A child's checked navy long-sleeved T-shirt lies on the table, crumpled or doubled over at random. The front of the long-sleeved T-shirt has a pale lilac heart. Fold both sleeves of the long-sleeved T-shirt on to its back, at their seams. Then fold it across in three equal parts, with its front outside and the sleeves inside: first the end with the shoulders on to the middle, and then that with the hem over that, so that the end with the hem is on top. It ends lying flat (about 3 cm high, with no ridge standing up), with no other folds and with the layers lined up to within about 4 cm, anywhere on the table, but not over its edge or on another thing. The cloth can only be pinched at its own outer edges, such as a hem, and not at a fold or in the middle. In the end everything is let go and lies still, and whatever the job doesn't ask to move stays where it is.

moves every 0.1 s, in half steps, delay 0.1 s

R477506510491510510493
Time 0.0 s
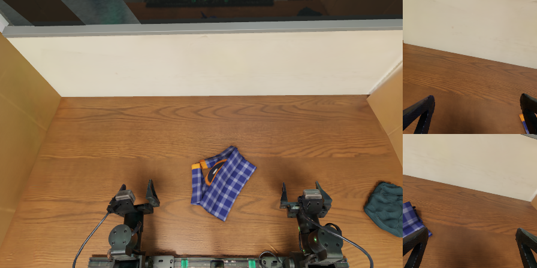C561 R579665295506515599597477498094 L444670297491510599598482511093

R455514520483520519493
R451516524478534526490
R478498524481554530493
R486482527487562533490
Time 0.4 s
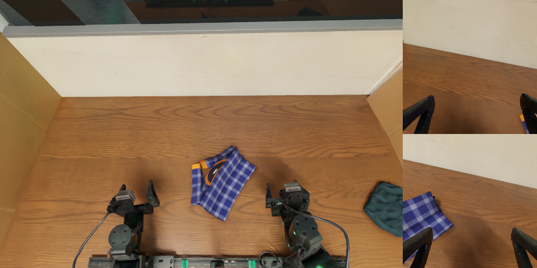C561 R565673298504533594598483502081 L444670297491510599598482511093

R479478530492562536492
R468480529492558538489
R457482531495556541492
R445480535497552545490
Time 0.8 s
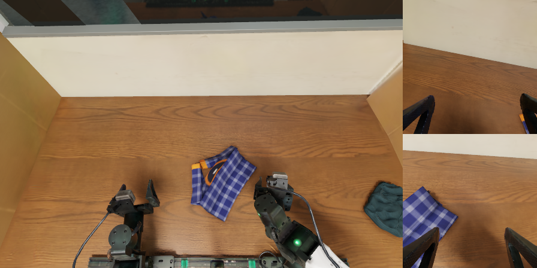C561 R559676302523550584597489480067 L444670297491510599598482511093

R437484537498550547493
R433488537498548547490
R427490538498546547493
R421498535494542548490
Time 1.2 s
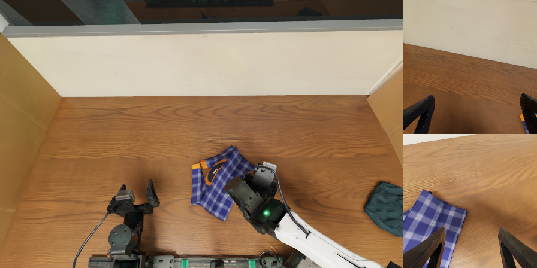C561 R549677307534562571591498458054 L444670297491510599598482511093

R416504534489540546492
R414510532487538547489
R412514533485538545492
R414516530483538543490
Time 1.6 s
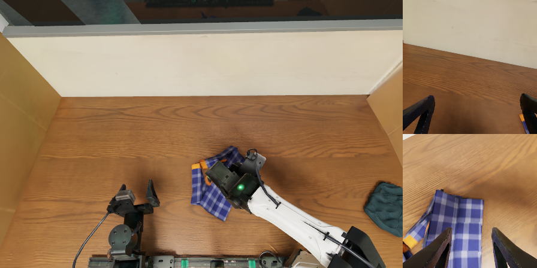C561 R538679311534574557581508442040 L444670297491510599598482511093

R416520530482538541493
R418522530480538540494
R419526527480538538500
R422528529478538538500
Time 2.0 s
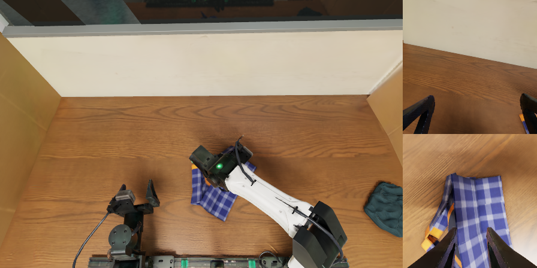C561 R524682316529586542568513428031 L444670297491510599598482511093

R424532529478538538500
R424534529476538536500
R425536526475538534500
R425540526473538535500
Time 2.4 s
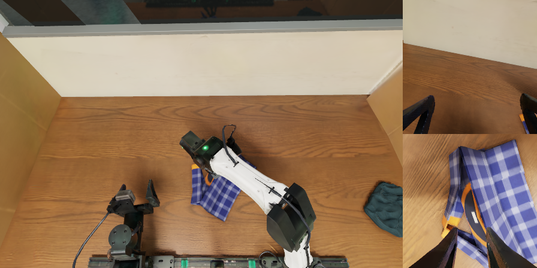C561 R513687320520594526552512415031 L444670297491510599598482511093

R427542524473538535500
R429546524473536535500
R435546521475534532500
R451536512480526526500
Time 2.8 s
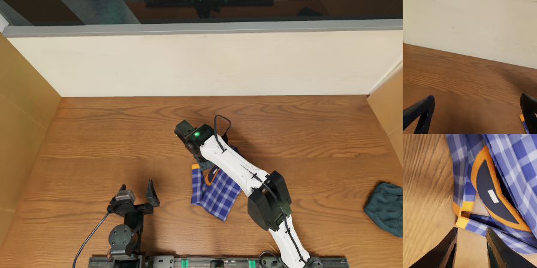C561 R502693325507599511535508407031 L444670297491510599598482511093

R459530509486518516500
R465526510492510511500
R468528513495506507500
R473528508495504505500
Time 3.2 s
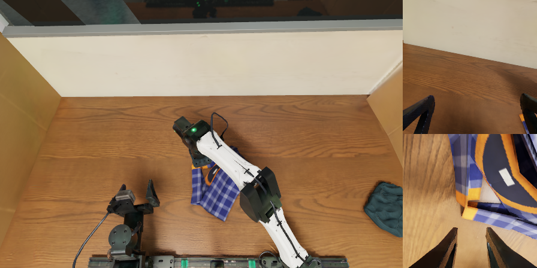C561 R496697326501600505528505404031 L444670297491510599598482511093

R477526508494504503500
R481522507
R481520507
R483520507
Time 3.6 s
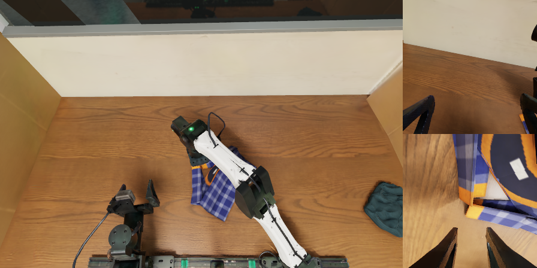C561 R494700328500600504527504404031 L444670297491510599598482511093

R483522507
R485520505
R488516500
R491512497
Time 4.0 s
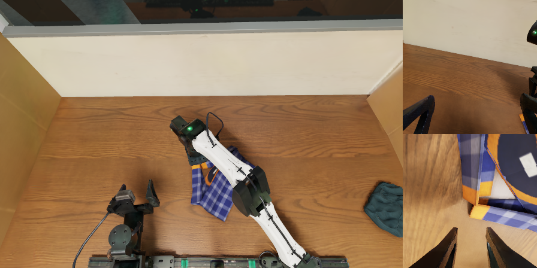C561 R493701329500600504526504404031 L444670297491510599598482511093

R491510497
R491510497
R491510497
R493510497
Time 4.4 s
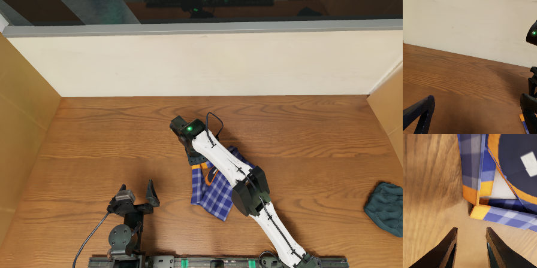C561 R493701329499600504526504403031 L444670297491510599598482511093

R493508495
R495502497
hold
hold
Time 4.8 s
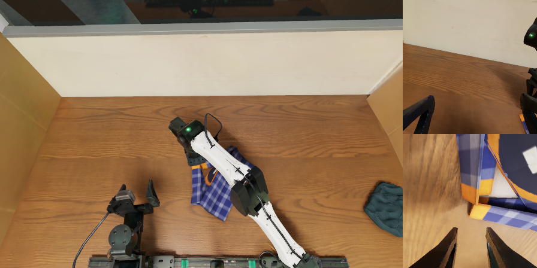C561 R492702329500600503526503403031 L444670297491510599598482511093

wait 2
R502518500
R502532498
R507540493
R511526490
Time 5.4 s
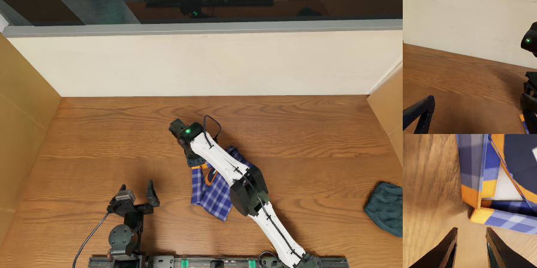C561 R492708328500600502526502403031 L444670297491510599598482511093

R507512495
R505496495
R502488500
R502488500
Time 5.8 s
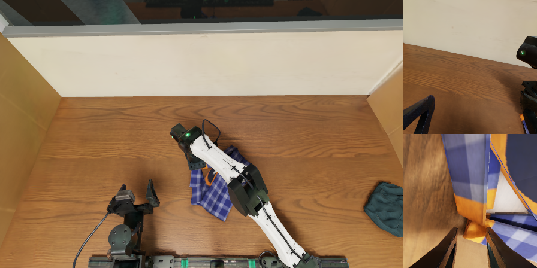C561 R493713328502600501526500403031 L444670297491510599598482511093

R502492500
R504492499
R504494497
R504496499
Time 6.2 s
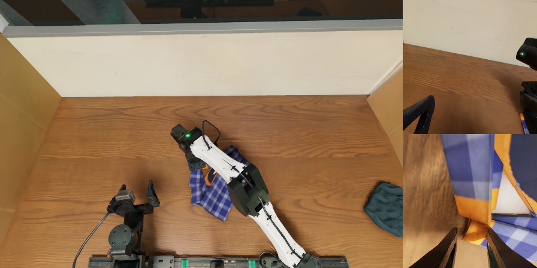C561 R492714328501600501526501403031 L444670297491510599598482511093

R504496499
R504496499
R504496499
R504496499
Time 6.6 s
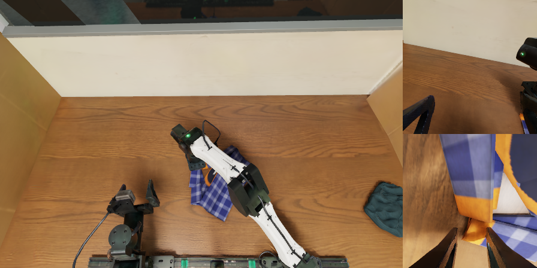C561 R492714328500600502526502403031 L444670297491510599598482511093

R504496499
R504496499
R504496499
R504496499
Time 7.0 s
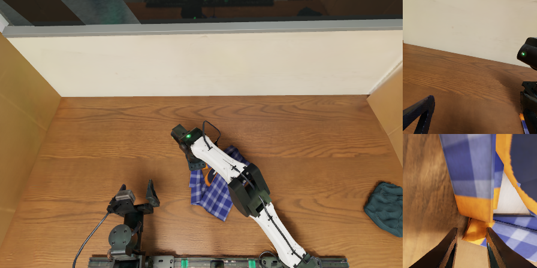C561 R492714328500600502526502403031 L444670297491510599598482511093

R504498499
R504498499
R504498499
hold
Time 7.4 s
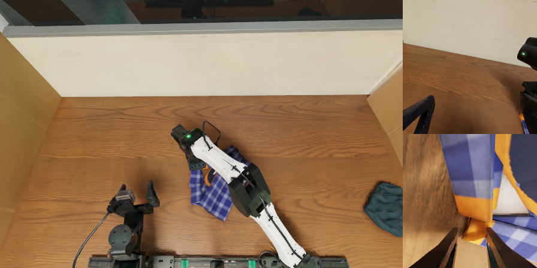C561 R492714328500600502526502403031 L444670297491510599598482511093

hold
hold
R500498502500500500470
R500498502500500502470
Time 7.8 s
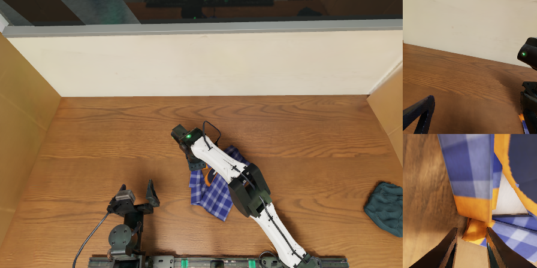C561 R492713328500600502526503403016 L444670297491510599598482511093

R500500502500500502486
R500498502500500500489
R500498502500500500489
R499498504500500502489
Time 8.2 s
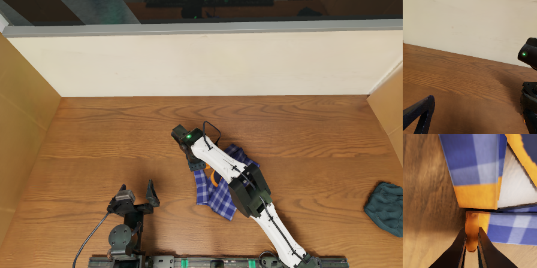C561 R493714327500600502526502403012 L444670297491510599598482511093

R499498504
R496498503
R496498503
R496498503
R496498503
R496498503
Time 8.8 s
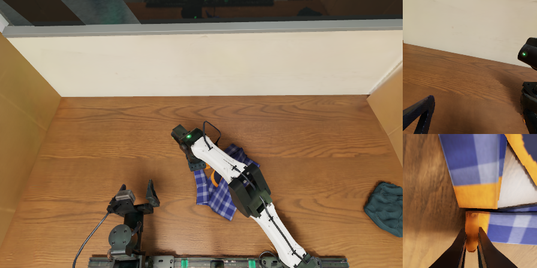C561 R493714327500600502526502403012 L444670297491510599598482511093

R496498501
R496498501
hold
hold
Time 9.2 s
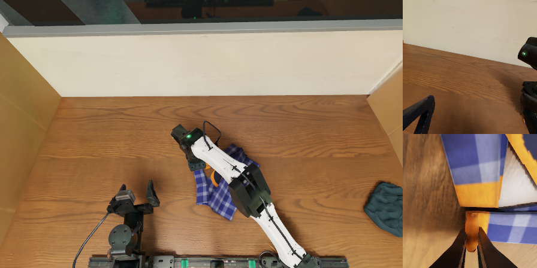C561 R492713328499600503526503403012 L444670297491510599598482511093

hold
hold
hold
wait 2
R496474488510496500490 L489500510495512505500
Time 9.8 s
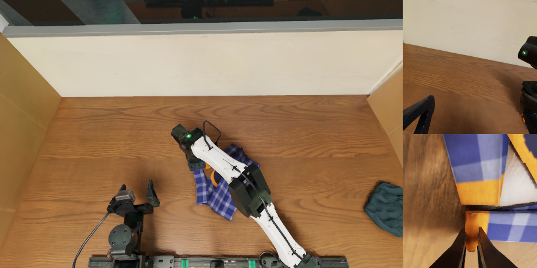C561 R492713328499600502526503404012 L444670297491510599598482511093

R494448477521492503490 L479502520489526510500
R500444476520492501490 L493506519487532510500
R494418473527490502490 L518496521488550512500
R494414475531490501490 L520474525495558517500
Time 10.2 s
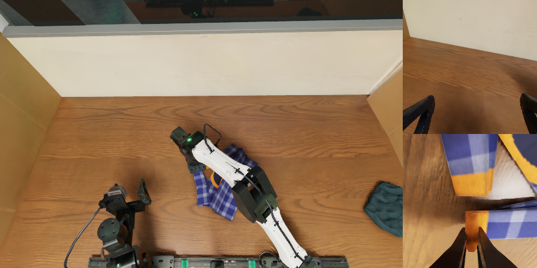C561 R491707325495599510529511405012 L437674299494519598598485509093

R502436477524492498490 L516470522496548515500
R501430480528492497490 L516474522497552517500
R503426479532494497490 L506468525497554521500
R505440483526496496490 L502466522501544520500
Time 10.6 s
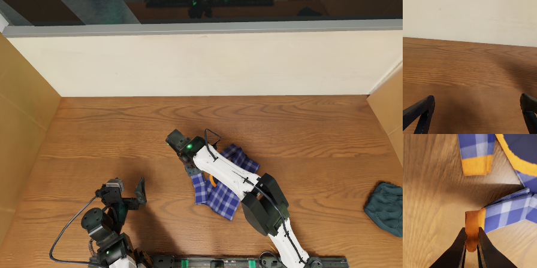C561 R489697321493597522533523409012 L434675304512529595599488492093

R502428486528496497490 L500468522504546522500
R500422490532496499490 L494472523502548522500
R505440491526498498490 L492468524505540519500
R501428492531498501490 L488468524508542523500
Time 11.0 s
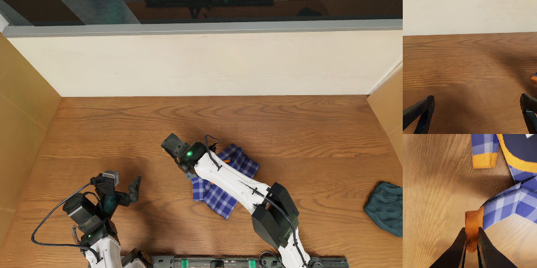C561 R487686319491594534536535413012 L432676307528537589596490474093

R503422495533500503490 L484468527504546526500
R505440495526500500490 L482468525510538523500
R503430495529498501490 L477468530515540528500
R501424496533496501490 L474472529508544525500
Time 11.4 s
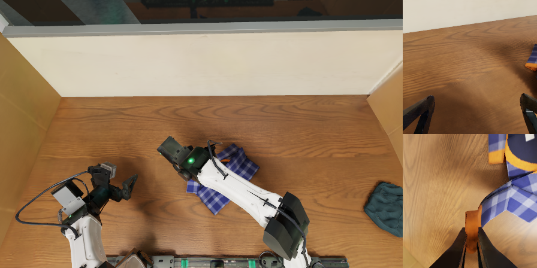C561 R486677318487588545536546419012 L431675310541544580590491458093

R505438495526498500490 L474474529512536522500
R503426493530490499490 L469472533517538528500
R501420496534486498490 L471476531510542525500
R505438495528486495490 L471478531512534522500
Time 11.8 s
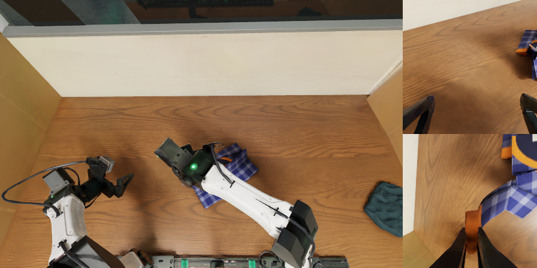C561 R484667318482581555538558428012 L428674313553552567581490443093

R505428493530484497490 L465486534514536526500
R503424495532480497490 L467488532506540523500
R505440493526484496490 L468494529507532521500
R503430491528480497490 L467498532508534525500
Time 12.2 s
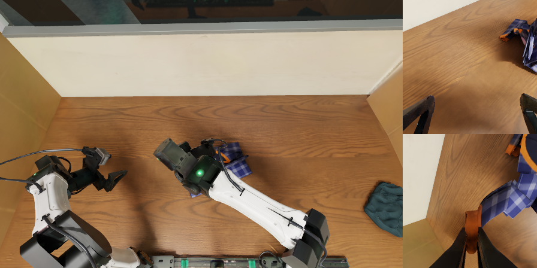C561 R482656318474573563543567440012 L423673317560556557571496430093

R501424494530478499490 L468496529500538522500
R505442493526482496490 L471498531503532520500
R505434491526480498490 L471506531503536520500
R499428492529478501490 L472504529497540519500
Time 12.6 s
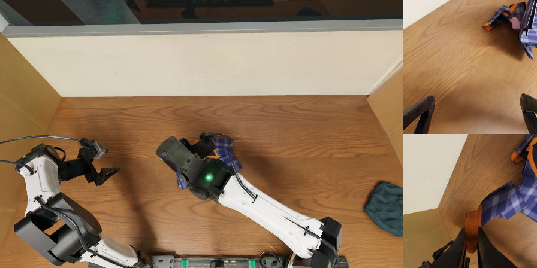C561 R481646318466564569547575453012 L419673320564563544560496420093

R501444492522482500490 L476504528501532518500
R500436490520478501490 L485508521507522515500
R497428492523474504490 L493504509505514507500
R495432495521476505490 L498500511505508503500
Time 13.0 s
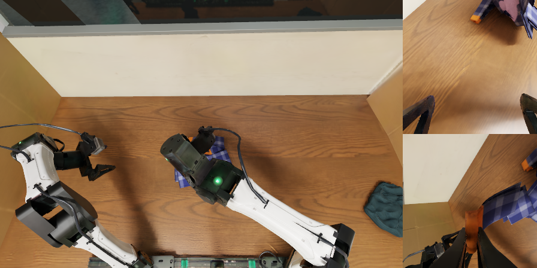C561 R479636318457555572549581468012 L416673323564568536549499413093

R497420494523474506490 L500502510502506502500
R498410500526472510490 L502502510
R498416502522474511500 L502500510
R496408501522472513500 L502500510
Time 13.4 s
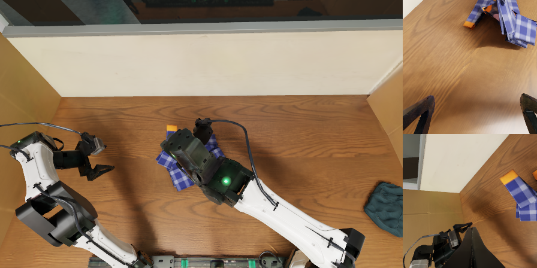C561 R477626319446546570549585483000 L415673323564569535548500412093

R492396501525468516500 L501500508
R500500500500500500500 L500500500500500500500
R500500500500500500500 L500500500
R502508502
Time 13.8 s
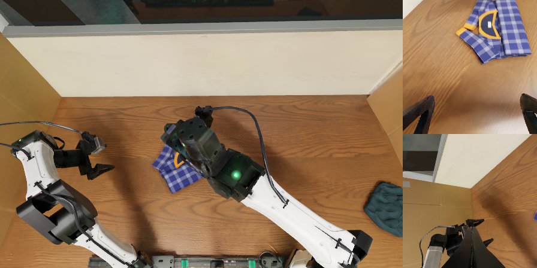C561 R477620320440541569547587490000 L416673323564569534547500412093

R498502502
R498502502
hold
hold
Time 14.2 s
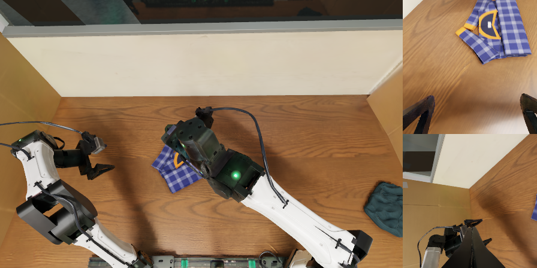C561 R477620320439540569547588490000 L416673323564569534547500412093

R498504502
R500506502
R500508502
R500508502
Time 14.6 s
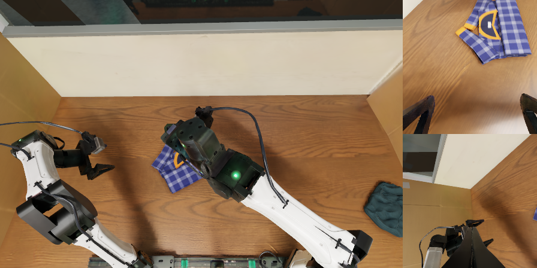C561 R477619320439539569546588491000 L416673323564569534547500412093

R500510500
R502510500
R500508502
hold
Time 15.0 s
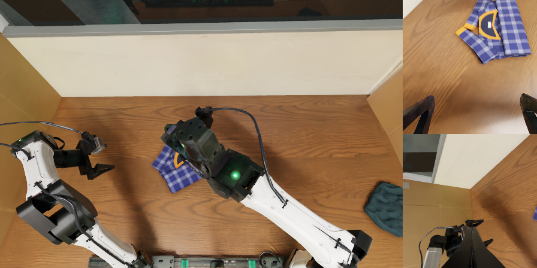C561 R477620320439540569546588490000 L416673323564569534547499412093

hold
hold
R528512499502498489526 L512504500499502504460
R557520499505494479526 L524508500498504511460
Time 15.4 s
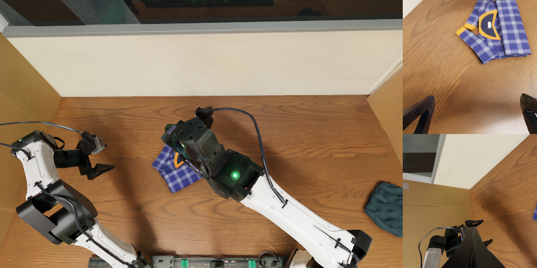C561 R477621320440541569547587489011 L416674324564569534547500412072

R576520494506492473516 L534510496494504513460
R590498493510488472500 L535502492494502515471
R591488489514484473500 L533502493495500517483
R581492489512482474500 L529504491492500515500
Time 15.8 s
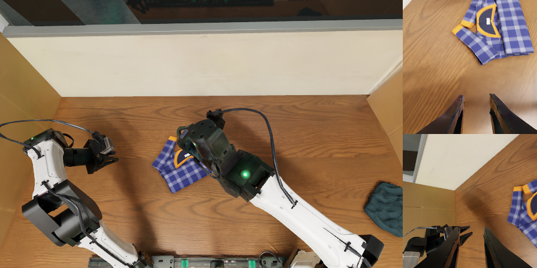C561 R490627321447550568561579490026 L421676325560574532545503410026

R579502487512480472500 L531508491490500514500
R579510487509478470500 L529510491490500516500
R579510485509478470500 L529510491490500516500
R579506487509478470500 L529508491492500515500
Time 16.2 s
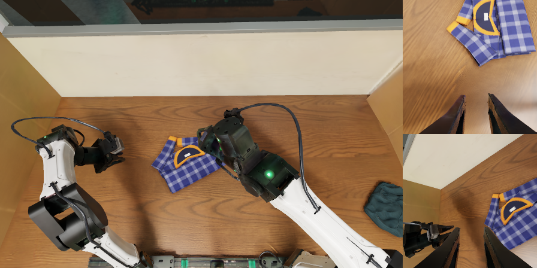C561 R505631321453557567574568494026 L427678325554579528542503409026

R579506485509476470500 L527508492493500517500
R575506486508476472500 L527508492492500515500
R575508486508474472500 L527508492491500518500
R575510486508474472500 L527510492491500518500
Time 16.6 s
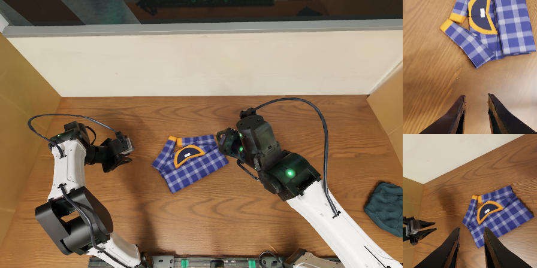C561 R519635321458564565584555500026 L433680325549584525540504409026

R570510484508474472500 L525510492493500517500
R570510484508472472500 L523510492493500517500
R572510484507472470500 L523512492493500517500
R573510486506472473500 L523512494493500517500
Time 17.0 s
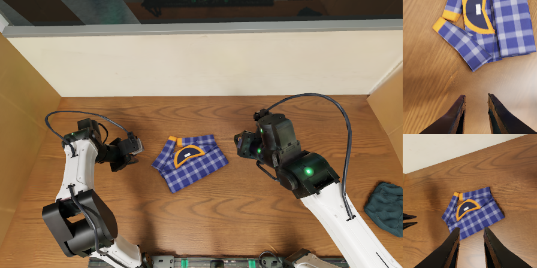C561 R533639321465570562591541506026 L438683325542588521538504407026

R571510486506470473500 L523512494493500517500
R573512486506468473500 L521512494493500519500
R564512483506468473500 L519512493493500517500
R564512483506468473500 L519512493493500519500
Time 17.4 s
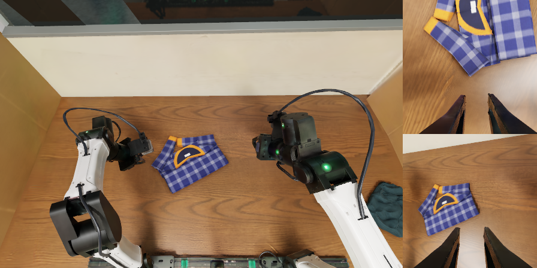C561 R547643321471576558596526513026 L444685325536592517535503406026

R566512485506468473500 L519514493493500519500
R567514487504468475500 L519514495495500519500
R565518487504468475500 L517514495495500519500
R565524487504466473500 L517514495495500519500
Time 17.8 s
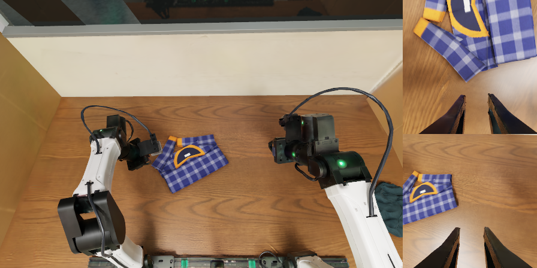C561 R560647320477580555597512522026 L449688325529595513532503405026

R559526486502466475500 L515514495495500519500
R559532486500466476500 L515518495493500519500
R557536491500466474500 L515520495493500519500
R555542491498468476500 L513524496493500517500
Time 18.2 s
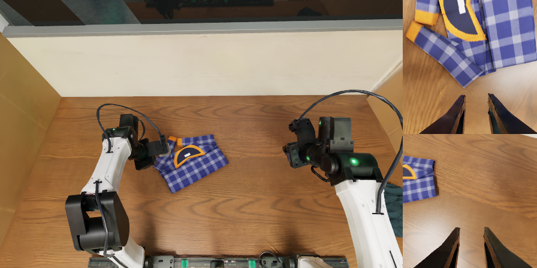C561 R573653319484583553595498532026 L454690325522597511530504405026

R554548493496468476500 L513530496491500518500
R556552495496468474500 L513536494489500518500
R552550498496468476500 L511540494487500518500
R554554497496468474500 L512542496487500520500
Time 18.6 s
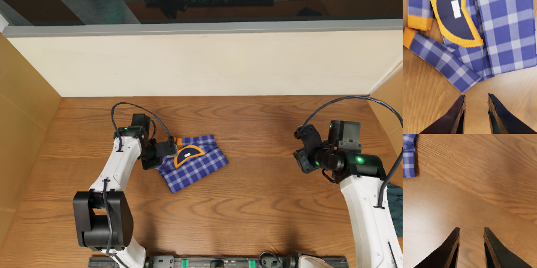C561 R583661318489587548589487543026 L459693325515599508527503404026

R557554499496470474500 L510540496489500520500
R554554497494472477500 L508536501491500520500
R538538496495478483500 L500526502492500515500
R532530495495480485500 L498524502494500513500
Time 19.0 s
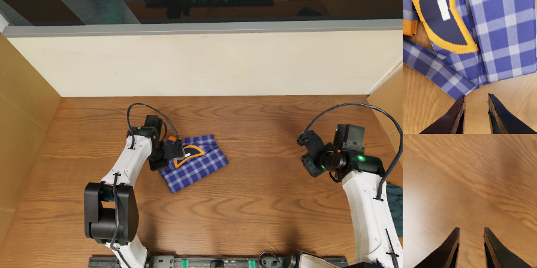C561 R592669318495590544582479553026 L462697324508600503525501403026

R528526497498482486500 L497520505496500513500
R530528497498484488500 L501518506496500511500
R526526496496486490500 L499516508496500511500
R520520497497488492500 L497514509497500509500
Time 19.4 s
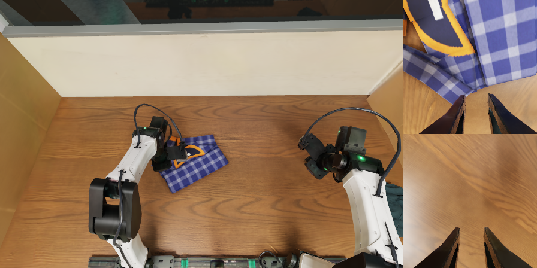C561 R596673318498590543577474558026 L463700324504600500524499403026

R516516497497490492500 L498508511499500508500
R516516497497492494500 L498506512501500508500
R516516497497492494500 L498508512499500508500
R516518497497492496500 L498508512499500508500
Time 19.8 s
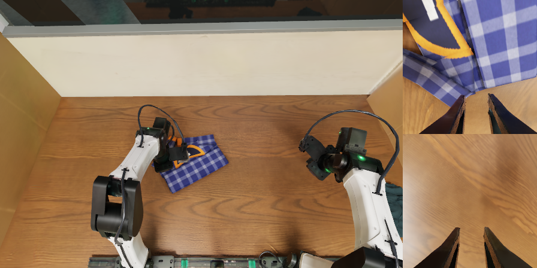C561 R599675318500591542574472561026 L464701323502600499524498403026

R512516498497492496500 L498508514499500508500
R508510497498494498500 L496504515501500506500
R504506497 L494500515
R504504497 L494500513
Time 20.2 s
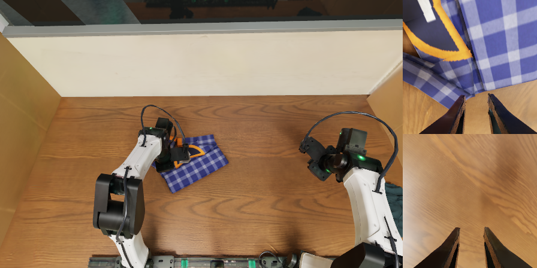C561 R600677318501591541572471563026 L464702323501600498524498403026

R504504497 L494500513
R502504498 L494500513
L495500509
L497500505
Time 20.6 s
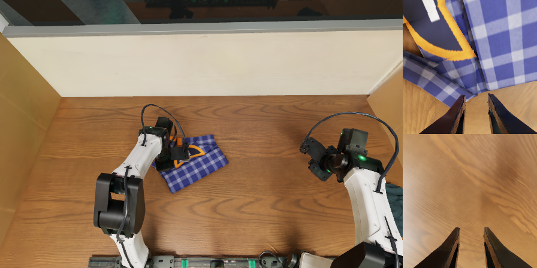C561 R601677318502591541571470563026 L464702325500600499524499403026

hold
hold
hold
hold
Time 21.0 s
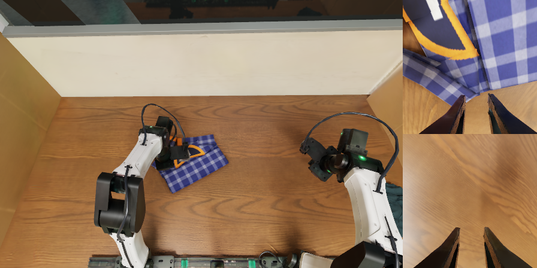C561 R601677318501591541571471564026 L464702325499600499524500403026

hold
hold
hold
hold
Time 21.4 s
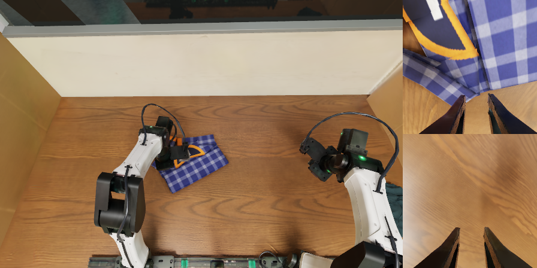C561 R600677318500591541571471564026 L464702325499600499524500403026

hold
L506518499500496500500
L510532498500494500500
L511540494498492500500
L509542482494492501500
L504542477492492501500
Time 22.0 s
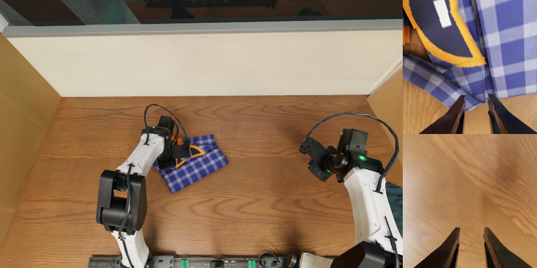C561 R600677318500591541571471564026 L465705328500600502527502404026

L502532477492494501500
L500530478492496501500
L498530478494498501500
L498534478494500501500
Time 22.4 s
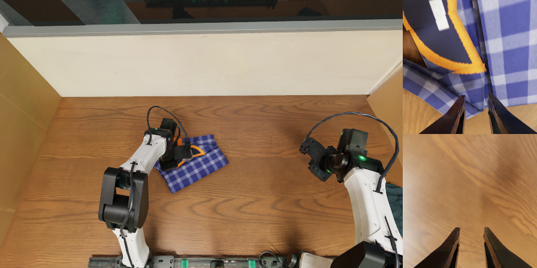C561 R600677318500591541571471564026 L466708328500600502529502404026

L496534476492500501500
L496530476492500501500
L496526476494500501500
L496522478494500501500
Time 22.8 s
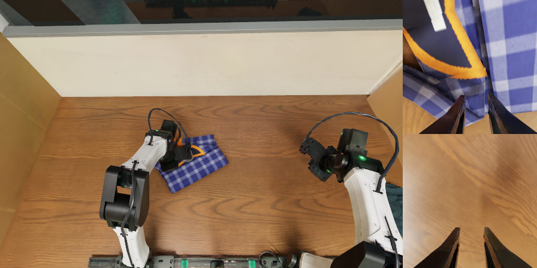C561 R600677318500591541571471564026 L466710328500600502529502404026

L498518476494500501500
L498516478494500501500
L496516478494500501500
L496516478494500501500
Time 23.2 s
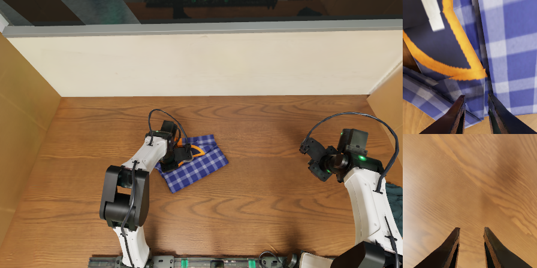C561 R600677318500591541571471564026 L466711327500600501530501404026

L497512484
L499506492
hold
L500502498500500500474
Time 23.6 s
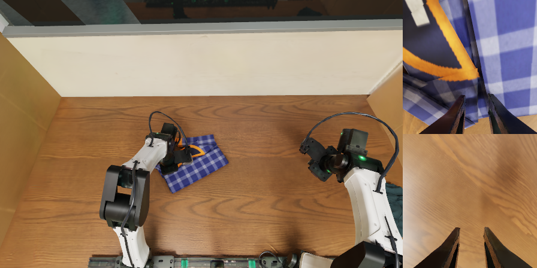C561 R600677318500591541571471564026 L466713325499600499530499404026

L500500498500500500474
L500500498500500500489
L500498500500500500489
L502498500500500500489
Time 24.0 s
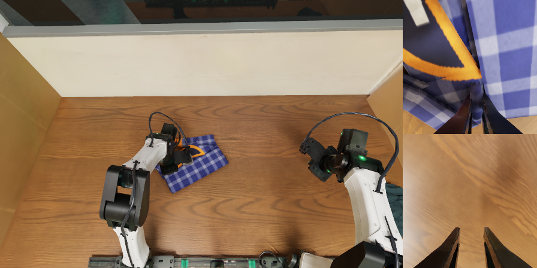C561 R600677318500591541571471564026 L466713325499600499530499404011

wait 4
L495498470500488500490
L491496443500474500490
L489492435500470500490
L495492432500464500490
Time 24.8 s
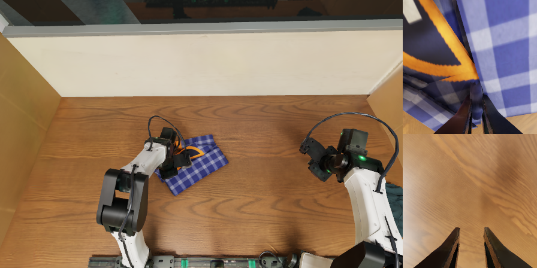C561 R600677318500591541571471564026 L464714317499600497537498407011

L501490429504460499490
L502490441504464499490
L510490440504460499490
L516490439504456499490
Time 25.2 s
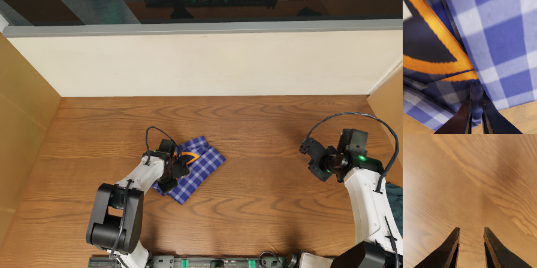C561 R600677318500591541571471564026 L464714306499600497553498415011

L514488449504462499490
L520490450504458499490
L529490445506454499490
L525492455504462499490
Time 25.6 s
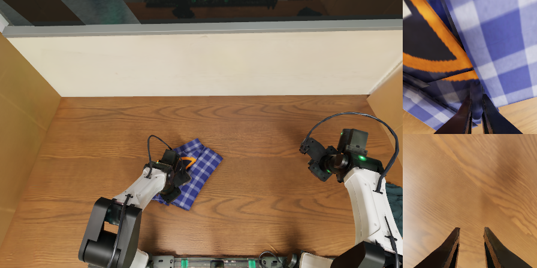C561 R600677318500591541571471564026 L468713295498600497567499426011

L532490458506456499490
L541492453504452499490
L532492460504460499490
L539492463504454499490
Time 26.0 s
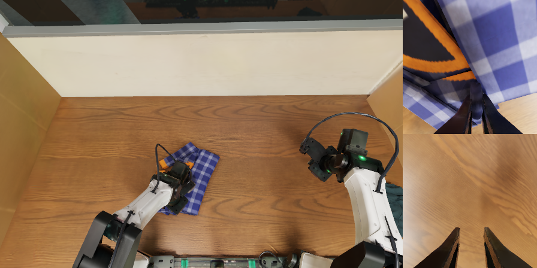C561 R600677318500591541571471564026 L474713286498600498579500439011

L546494460504448499490
L537494468504460497490
L538494473504456497490
L541494479504458497490
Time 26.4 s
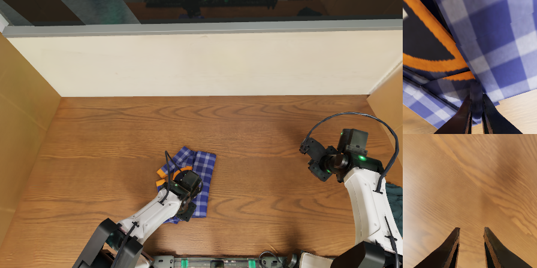C561 R600677318500591541571471564026 L480713280498600498589501455011

L545494478504460497490
L531494489504466497490
L528494495502470498490
L528494499502474498490
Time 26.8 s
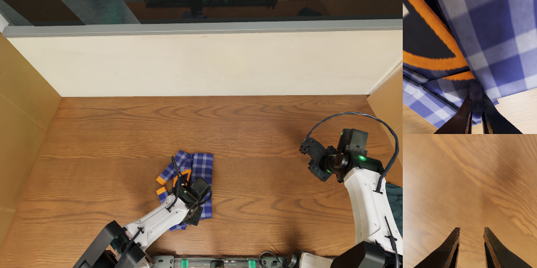C561 R600677318500591541571471564026 L485713276498600498595501469011

L533494501504478497490
L531494505504480497490
L532490509503482495490
L532490511503484495490
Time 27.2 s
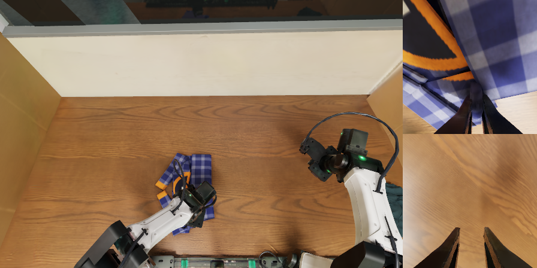C561 R600677318500591541571471564026 L488713274497600497597502477011

L532490511503484495490
L534490509503486495490
L528490510503490495490
L522490513503492495490
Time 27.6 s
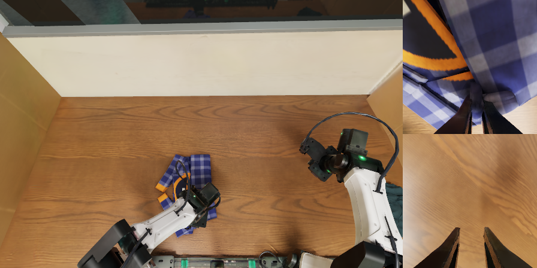C561 R600677318500591541571471564026 L490713273497600498599502483011

L518490513503496495490
L516490514503498495490
L516490514503498495490
L516490514503500495490
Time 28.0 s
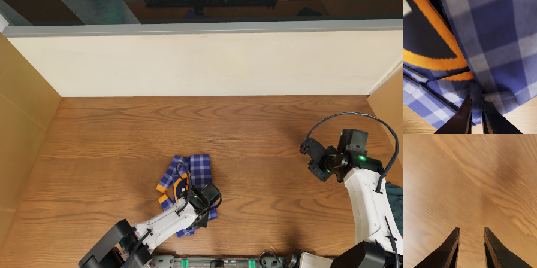C561 R600677318500591541571471564026 L491713274498600498599502485011

L514492512
L509496507
L505498503
hold
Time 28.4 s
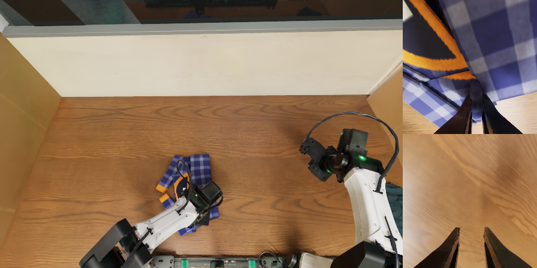C561 R600677318500591541571471564026 L492712275499600499599501485011

hold
hold
hold
hold
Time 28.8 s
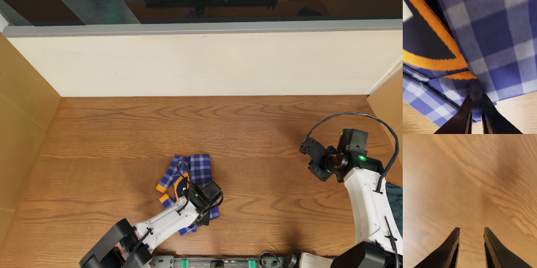C561 R600677318500591541571471564026 L492712275499600499599501485011

hold
hold
L530500495500484500490
L558500493500468500490
L578500495500452500490
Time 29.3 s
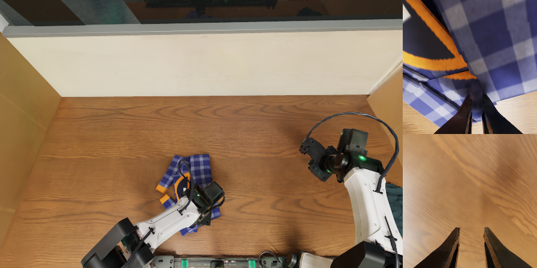C561 R600677318500591541571471564026 L497712275499600499599501488011

L579500501500442500490
L576500508500438500490
L573500514500436500490
L568500521498436502490
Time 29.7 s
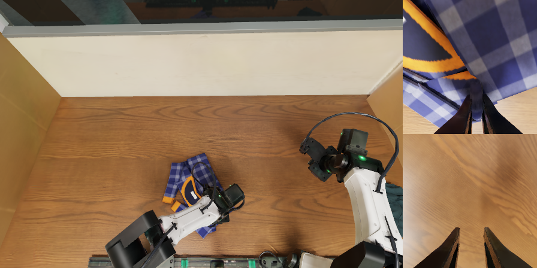C561 R600677318500591541571471564026 L512712276501600501599499514011

L567502526498436502490
L564502534498436502490
L561502539498438502490
L556502546498438502490
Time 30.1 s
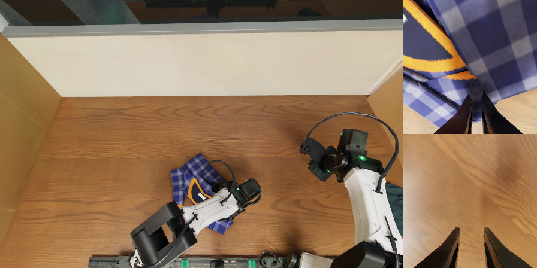C561 R600677318500591541571471564026 L524712282501600500591499542011

L553504550498440502490
L546504557498440502490
L541506562498440502490
L530506570498440502490
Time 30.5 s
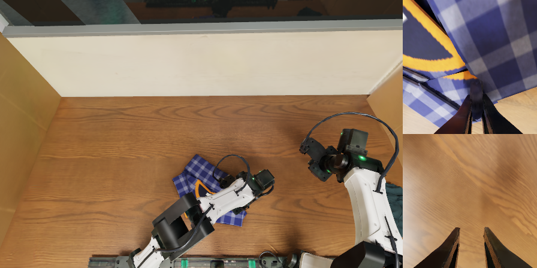C561 R600677318500591541571471564026 L536712289501600500577499564011

L520506570500444502490
L509508555501454504490
L503508546499460504490
L499508541499466504490
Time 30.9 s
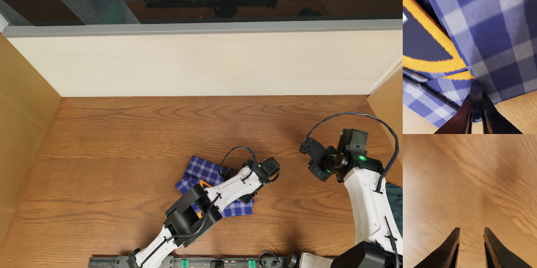C561 R600677318500591541571471564026 L541712298502600500560499580011

L494508539499470504490
L489508534499474504490
L488508524499480504490
L487508522499484504490
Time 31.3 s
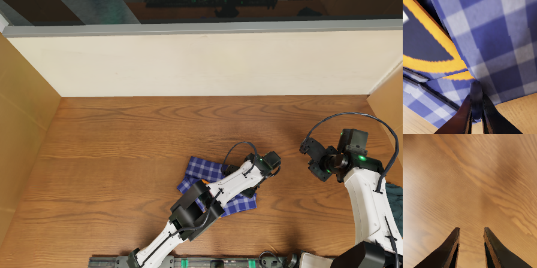C561 R600677318500591541571471564026 L543712302502600500551499586011

L487508522499484504490
L487508520499486504490
L484510511499488504490
L482510499499492504490
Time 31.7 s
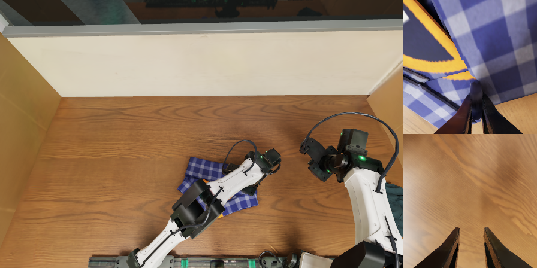C561 R600677318500591541571471564026 L543712304502600501547498588011

L479510495499494506490
L477510494497496507490
L477510496497496507490
L479510495497496507490
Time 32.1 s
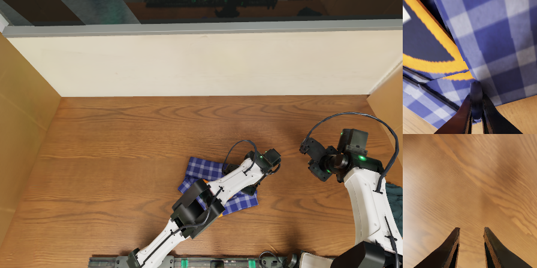C561 R600677318500591541571471564026 L543712304502600500547499588011

L479508495497496507490
L479508495497496507490
L482508499499496504490
L486504502
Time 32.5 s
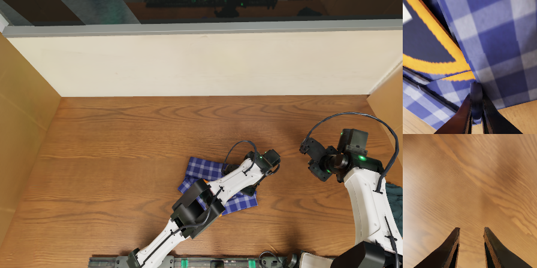C561 R600677318500591541571471564026 L542713303501600499546500589011

L490500502
L492500501
L494500501
L496498503
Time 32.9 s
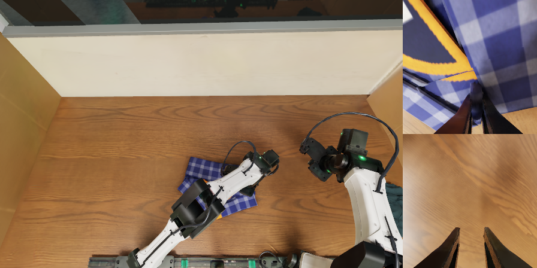C561 R600677318500591541571471564026 L541713303500600499545501589011

hold
hold
hold
hold
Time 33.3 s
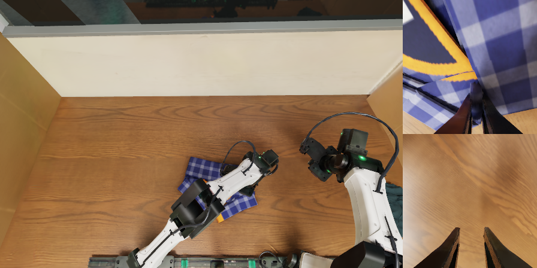C561 R600677318500591541571471564026 L541713303500600499545501589011

hold
hold
hold
hold
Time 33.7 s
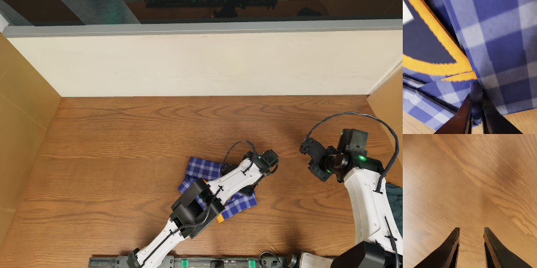C561 R600677318500591541571471564026 L541713303500600499545501589011

hold
hold
hold
hold
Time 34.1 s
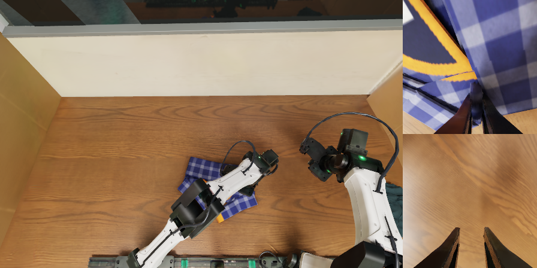C561 R600677318500591541571471564026 L541713303500600499545501589011

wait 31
L500498500500500500514
L500496500500500500513
L498470500500508500510
L496442501500518500500
L488432504502532498500
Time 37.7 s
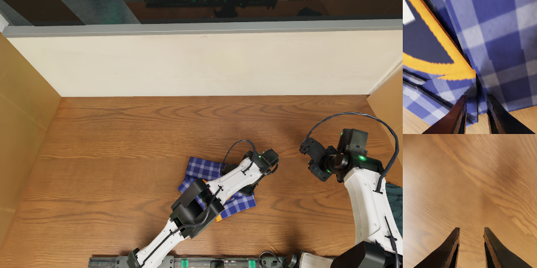C561 R600677318500591541571471564026 L540711303498600498547503588023

L485430509503544493500
L473438510503550493500
L465446510503556493500
L456460505501558496500
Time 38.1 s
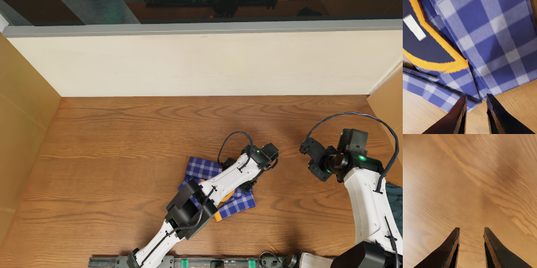C561 R600677318500591541571471564026 L537701306502600500564499577023

L445474499500560498500
L443488497498560500500
L445494497498560500500
L447496497498560498500
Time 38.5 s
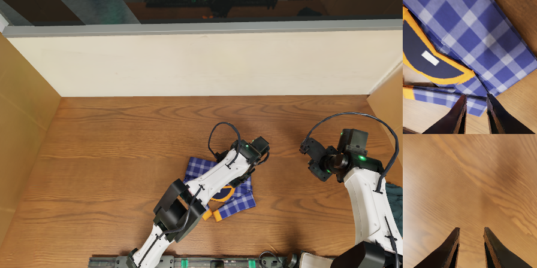C561 R600677318500591541571471564026 L529697308502600501582498557023

L448498494498562498500
L448498494498562498500
L450498494497562496500
R485504496498498500500 L452498492497562496500
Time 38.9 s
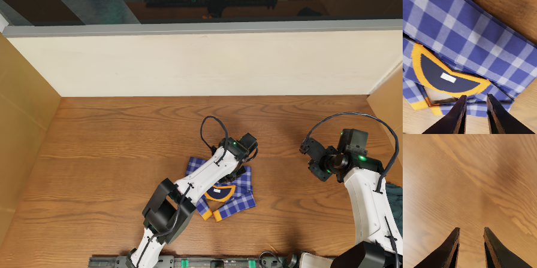C561 R600677318500591541571471564026 L521697310502600502595497532023

R470510493496494501500 L454498491497562496500
R455516487492492501500 L456498491497562496500
R439518484490490502500 L458500491497562496500
R434514482490490500500 L458502491497560496500
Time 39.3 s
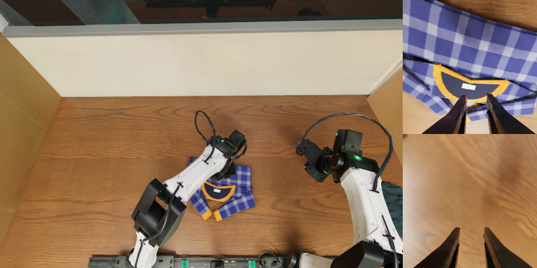C561 R595680317498593537568474568026 L513696312503600502600497505023

R436512480492492499500 L460502490497562494500
R438510480492492499500 L462502488497562494500
R440510479492494499500 L464504488497562494500
R438510482492494499500 L466504487497562494500
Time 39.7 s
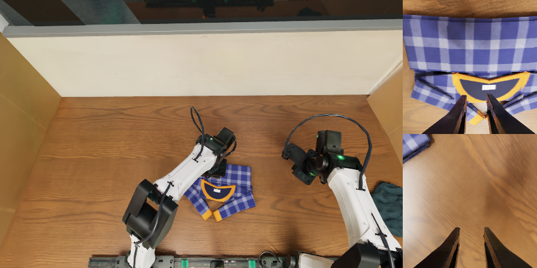C561 R584683315495595531563479575026 L506696313503600502597497477023

R438510480492494499500 L467506487497562494500
R438512480492494499500 L469508485499562494500
R440514479492494499500 L471510484499562494500
R440514479490494500500 L471510484499562494500
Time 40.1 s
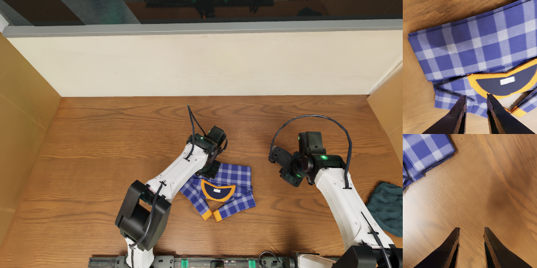C561 R574686312493596526558483580026 L501696314504600503587498451023

R440518479490494500500 L473512484497560494500
R440522479488494500500 L475512484497560492500
R440526479486494498500 L479514483499560492500
R442530479486494498500 L481514483499562492500
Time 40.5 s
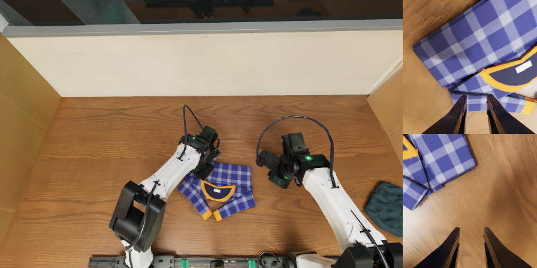C561 R564688310491598520553488584026 L496698315505600503571498429023

R440528481488492498500 L483516481499562492500
R443528483488494500500 L487516482499562492500
R443530485488492500500 L489518480499560492500
R462520492494496499500 L495512481499544492500
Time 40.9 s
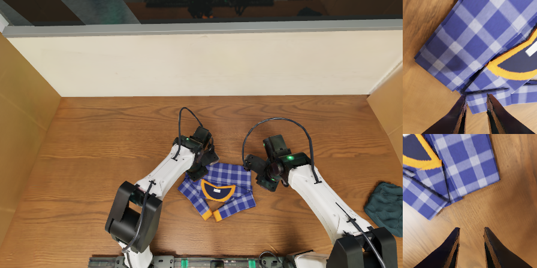C561 R554693307490599512548494588026 L493700316506600503548500412023

R463518496496496499500 L496510478497542492500
R463516498496498501500 L499508480497538492500
R461520498494496499500 L499510480497538492500
R472512501 L501510482497528492500
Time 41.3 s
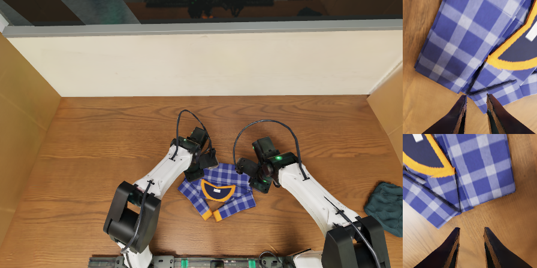C561 R549697305491599507545498589026 L492700316506600503531500405023

R475508506500498502500 L503508481497524492500
R475506510502498502500 L503506481497522492500
R475508506 L503506479497520492500
R474508504498496502500 L503506479496518490500
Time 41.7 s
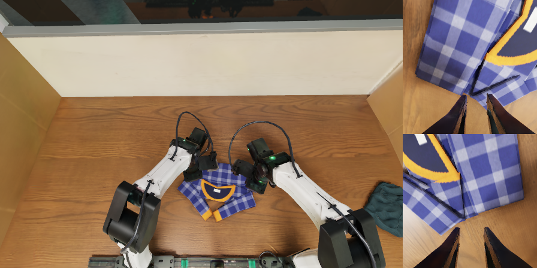C561 R547699305491599506543499590026 L491701316507600503521502402023

R475508506 L503506479494518491500
R475508506498498502500 L503506481495518493500
R473504508 L505506481495516493500
R477498508 L505506481495512493500
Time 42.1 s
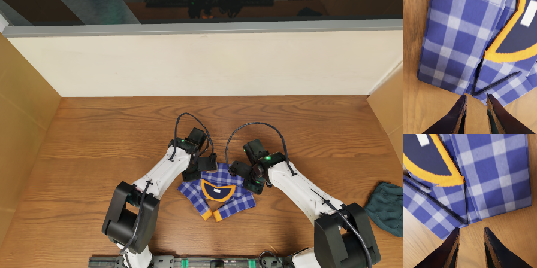C561 R546702304492600503542501591026 L491701316507600503513502401023

R480494511 L505506481495508493500
R482492511 L505506481495506493500
R482492511 L505506481493504493500
R482492511 L505506479493502493500
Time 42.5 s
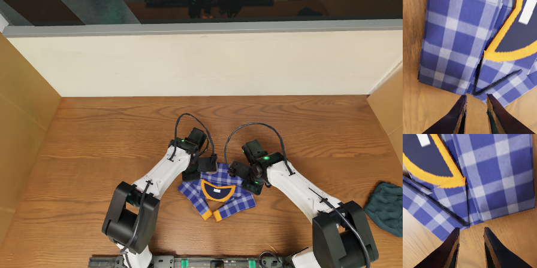C561 R545702304492600503543501591026 L491701315508600503511502401023

R482492511 L505504483495502493500
R485492509 L504502489497500494500
R489494506 L503500495
R494498503
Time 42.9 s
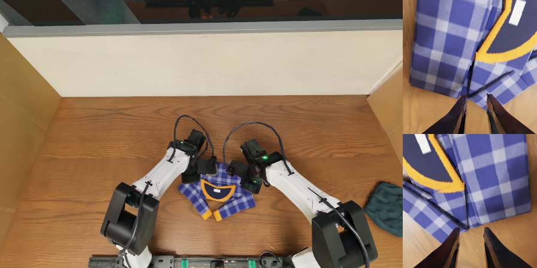C561 R544701306491599505542500591026 L492702313511599501510500401023

R496498503
hold
hold
hold
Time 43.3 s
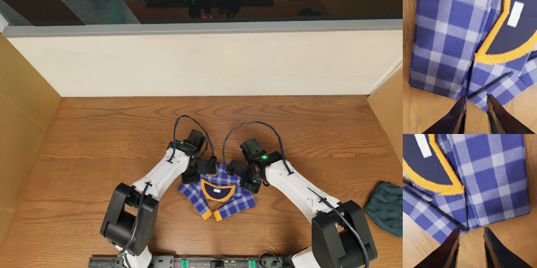C561 R543701306490599505542500591026 L492702313511599501510499401023

hold
R493516495500496500500 L504516501500510500500
R489532492500492500500 L507528503500518500500
R492532487498492498500 L506528501498516502500
R498540474493494497500 L505536495494518503500
R500542474493494497500 L507544495492518503500
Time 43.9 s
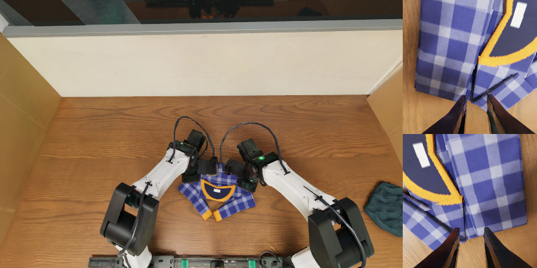C561 R540703308488599508540498592026 L493702315513599503504503400023

R500542474493494497500 L507550493492520503500
R502538473491494495500 L506546489492518503500
R506534475493494495500 L506542489492512503500
R506532477493496497500 L504540489492508503500
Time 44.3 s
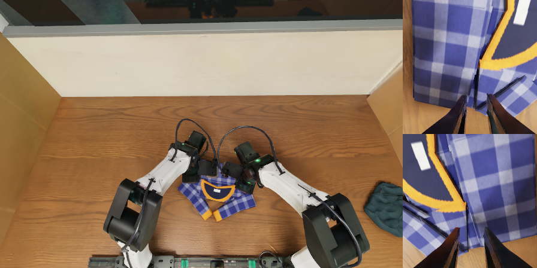C561 R538707307488599507538498592026 L493706315513599503497503400023

R511532478493498497500 L504542489490506504500
R511532478493498497500 L502540488490506504500
R511530478493498495500 L502538488492504503500
R512526476493498495500 L504534487492504503500
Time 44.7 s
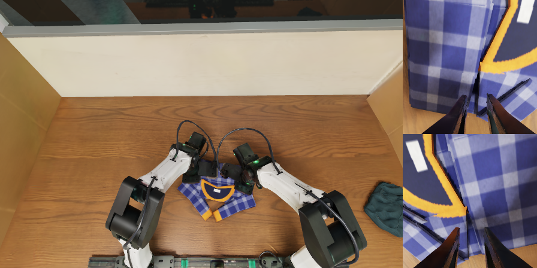C561 R538710307488599507538498592026 L493709315513599503496503400023

R511522478493498497500 L504530487492504503500
R511518478495498497500 L502528488492504503500
R511518480495498497500 L502526488492502503500
R513516478493498497500 L502526488490504504500
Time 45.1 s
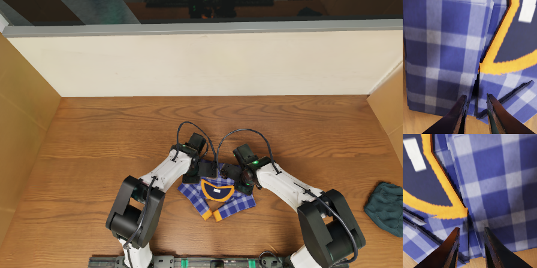C561 R538711307488599507538498592026 L493710315513599502496503400023

R511516480493498497500 L502524489492504503500
R510512484495498497500 L504524489492504503500
R506506489 L503518493494502503500
R505504493 L503508495
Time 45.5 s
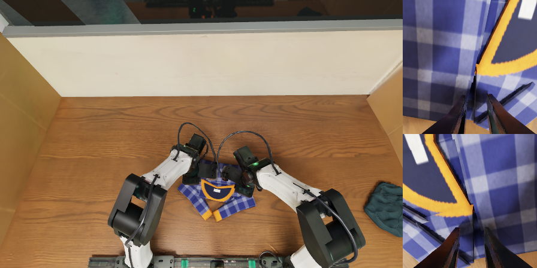C561 R539712305489599504538500592026 L493712314511599500496500400023

L504502497
L504500499
L504500499
hold
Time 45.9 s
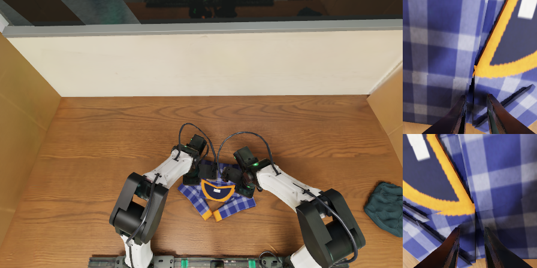C561 R540713304489599504537500593026 L493713314511599499495499400023

hold
hold
R500498500500500500474 L500498502500500500477
R500498500500500500474 L500498502500500500477
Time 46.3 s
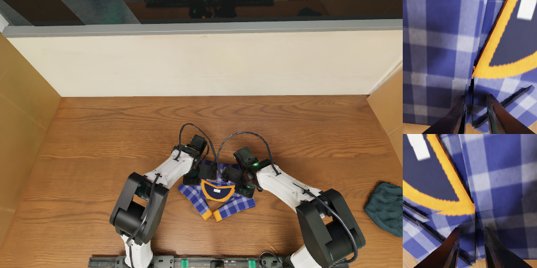C561 R540713304489599504537500593012 L493713314511599499495499400011

R500498502500500500490 L501498504502500500489
R500498502500500500490 L501498506502500500489
R500498502500500500490 L500498502500500500489
hold
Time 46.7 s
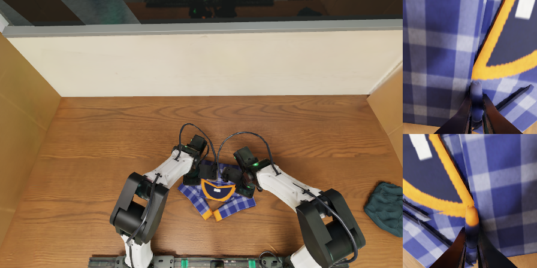C561 R540713304489599504537500593012 L493713314511599499495499400011

L501498504
L503498506
L503498504
L501498504
hold
R499498504
R499498504
R499498504
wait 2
R499498504
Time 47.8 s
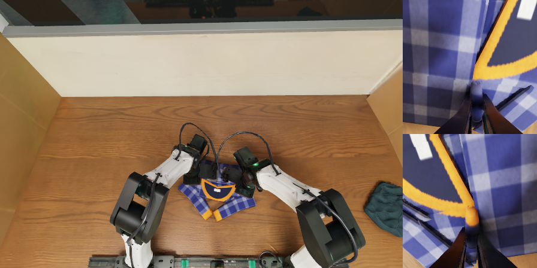C561 R539713304489599504537500593012 L494713314511599499495500400011

hold
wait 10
R498476502511494502490 L500474498507500495490
R497452507519488505490 L498450498514498490490
R497430509525484506490 L497428494522498484490
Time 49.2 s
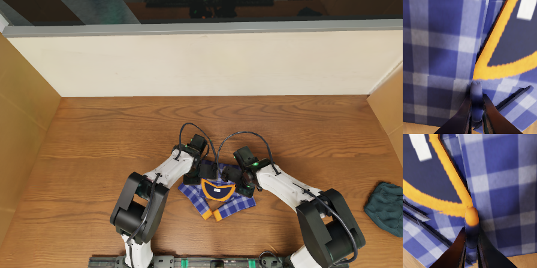C561 R539711305488599506535498594012 L494711314512599501495501400011

R498418511530482507490 L496416490525500482490
R499422508529482505490 L492422491523498482490
R499424508529480503490 L488430490522498484490
R501426508529480503490 L486434490520498487490
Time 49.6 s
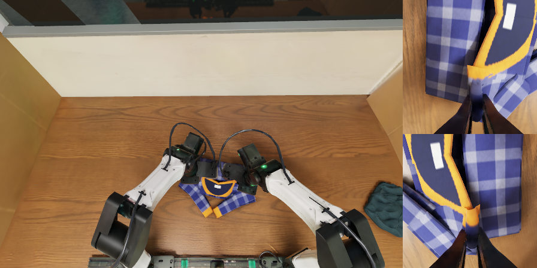C561 R538698308482596519527486595012 L494697315521596515496517402011

R500422512529480503490 L488432490520500489490
R499420516529480503490 L487432494520500489490
R498416523531480503490 L487434494521500491490
R496412527531478505490 L485436494521500491490
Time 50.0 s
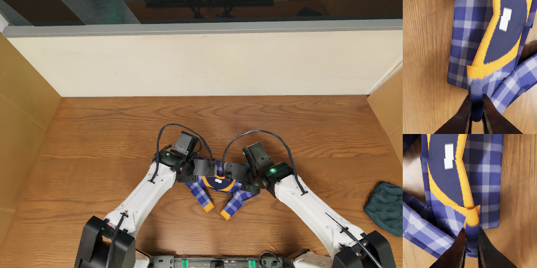C561 R537687309478593529517474595012 L494684316528592528497530405011

R496412527531478505490 L485438496521500491490
R497412529532478507490 L486436500521500491490
R494414527530476507490 L486436502521502493490
R494412527528476508490 L489432508521502493490
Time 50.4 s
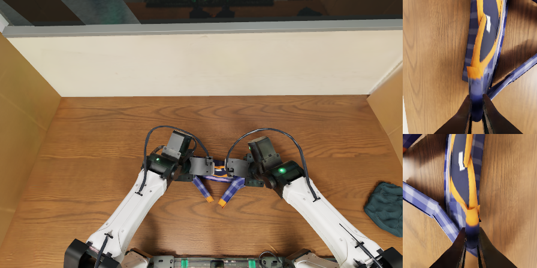C561 R536676314473588539508461592012 L493674316532587537498540408011

R492412528528474510490 L490424514525504492490
R493434517522480509490 L494438511519502493490
R495456505515488506490 L495456505513502496490
R496472499509492505490 L496472503508500497490
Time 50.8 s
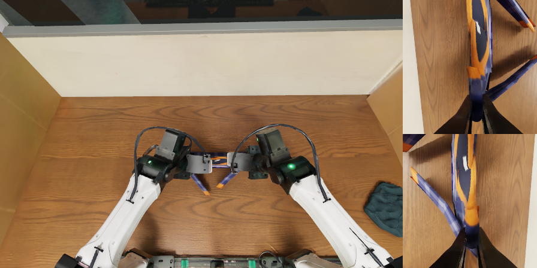C561 R536668318467584544500453588012 L492667318534583543497547412011

R498474498507496505490 L496478501506500497490
R498474498507498505490 L496480501506498497490
R500476500507500505490 L496480501506498497490
R500480500505500505490 L496482501506498497490
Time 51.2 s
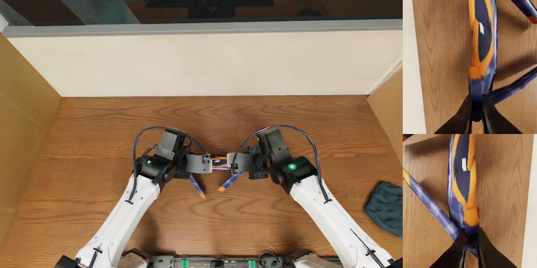C561 R536667318466583545499452588012 L492666318534583544497548412011

R500486500 L496486501
R498494500 L498494500
R498498500
hold
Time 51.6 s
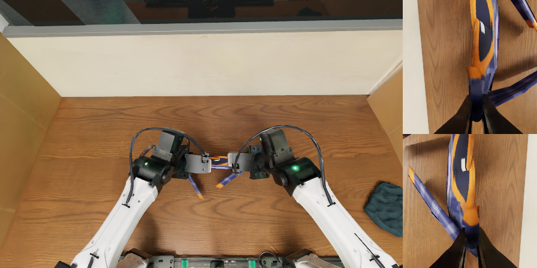C561 R536665318464582546499451587012 L491665318535582546498549413011

hold
hold
hold
hold
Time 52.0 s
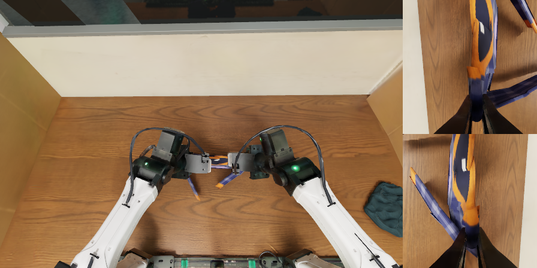C561 R536665318464582546499451587012 L491665318535582546498549413011

hold
hold
hold
hold
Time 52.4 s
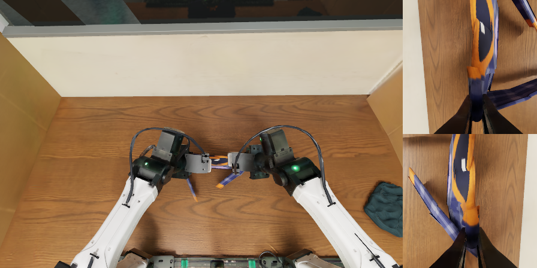C561 R535665318464582546499451587012 L491665318535582546498550413011

hold
hold
hold
hold
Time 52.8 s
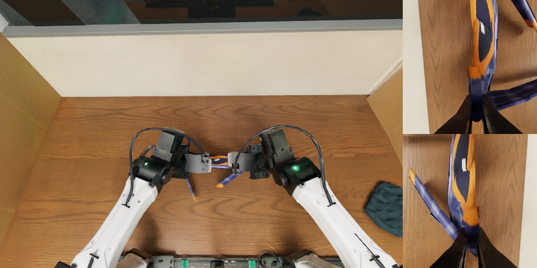C561 R535665318464581546499451587012 L491665318535582546498550413011

hold
hold
hold
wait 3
R499498482501490508490 L503498481499510492490
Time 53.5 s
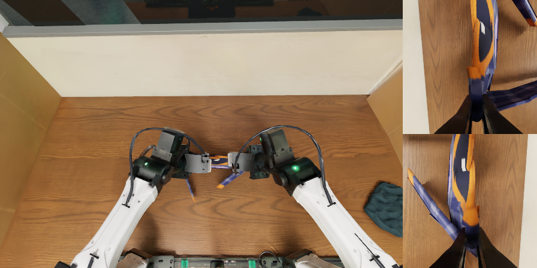C561 R535665318464581546499451587012 L491665318535582546498550413011

R496494462502480514490 L506496463499520484490
R495496444501470520490 L507496444501530480490
R493510432496464523490 L514500437498536478490
R489518433493464521490 L518504438498538478490
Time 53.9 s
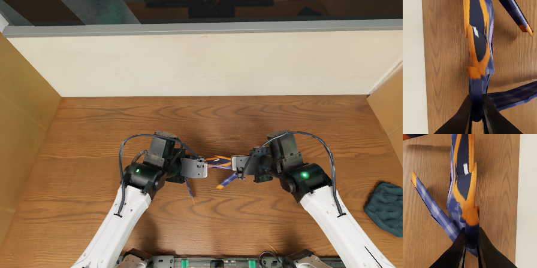C561 R536661313453576545496447585012 L491662312546577544495552415011

R486520437493466519490 L519506442496536478490
R486518441493470517490 L516508449495532481490
R491522457492478511490 L514508463494524487490
R494522461489482510490 L513510466494520491490
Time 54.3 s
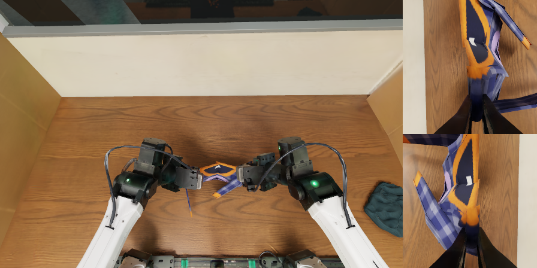C561 R534659307440570539489445583012 L492661306559571537489553416011

R496524464489484508490 L511512468494518491490
R498524464489486508490 L507512468494516491490
R496524464491486510490 L505512469493516493490
R498524464491486510490 L507512468493514493490
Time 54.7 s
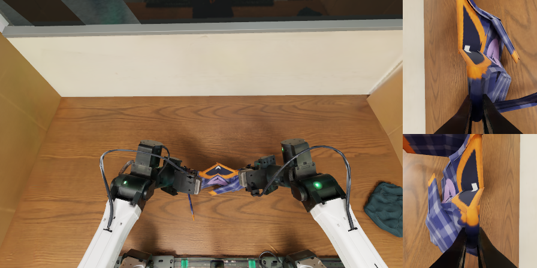C561 R533659304435568534487446583012 L493660303565569533486553417011

R498524464491486508490 L507510468495514493490
R497524470491488506490 L506512475495512493490
R498524476490492504490 L503512481493510495490
R501526480490494502490 L504516485493506497490
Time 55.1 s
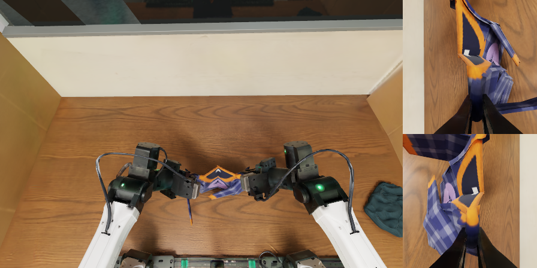C561 R533659301431566531484445582012 L493659300568566530484554418011

R503528481490496502490 L502516488494506499490
R503528483490498500490 L502516489494504501490
R501528484490498500490 L503514491494504501490
R502520488492498499490 L503514491494502501490
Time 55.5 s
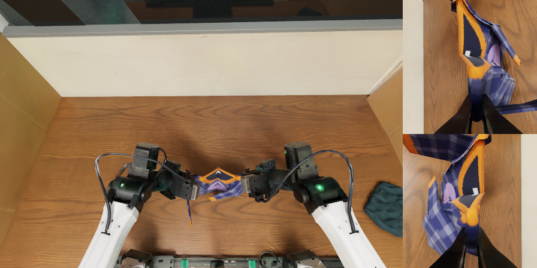C561 R533661300431566529484447583012 L494660299569566529483554417011

R501514492 L501512494
R500508498 L501510496
R500506500 L502506498
L502504500
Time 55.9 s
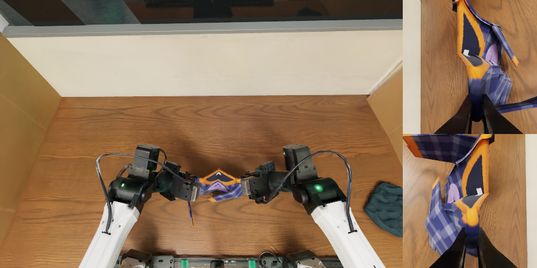C561 R533662299430567527483448584012 L494661299569567528483553417011

hold
hold
hold
hold
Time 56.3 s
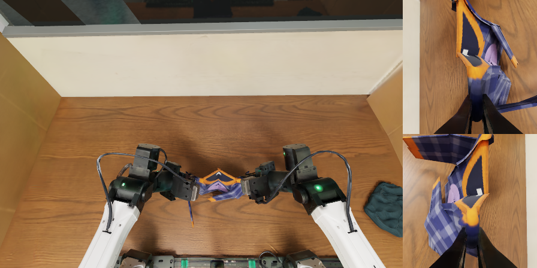C561 R533662299430567527483448584012 L494661299569567527482552416011

hold
hold
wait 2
R488488512502508488490 L482502513501492496490
R476478524504518473490 L466502526503484491490
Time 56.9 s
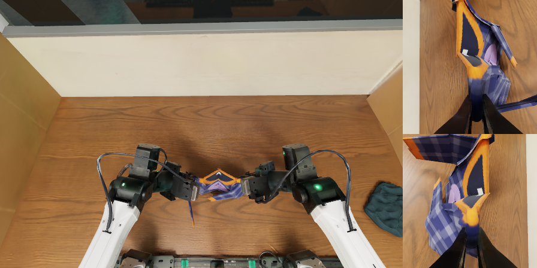C561 R533663299431568527483449584012 L493662299569567527483552416011

R466464540508526460490 L455502536502478489490
R468452554511534456490 L455500536502476488490
R475452559515540453490 L457498535500474488490
R478452562516542451490 L457500533498474486490
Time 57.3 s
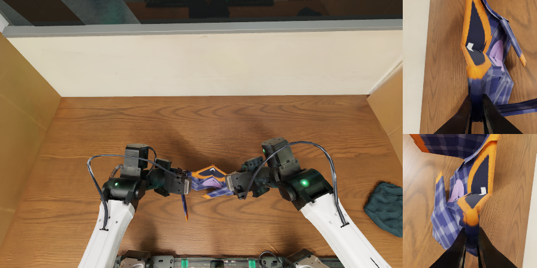C561 R525659302448580530477453586012 L485663305568563537496554416011

R482450562519542454490 L459500533496476487490
R486450561522538462490 L464502528494478487490
R490454552523534468490 L472502525494482489490
R496460539519526479490 L484498515496488490490
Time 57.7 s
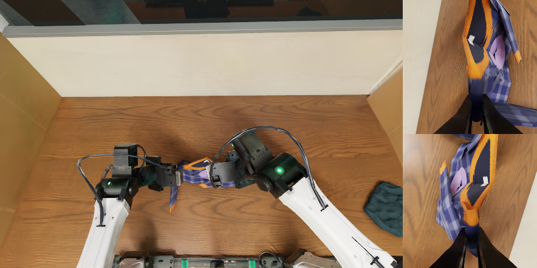C561 R520655308472588538478456587012 L479664310566561544509552415011

R495462533517522483490 L486498514497488492490
R495462529518520485490 L486498512497490492490
R488462528518516487490 L484498515497488494490
R488464526516514489490 L484498515497490494490
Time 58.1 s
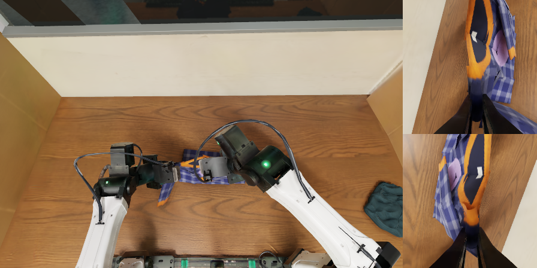C561 R519653311483589542479456587012 L477664312566560546514550415011

R488464524516514489490 L486498512497490494490
R488464524516514489490 L484498515497490494490
R487464522514514490490 L486496514499490494490
R491468520515512493490 L490496512499492496490
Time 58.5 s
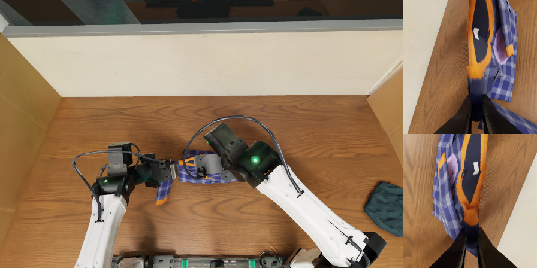C561 R517651312491590543480456587012 L475664313565560548518549415011

R493470517514508498490 L493494507499494496490
R496472513514506500490 L495496505
R496474511512504500490 L495496507
R495476509512504500490 L495496505
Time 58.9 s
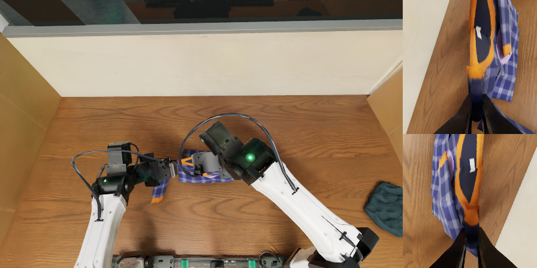C561 R517650313493589545481455587012 L475664314564559548520548415011

R495476509512504500490 L497496505
R497480509510504500490 L498498502
R499486506506504501490
R499492504
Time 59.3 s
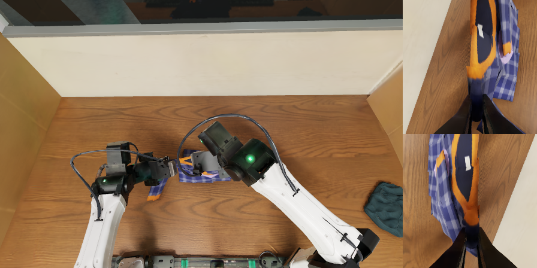C561 R517648314494587548482451586012 L474664314564559549521548415011

R498496502
hold
hold
hold
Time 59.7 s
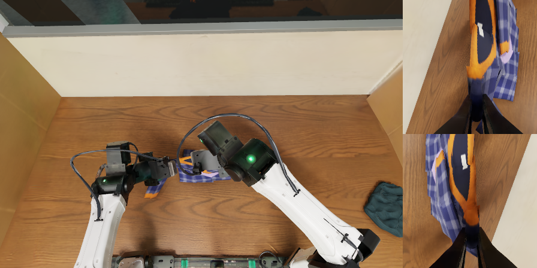C561 R517647314494587549483450585012 L474664314564559549521548415011

hold
hold
hold
hold
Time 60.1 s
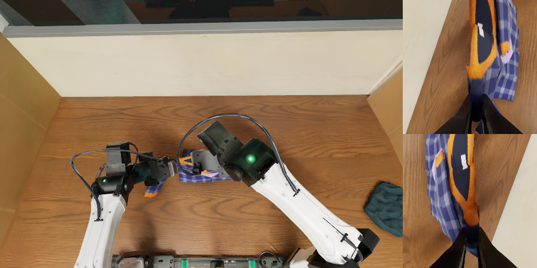C561 R517647314494587549483451585012 L474664314564559549521548415011

hold
hold
hold
hold
R499500529500498502490 L499498531502500502490
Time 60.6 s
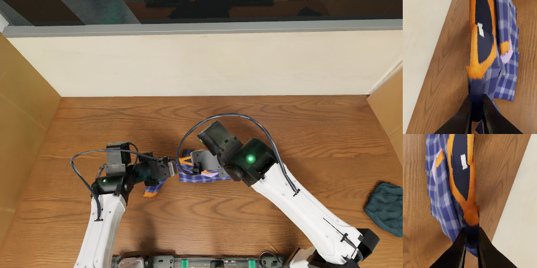C561 R517647314494587549483451585012 L474664314564559549521548415011

R501502559 L500498561
R503504554 L501496559
R512510563500498500490 L503482568507498503490
R509506569503496504490 L505474580511498506490
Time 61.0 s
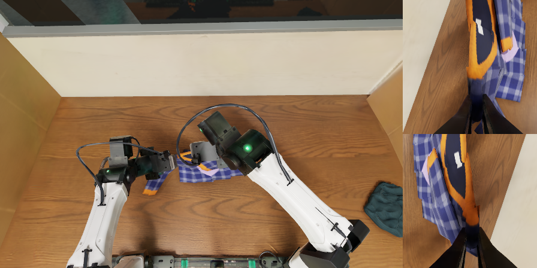C561 R516648323494586550484449585012 L473667322565559549522547414011

R509504557503496504490 L505476570509498507490
R514512559501494504490 L510484571506498509490
R515512564501492506490 L511482581506496511490
R515510554499494506490 L510482571508496509490
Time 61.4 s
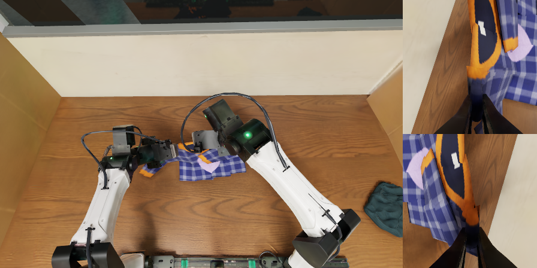C561 R517648334491584553486446583012 L474666333563559550521549415011

R521518555499494506490 L513486569508496513490
R520522562500494512490 L519484576509496517490
R520518549500494510490 L517482568509496515490
R527530540498494512490 L518488562507496519490
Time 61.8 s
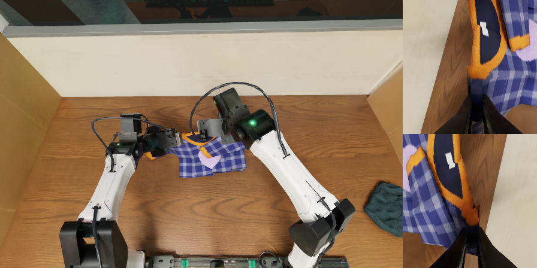C561 R521651345488583555489444582012 L477667342561561551519551416011

R526534536499492516490 L519488556507494521490
R533544529494494515490 L523488555507496521490
R528538510491494510490 L515492540505496517490
R519530503493492509490 L512492535505496515490
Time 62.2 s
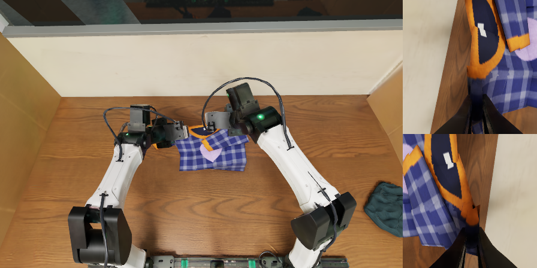C561 R525654352481580557494441581012 L480667349556565552516553417011

R514530502495492509490 L513490532505496515490
R521532503495494509490 L517488532507496515490
R523526502495496509490 L515488530507496515490
R520520499495496509490 L512488526506496513490
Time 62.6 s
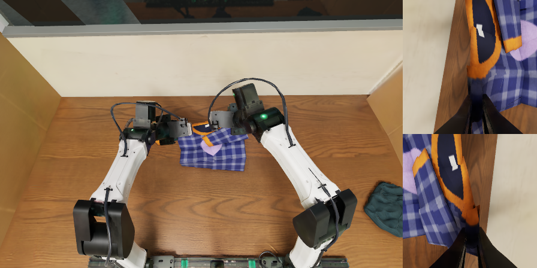C561 R526658355477579556495441581012 L482668352552567553514554417011

R518518497497496509490 L510486527506498513490
R518518497497496507490 L512488524504498512490
R517516495497496507490 L512488524506498513490
R515510495497496507490 L514486522506498511490
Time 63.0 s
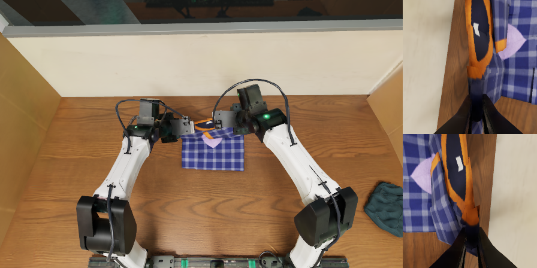C561 R528660356474578557497441581012 L483668354549569553512555417011

R515510491497496505490 L511486518506498509490
R513508490 L507484517505500507490
R510508488 L506486513505500507490
R510506488 L506486513505500505490
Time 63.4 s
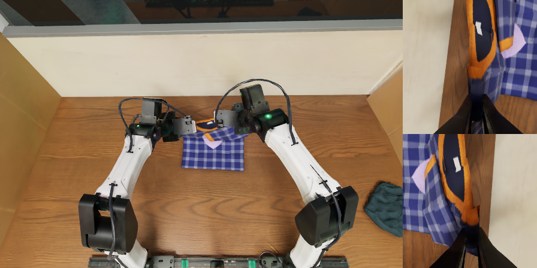C561 R528661357472578556498441581012 L483668354548569553512555417011

R510504488 L506486513505500505490
R510504488 L506486513505500505490
R509498490 L506488511505500505490
R505490493 L503492506
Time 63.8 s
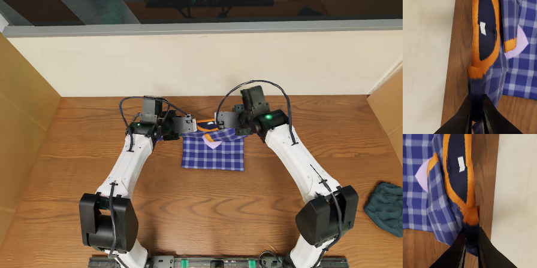C561 R529663356472579554497443582012 L484667356547569555511557418011

R501486496 L501498504
R502490498 L500500502
hold
hold
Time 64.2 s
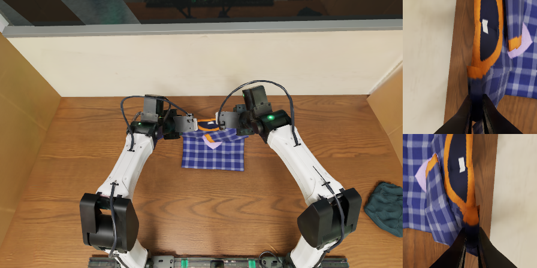C561 R529661355471578555497442581012 L484666356546570555511557419011

hold
hold
hold
hold
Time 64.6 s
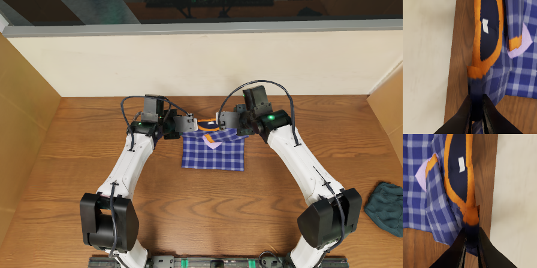C561 R529661355471578555497442581012 L484666356546569555511557419011

hold
hold
hold
hold
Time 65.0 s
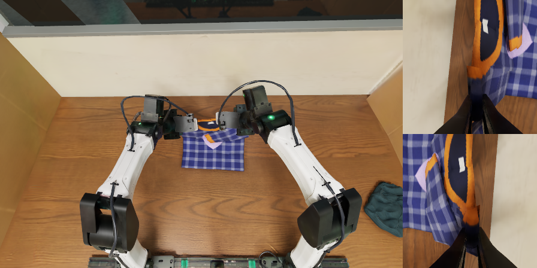C561 R529661355471578555497442581012 L484666356546569555511557419011

hold
hold
hold
hold
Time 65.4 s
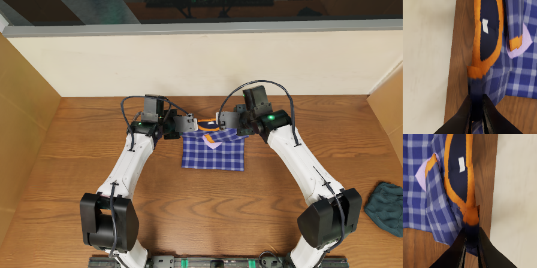C561 R529661355471578555497442581012 L484666356546569555511557419011

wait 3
R519500495498500512490 L519476495500500514490
R539500490498500527490 L537454490499500529490
R537494490499500529490 L534450496503500528490
R529484479499496533490 L528450499507498531490
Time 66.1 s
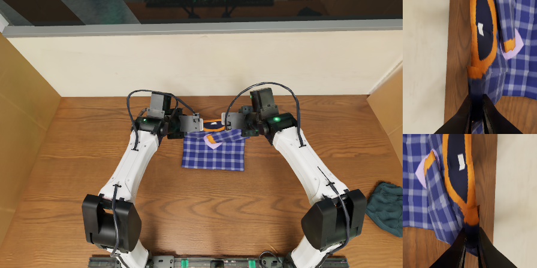C561 R537664355467577555504443582012 L491660353542574552503556417011

R519482470500494538490 L523458492502494536490
R513486469498492537490 L519466495502494534490
R518490463496494537490 L526462486505494534490
R517492453496494539490 L524464476504492536490
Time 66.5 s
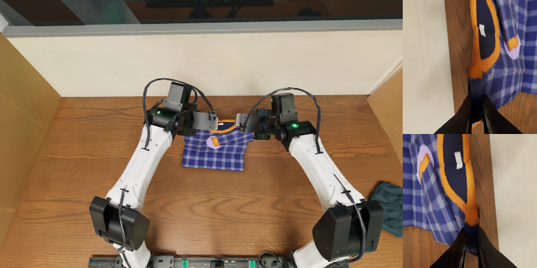C561 R543663352455570556512443581012 L498653350530581551493555417011

R512494451496494535490 L522468474504492534490
R511490442495494533490 L521470468505492530490
R507492432495492533490 L516474459505488528490
R506492436495494529490 L512480460504488524490
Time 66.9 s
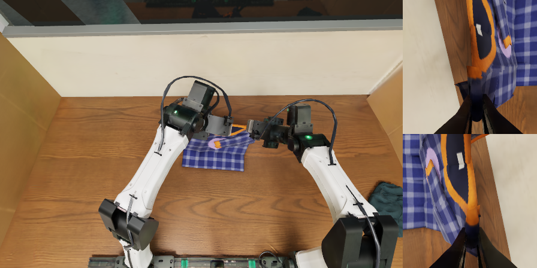C561 R548664343445563554520446582012 L505649341517585549482552416011

R503490433496494525490 L511480454505488519490
R499492431498494523490 L504484451503488518490
R499492433497494521490 L502480449504488513490
R495490456499494516490 L495474468507490507490
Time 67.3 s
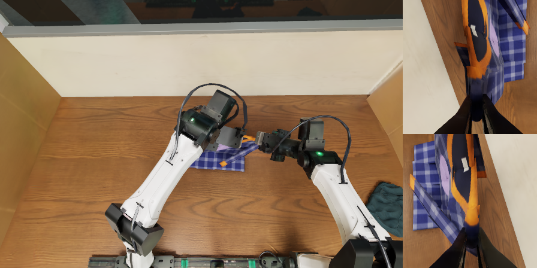C561 R551664332439558553524449583012 L510649332508588547476547415011

R492492465498494512490 L490470473509488503490
R492496465496496511490 L483470470509490503490
R494496464497496509490 L486468466508492501490
R495496466497496507490 L486472464506492501490
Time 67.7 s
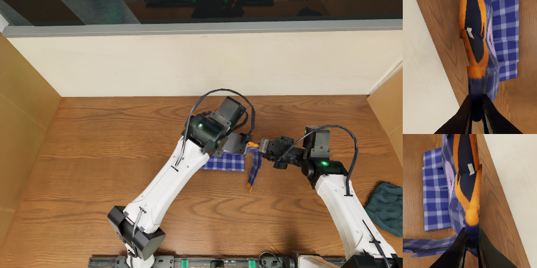C561 R551664327436556553525450583012 L512647328506587548477549416011

R493498471497496507490 L483484468504492501490
R494500475497496507490 L481494473503492504490
R494500477497496505490 L482496475503492504490
R496500476497496505490 L482494475503492504490
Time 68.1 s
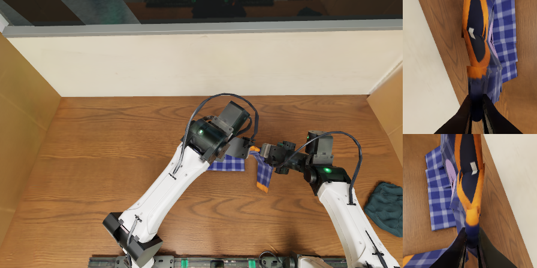C561 R551664323436556552525451583012 L512645325506587549477549416011

R496498478497496505490 L481492473503492504490
R495498483499496504490 L480492479502494502490
R494498489499496504490 L479494485502494502490
R493500493499496504490 L478496489502494502490
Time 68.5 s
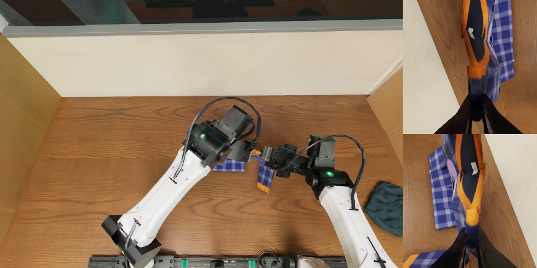C561 R551663321435556552525451583012 L512645322505587549477549416011

R493500495 L480496491502494502490
R493500495 L480496491502494502490
R493500495 L480494491502494502490
R495500497 L485492494502494502490
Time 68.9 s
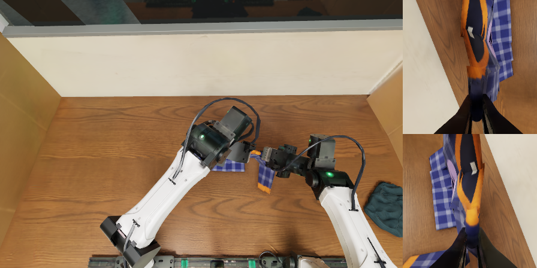C561 R551663321435555552525451584012 L511645321505587549478549416011

R495500497 L489496498
L494500499
L496502499
hold
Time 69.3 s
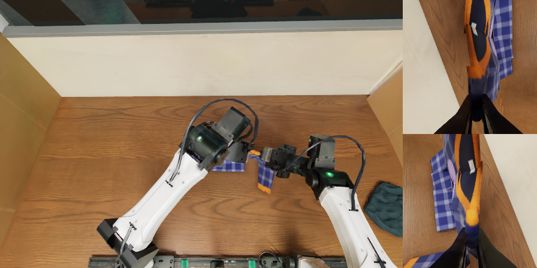C561 R551663320434554551525452584012 L510644321503587550479549416011

hold
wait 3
R503492528500502502490 L503488528502502502490
R505480554503502504490 L507474554504502501490
R504478552 L513474555506502501490
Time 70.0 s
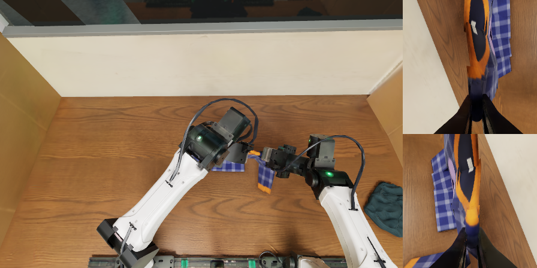C561 R551664322433555550525453585012 L510642322503586550479550416011

R503468568507504503490 L508490572504502501490
R503464583509506505490 L503498583505502503490
R502474599511508502490 L500504601508504501490
R498486598508508501490 L498518602508504499490
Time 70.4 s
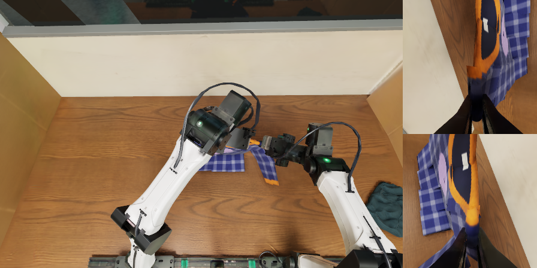C561 R551661334433552553527450582012 L510639333502584554480553418011

R499490569504508499490 L502518573504506499490
R495496570503508495490 L499524569503506495490
R491496579507508493490 L498528577507508491490
R491496568507508493490 L496528561503506491490
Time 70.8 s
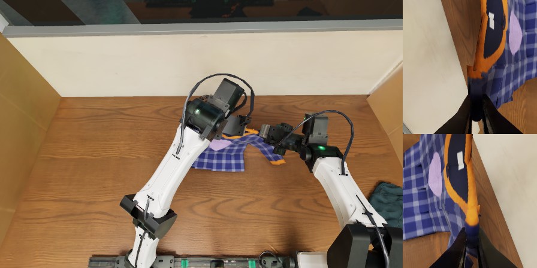C561 R551662344434551555528448581012 L509639345505580560482560422011

R491502568507510491490 L487550557495508495490
R489500579508510489490 L491556568499508492490
R491496568509508490490 L495552556497508494490
R489502567506510487490 L484560553494508491490
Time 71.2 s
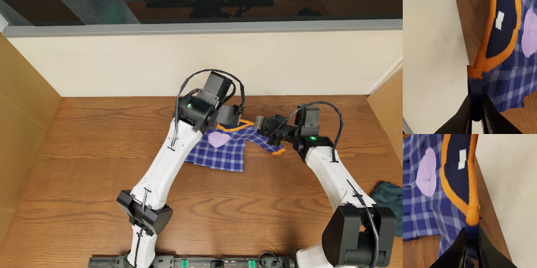C561 R549664352437553557527446580012 L505642354507578562484562424011

R484500574507510483490 L485564559497508484490
R486496563508508487490 L485556545494508489490
R485500555507508483490 L480546536496508487490
R486500553507508481490 L486536537501510482490
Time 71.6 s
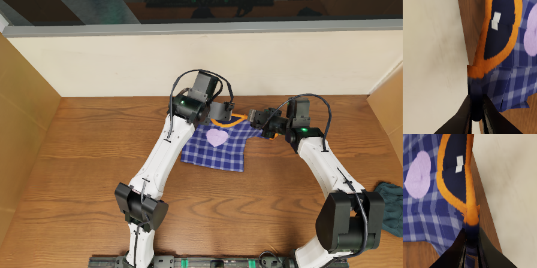C561 R547666359441556559525443578012 L502649362512577563488564424011

R483498556509508480490 L481544533499508480490
R489498544508506485490 L485522521498508486490
R492498538506506485490 L492504513502508486490
R492496536506506485490 L496500515504508485490
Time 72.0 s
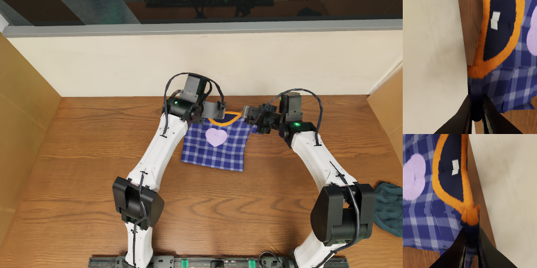C561 R544666364446559560522441578012 L499657367517576562491564424011

R488494536508504485490 L492506515502508486490
R489496534508504487490 L488506514502506488490
R491496532508504487490 L490502514502506488490
R493496530506504489490 L494502511502506488490
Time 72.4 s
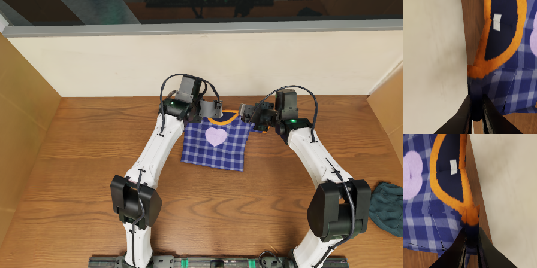C561 R543667367449561561520439577012 L497659369521576562494564424011

R491496530506504489490 L494498513504506487490
R491496530506504489490 L492502511504506489490
R492496526507504491490 L493498507503506491490
R496494523507504493490 L497490505503506491490
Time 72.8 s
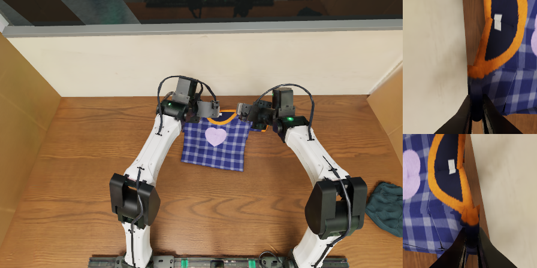C561 R541667368451562562518438577012 L496662370524575562496565424011

R497492521505504493490 L501486504503506493490
R497492521505502495490 L501486504503506493490
R495492521505502495490 L501484504503506495490
R495492519505502495490 L499486504503504495490
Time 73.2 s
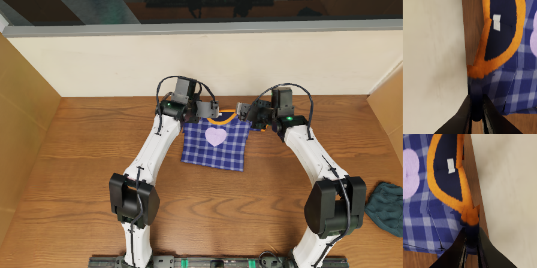C561 R541667369452562562518438576012 L496662370525575562496565424011

R496494513503502495490 L499486504503504495490
R499496508 L501486504504502497490
R501498506 L503488504
L503490504
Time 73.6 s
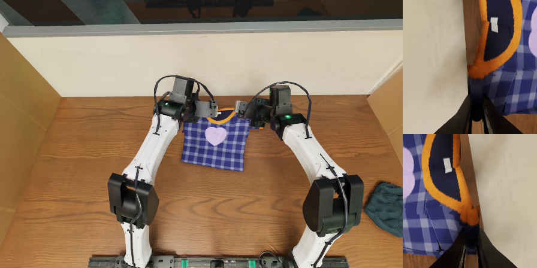C561 R541666371454562564517436575012 L496661370527574562496565424011

L503490504
L501492504
L501492504
L501492504
L500492502
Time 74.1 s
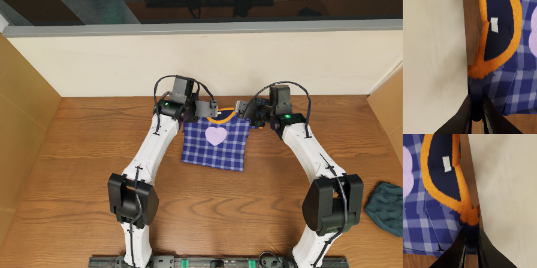C561 R541666371454562564517436575012 L496660371527574562496565424011

L500496502
hold
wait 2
R499454504512500502490 L499458506512504498490
R498410511525500504490 L498418511523506494490
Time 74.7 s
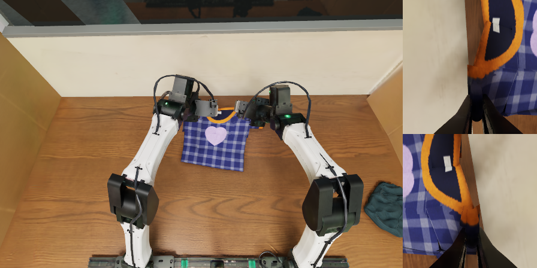C561 R541666371454562564517436575012 L496659371527573563496566425011

R497370517537500504490 L497382517535508492490
R495338517545500505490 L495366517539510490490
R495320517550500506490 L493370519539510490490
R497314517554502505490 L494384523539512490490
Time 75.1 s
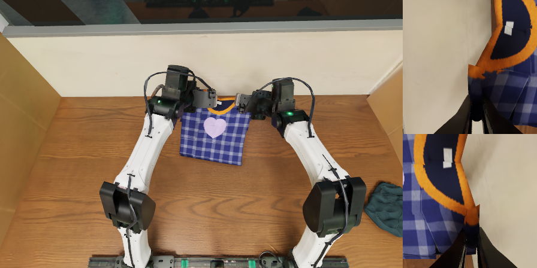C561 R540650376452549573518424563012 L495637375534555577498582443011

R497326519554502505490 L494400527537512492490
R497338519550502506490 L495408529535512492490
R496350523550504506490 L493414534537512492490
R497362529550504506490 L494422539537514492490
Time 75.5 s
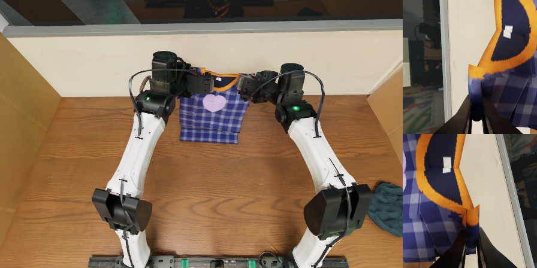C561 R538625381451524584521410538012 L494616380540530586501594467011

R494390535545504505490 L496446547533514493490
R493418546539504504490 L497466557531514493490
R493438554537504504490 L497496569525514494490
R493442558537504504490 L496516578523514494490
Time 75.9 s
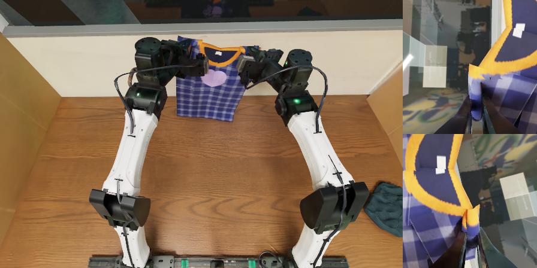C561 R536606388450498587525404512012 L492596385547502588505600495011

R498462539525504502490 L500536561510510496490
R503482518511506502490 L503550542496506499490
R507488503504504501490 L506550527490504500490
R506484499506504501490 L506542521492502499490
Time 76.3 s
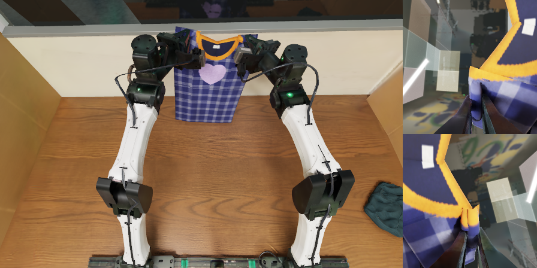C561 R535603393450491586525403504012 L491595389550494586507600503011

R506486499504504501490 L504546524490500500490
R506488499 L502550526490500500490
R506490499 L502548524490500500490
R504492499 L501538518492500499490
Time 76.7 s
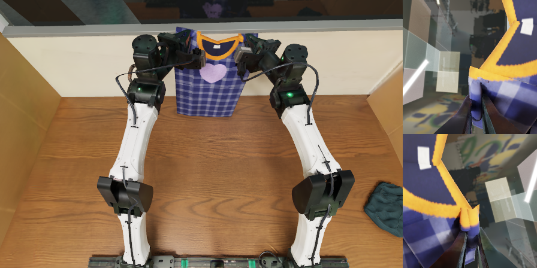C561 R535603393451490587525403503012 L491599391550496586506600501011

R504492497 L499518508
R502492498 L498506502
R502494498
R502494498
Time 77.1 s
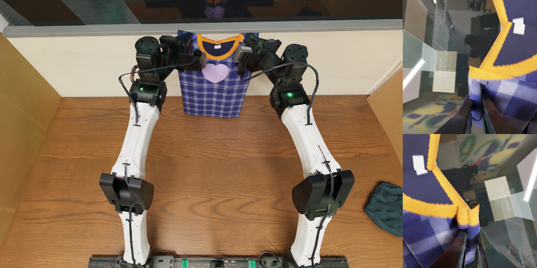C561 R536602393452489587526403502012 L492600392550497586507600500011

R502494498
R499494496
R502496498
R502496498
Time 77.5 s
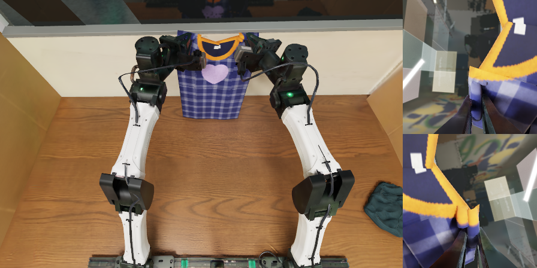C561 R536602393452489587526403502012 L491600392550497586507600499011

R500496498
hold
R500496498
hold
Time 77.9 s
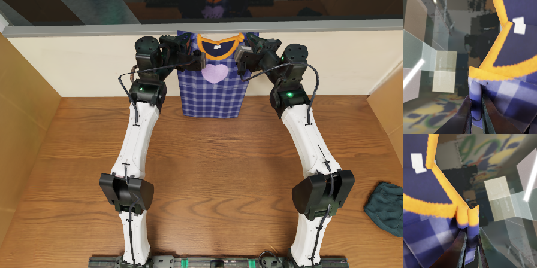C561 R536602393452489587526403502012 L491600392550497586507600499011

R500496498
R500496498
hold
hold
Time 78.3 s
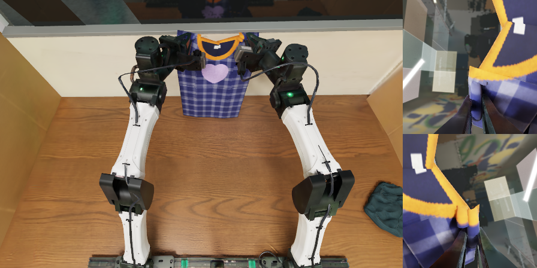C561 R536602393452489587526403502012 L491600392550497586507600499011

hold
hold
hold
hold
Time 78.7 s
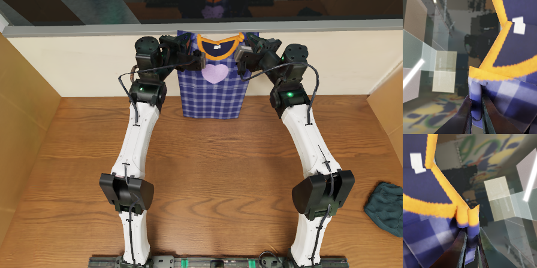C561 R536602393452489587526403502012 L491600392550497586507600499011

hold
hold
hold
hold
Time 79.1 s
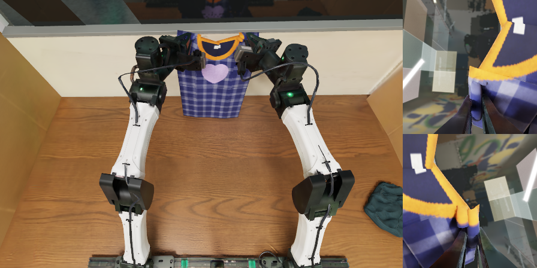C561 R536602393452489587526403502012 L491600392550497586507600499011

hold
hold
hold
hold
hold
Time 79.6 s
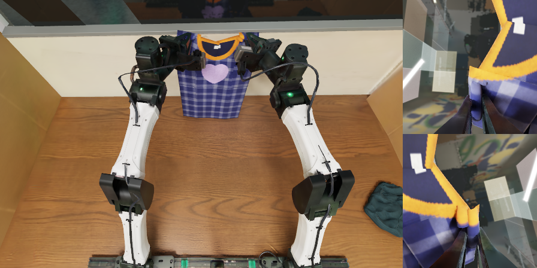C561 R536602393452489587526403502012 L491600392550497586507600499011

hold
hold
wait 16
R501488492495498497490 L501488494495500507490
R500476486491498493490 L500478488488500514490
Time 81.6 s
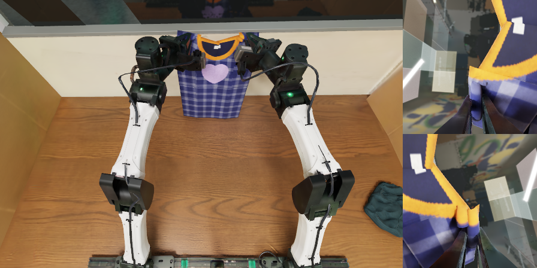C561 R536603393452492587525403505012 L491603392550502586506600494011

R498470474491496493490 L502458473497502517490
R498474464494496491490 L501440457509502519490
R498498454492494489490 L501452443506502521490
R495512446490492487490 L503458429500502522490
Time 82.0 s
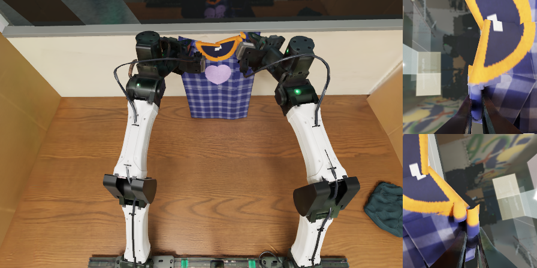C561 R536598388452499588523403511012 L491609391550519585496598480011

R494536438486492486490 L504446410504502522490
R492554437484492486490 L502446400506500523490
R491568435479490485490 L501460396502498522490
R491572435477490483490 L506476400498498523490
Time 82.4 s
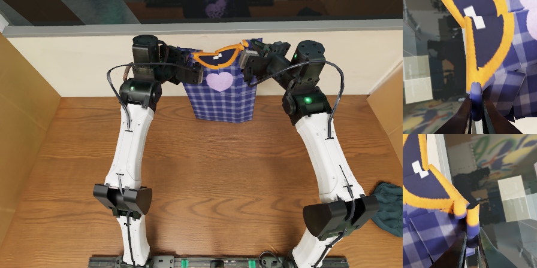C561 R537599376450507586518403519012 L490610379548531582485595473011

R493568432477490482490 L507486406495498521490
R491564431477490482490 L506488410495498521490
R491550455486492486490 L503476435501498516490
R492546463486492488490 L504472439503498516490
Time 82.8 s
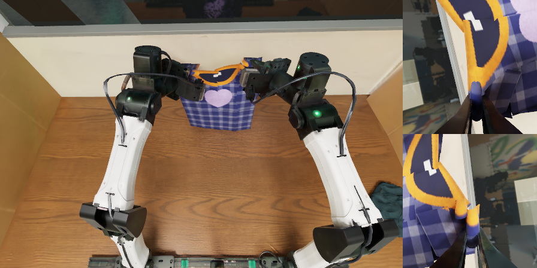C561 R536604364448520583511405530012 L491614366544543578476590464011

R493556467484492486490 L502476441502496514490
R492562465482492487490 L504480439500496514490
R493550479488492490490 L503468455506498509490
R493546483489494492490 L502468461508498509490
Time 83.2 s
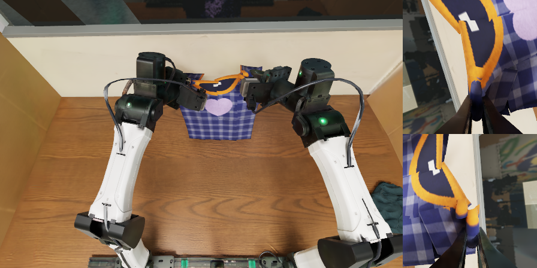C561 R536607357448527581507407535012 L491616360541550576471587459011

R493548485487494492490 L500474462505498507490
R493552483487494492490 L503476459505498507490
R494548487489494492490 L504472461507500507490
R494546487489494492490 L504470463507500507490
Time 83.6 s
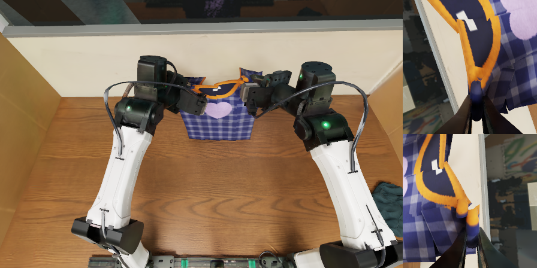C561 R536608354448531579505408539012 L491618357539553576469585457011

R494546489489494492490 L502470463505500507490
R494546489489494492490 L502472465505500507490
R494546491491494493490 L505470467507500505490
R495544495491494493490 L504464473511500502490
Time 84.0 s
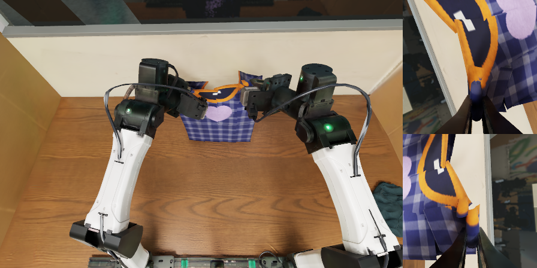C561 R536609352448534578502409541012 L491619355537556574467583454011

R494542499493496495490 L504464475511500502490
R494540503493496495490 L503464479511500502490
R494538503493496495490 L505464481511500502490
R495536505493496495490 L505464481511500502490
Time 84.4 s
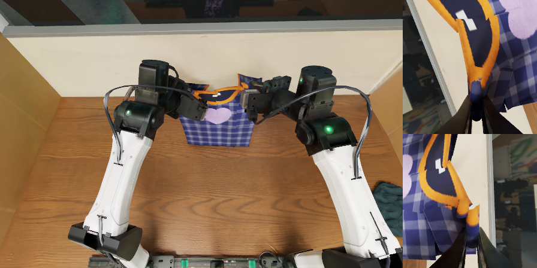C561 R536610351448535578502409542012 L490619354537556574466582454011

R495536505493496497490 L505464481511500502490
R495534505493496497490 L501468484508500501490
R495526505 L498480490
R497514505 L500492498
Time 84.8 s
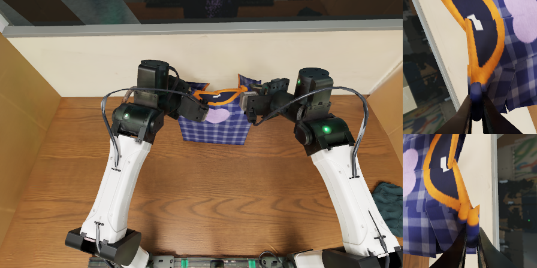C561 R536613351448537577500410544012 L491615351537553576466584458011

R497512505
R497512507
R499510506
R499510506
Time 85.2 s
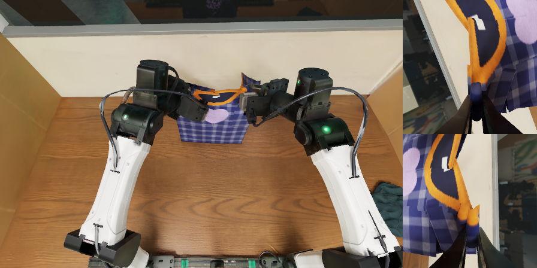C561 R535613351447537576500410544012 L491615351536553577466584458011

R501510506
R501506504
hold
hold
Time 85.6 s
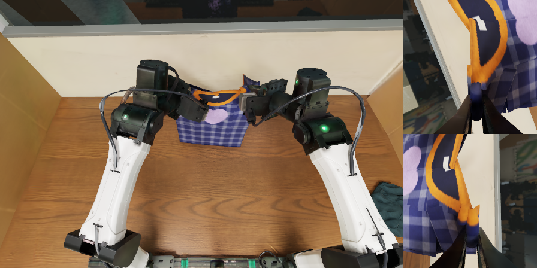C561 R535615351447538575499411545012 L491615351536553577466584458011

hold
hold
hold
hold
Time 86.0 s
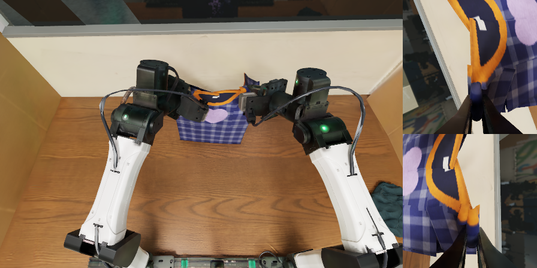C561 R535615351447538576499410545012 L491615351536553577466584458011

hold
hold
hold
hold
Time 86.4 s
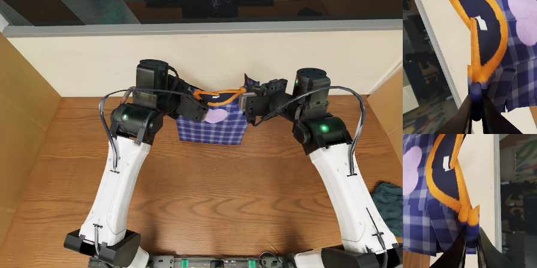C561 R535615351447538576499410545012 L491614351536553577466584458011

L502504502
hold
hold
hold
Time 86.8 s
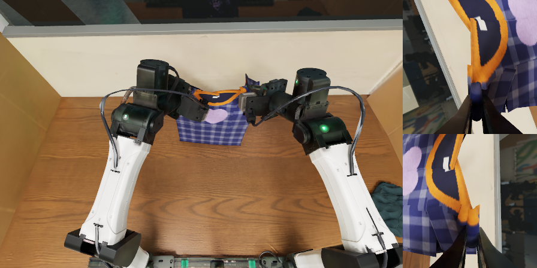C561 R535615351447538576499410545012 L491614351537553577466584458011

hold
hold
hold
hold
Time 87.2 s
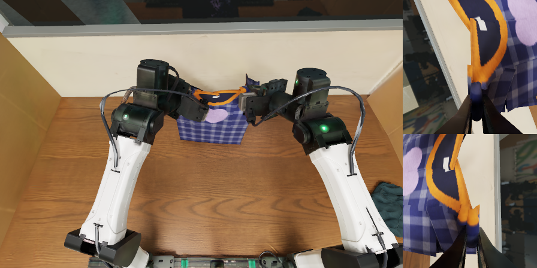C561 R535615351447538576499410545012 L491614351536553577466584458011

hold
hold
hold
hold
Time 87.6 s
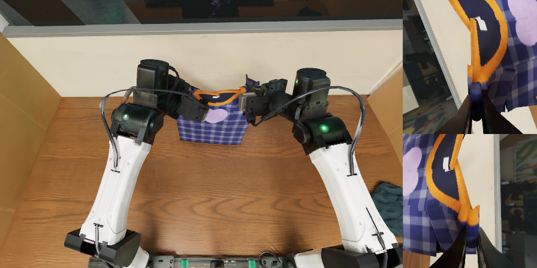C561 R535615351447538576499410545012 L491614351536553577466584458011

hold
hold
hold
hold
hold
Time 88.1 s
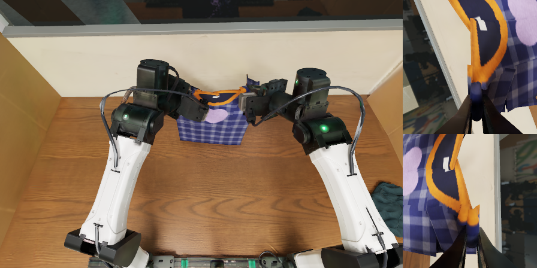C561 R535615351447538576499410545012 L491614351536553577466584458011

hold
hold
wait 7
R500518478493500495490 L498520476495498505490
R500540453487498492490 L498540454489498510490
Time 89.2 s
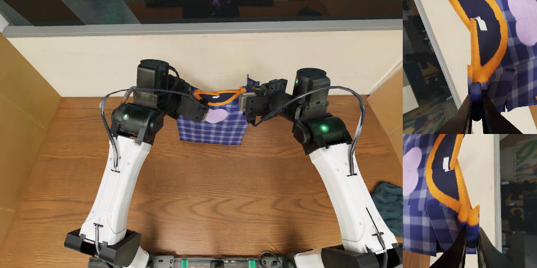C561 R535616351447539575499411546012 L491615351536554576466584458011

R500530453489498492490 L497536454489498510490
R499514441494496491490 L491528445494496511490
R497510432496494490490 L486528437494494513490
R498512436496496490490 L488526441494494511490
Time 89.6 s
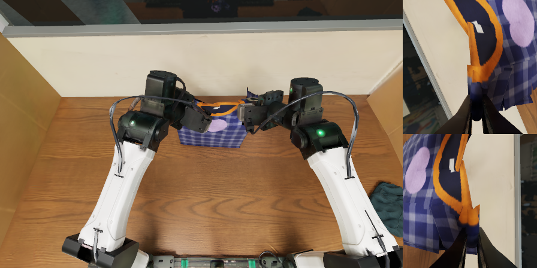C561 R536626344448550569495417556012 L493625344533562571461578451011

R500518437496502488490 L484530442493486509490
R501528433492508487490 L481542436491478508490
R504526439492510487490 L482538442493478507490
R508524438492514489490 L480536442495476505490
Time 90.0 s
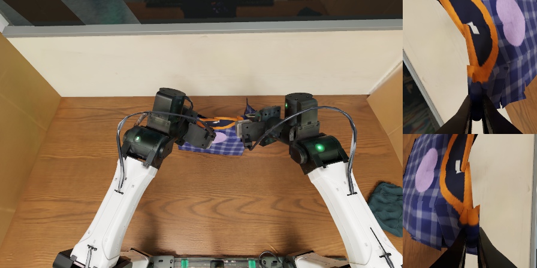C561 R535633335451558566491422562012 L493632334527568568460572444011

R510530436490518489490 L478540439495472505490
R510530438490518491490 L478538443495474505490
R510528440491520493490 L478538441494472503490
R514534435489520492490 L476544437492470503490
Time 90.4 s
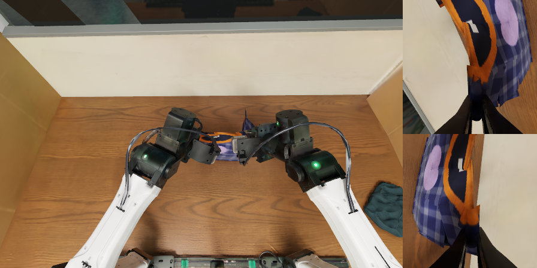C561 R535641325458565564491427568012 L493639325519572567463568437011

R512534437489520492490 L476544439492472503490
R512536439487518494490 L476548439490474502490
R512540439487516494490 L476552439486476500490
R512542439485514494490 L478554439486478498490
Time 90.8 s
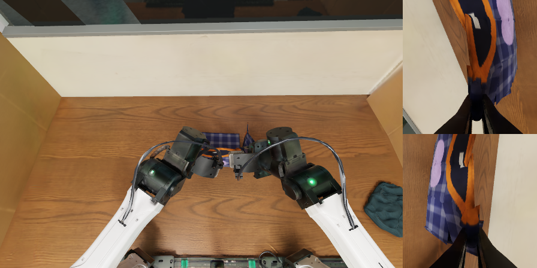C561 R535650315466573559493435576012 L492648315511577562469563428011

R510544440485512494490 L480556438485480494490
R510546438485512496490 L481558436483480495490
R508546438485510496490 L483558436483482495490
R508548438485508496490 L488562437483484493490
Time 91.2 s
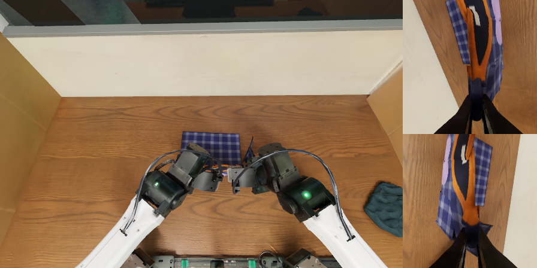C561 R536660305471580552493444583012 L492658305509583555476555420011

R506550440487506496490 L486564437483488493490
R506554438488502498490 L487568435482492491490
R505534457492502499490 L492548453489494492490
R505534459492502499490 L498548452486496488490
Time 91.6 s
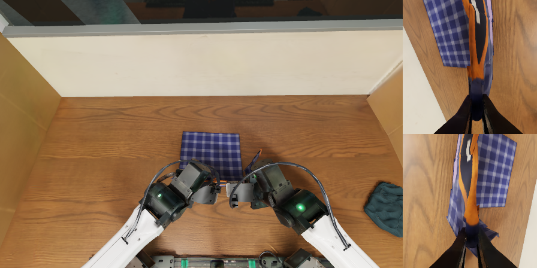C561 R536670295473585545493452587012 L490668296508587548481548415011

R502542453490500500490 L500554447484498486490
R503554443486500498490 L500568435480500487490
R499556443486496500490 L501572433479504481490
R497554446486492502490 L503572435480506475490
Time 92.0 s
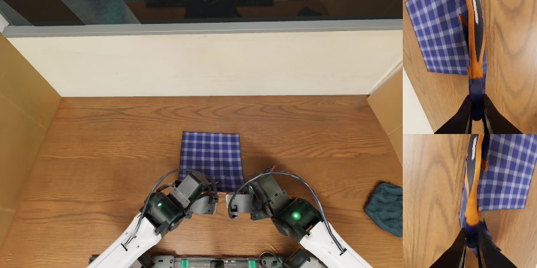C561 R537680287474589537491459591012 L490677289512590541484543411011

R497554446487490504490 L503570433479508471490
R495556442491488506490 L503570433482510477490
R492556440493490505490 L503572433483510483490
R493550442495492505490 L502566439486508488490
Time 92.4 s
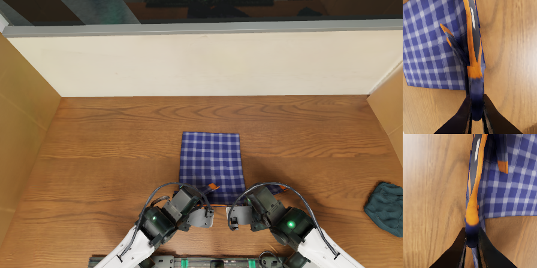C561 R537691279473591531486465592012 L490688280525591534485538409011

R494530461497496505490 L502548453489506492490
R495524470 L502540461493506493490
R496522474501498504490 L500536465495504495490
R498524474 L498538464493504497490
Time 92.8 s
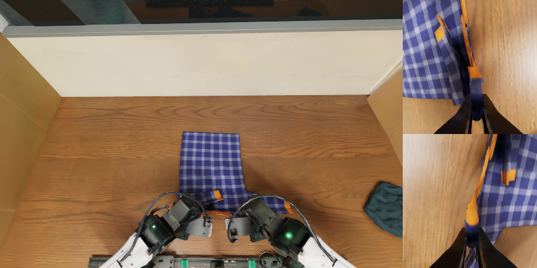C561 R536697273471591528484466593012 L491695274528591530483536408011

R501520480 L497534470494502499490
R500514486 L496530474
R500512490502500500490 L496526478
R500510490 L495524481498502498490
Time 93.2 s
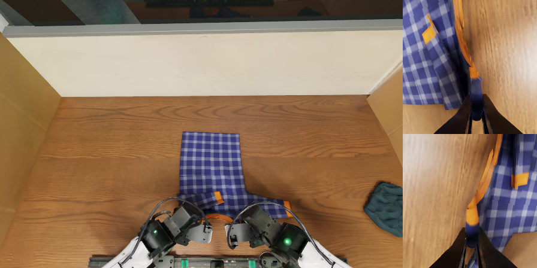C561 R536701270470592527483467593012 L491699271529592528482534408011

R500510490 L493524483
R500510490 L493524483
R501506492502500502490 L493522483
R501502494 L494516489
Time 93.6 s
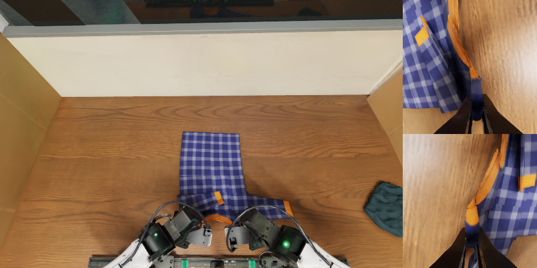C561 R536703268470592527483467593012 L491701269530592527481534408011

L493512493
L493510495
R500496500 L491510495
R500496500 L491510495
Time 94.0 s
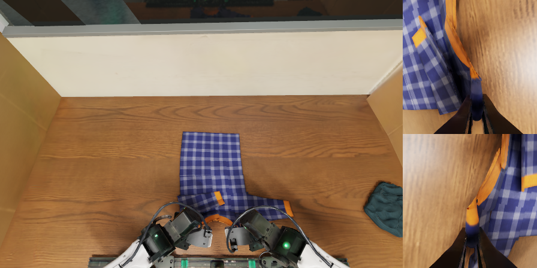C561 R536703268470592527483467593012 L491701268530591527481533408011

L491510495
L493508497
L496504499
hold
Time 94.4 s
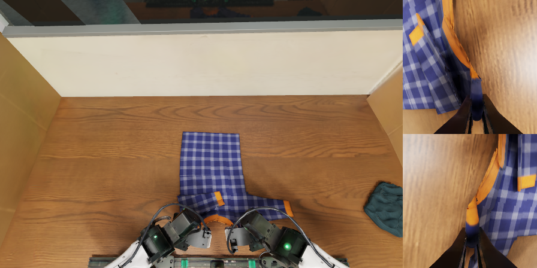C561 R536703268469591528483466593012 L490703268530592527481533408011

hold
hold
hold
R500500500500498498520 L500500500500500500519
R500500500500498498520 L500500500500500500519
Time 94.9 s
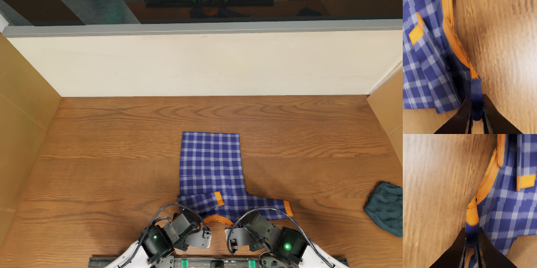C561 R536703268469591528483466593016 L490703268530592527481534408015

R500500500500500498514 L500500500500500500515
hold
hold
hold
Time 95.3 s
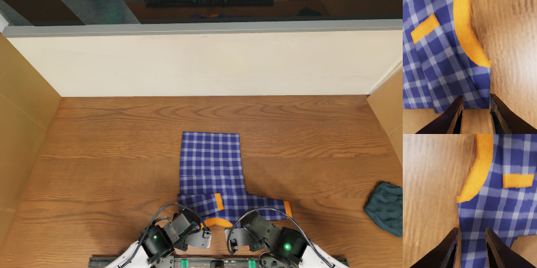C561 R536703268470591528483466592030 L490703268530592527481534408030

R520478509498506500500 L487470492498498500500
R539458514496512503500 L471438484496494501500
R534450525497524507500 L473424494498486498500
R517448530498530512500 L488418514501480492500
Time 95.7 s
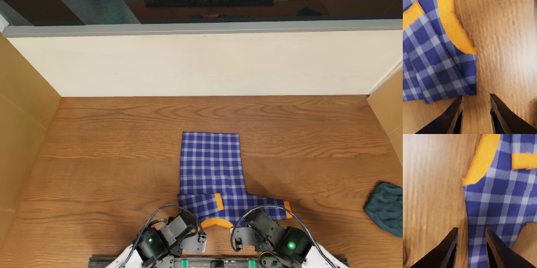C561 R544701268476593527490470595030 L485698263525594524481529406030

R518462523494538511500 L477438518497474494500
R526470520489544510500 L468452517493474497500
R526474522490548512500 L465460520493474497500
R526476524492548511500 L467462522493478495500
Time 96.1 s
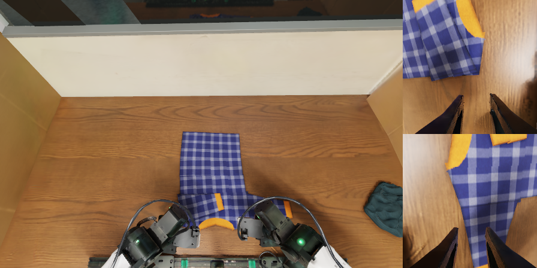C561 R550698270482595527510474596030 L477693265519595525496526403030

R526480524492550511500 L465468522493480495500
R528482522489550510500 L467474522493484495500
R528486522489550510500 L465478522493486495500
R530490521489550510500 L465480522491486495500
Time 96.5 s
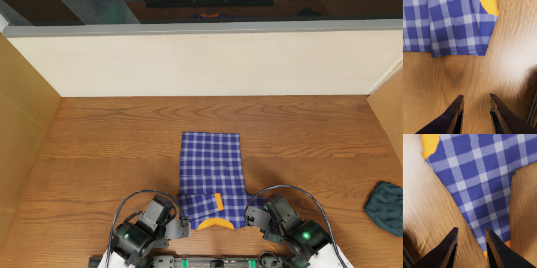C561 R557697273488596526536480591030 L468692268514597522512521403030

R530492523489550510500 L465478522493486497500
R530494523489550510500 L465478524493486497500
R530496523489548510500 L464478526493486497500
R530496521489548510500 L460480527493486497500
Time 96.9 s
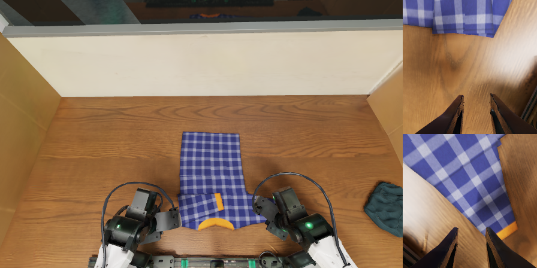C561 R564699275494598521559486579030 L460691271509598518524515404030

R530496523491548510505 L460480527493486497500
R530498523491550508505 L460480527493484497500
R531498525493550507500 L458480527496484499500
R531498527493552507500 L456480527496484499500
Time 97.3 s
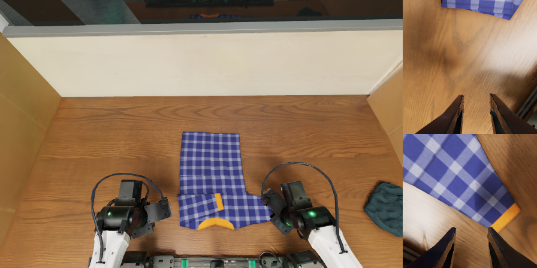C561 R571701276498599514578493563034 L451691274505599512536509407030

R533500529493552507500 L454482528494482499500
R536500533495552507500 L452480530494482501500
R536500533495552505500 L448482529494480503500
R535500531497552505500 L446484527495480505500
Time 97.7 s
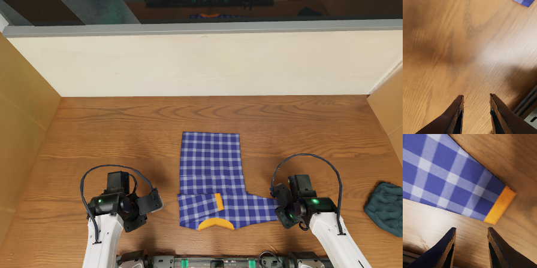C561 R577703277500600506592497540034 L444691277504600506547504412030

R535500531496548503500 L446484527495480505500
R533498529498544502500 L451484524497484505500
R529498528498538502500 L457484523497486505500
R520496525502526502500 L469484519499492504500
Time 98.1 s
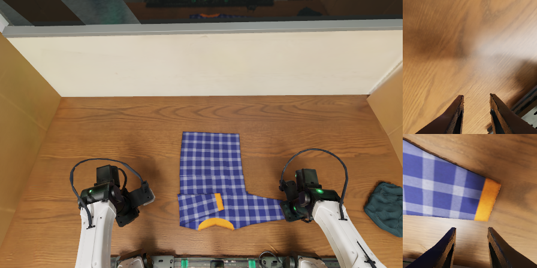C561 R581704279500600500598500519034 L437691279502600502556501417030

R518496523502522502500 L472486517500492502500
R516494524504520501500 L472486517500492502500
R518494525502520502500 L472486517500490502500
R518496523502520500500 L473486519500492502500
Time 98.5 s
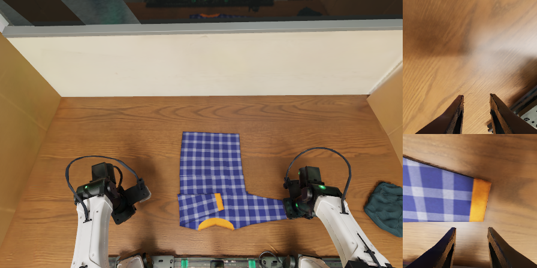C561 R583705280500600498600500510034 L434691280501600500559499419030

R520496523502520500500 L472486517501490504500
R520496521502520500500 L472486517501490504500
R516494522504516499500 L478486514500492502500
R511494520506510499500 L482486513500494502500
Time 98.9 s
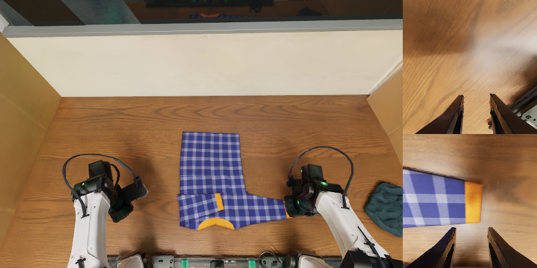C561 R585706280499600496600501502034 L432691281500600499561499421030

R511492518506506499500 L486486512
R511492518506506499500 L488486512
R509492517506506499500 L487486510
R509494517506504499500 L489486510
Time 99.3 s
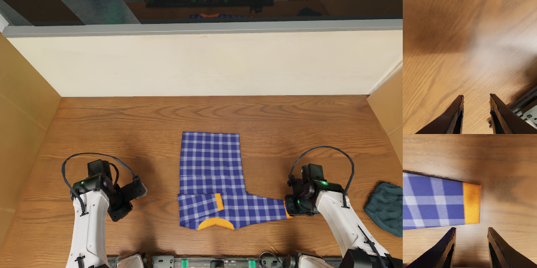C561 R585705281500600497600500500034 L431691281500600498562499421030

R506496513 L491490508
R505496507 L495496505
R503498504
hold
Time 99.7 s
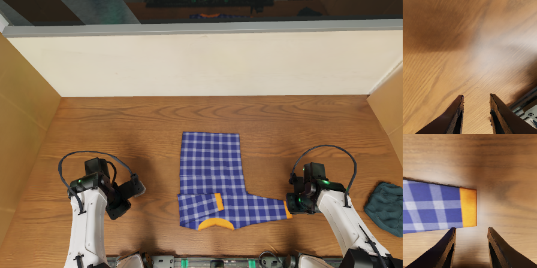C561 R586705283500600499600500499034 L430690282499600499563500422030

hold
hold
R499516508500496500500
R500530514500492500500
R500536510496490501500
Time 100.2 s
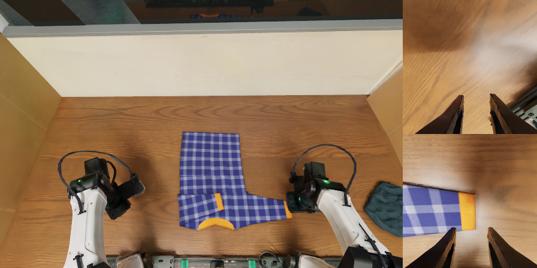C561 R587706285500600501600500499034 L430690282499600499563500422030

R498534500494488501500
R495530497494488501500
R494522491496490501500
R493522485496492501500
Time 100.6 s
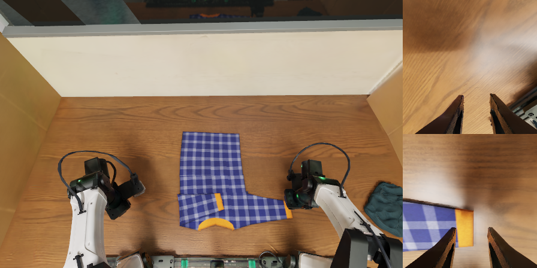C561 R587710288500600501600500502034 L430690282499600499563500422030

R493524483494494501500
R492528477492494501500
R492530475492494501500
R492526473492494501500
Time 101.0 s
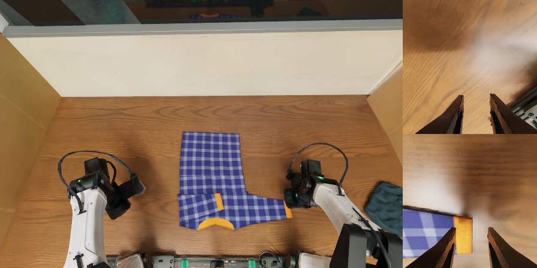C561 R587712289500600502600499502034 L430690282499600499563500422030

R494524473492494501500
R494520475492494501500
R492516475492494501500
R492514475492496501500
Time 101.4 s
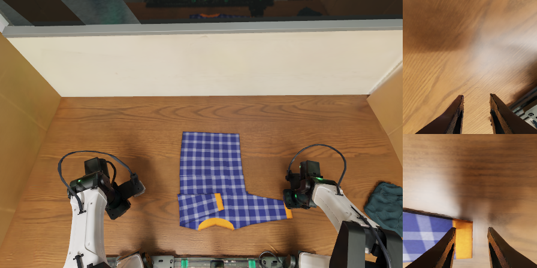C561 R587713289500600502600500503034 L430690282499600499563500422030

R492514475492496501500
R492514475492496501500
R495510481494496501500
R496506488
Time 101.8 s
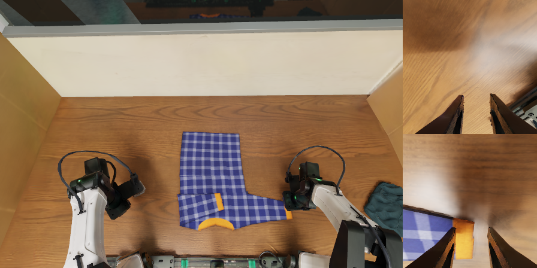C561 R587715286500600499600500504034 L430690282499600499563500422030

R497502494
hold
hold
hold
R500500498500500500466
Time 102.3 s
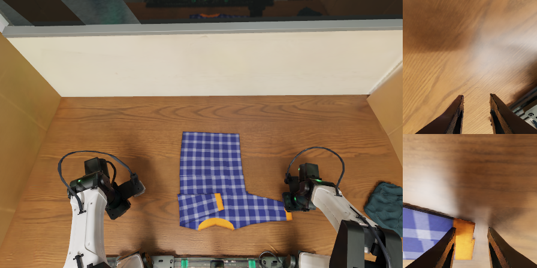C561 R587715286500600499600500504034 L430690282499600499563500422030

R498500498500500500466
R498502498500500502489
R496500501500500502489
R496500501500500502489
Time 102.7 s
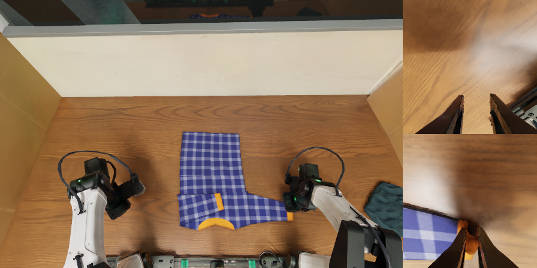C561 R587715286501600499600499504013 L430690282499600499563500422030

hold
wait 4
R498454500
R498406500
R491366522510500498490
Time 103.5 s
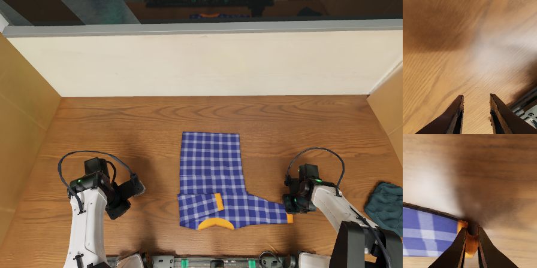C561 R586711280498599490600502504013 L430690282499600499563500422030

R484350549522500496490
R458362541520502497490
R438372532515506495490
R420386529516510487490
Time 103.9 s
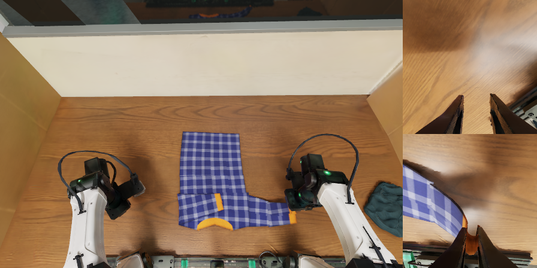C561 R578690283499600493599502510013 L430690282499600499563500422030

R409394529517516479490
R417416524517520477490
R431436525516524475490
R439454524514526475490
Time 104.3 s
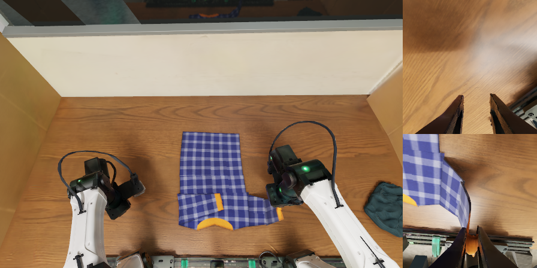C561 R561677284506600495599495513013 L430690282499600499563500422030

R463466524515524479490
R459470525517522481490
R449472523515518479490
R431474523515516479490
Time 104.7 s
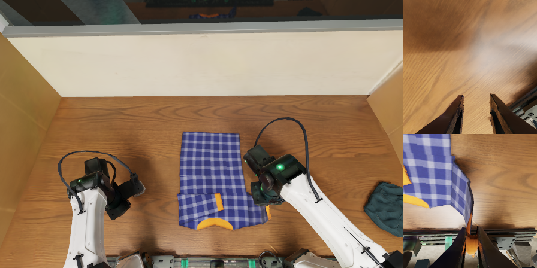C561 R550674283515599495599485509013 L430690282499600499563500422030

R453480524516516483490
R454488526518518485490
R445494525517516483490
R427500526517512481490
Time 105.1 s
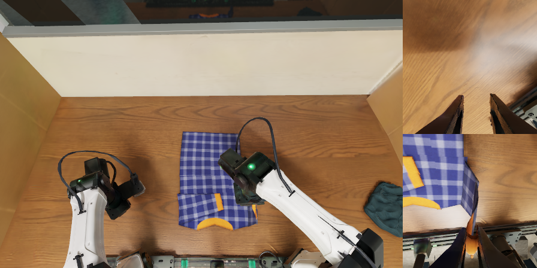C561 R539674284523597495597478506012 L430690282499600499563500422030

R449498525516512485490
R452506526518512485490
R448512527518512485490
R433524525517510481490
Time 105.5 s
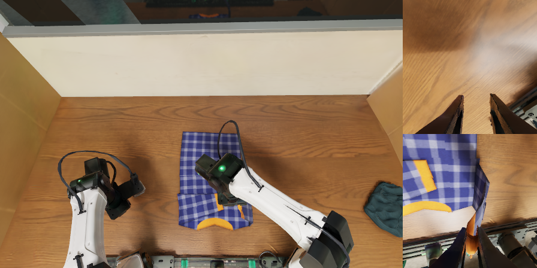C561 R529678284530595496595470504012 L430690282499600499563500422030

R455516524516510485490
R459522525516510487490
R456528527518510487490
R448540527516508485490
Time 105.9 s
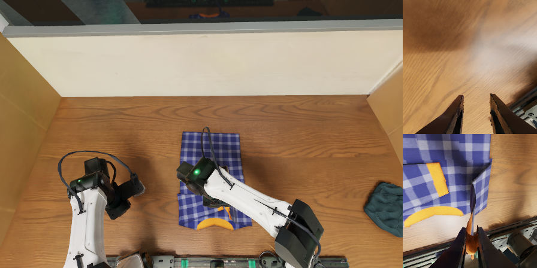C561 R520684284538593496593462501012 L430690282499600499563500422030

R461534523514506486490
R472528525516506489490
R476520526517506491490
R478520526517504491490
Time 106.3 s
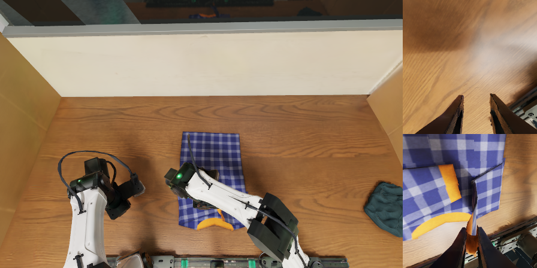C561 R515692284544590495590456500012 L430690282499600499563500422030

R480520526515502493490
R484516525515502493490
R482512527515502495490
R482510527514502498490
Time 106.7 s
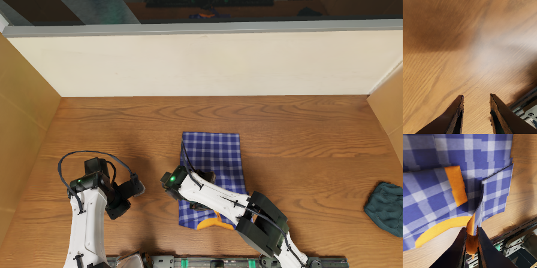C561 R513696284548588496588452499012 L430690282499600499563500422030

R484508527514502498490
R486508527514502498490
R486510525513502496490
R487508522512500498490
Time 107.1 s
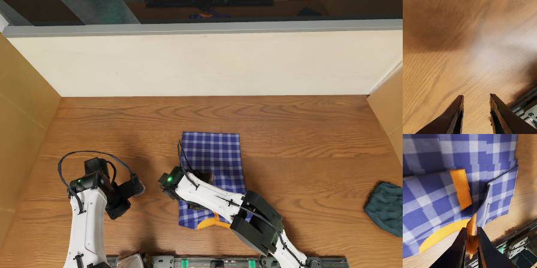C561 R512698284549587496587451498012 L430690282499600499563500422030

R489504520512500498490
R491502520510500500490
R491502520510502500490
R491502520510502500490
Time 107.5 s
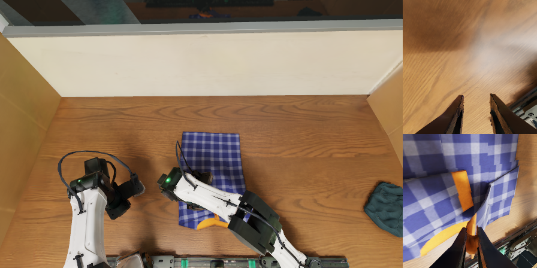C561 R511699284550587497587450498012 L430690282499600499563500422030

R491502520510502500490
R493500517508502501490
R496500511
R499500506
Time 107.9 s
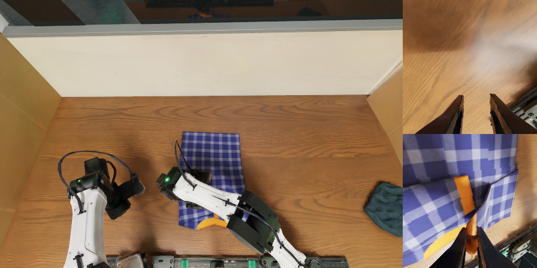C561 R510699286550587500586450496012 L430690282499600499563500422030

R501500504
hold
hold
hold
R500498502500500500524
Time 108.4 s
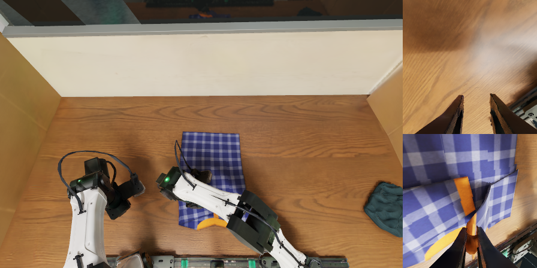C561 R510699286550586500586450495012 L430690282499600499563500422030

R500498502500500500524
R500500502500500500516
hold
hold
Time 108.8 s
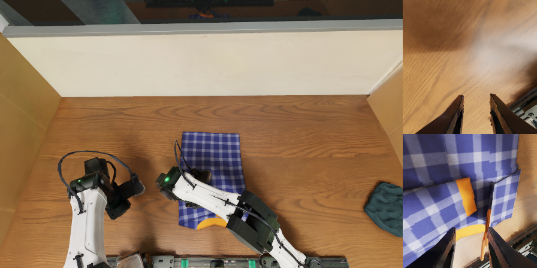C561 R510699287550587501587450495034 L430690282499600499563500422030

hold
R490478500501494504500 L502500500501512496500
R480460499504488510500 L502500500503524491500
R479454497498474511500 L502500500503530491500
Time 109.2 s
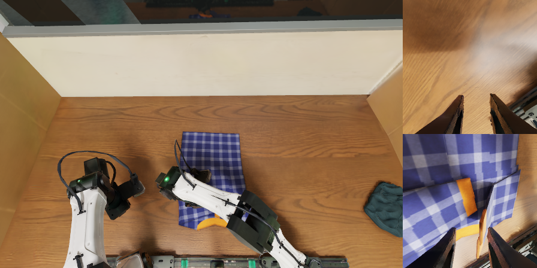C561 R509698287548588501587452494034 L429690282500600499561500421030

R484452490491460508500 L506500501504532489500
R497454484490450512500 L507498503504530489500
R505456481493446517500 L509498505504530489500
R521466478493444517500 L509498507504528489500
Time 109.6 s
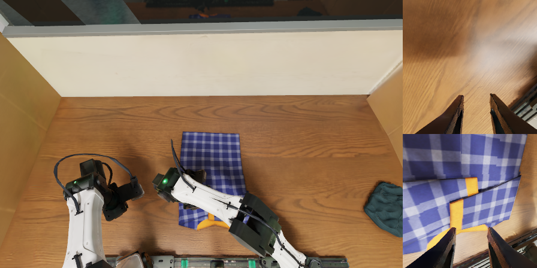C561 R507695286543590506589457512034 L429690282503600499550498414030

R530478475492442513500 L509498507504528489500
R534490474490440512500 L507498505504528489500
R534494474489440510500 L507498505505528491500
R534494474489438510500 L520500499505528491500
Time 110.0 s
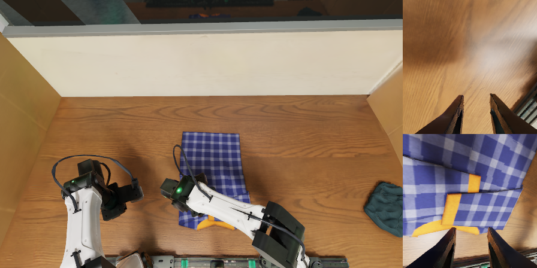C561 R511695284532594513586465536034 L429690282506600499540497408030

R534496474490440512500 L536502494504526489500
R534496472490440512500 L556506485504526489500
R534498472488440512500 L575510474504528489500
R532502471486440512500 L587516463502528488500
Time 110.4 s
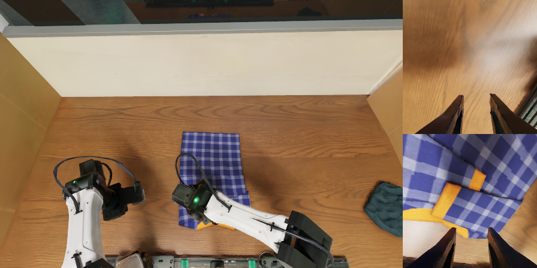C561 R516696281521596519575472560034 L435690281509600500529498404030

R531504469486440512500 L589518461502524488500
R534506470486442512500 L589520461500522488500
R534506470486442514500 L587520459500520488500
R531506469486442514495 L587522459498518486500
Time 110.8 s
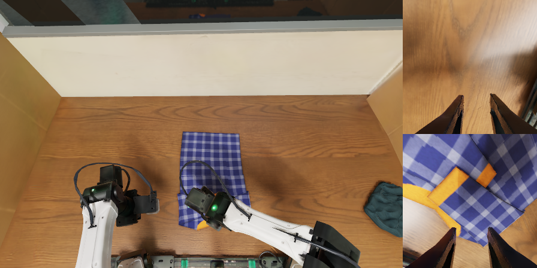C561 R520698279510598519558479578034 L448691276512599501514499401030

R531508467484440515495 L585524462498516486500
R529510467484440515500 L586524466496516488500
R527512465484440517500 L584526466496514488500
R524512464486438516500 L582528470496512488496
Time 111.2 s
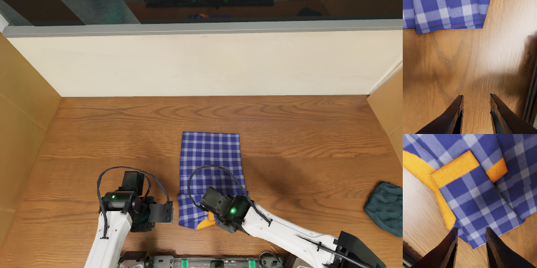C561 R525699277499599516538486591030 L461694272515599499500499400030

R524510464487438518500 L582530468496512488500
R524510464487438518500 L580532471496512488500
R522510462487438518500 L578534469494512491500
R513508467488452516500 L552526471493506493500
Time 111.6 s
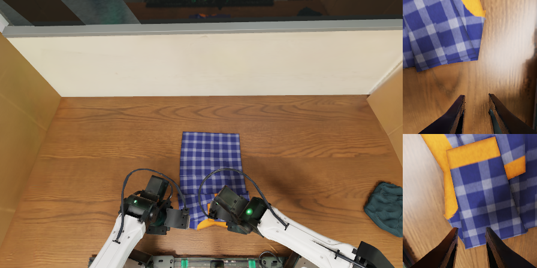C561 R530701275490599509514492599030 L474697271520598501489503401027

R509508468488454516500 L544528473489504494500
R509508470490458516500 L543528477491506495500
R511506468490458516500 L545530476491510495500
R506502473492468515500 L528526473491506495500
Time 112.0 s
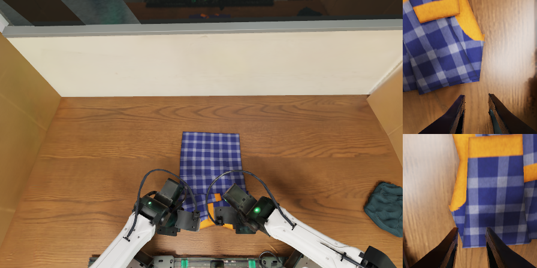C561 R532703273485599503496496600030 L482699271522598499485502401027

R504502473492472515500 L524524476491504497500
R504504475492474513500 L522522476493506497500
R504504475494476513500 L523522478493506497500
R504502475494478513500 L519520479493506497500
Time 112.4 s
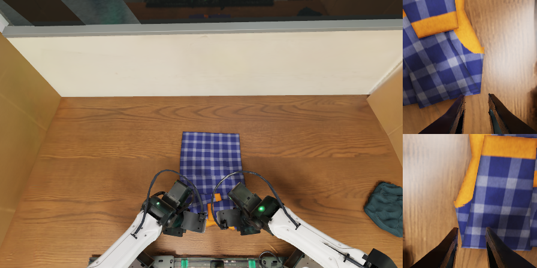C561 R533703272482598500486498599030 L486701270523597499483503402027

R504502475494480511500 L517522477491506497500
R502502477494482511500 L517522477491508497500
R504504477494482511500 L518520477493508497500
R504504477494484511500 L515518477494506499500
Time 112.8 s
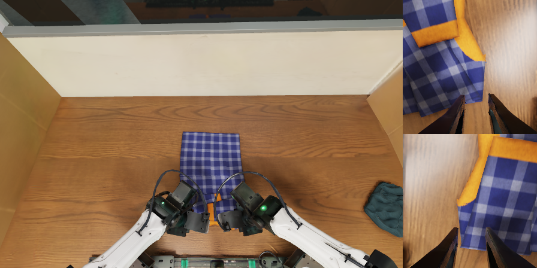C561 R534704271480598497479498598030 L489702270524597498480503402027

R502502477493488509500 L508516476494504499500
R499500480495490509500 L502516477494504499500
R499500480495492509500 L501514480494504499500
R499500480495494509500 L501514480494504499500
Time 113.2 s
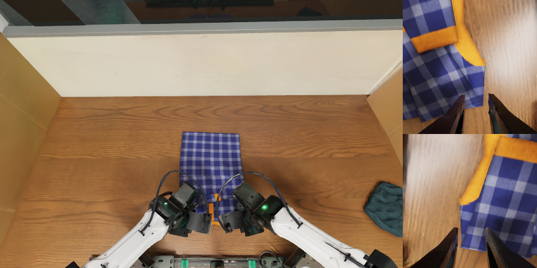C561 R534704271479598496476499597030 L490702270524597498480503402027

R501500480495496507500 L501514480494504499500
R498498486495496507500 L501510484494504499500
R499498492 L500506490
R501500494 L501502494
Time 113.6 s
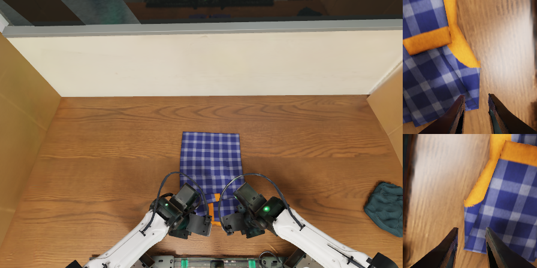C561 R534704269476597494474499597030 L490704268524597495479500402026

R501500496 L499502496
hold
hold
hold
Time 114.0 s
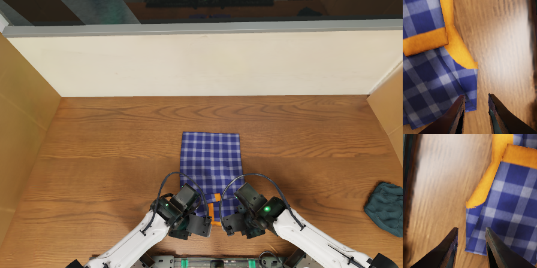C561 R534704269475597493474500596030 L490704267524597494479499402026

hold
R508518499502500498495 L496516501
R513530496502500498495 L492528499502504500500
R517536493 L487534496500506502500
R514532498 L487530496498506502500
R512526500 L490524500500506500500
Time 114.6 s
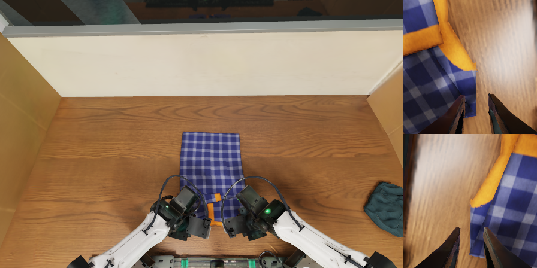C561 R536709267476597493474500597026 L489709267524597494475500403026

R508518501 L492516501
R506518501 L494514503
R503520504 L497514505
R503522504 L494518503
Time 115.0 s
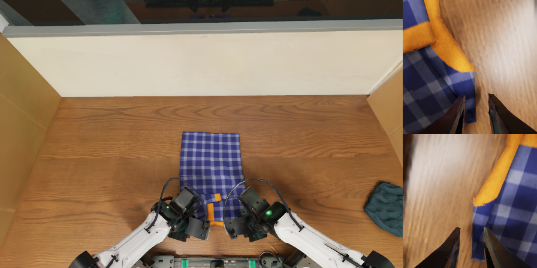C561 R537711267475597494474499596026 L489712267524597494473501404026

R502522502 L494516503
R502520502 L494512503
R504518499 L494510503
R504512499 L494506503
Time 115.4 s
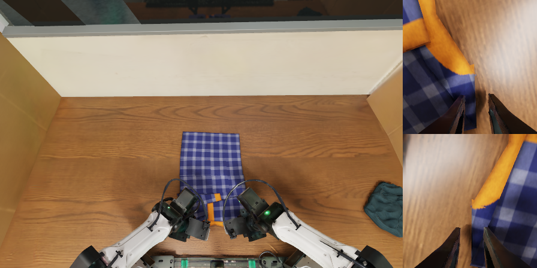C561 R537713267475597494474499596026 L489714266524597494473501404026

R504510499 L494504503
R502508502 L495502505
R502508502 L495502505
R502508502 L497502505
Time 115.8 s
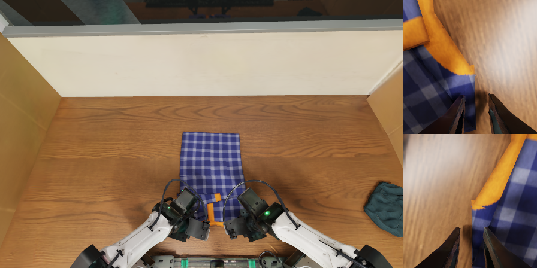C561 R537714267475597494474499596026 L489714266524597493473500404026

R502508502 L497502505
R502506502 L496500503
R504504499
R504504499
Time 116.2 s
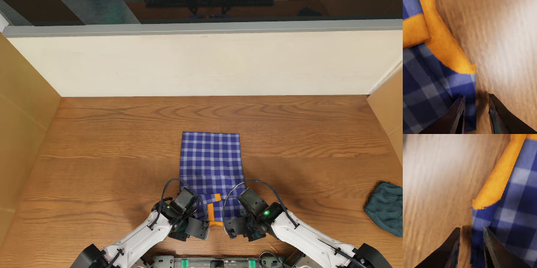C561 R537714267475597494474499596026 L488715267524597494474500404026

R504504499
R504502499
R504502499
R504502499500500498475 L500500500500500502474
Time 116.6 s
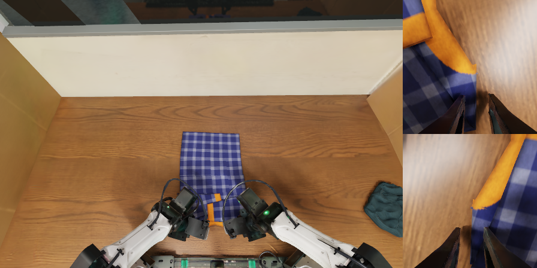C561 R537714267475597494474499596026 L488715267524597494474500403026

R504502499500500498475 L500500500500500502474
R503502495498498498490 L500500500500500502489
R503502495498500498490 L500500500500500500489
R503502495498500498490 L500500500500500500489
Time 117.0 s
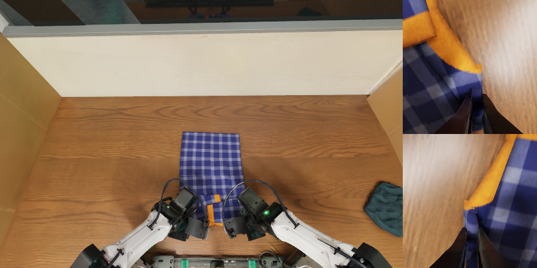C561 R537714268475597495473498596012 L488715267524597494474500403011

R503502495
R503502495
R503502495
R503502495
R503502495
R503502495
R503502495
R503502495
R504466497490502500490 L498464502494498501490
R502428502484504499490 L499428506486496500490
R490398526485506505490 L512398535487494494490
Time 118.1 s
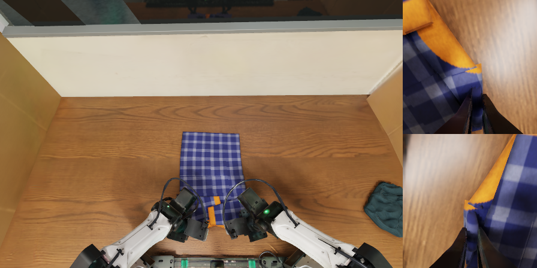C561 R541712264482597486475509596012 L485712263519597485475490404011

R469382558492506513490 L526386561492492487490
R471390570488508514490 L522396571488492488490
R474402575484510513490 L517408576484490490490
R474416587480512511490 L515422591481488493490
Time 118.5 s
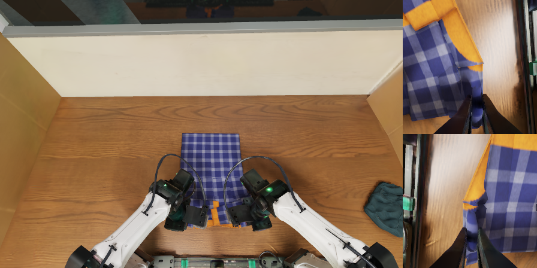C561 R540695273481595476482521596012 L486695272521595476483479404011

R475424595479514509490 L514430599479484493490
R476442599479516507490 L513450601477482496490
R480456599479518506490 L510464600477482496490
R481468580485516505490 L509476580483486497490
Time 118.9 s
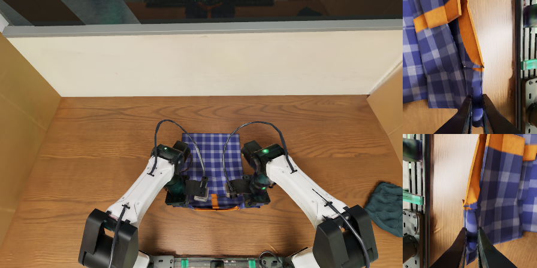C561 R539687287480590461491538592012 L486687287523589462493462408011

R483476580488518502490 L507484582486482498490
R483478584492522499490 L506486586486478502490
R485484571496520501490 L506492574490480502490
R487492571502520500490 L504502572499480504490
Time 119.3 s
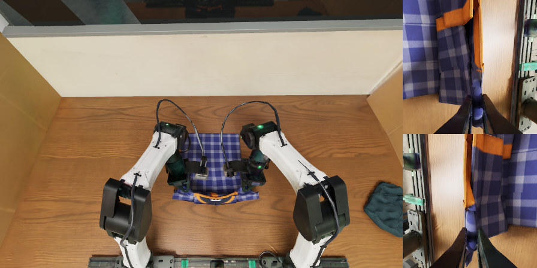C561 R538687299479587455500546589012 L486686299524586455502453412011

R486494577506522497490 L503504579503478506490
R489494569506520499490 L501502569505482505490
R493502568508518497490 L497512569505482507490
R494508576512518496490 L496518576505484507490
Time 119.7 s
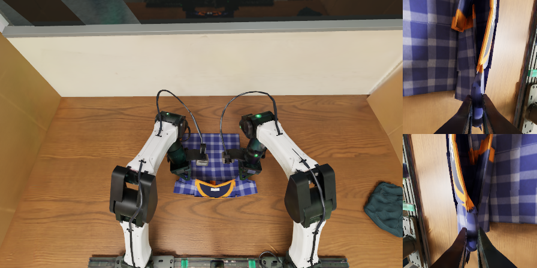C561 R537688309478588458507545589012 L487688308526587458510454412011

R494504562512514498490 L494516564505488507490
R498514561510512496490 L490524560505488507490
R497516565508512497490 L490526560507490507490
R497522567508510497490 L490530562507492507490
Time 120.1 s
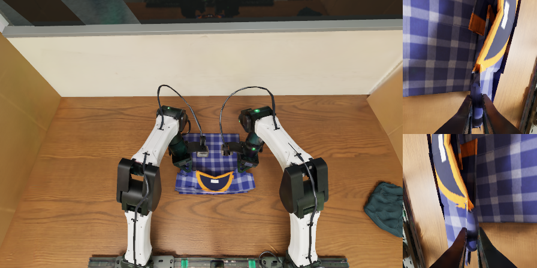C561 R536692318477589462512542590012 L487691318527588460516455412011

R501522555506510497490 L491532554505492505490
R501518542504508497490 L491530546505494505490
R498512537506506499490 L492526540507494505490
R497508531506506499490 L492522536507496503490
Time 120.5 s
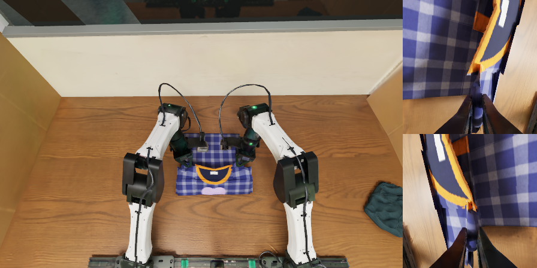C561 R536697324477590462516542589012 L487697323526588461519456412011

R499504529506506499490 L493516532505496503490
R497502531506506501490 L493516532505496503490
R499502531506506501490 L493516530505496503490
R499504529506506501490 L492516528505496503490
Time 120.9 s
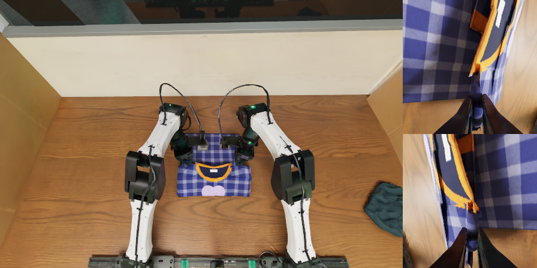C561 R536700326477590462517542589012 L487699326526589462520456412011

R498504527506506501490 L492514528505496503490
R496498523506504501490 L492510524505496503490
R497494521506504501490 L491506522505498503490
R497490519506504501490 L491504520505498503490
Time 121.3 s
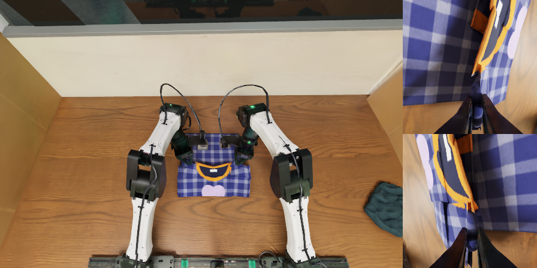C561 R536701327477590462517542589012 L487701327526589462521456413011

R497490517506504501490 L493504517
R497490517506504501490 L492502515
R499490516506504501490 L492502515
R498492512504504501490 L492502511
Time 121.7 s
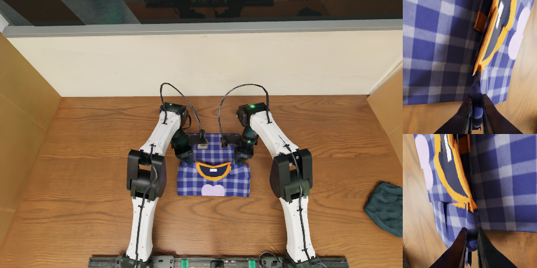C561 R536701328477590463518541590012 L487701329526589463522458412011

R499496508 L495502505
R499498504
hold
hold
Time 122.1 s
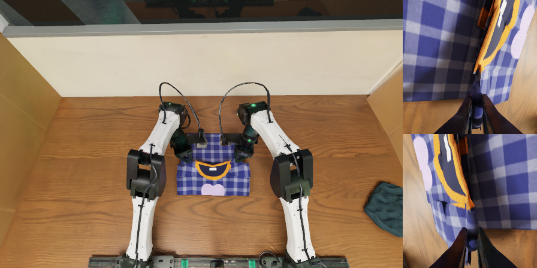C561 R536700329476591465519540590012 L486701329525590464523458412011

hold
hold
R498500500500500500524 L500500500500500500523
R498500500500500500524 L500500500500500500523
R498500500500500500516 L500500500500500500517
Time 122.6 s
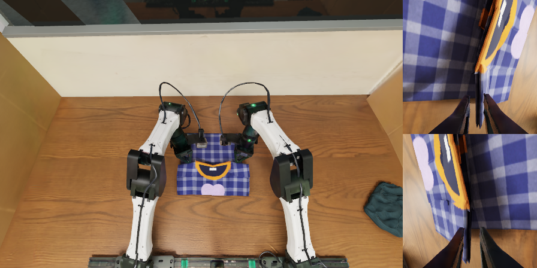C561 R536700329476591465519540590034 L486701329525590464523458412033

hold
hold
hold
R506478523514498500500 L494478525514504500500
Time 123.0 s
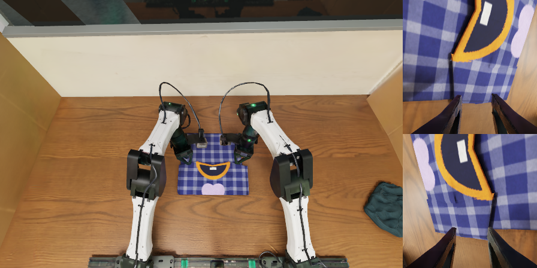C561 R536700329476591465519540590034 L486701329525590464523458412033

R512456547527496502500 L486456551526506498500
R515456568534492496500 L483458572535512502500
R521466578537490492500 L482472578535516506500
R517494580533486489500 L488504575530520511500
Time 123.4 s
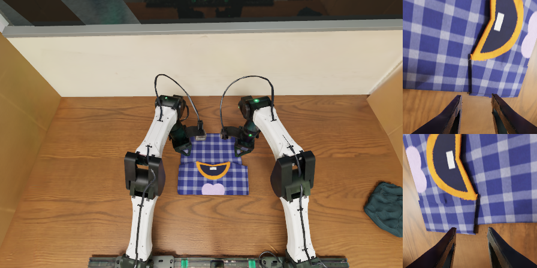C561 R536693339476595480518524595034 L485694341524595480520475405033

R516522572526486484500 L490524573525522514500
R514538573528484483500 L492534572529522514500
R512538571532484483500 L496534574533524513500
R509520545524488486500 L497518545524518508500
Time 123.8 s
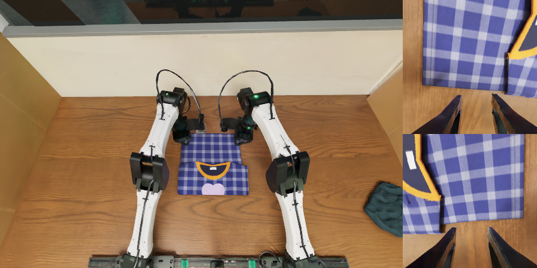C561 R537698353481598495514507599034 L483698354518598494513492401033

R510514537522488488500 L498516539522518509500
R510518535520488489500 L503518540522516509500
R509518531518488487500 L502520534518516509500
R509506515513490490500 L500516514509514507500
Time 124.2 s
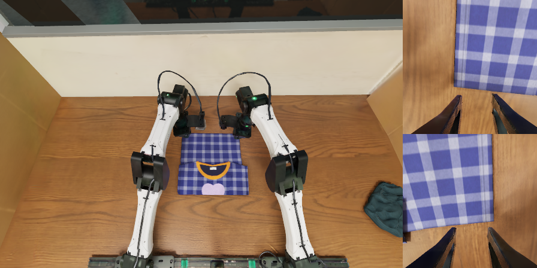C561 R537700362484598509511493599034 L482699363515599509508507401033

R506510511509490490500 L504520512507514507500
R506510509509492490500 L504524510507512507500
R503506516511492490500 L506522511507512507500
R503510508507492491500 L505520503503510506500
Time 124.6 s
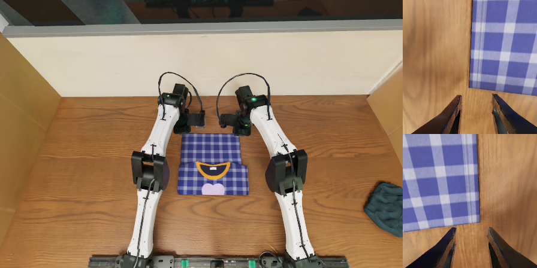C561 R538702365486598515509486599034 L482702367513598514504514401033

R503510506507492491500 L507514507505510505500
R501512506507492493500 L509516507505510505500
R502516502505492491500 L509518505505510505500
R500510502505492491500 L509522503503510504500
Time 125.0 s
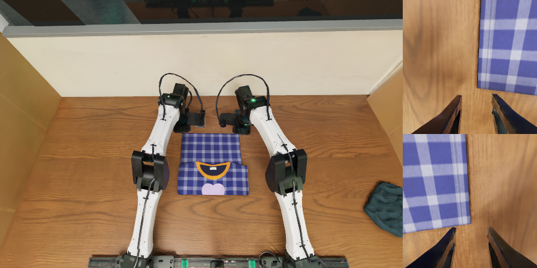C561 R538703368487597519507482598034 L482702371512597520502520402033

R500504498503494491500 L507520495499508504500
R501506494501494494500 L509514492498508502500
R499506492501494494500 L509514490498506502500
R498506490499494494500 L508514489496506503500
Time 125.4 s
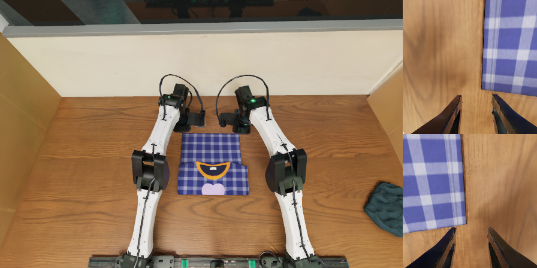C561 R538704369487597521507480598034 L482703372512597521500521402033

R498502488499496494500 L508512487496506503500
R498498490499496494500 L508508489498506502500
R498498490499496496500 L508506489
R497492494 L510494496
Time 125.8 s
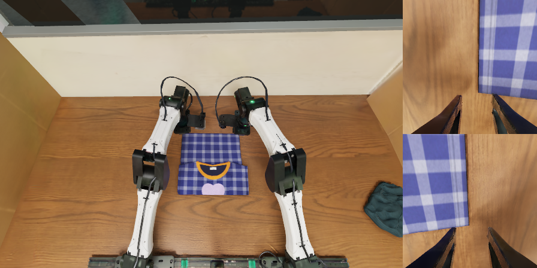C561 R538705369489597520505481598034 L482706370511598518498518402033

R497490496 L507484503
R498482502 L503482504
R499482504 L501484504
R499482504 L501484504
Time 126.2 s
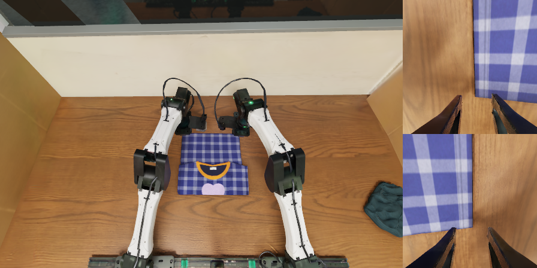C561 R538706368490598519504482598034 L483706370511598518497518402033

R499484504 L500484502
R499488504 L500486502
R500492502 L500490500
R500496502 L500496500
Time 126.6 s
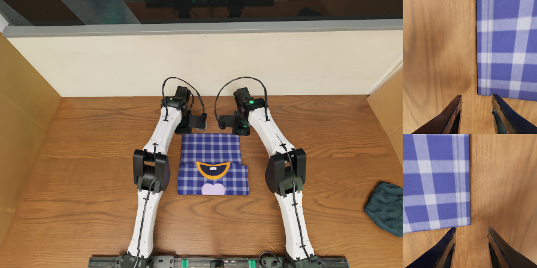C561 R538704368489597520504480598034 L483704370512597519497520402033

hold
hold
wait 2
R492514503 L502520502498498500500
R489526506500498500500 L505532503498496500500
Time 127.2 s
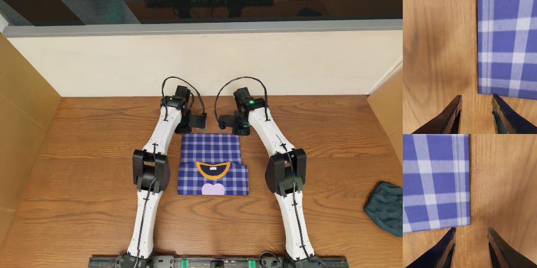C561 R538704368489597520504480598034 L483704370512597520497520402033

R487536504 L507542503
R486546502498496498500 L508550497494494501500
R488552500496496499500 L507550493494494501500
R493556493491498497500 L505546493494496501500
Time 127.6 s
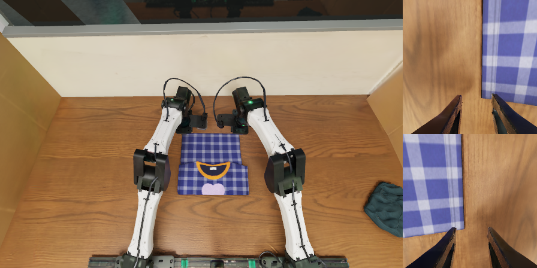C561 R536704370488596524503476597034 L484706372512597523498523403033

R498564490489498498500 L500546490492496501500
R500570490489498498500 L499540496494496501500
R502576488489500496500 L499542494494498501500
R503578481485500496500 L499542494494498501500
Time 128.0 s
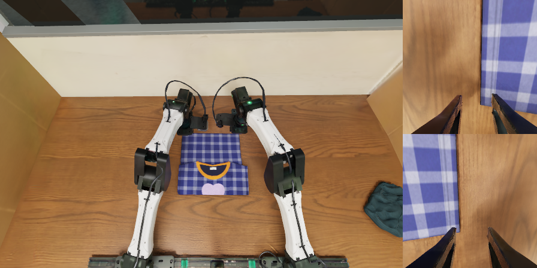C561 R535705371487596526502474597034 L485709372512597523499523403033

R503572481485500496500 L498544490492498501500
R501570484487500496500 L499540492492498501500
R501568484487500496500 L499538492492498501500
R503568483485500496500 L499536492494498501500
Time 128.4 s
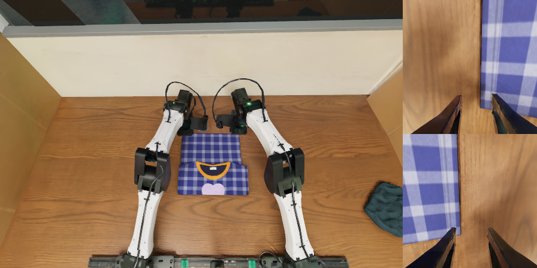C561 R535706371487596526502474597034 L484710371512597522499523403033

R503566483487500496500 L499536492494498501500
R503564483487500496500 L498534490492498501500
R503566483487500496500 L499526494494498501500
R503562483487500496500 L499524496
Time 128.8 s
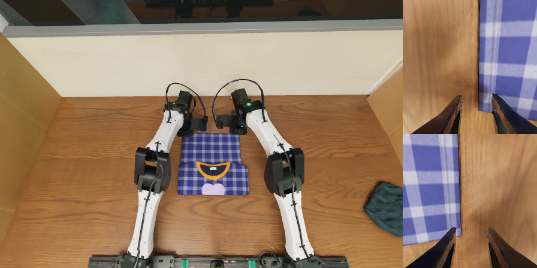C561 R535707371487596525502475597034 L484712371511597521499522402033

R504558485487500496500 L499520496
R502542488491500497500 L500512498
R501518494
hold
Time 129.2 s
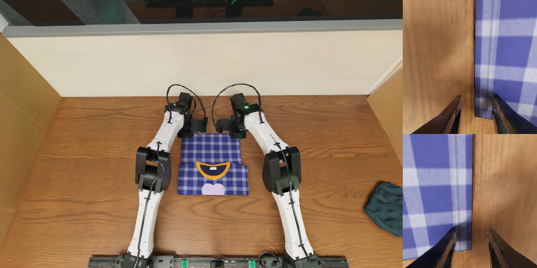C561 R535714369489597521502479598034 L484714370511597520500520402033

hold
hold
hold
R502502498498500500467 L500500502500500500467
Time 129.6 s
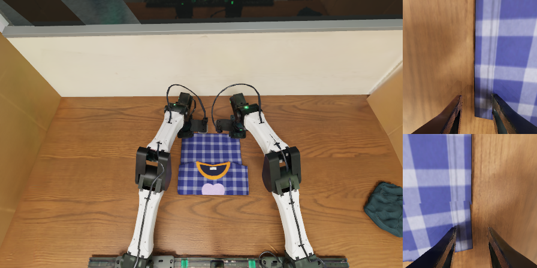C561 R535714369489597521502479598034 L484714370511597520500520402033

R502502498498500500467 L500500502500500500467
R502500500500500500489 L501498504500500500489
R502498500500500500490 L501496504502500500489
R502498500500500500490 L500496502502500500489
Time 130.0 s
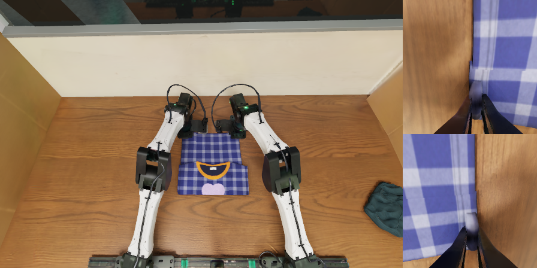C561 R535714369489597520502480598012 L484715370511598519500519402011

hold
hold
hold
hold
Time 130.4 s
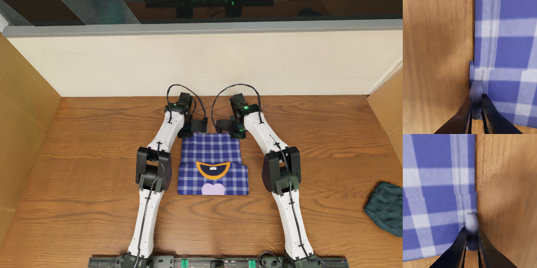C561 R535714369489597520502480598012 L484715371511597520500520402011

hold
hold
hold
hold
R502454498508500501490 L499454494508500501490
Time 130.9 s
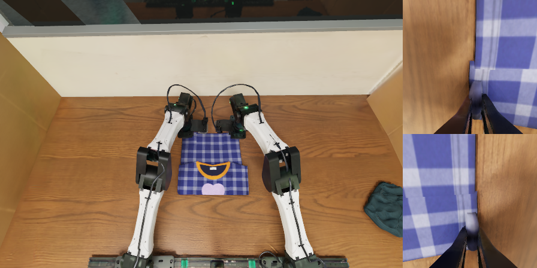C561 R535714369489597520502480598012 L484715371511597520500520402011

R501410494518502499490 L499410492518500499490
R499374480528502499490 L500374476526500500490
R494338475539502502490 L503342471536502498490
R489360484533500503490 L503370479528502499490
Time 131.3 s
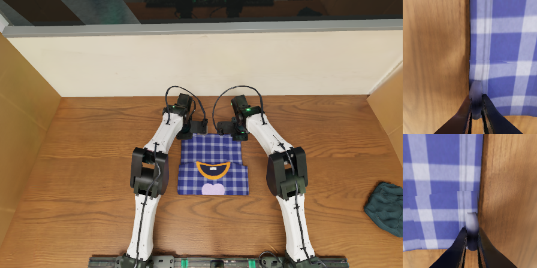C561 R537705364490596526501474597012 L484704366511596528499528404011

R488374465533502503490 L502388463526500500490
R493398442531504501490 L497412442526500500490
R495412422526504500490 L495424420524500500490
R490406429531504501490 L498418425526500500490
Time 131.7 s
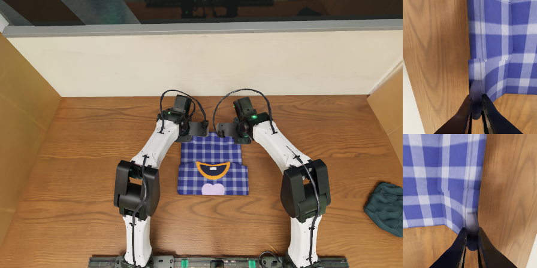C561 R536692354490592538499462592012 L484691356511591539498540408011

R492414437531506503490 L499424431526498500490
R495436432527508504490 L497446430524498500490
R496450428527508504490 L496462426522498498490
R496456426525508502490 L494470424522498498490
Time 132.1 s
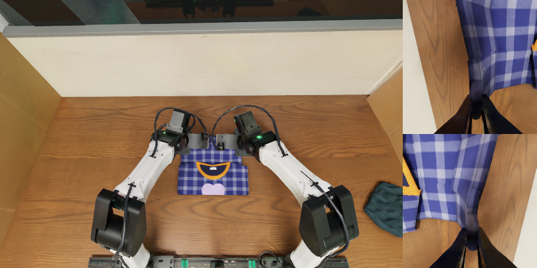C561 R535685340489586550499450587012 L484683342512585551497551414011

R496466426527508502490 L496478426522496498490
R497472430527508504490 L496486426522496500490
R499482429527508504490 L496494426522496500490
R499494433527508504490 L494506428522496500490
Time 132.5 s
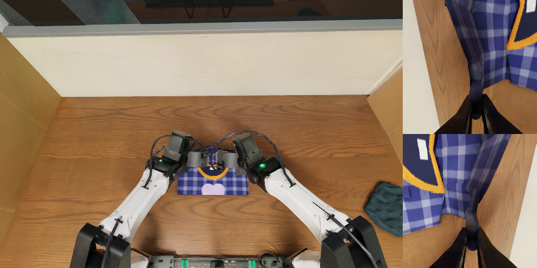C561 R534684326489580559499441580012 L484683328513579560497561421011

R500502435527508504490 L493514432522496498490
R502510435525510504490 L491520435520496499490
R501518441525510504490 L492532440520496501490
R502524449525510504490 L493538446520494501490
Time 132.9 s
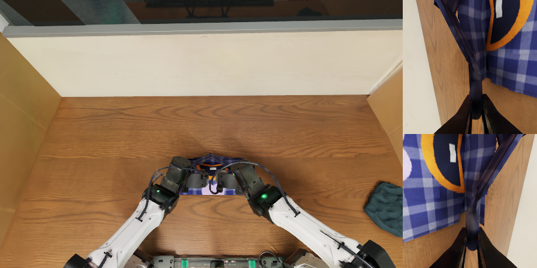C561 R533690313489573568498432573012 L485688315515571569496570429011

R503526457523512504490 L492542451518494501490
R504512473519512505490 L489526469512492502490
R504506485515512506490 L491520483508492501490
R501504494513510508490 L495514493508494499490
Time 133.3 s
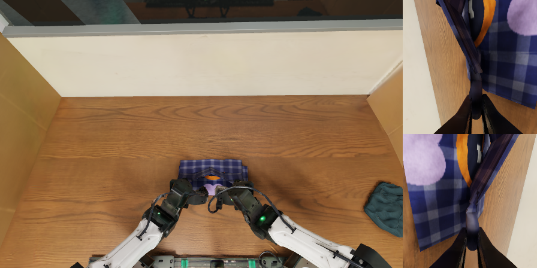C561 R534697305490568573498427568012 L484696307514567573496574433011

R497508494509508507490 L496518490506496499490
R497510492505506505490 L496520490
R495510495505506505490 L497518494
R495506497505506505490 L497516496
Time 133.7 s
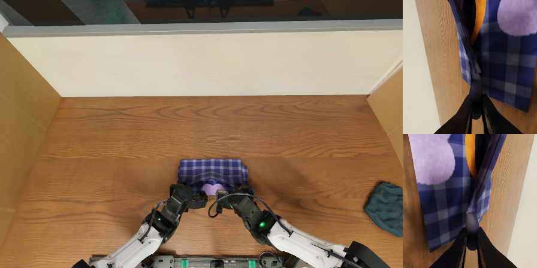C561 R534701303490566575499425566012 L484700305514565575497576435011

R494504499505506505490 L499514496
R494504499505506505490 L499512496
R494502499505504505490 L500512498
R494502499505504505490 L500510498
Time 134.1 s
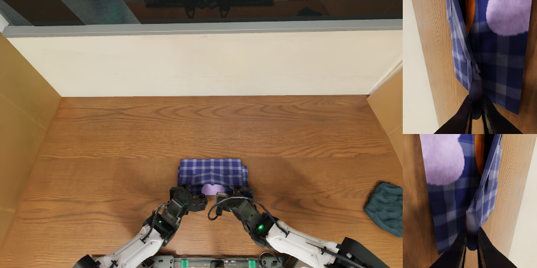C561 R534704302491566575499425566012 L484702303514565575497576435011

R492496503505504505490 L500506500
R493494505505504505490
R493490505505504505490 L501496506
R493490505505504505490 L501494508
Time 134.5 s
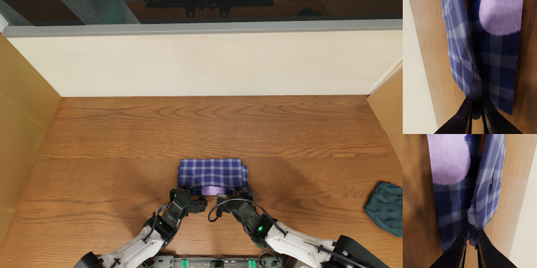C561 R534705301491566575499425566012 L483704302513565575496575434011

R493488507505504505490 L501494508
R493488507503504506490 L503494508
R493490505503504506490 L503494508
R493490505503502506490 L503492508
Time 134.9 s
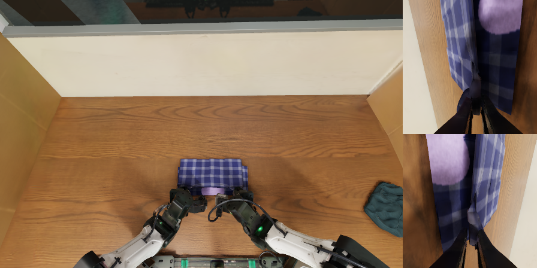C561 R534705301491565575501424565012 L483704302513566574497575434011

R493490505 L503492506
R495492505 L505492505
R495492505 L505492505
R495492505 L505492505
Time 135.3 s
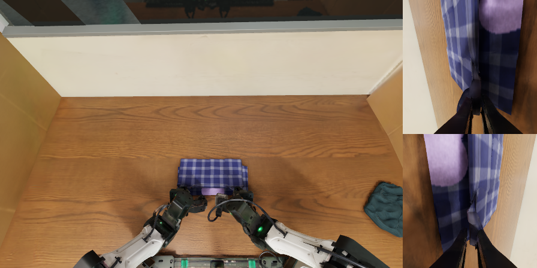C561 R534704301491565576502424565012 L483704303512565575497576435011

R495492505 L505492505
R495492505 L503494504
R495492505 L502496502
R495494505
R496496503
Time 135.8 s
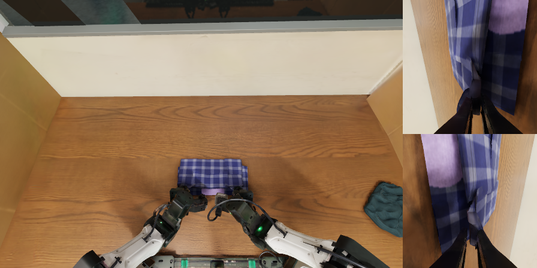C561 R534704302491564576502424565012 L483703303512565575497576435011

hold
hold
hold
hold
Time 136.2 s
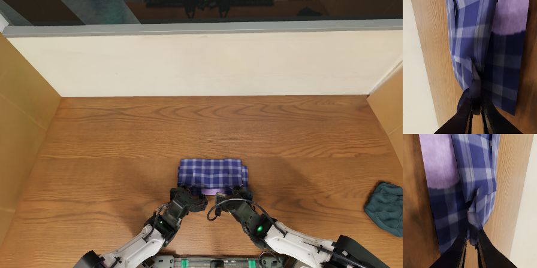C561 R534704302491564576502424565012 L483703303512565575497576435011

R500500500500500500520 L500500500500500500519
R500500500500500500520 L500500500500500500519
R500500500500500500514 L500500500500500500515
hold
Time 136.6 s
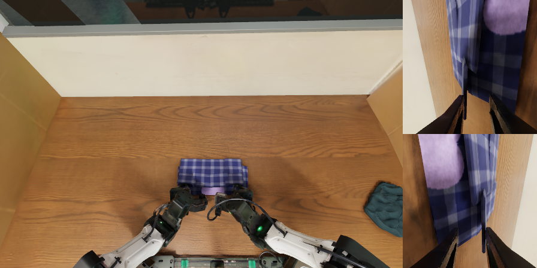C561 R534703302491564576503424564030 L483703303512565575497576435029

hold
hold
R510476472484500499500 L490476473484500501500
R517454444465500500500 L479452447468500501500
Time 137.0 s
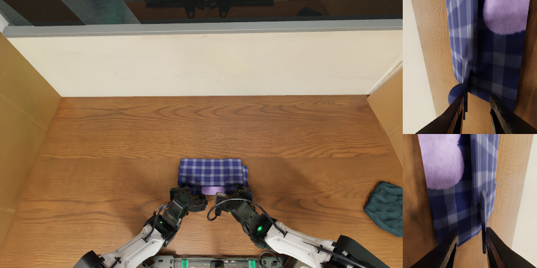C561 R535704300494568573499427568030 L481704301509570571494572430029

R527420453461502510500 L472416462466498491500
R528410475461502521500 L467404487465498483500
R545418489456502517500 L454414502459500486500
R551428492452496514500 L452424502456508489500
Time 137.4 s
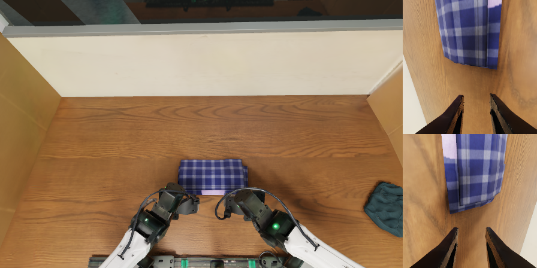C561 R545689294497583556505444583030 L471690295505585553500553415029

R523456492465490512500 L479454506470514489500
R495482495482484511500 L505482505486516490500
R486506488489486506500 L515506495493514493500
R492512487490490502500 L509510494493508495500
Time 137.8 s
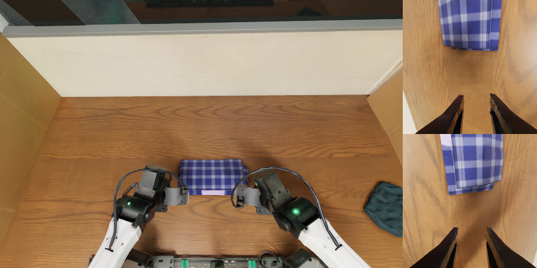C561 R548683295491589546505455589030 L468683296510590543499544410029

R496512490492494501500 L506508497495506497500
R499510492492496499500 L504508497495504497500
R501510494494498499500 L502508498
R502506498 L500506498
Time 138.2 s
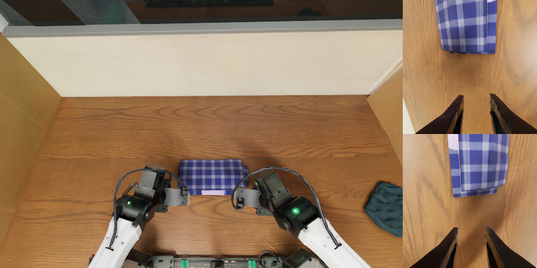C561 R548684293490590542503458591030 L469684296512590542497542409029

L500504498
hold
hold
hold
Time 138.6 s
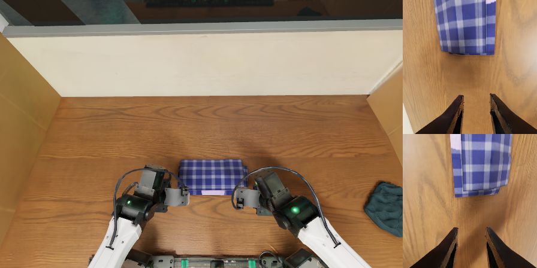C561 R548684293490590542503458591030 L469684296513590541497542409029

hold
hold
hold
hold
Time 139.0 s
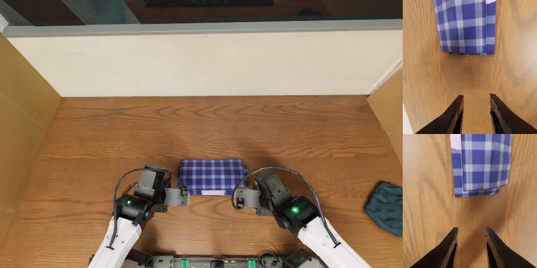C561 R548684293490590542503458591030 L469684296513590541497542409030

hold
hold
hold
hold
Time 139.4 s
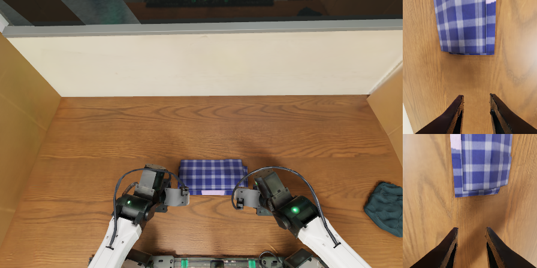C561 R548684293490590542503458591030 L469684296513590541497542409030

hold
hold
hold
hold
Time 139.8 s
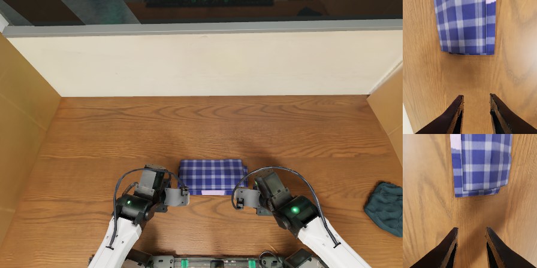C561 R548684293490590542503458591030 L469684296513590541497542409030

done
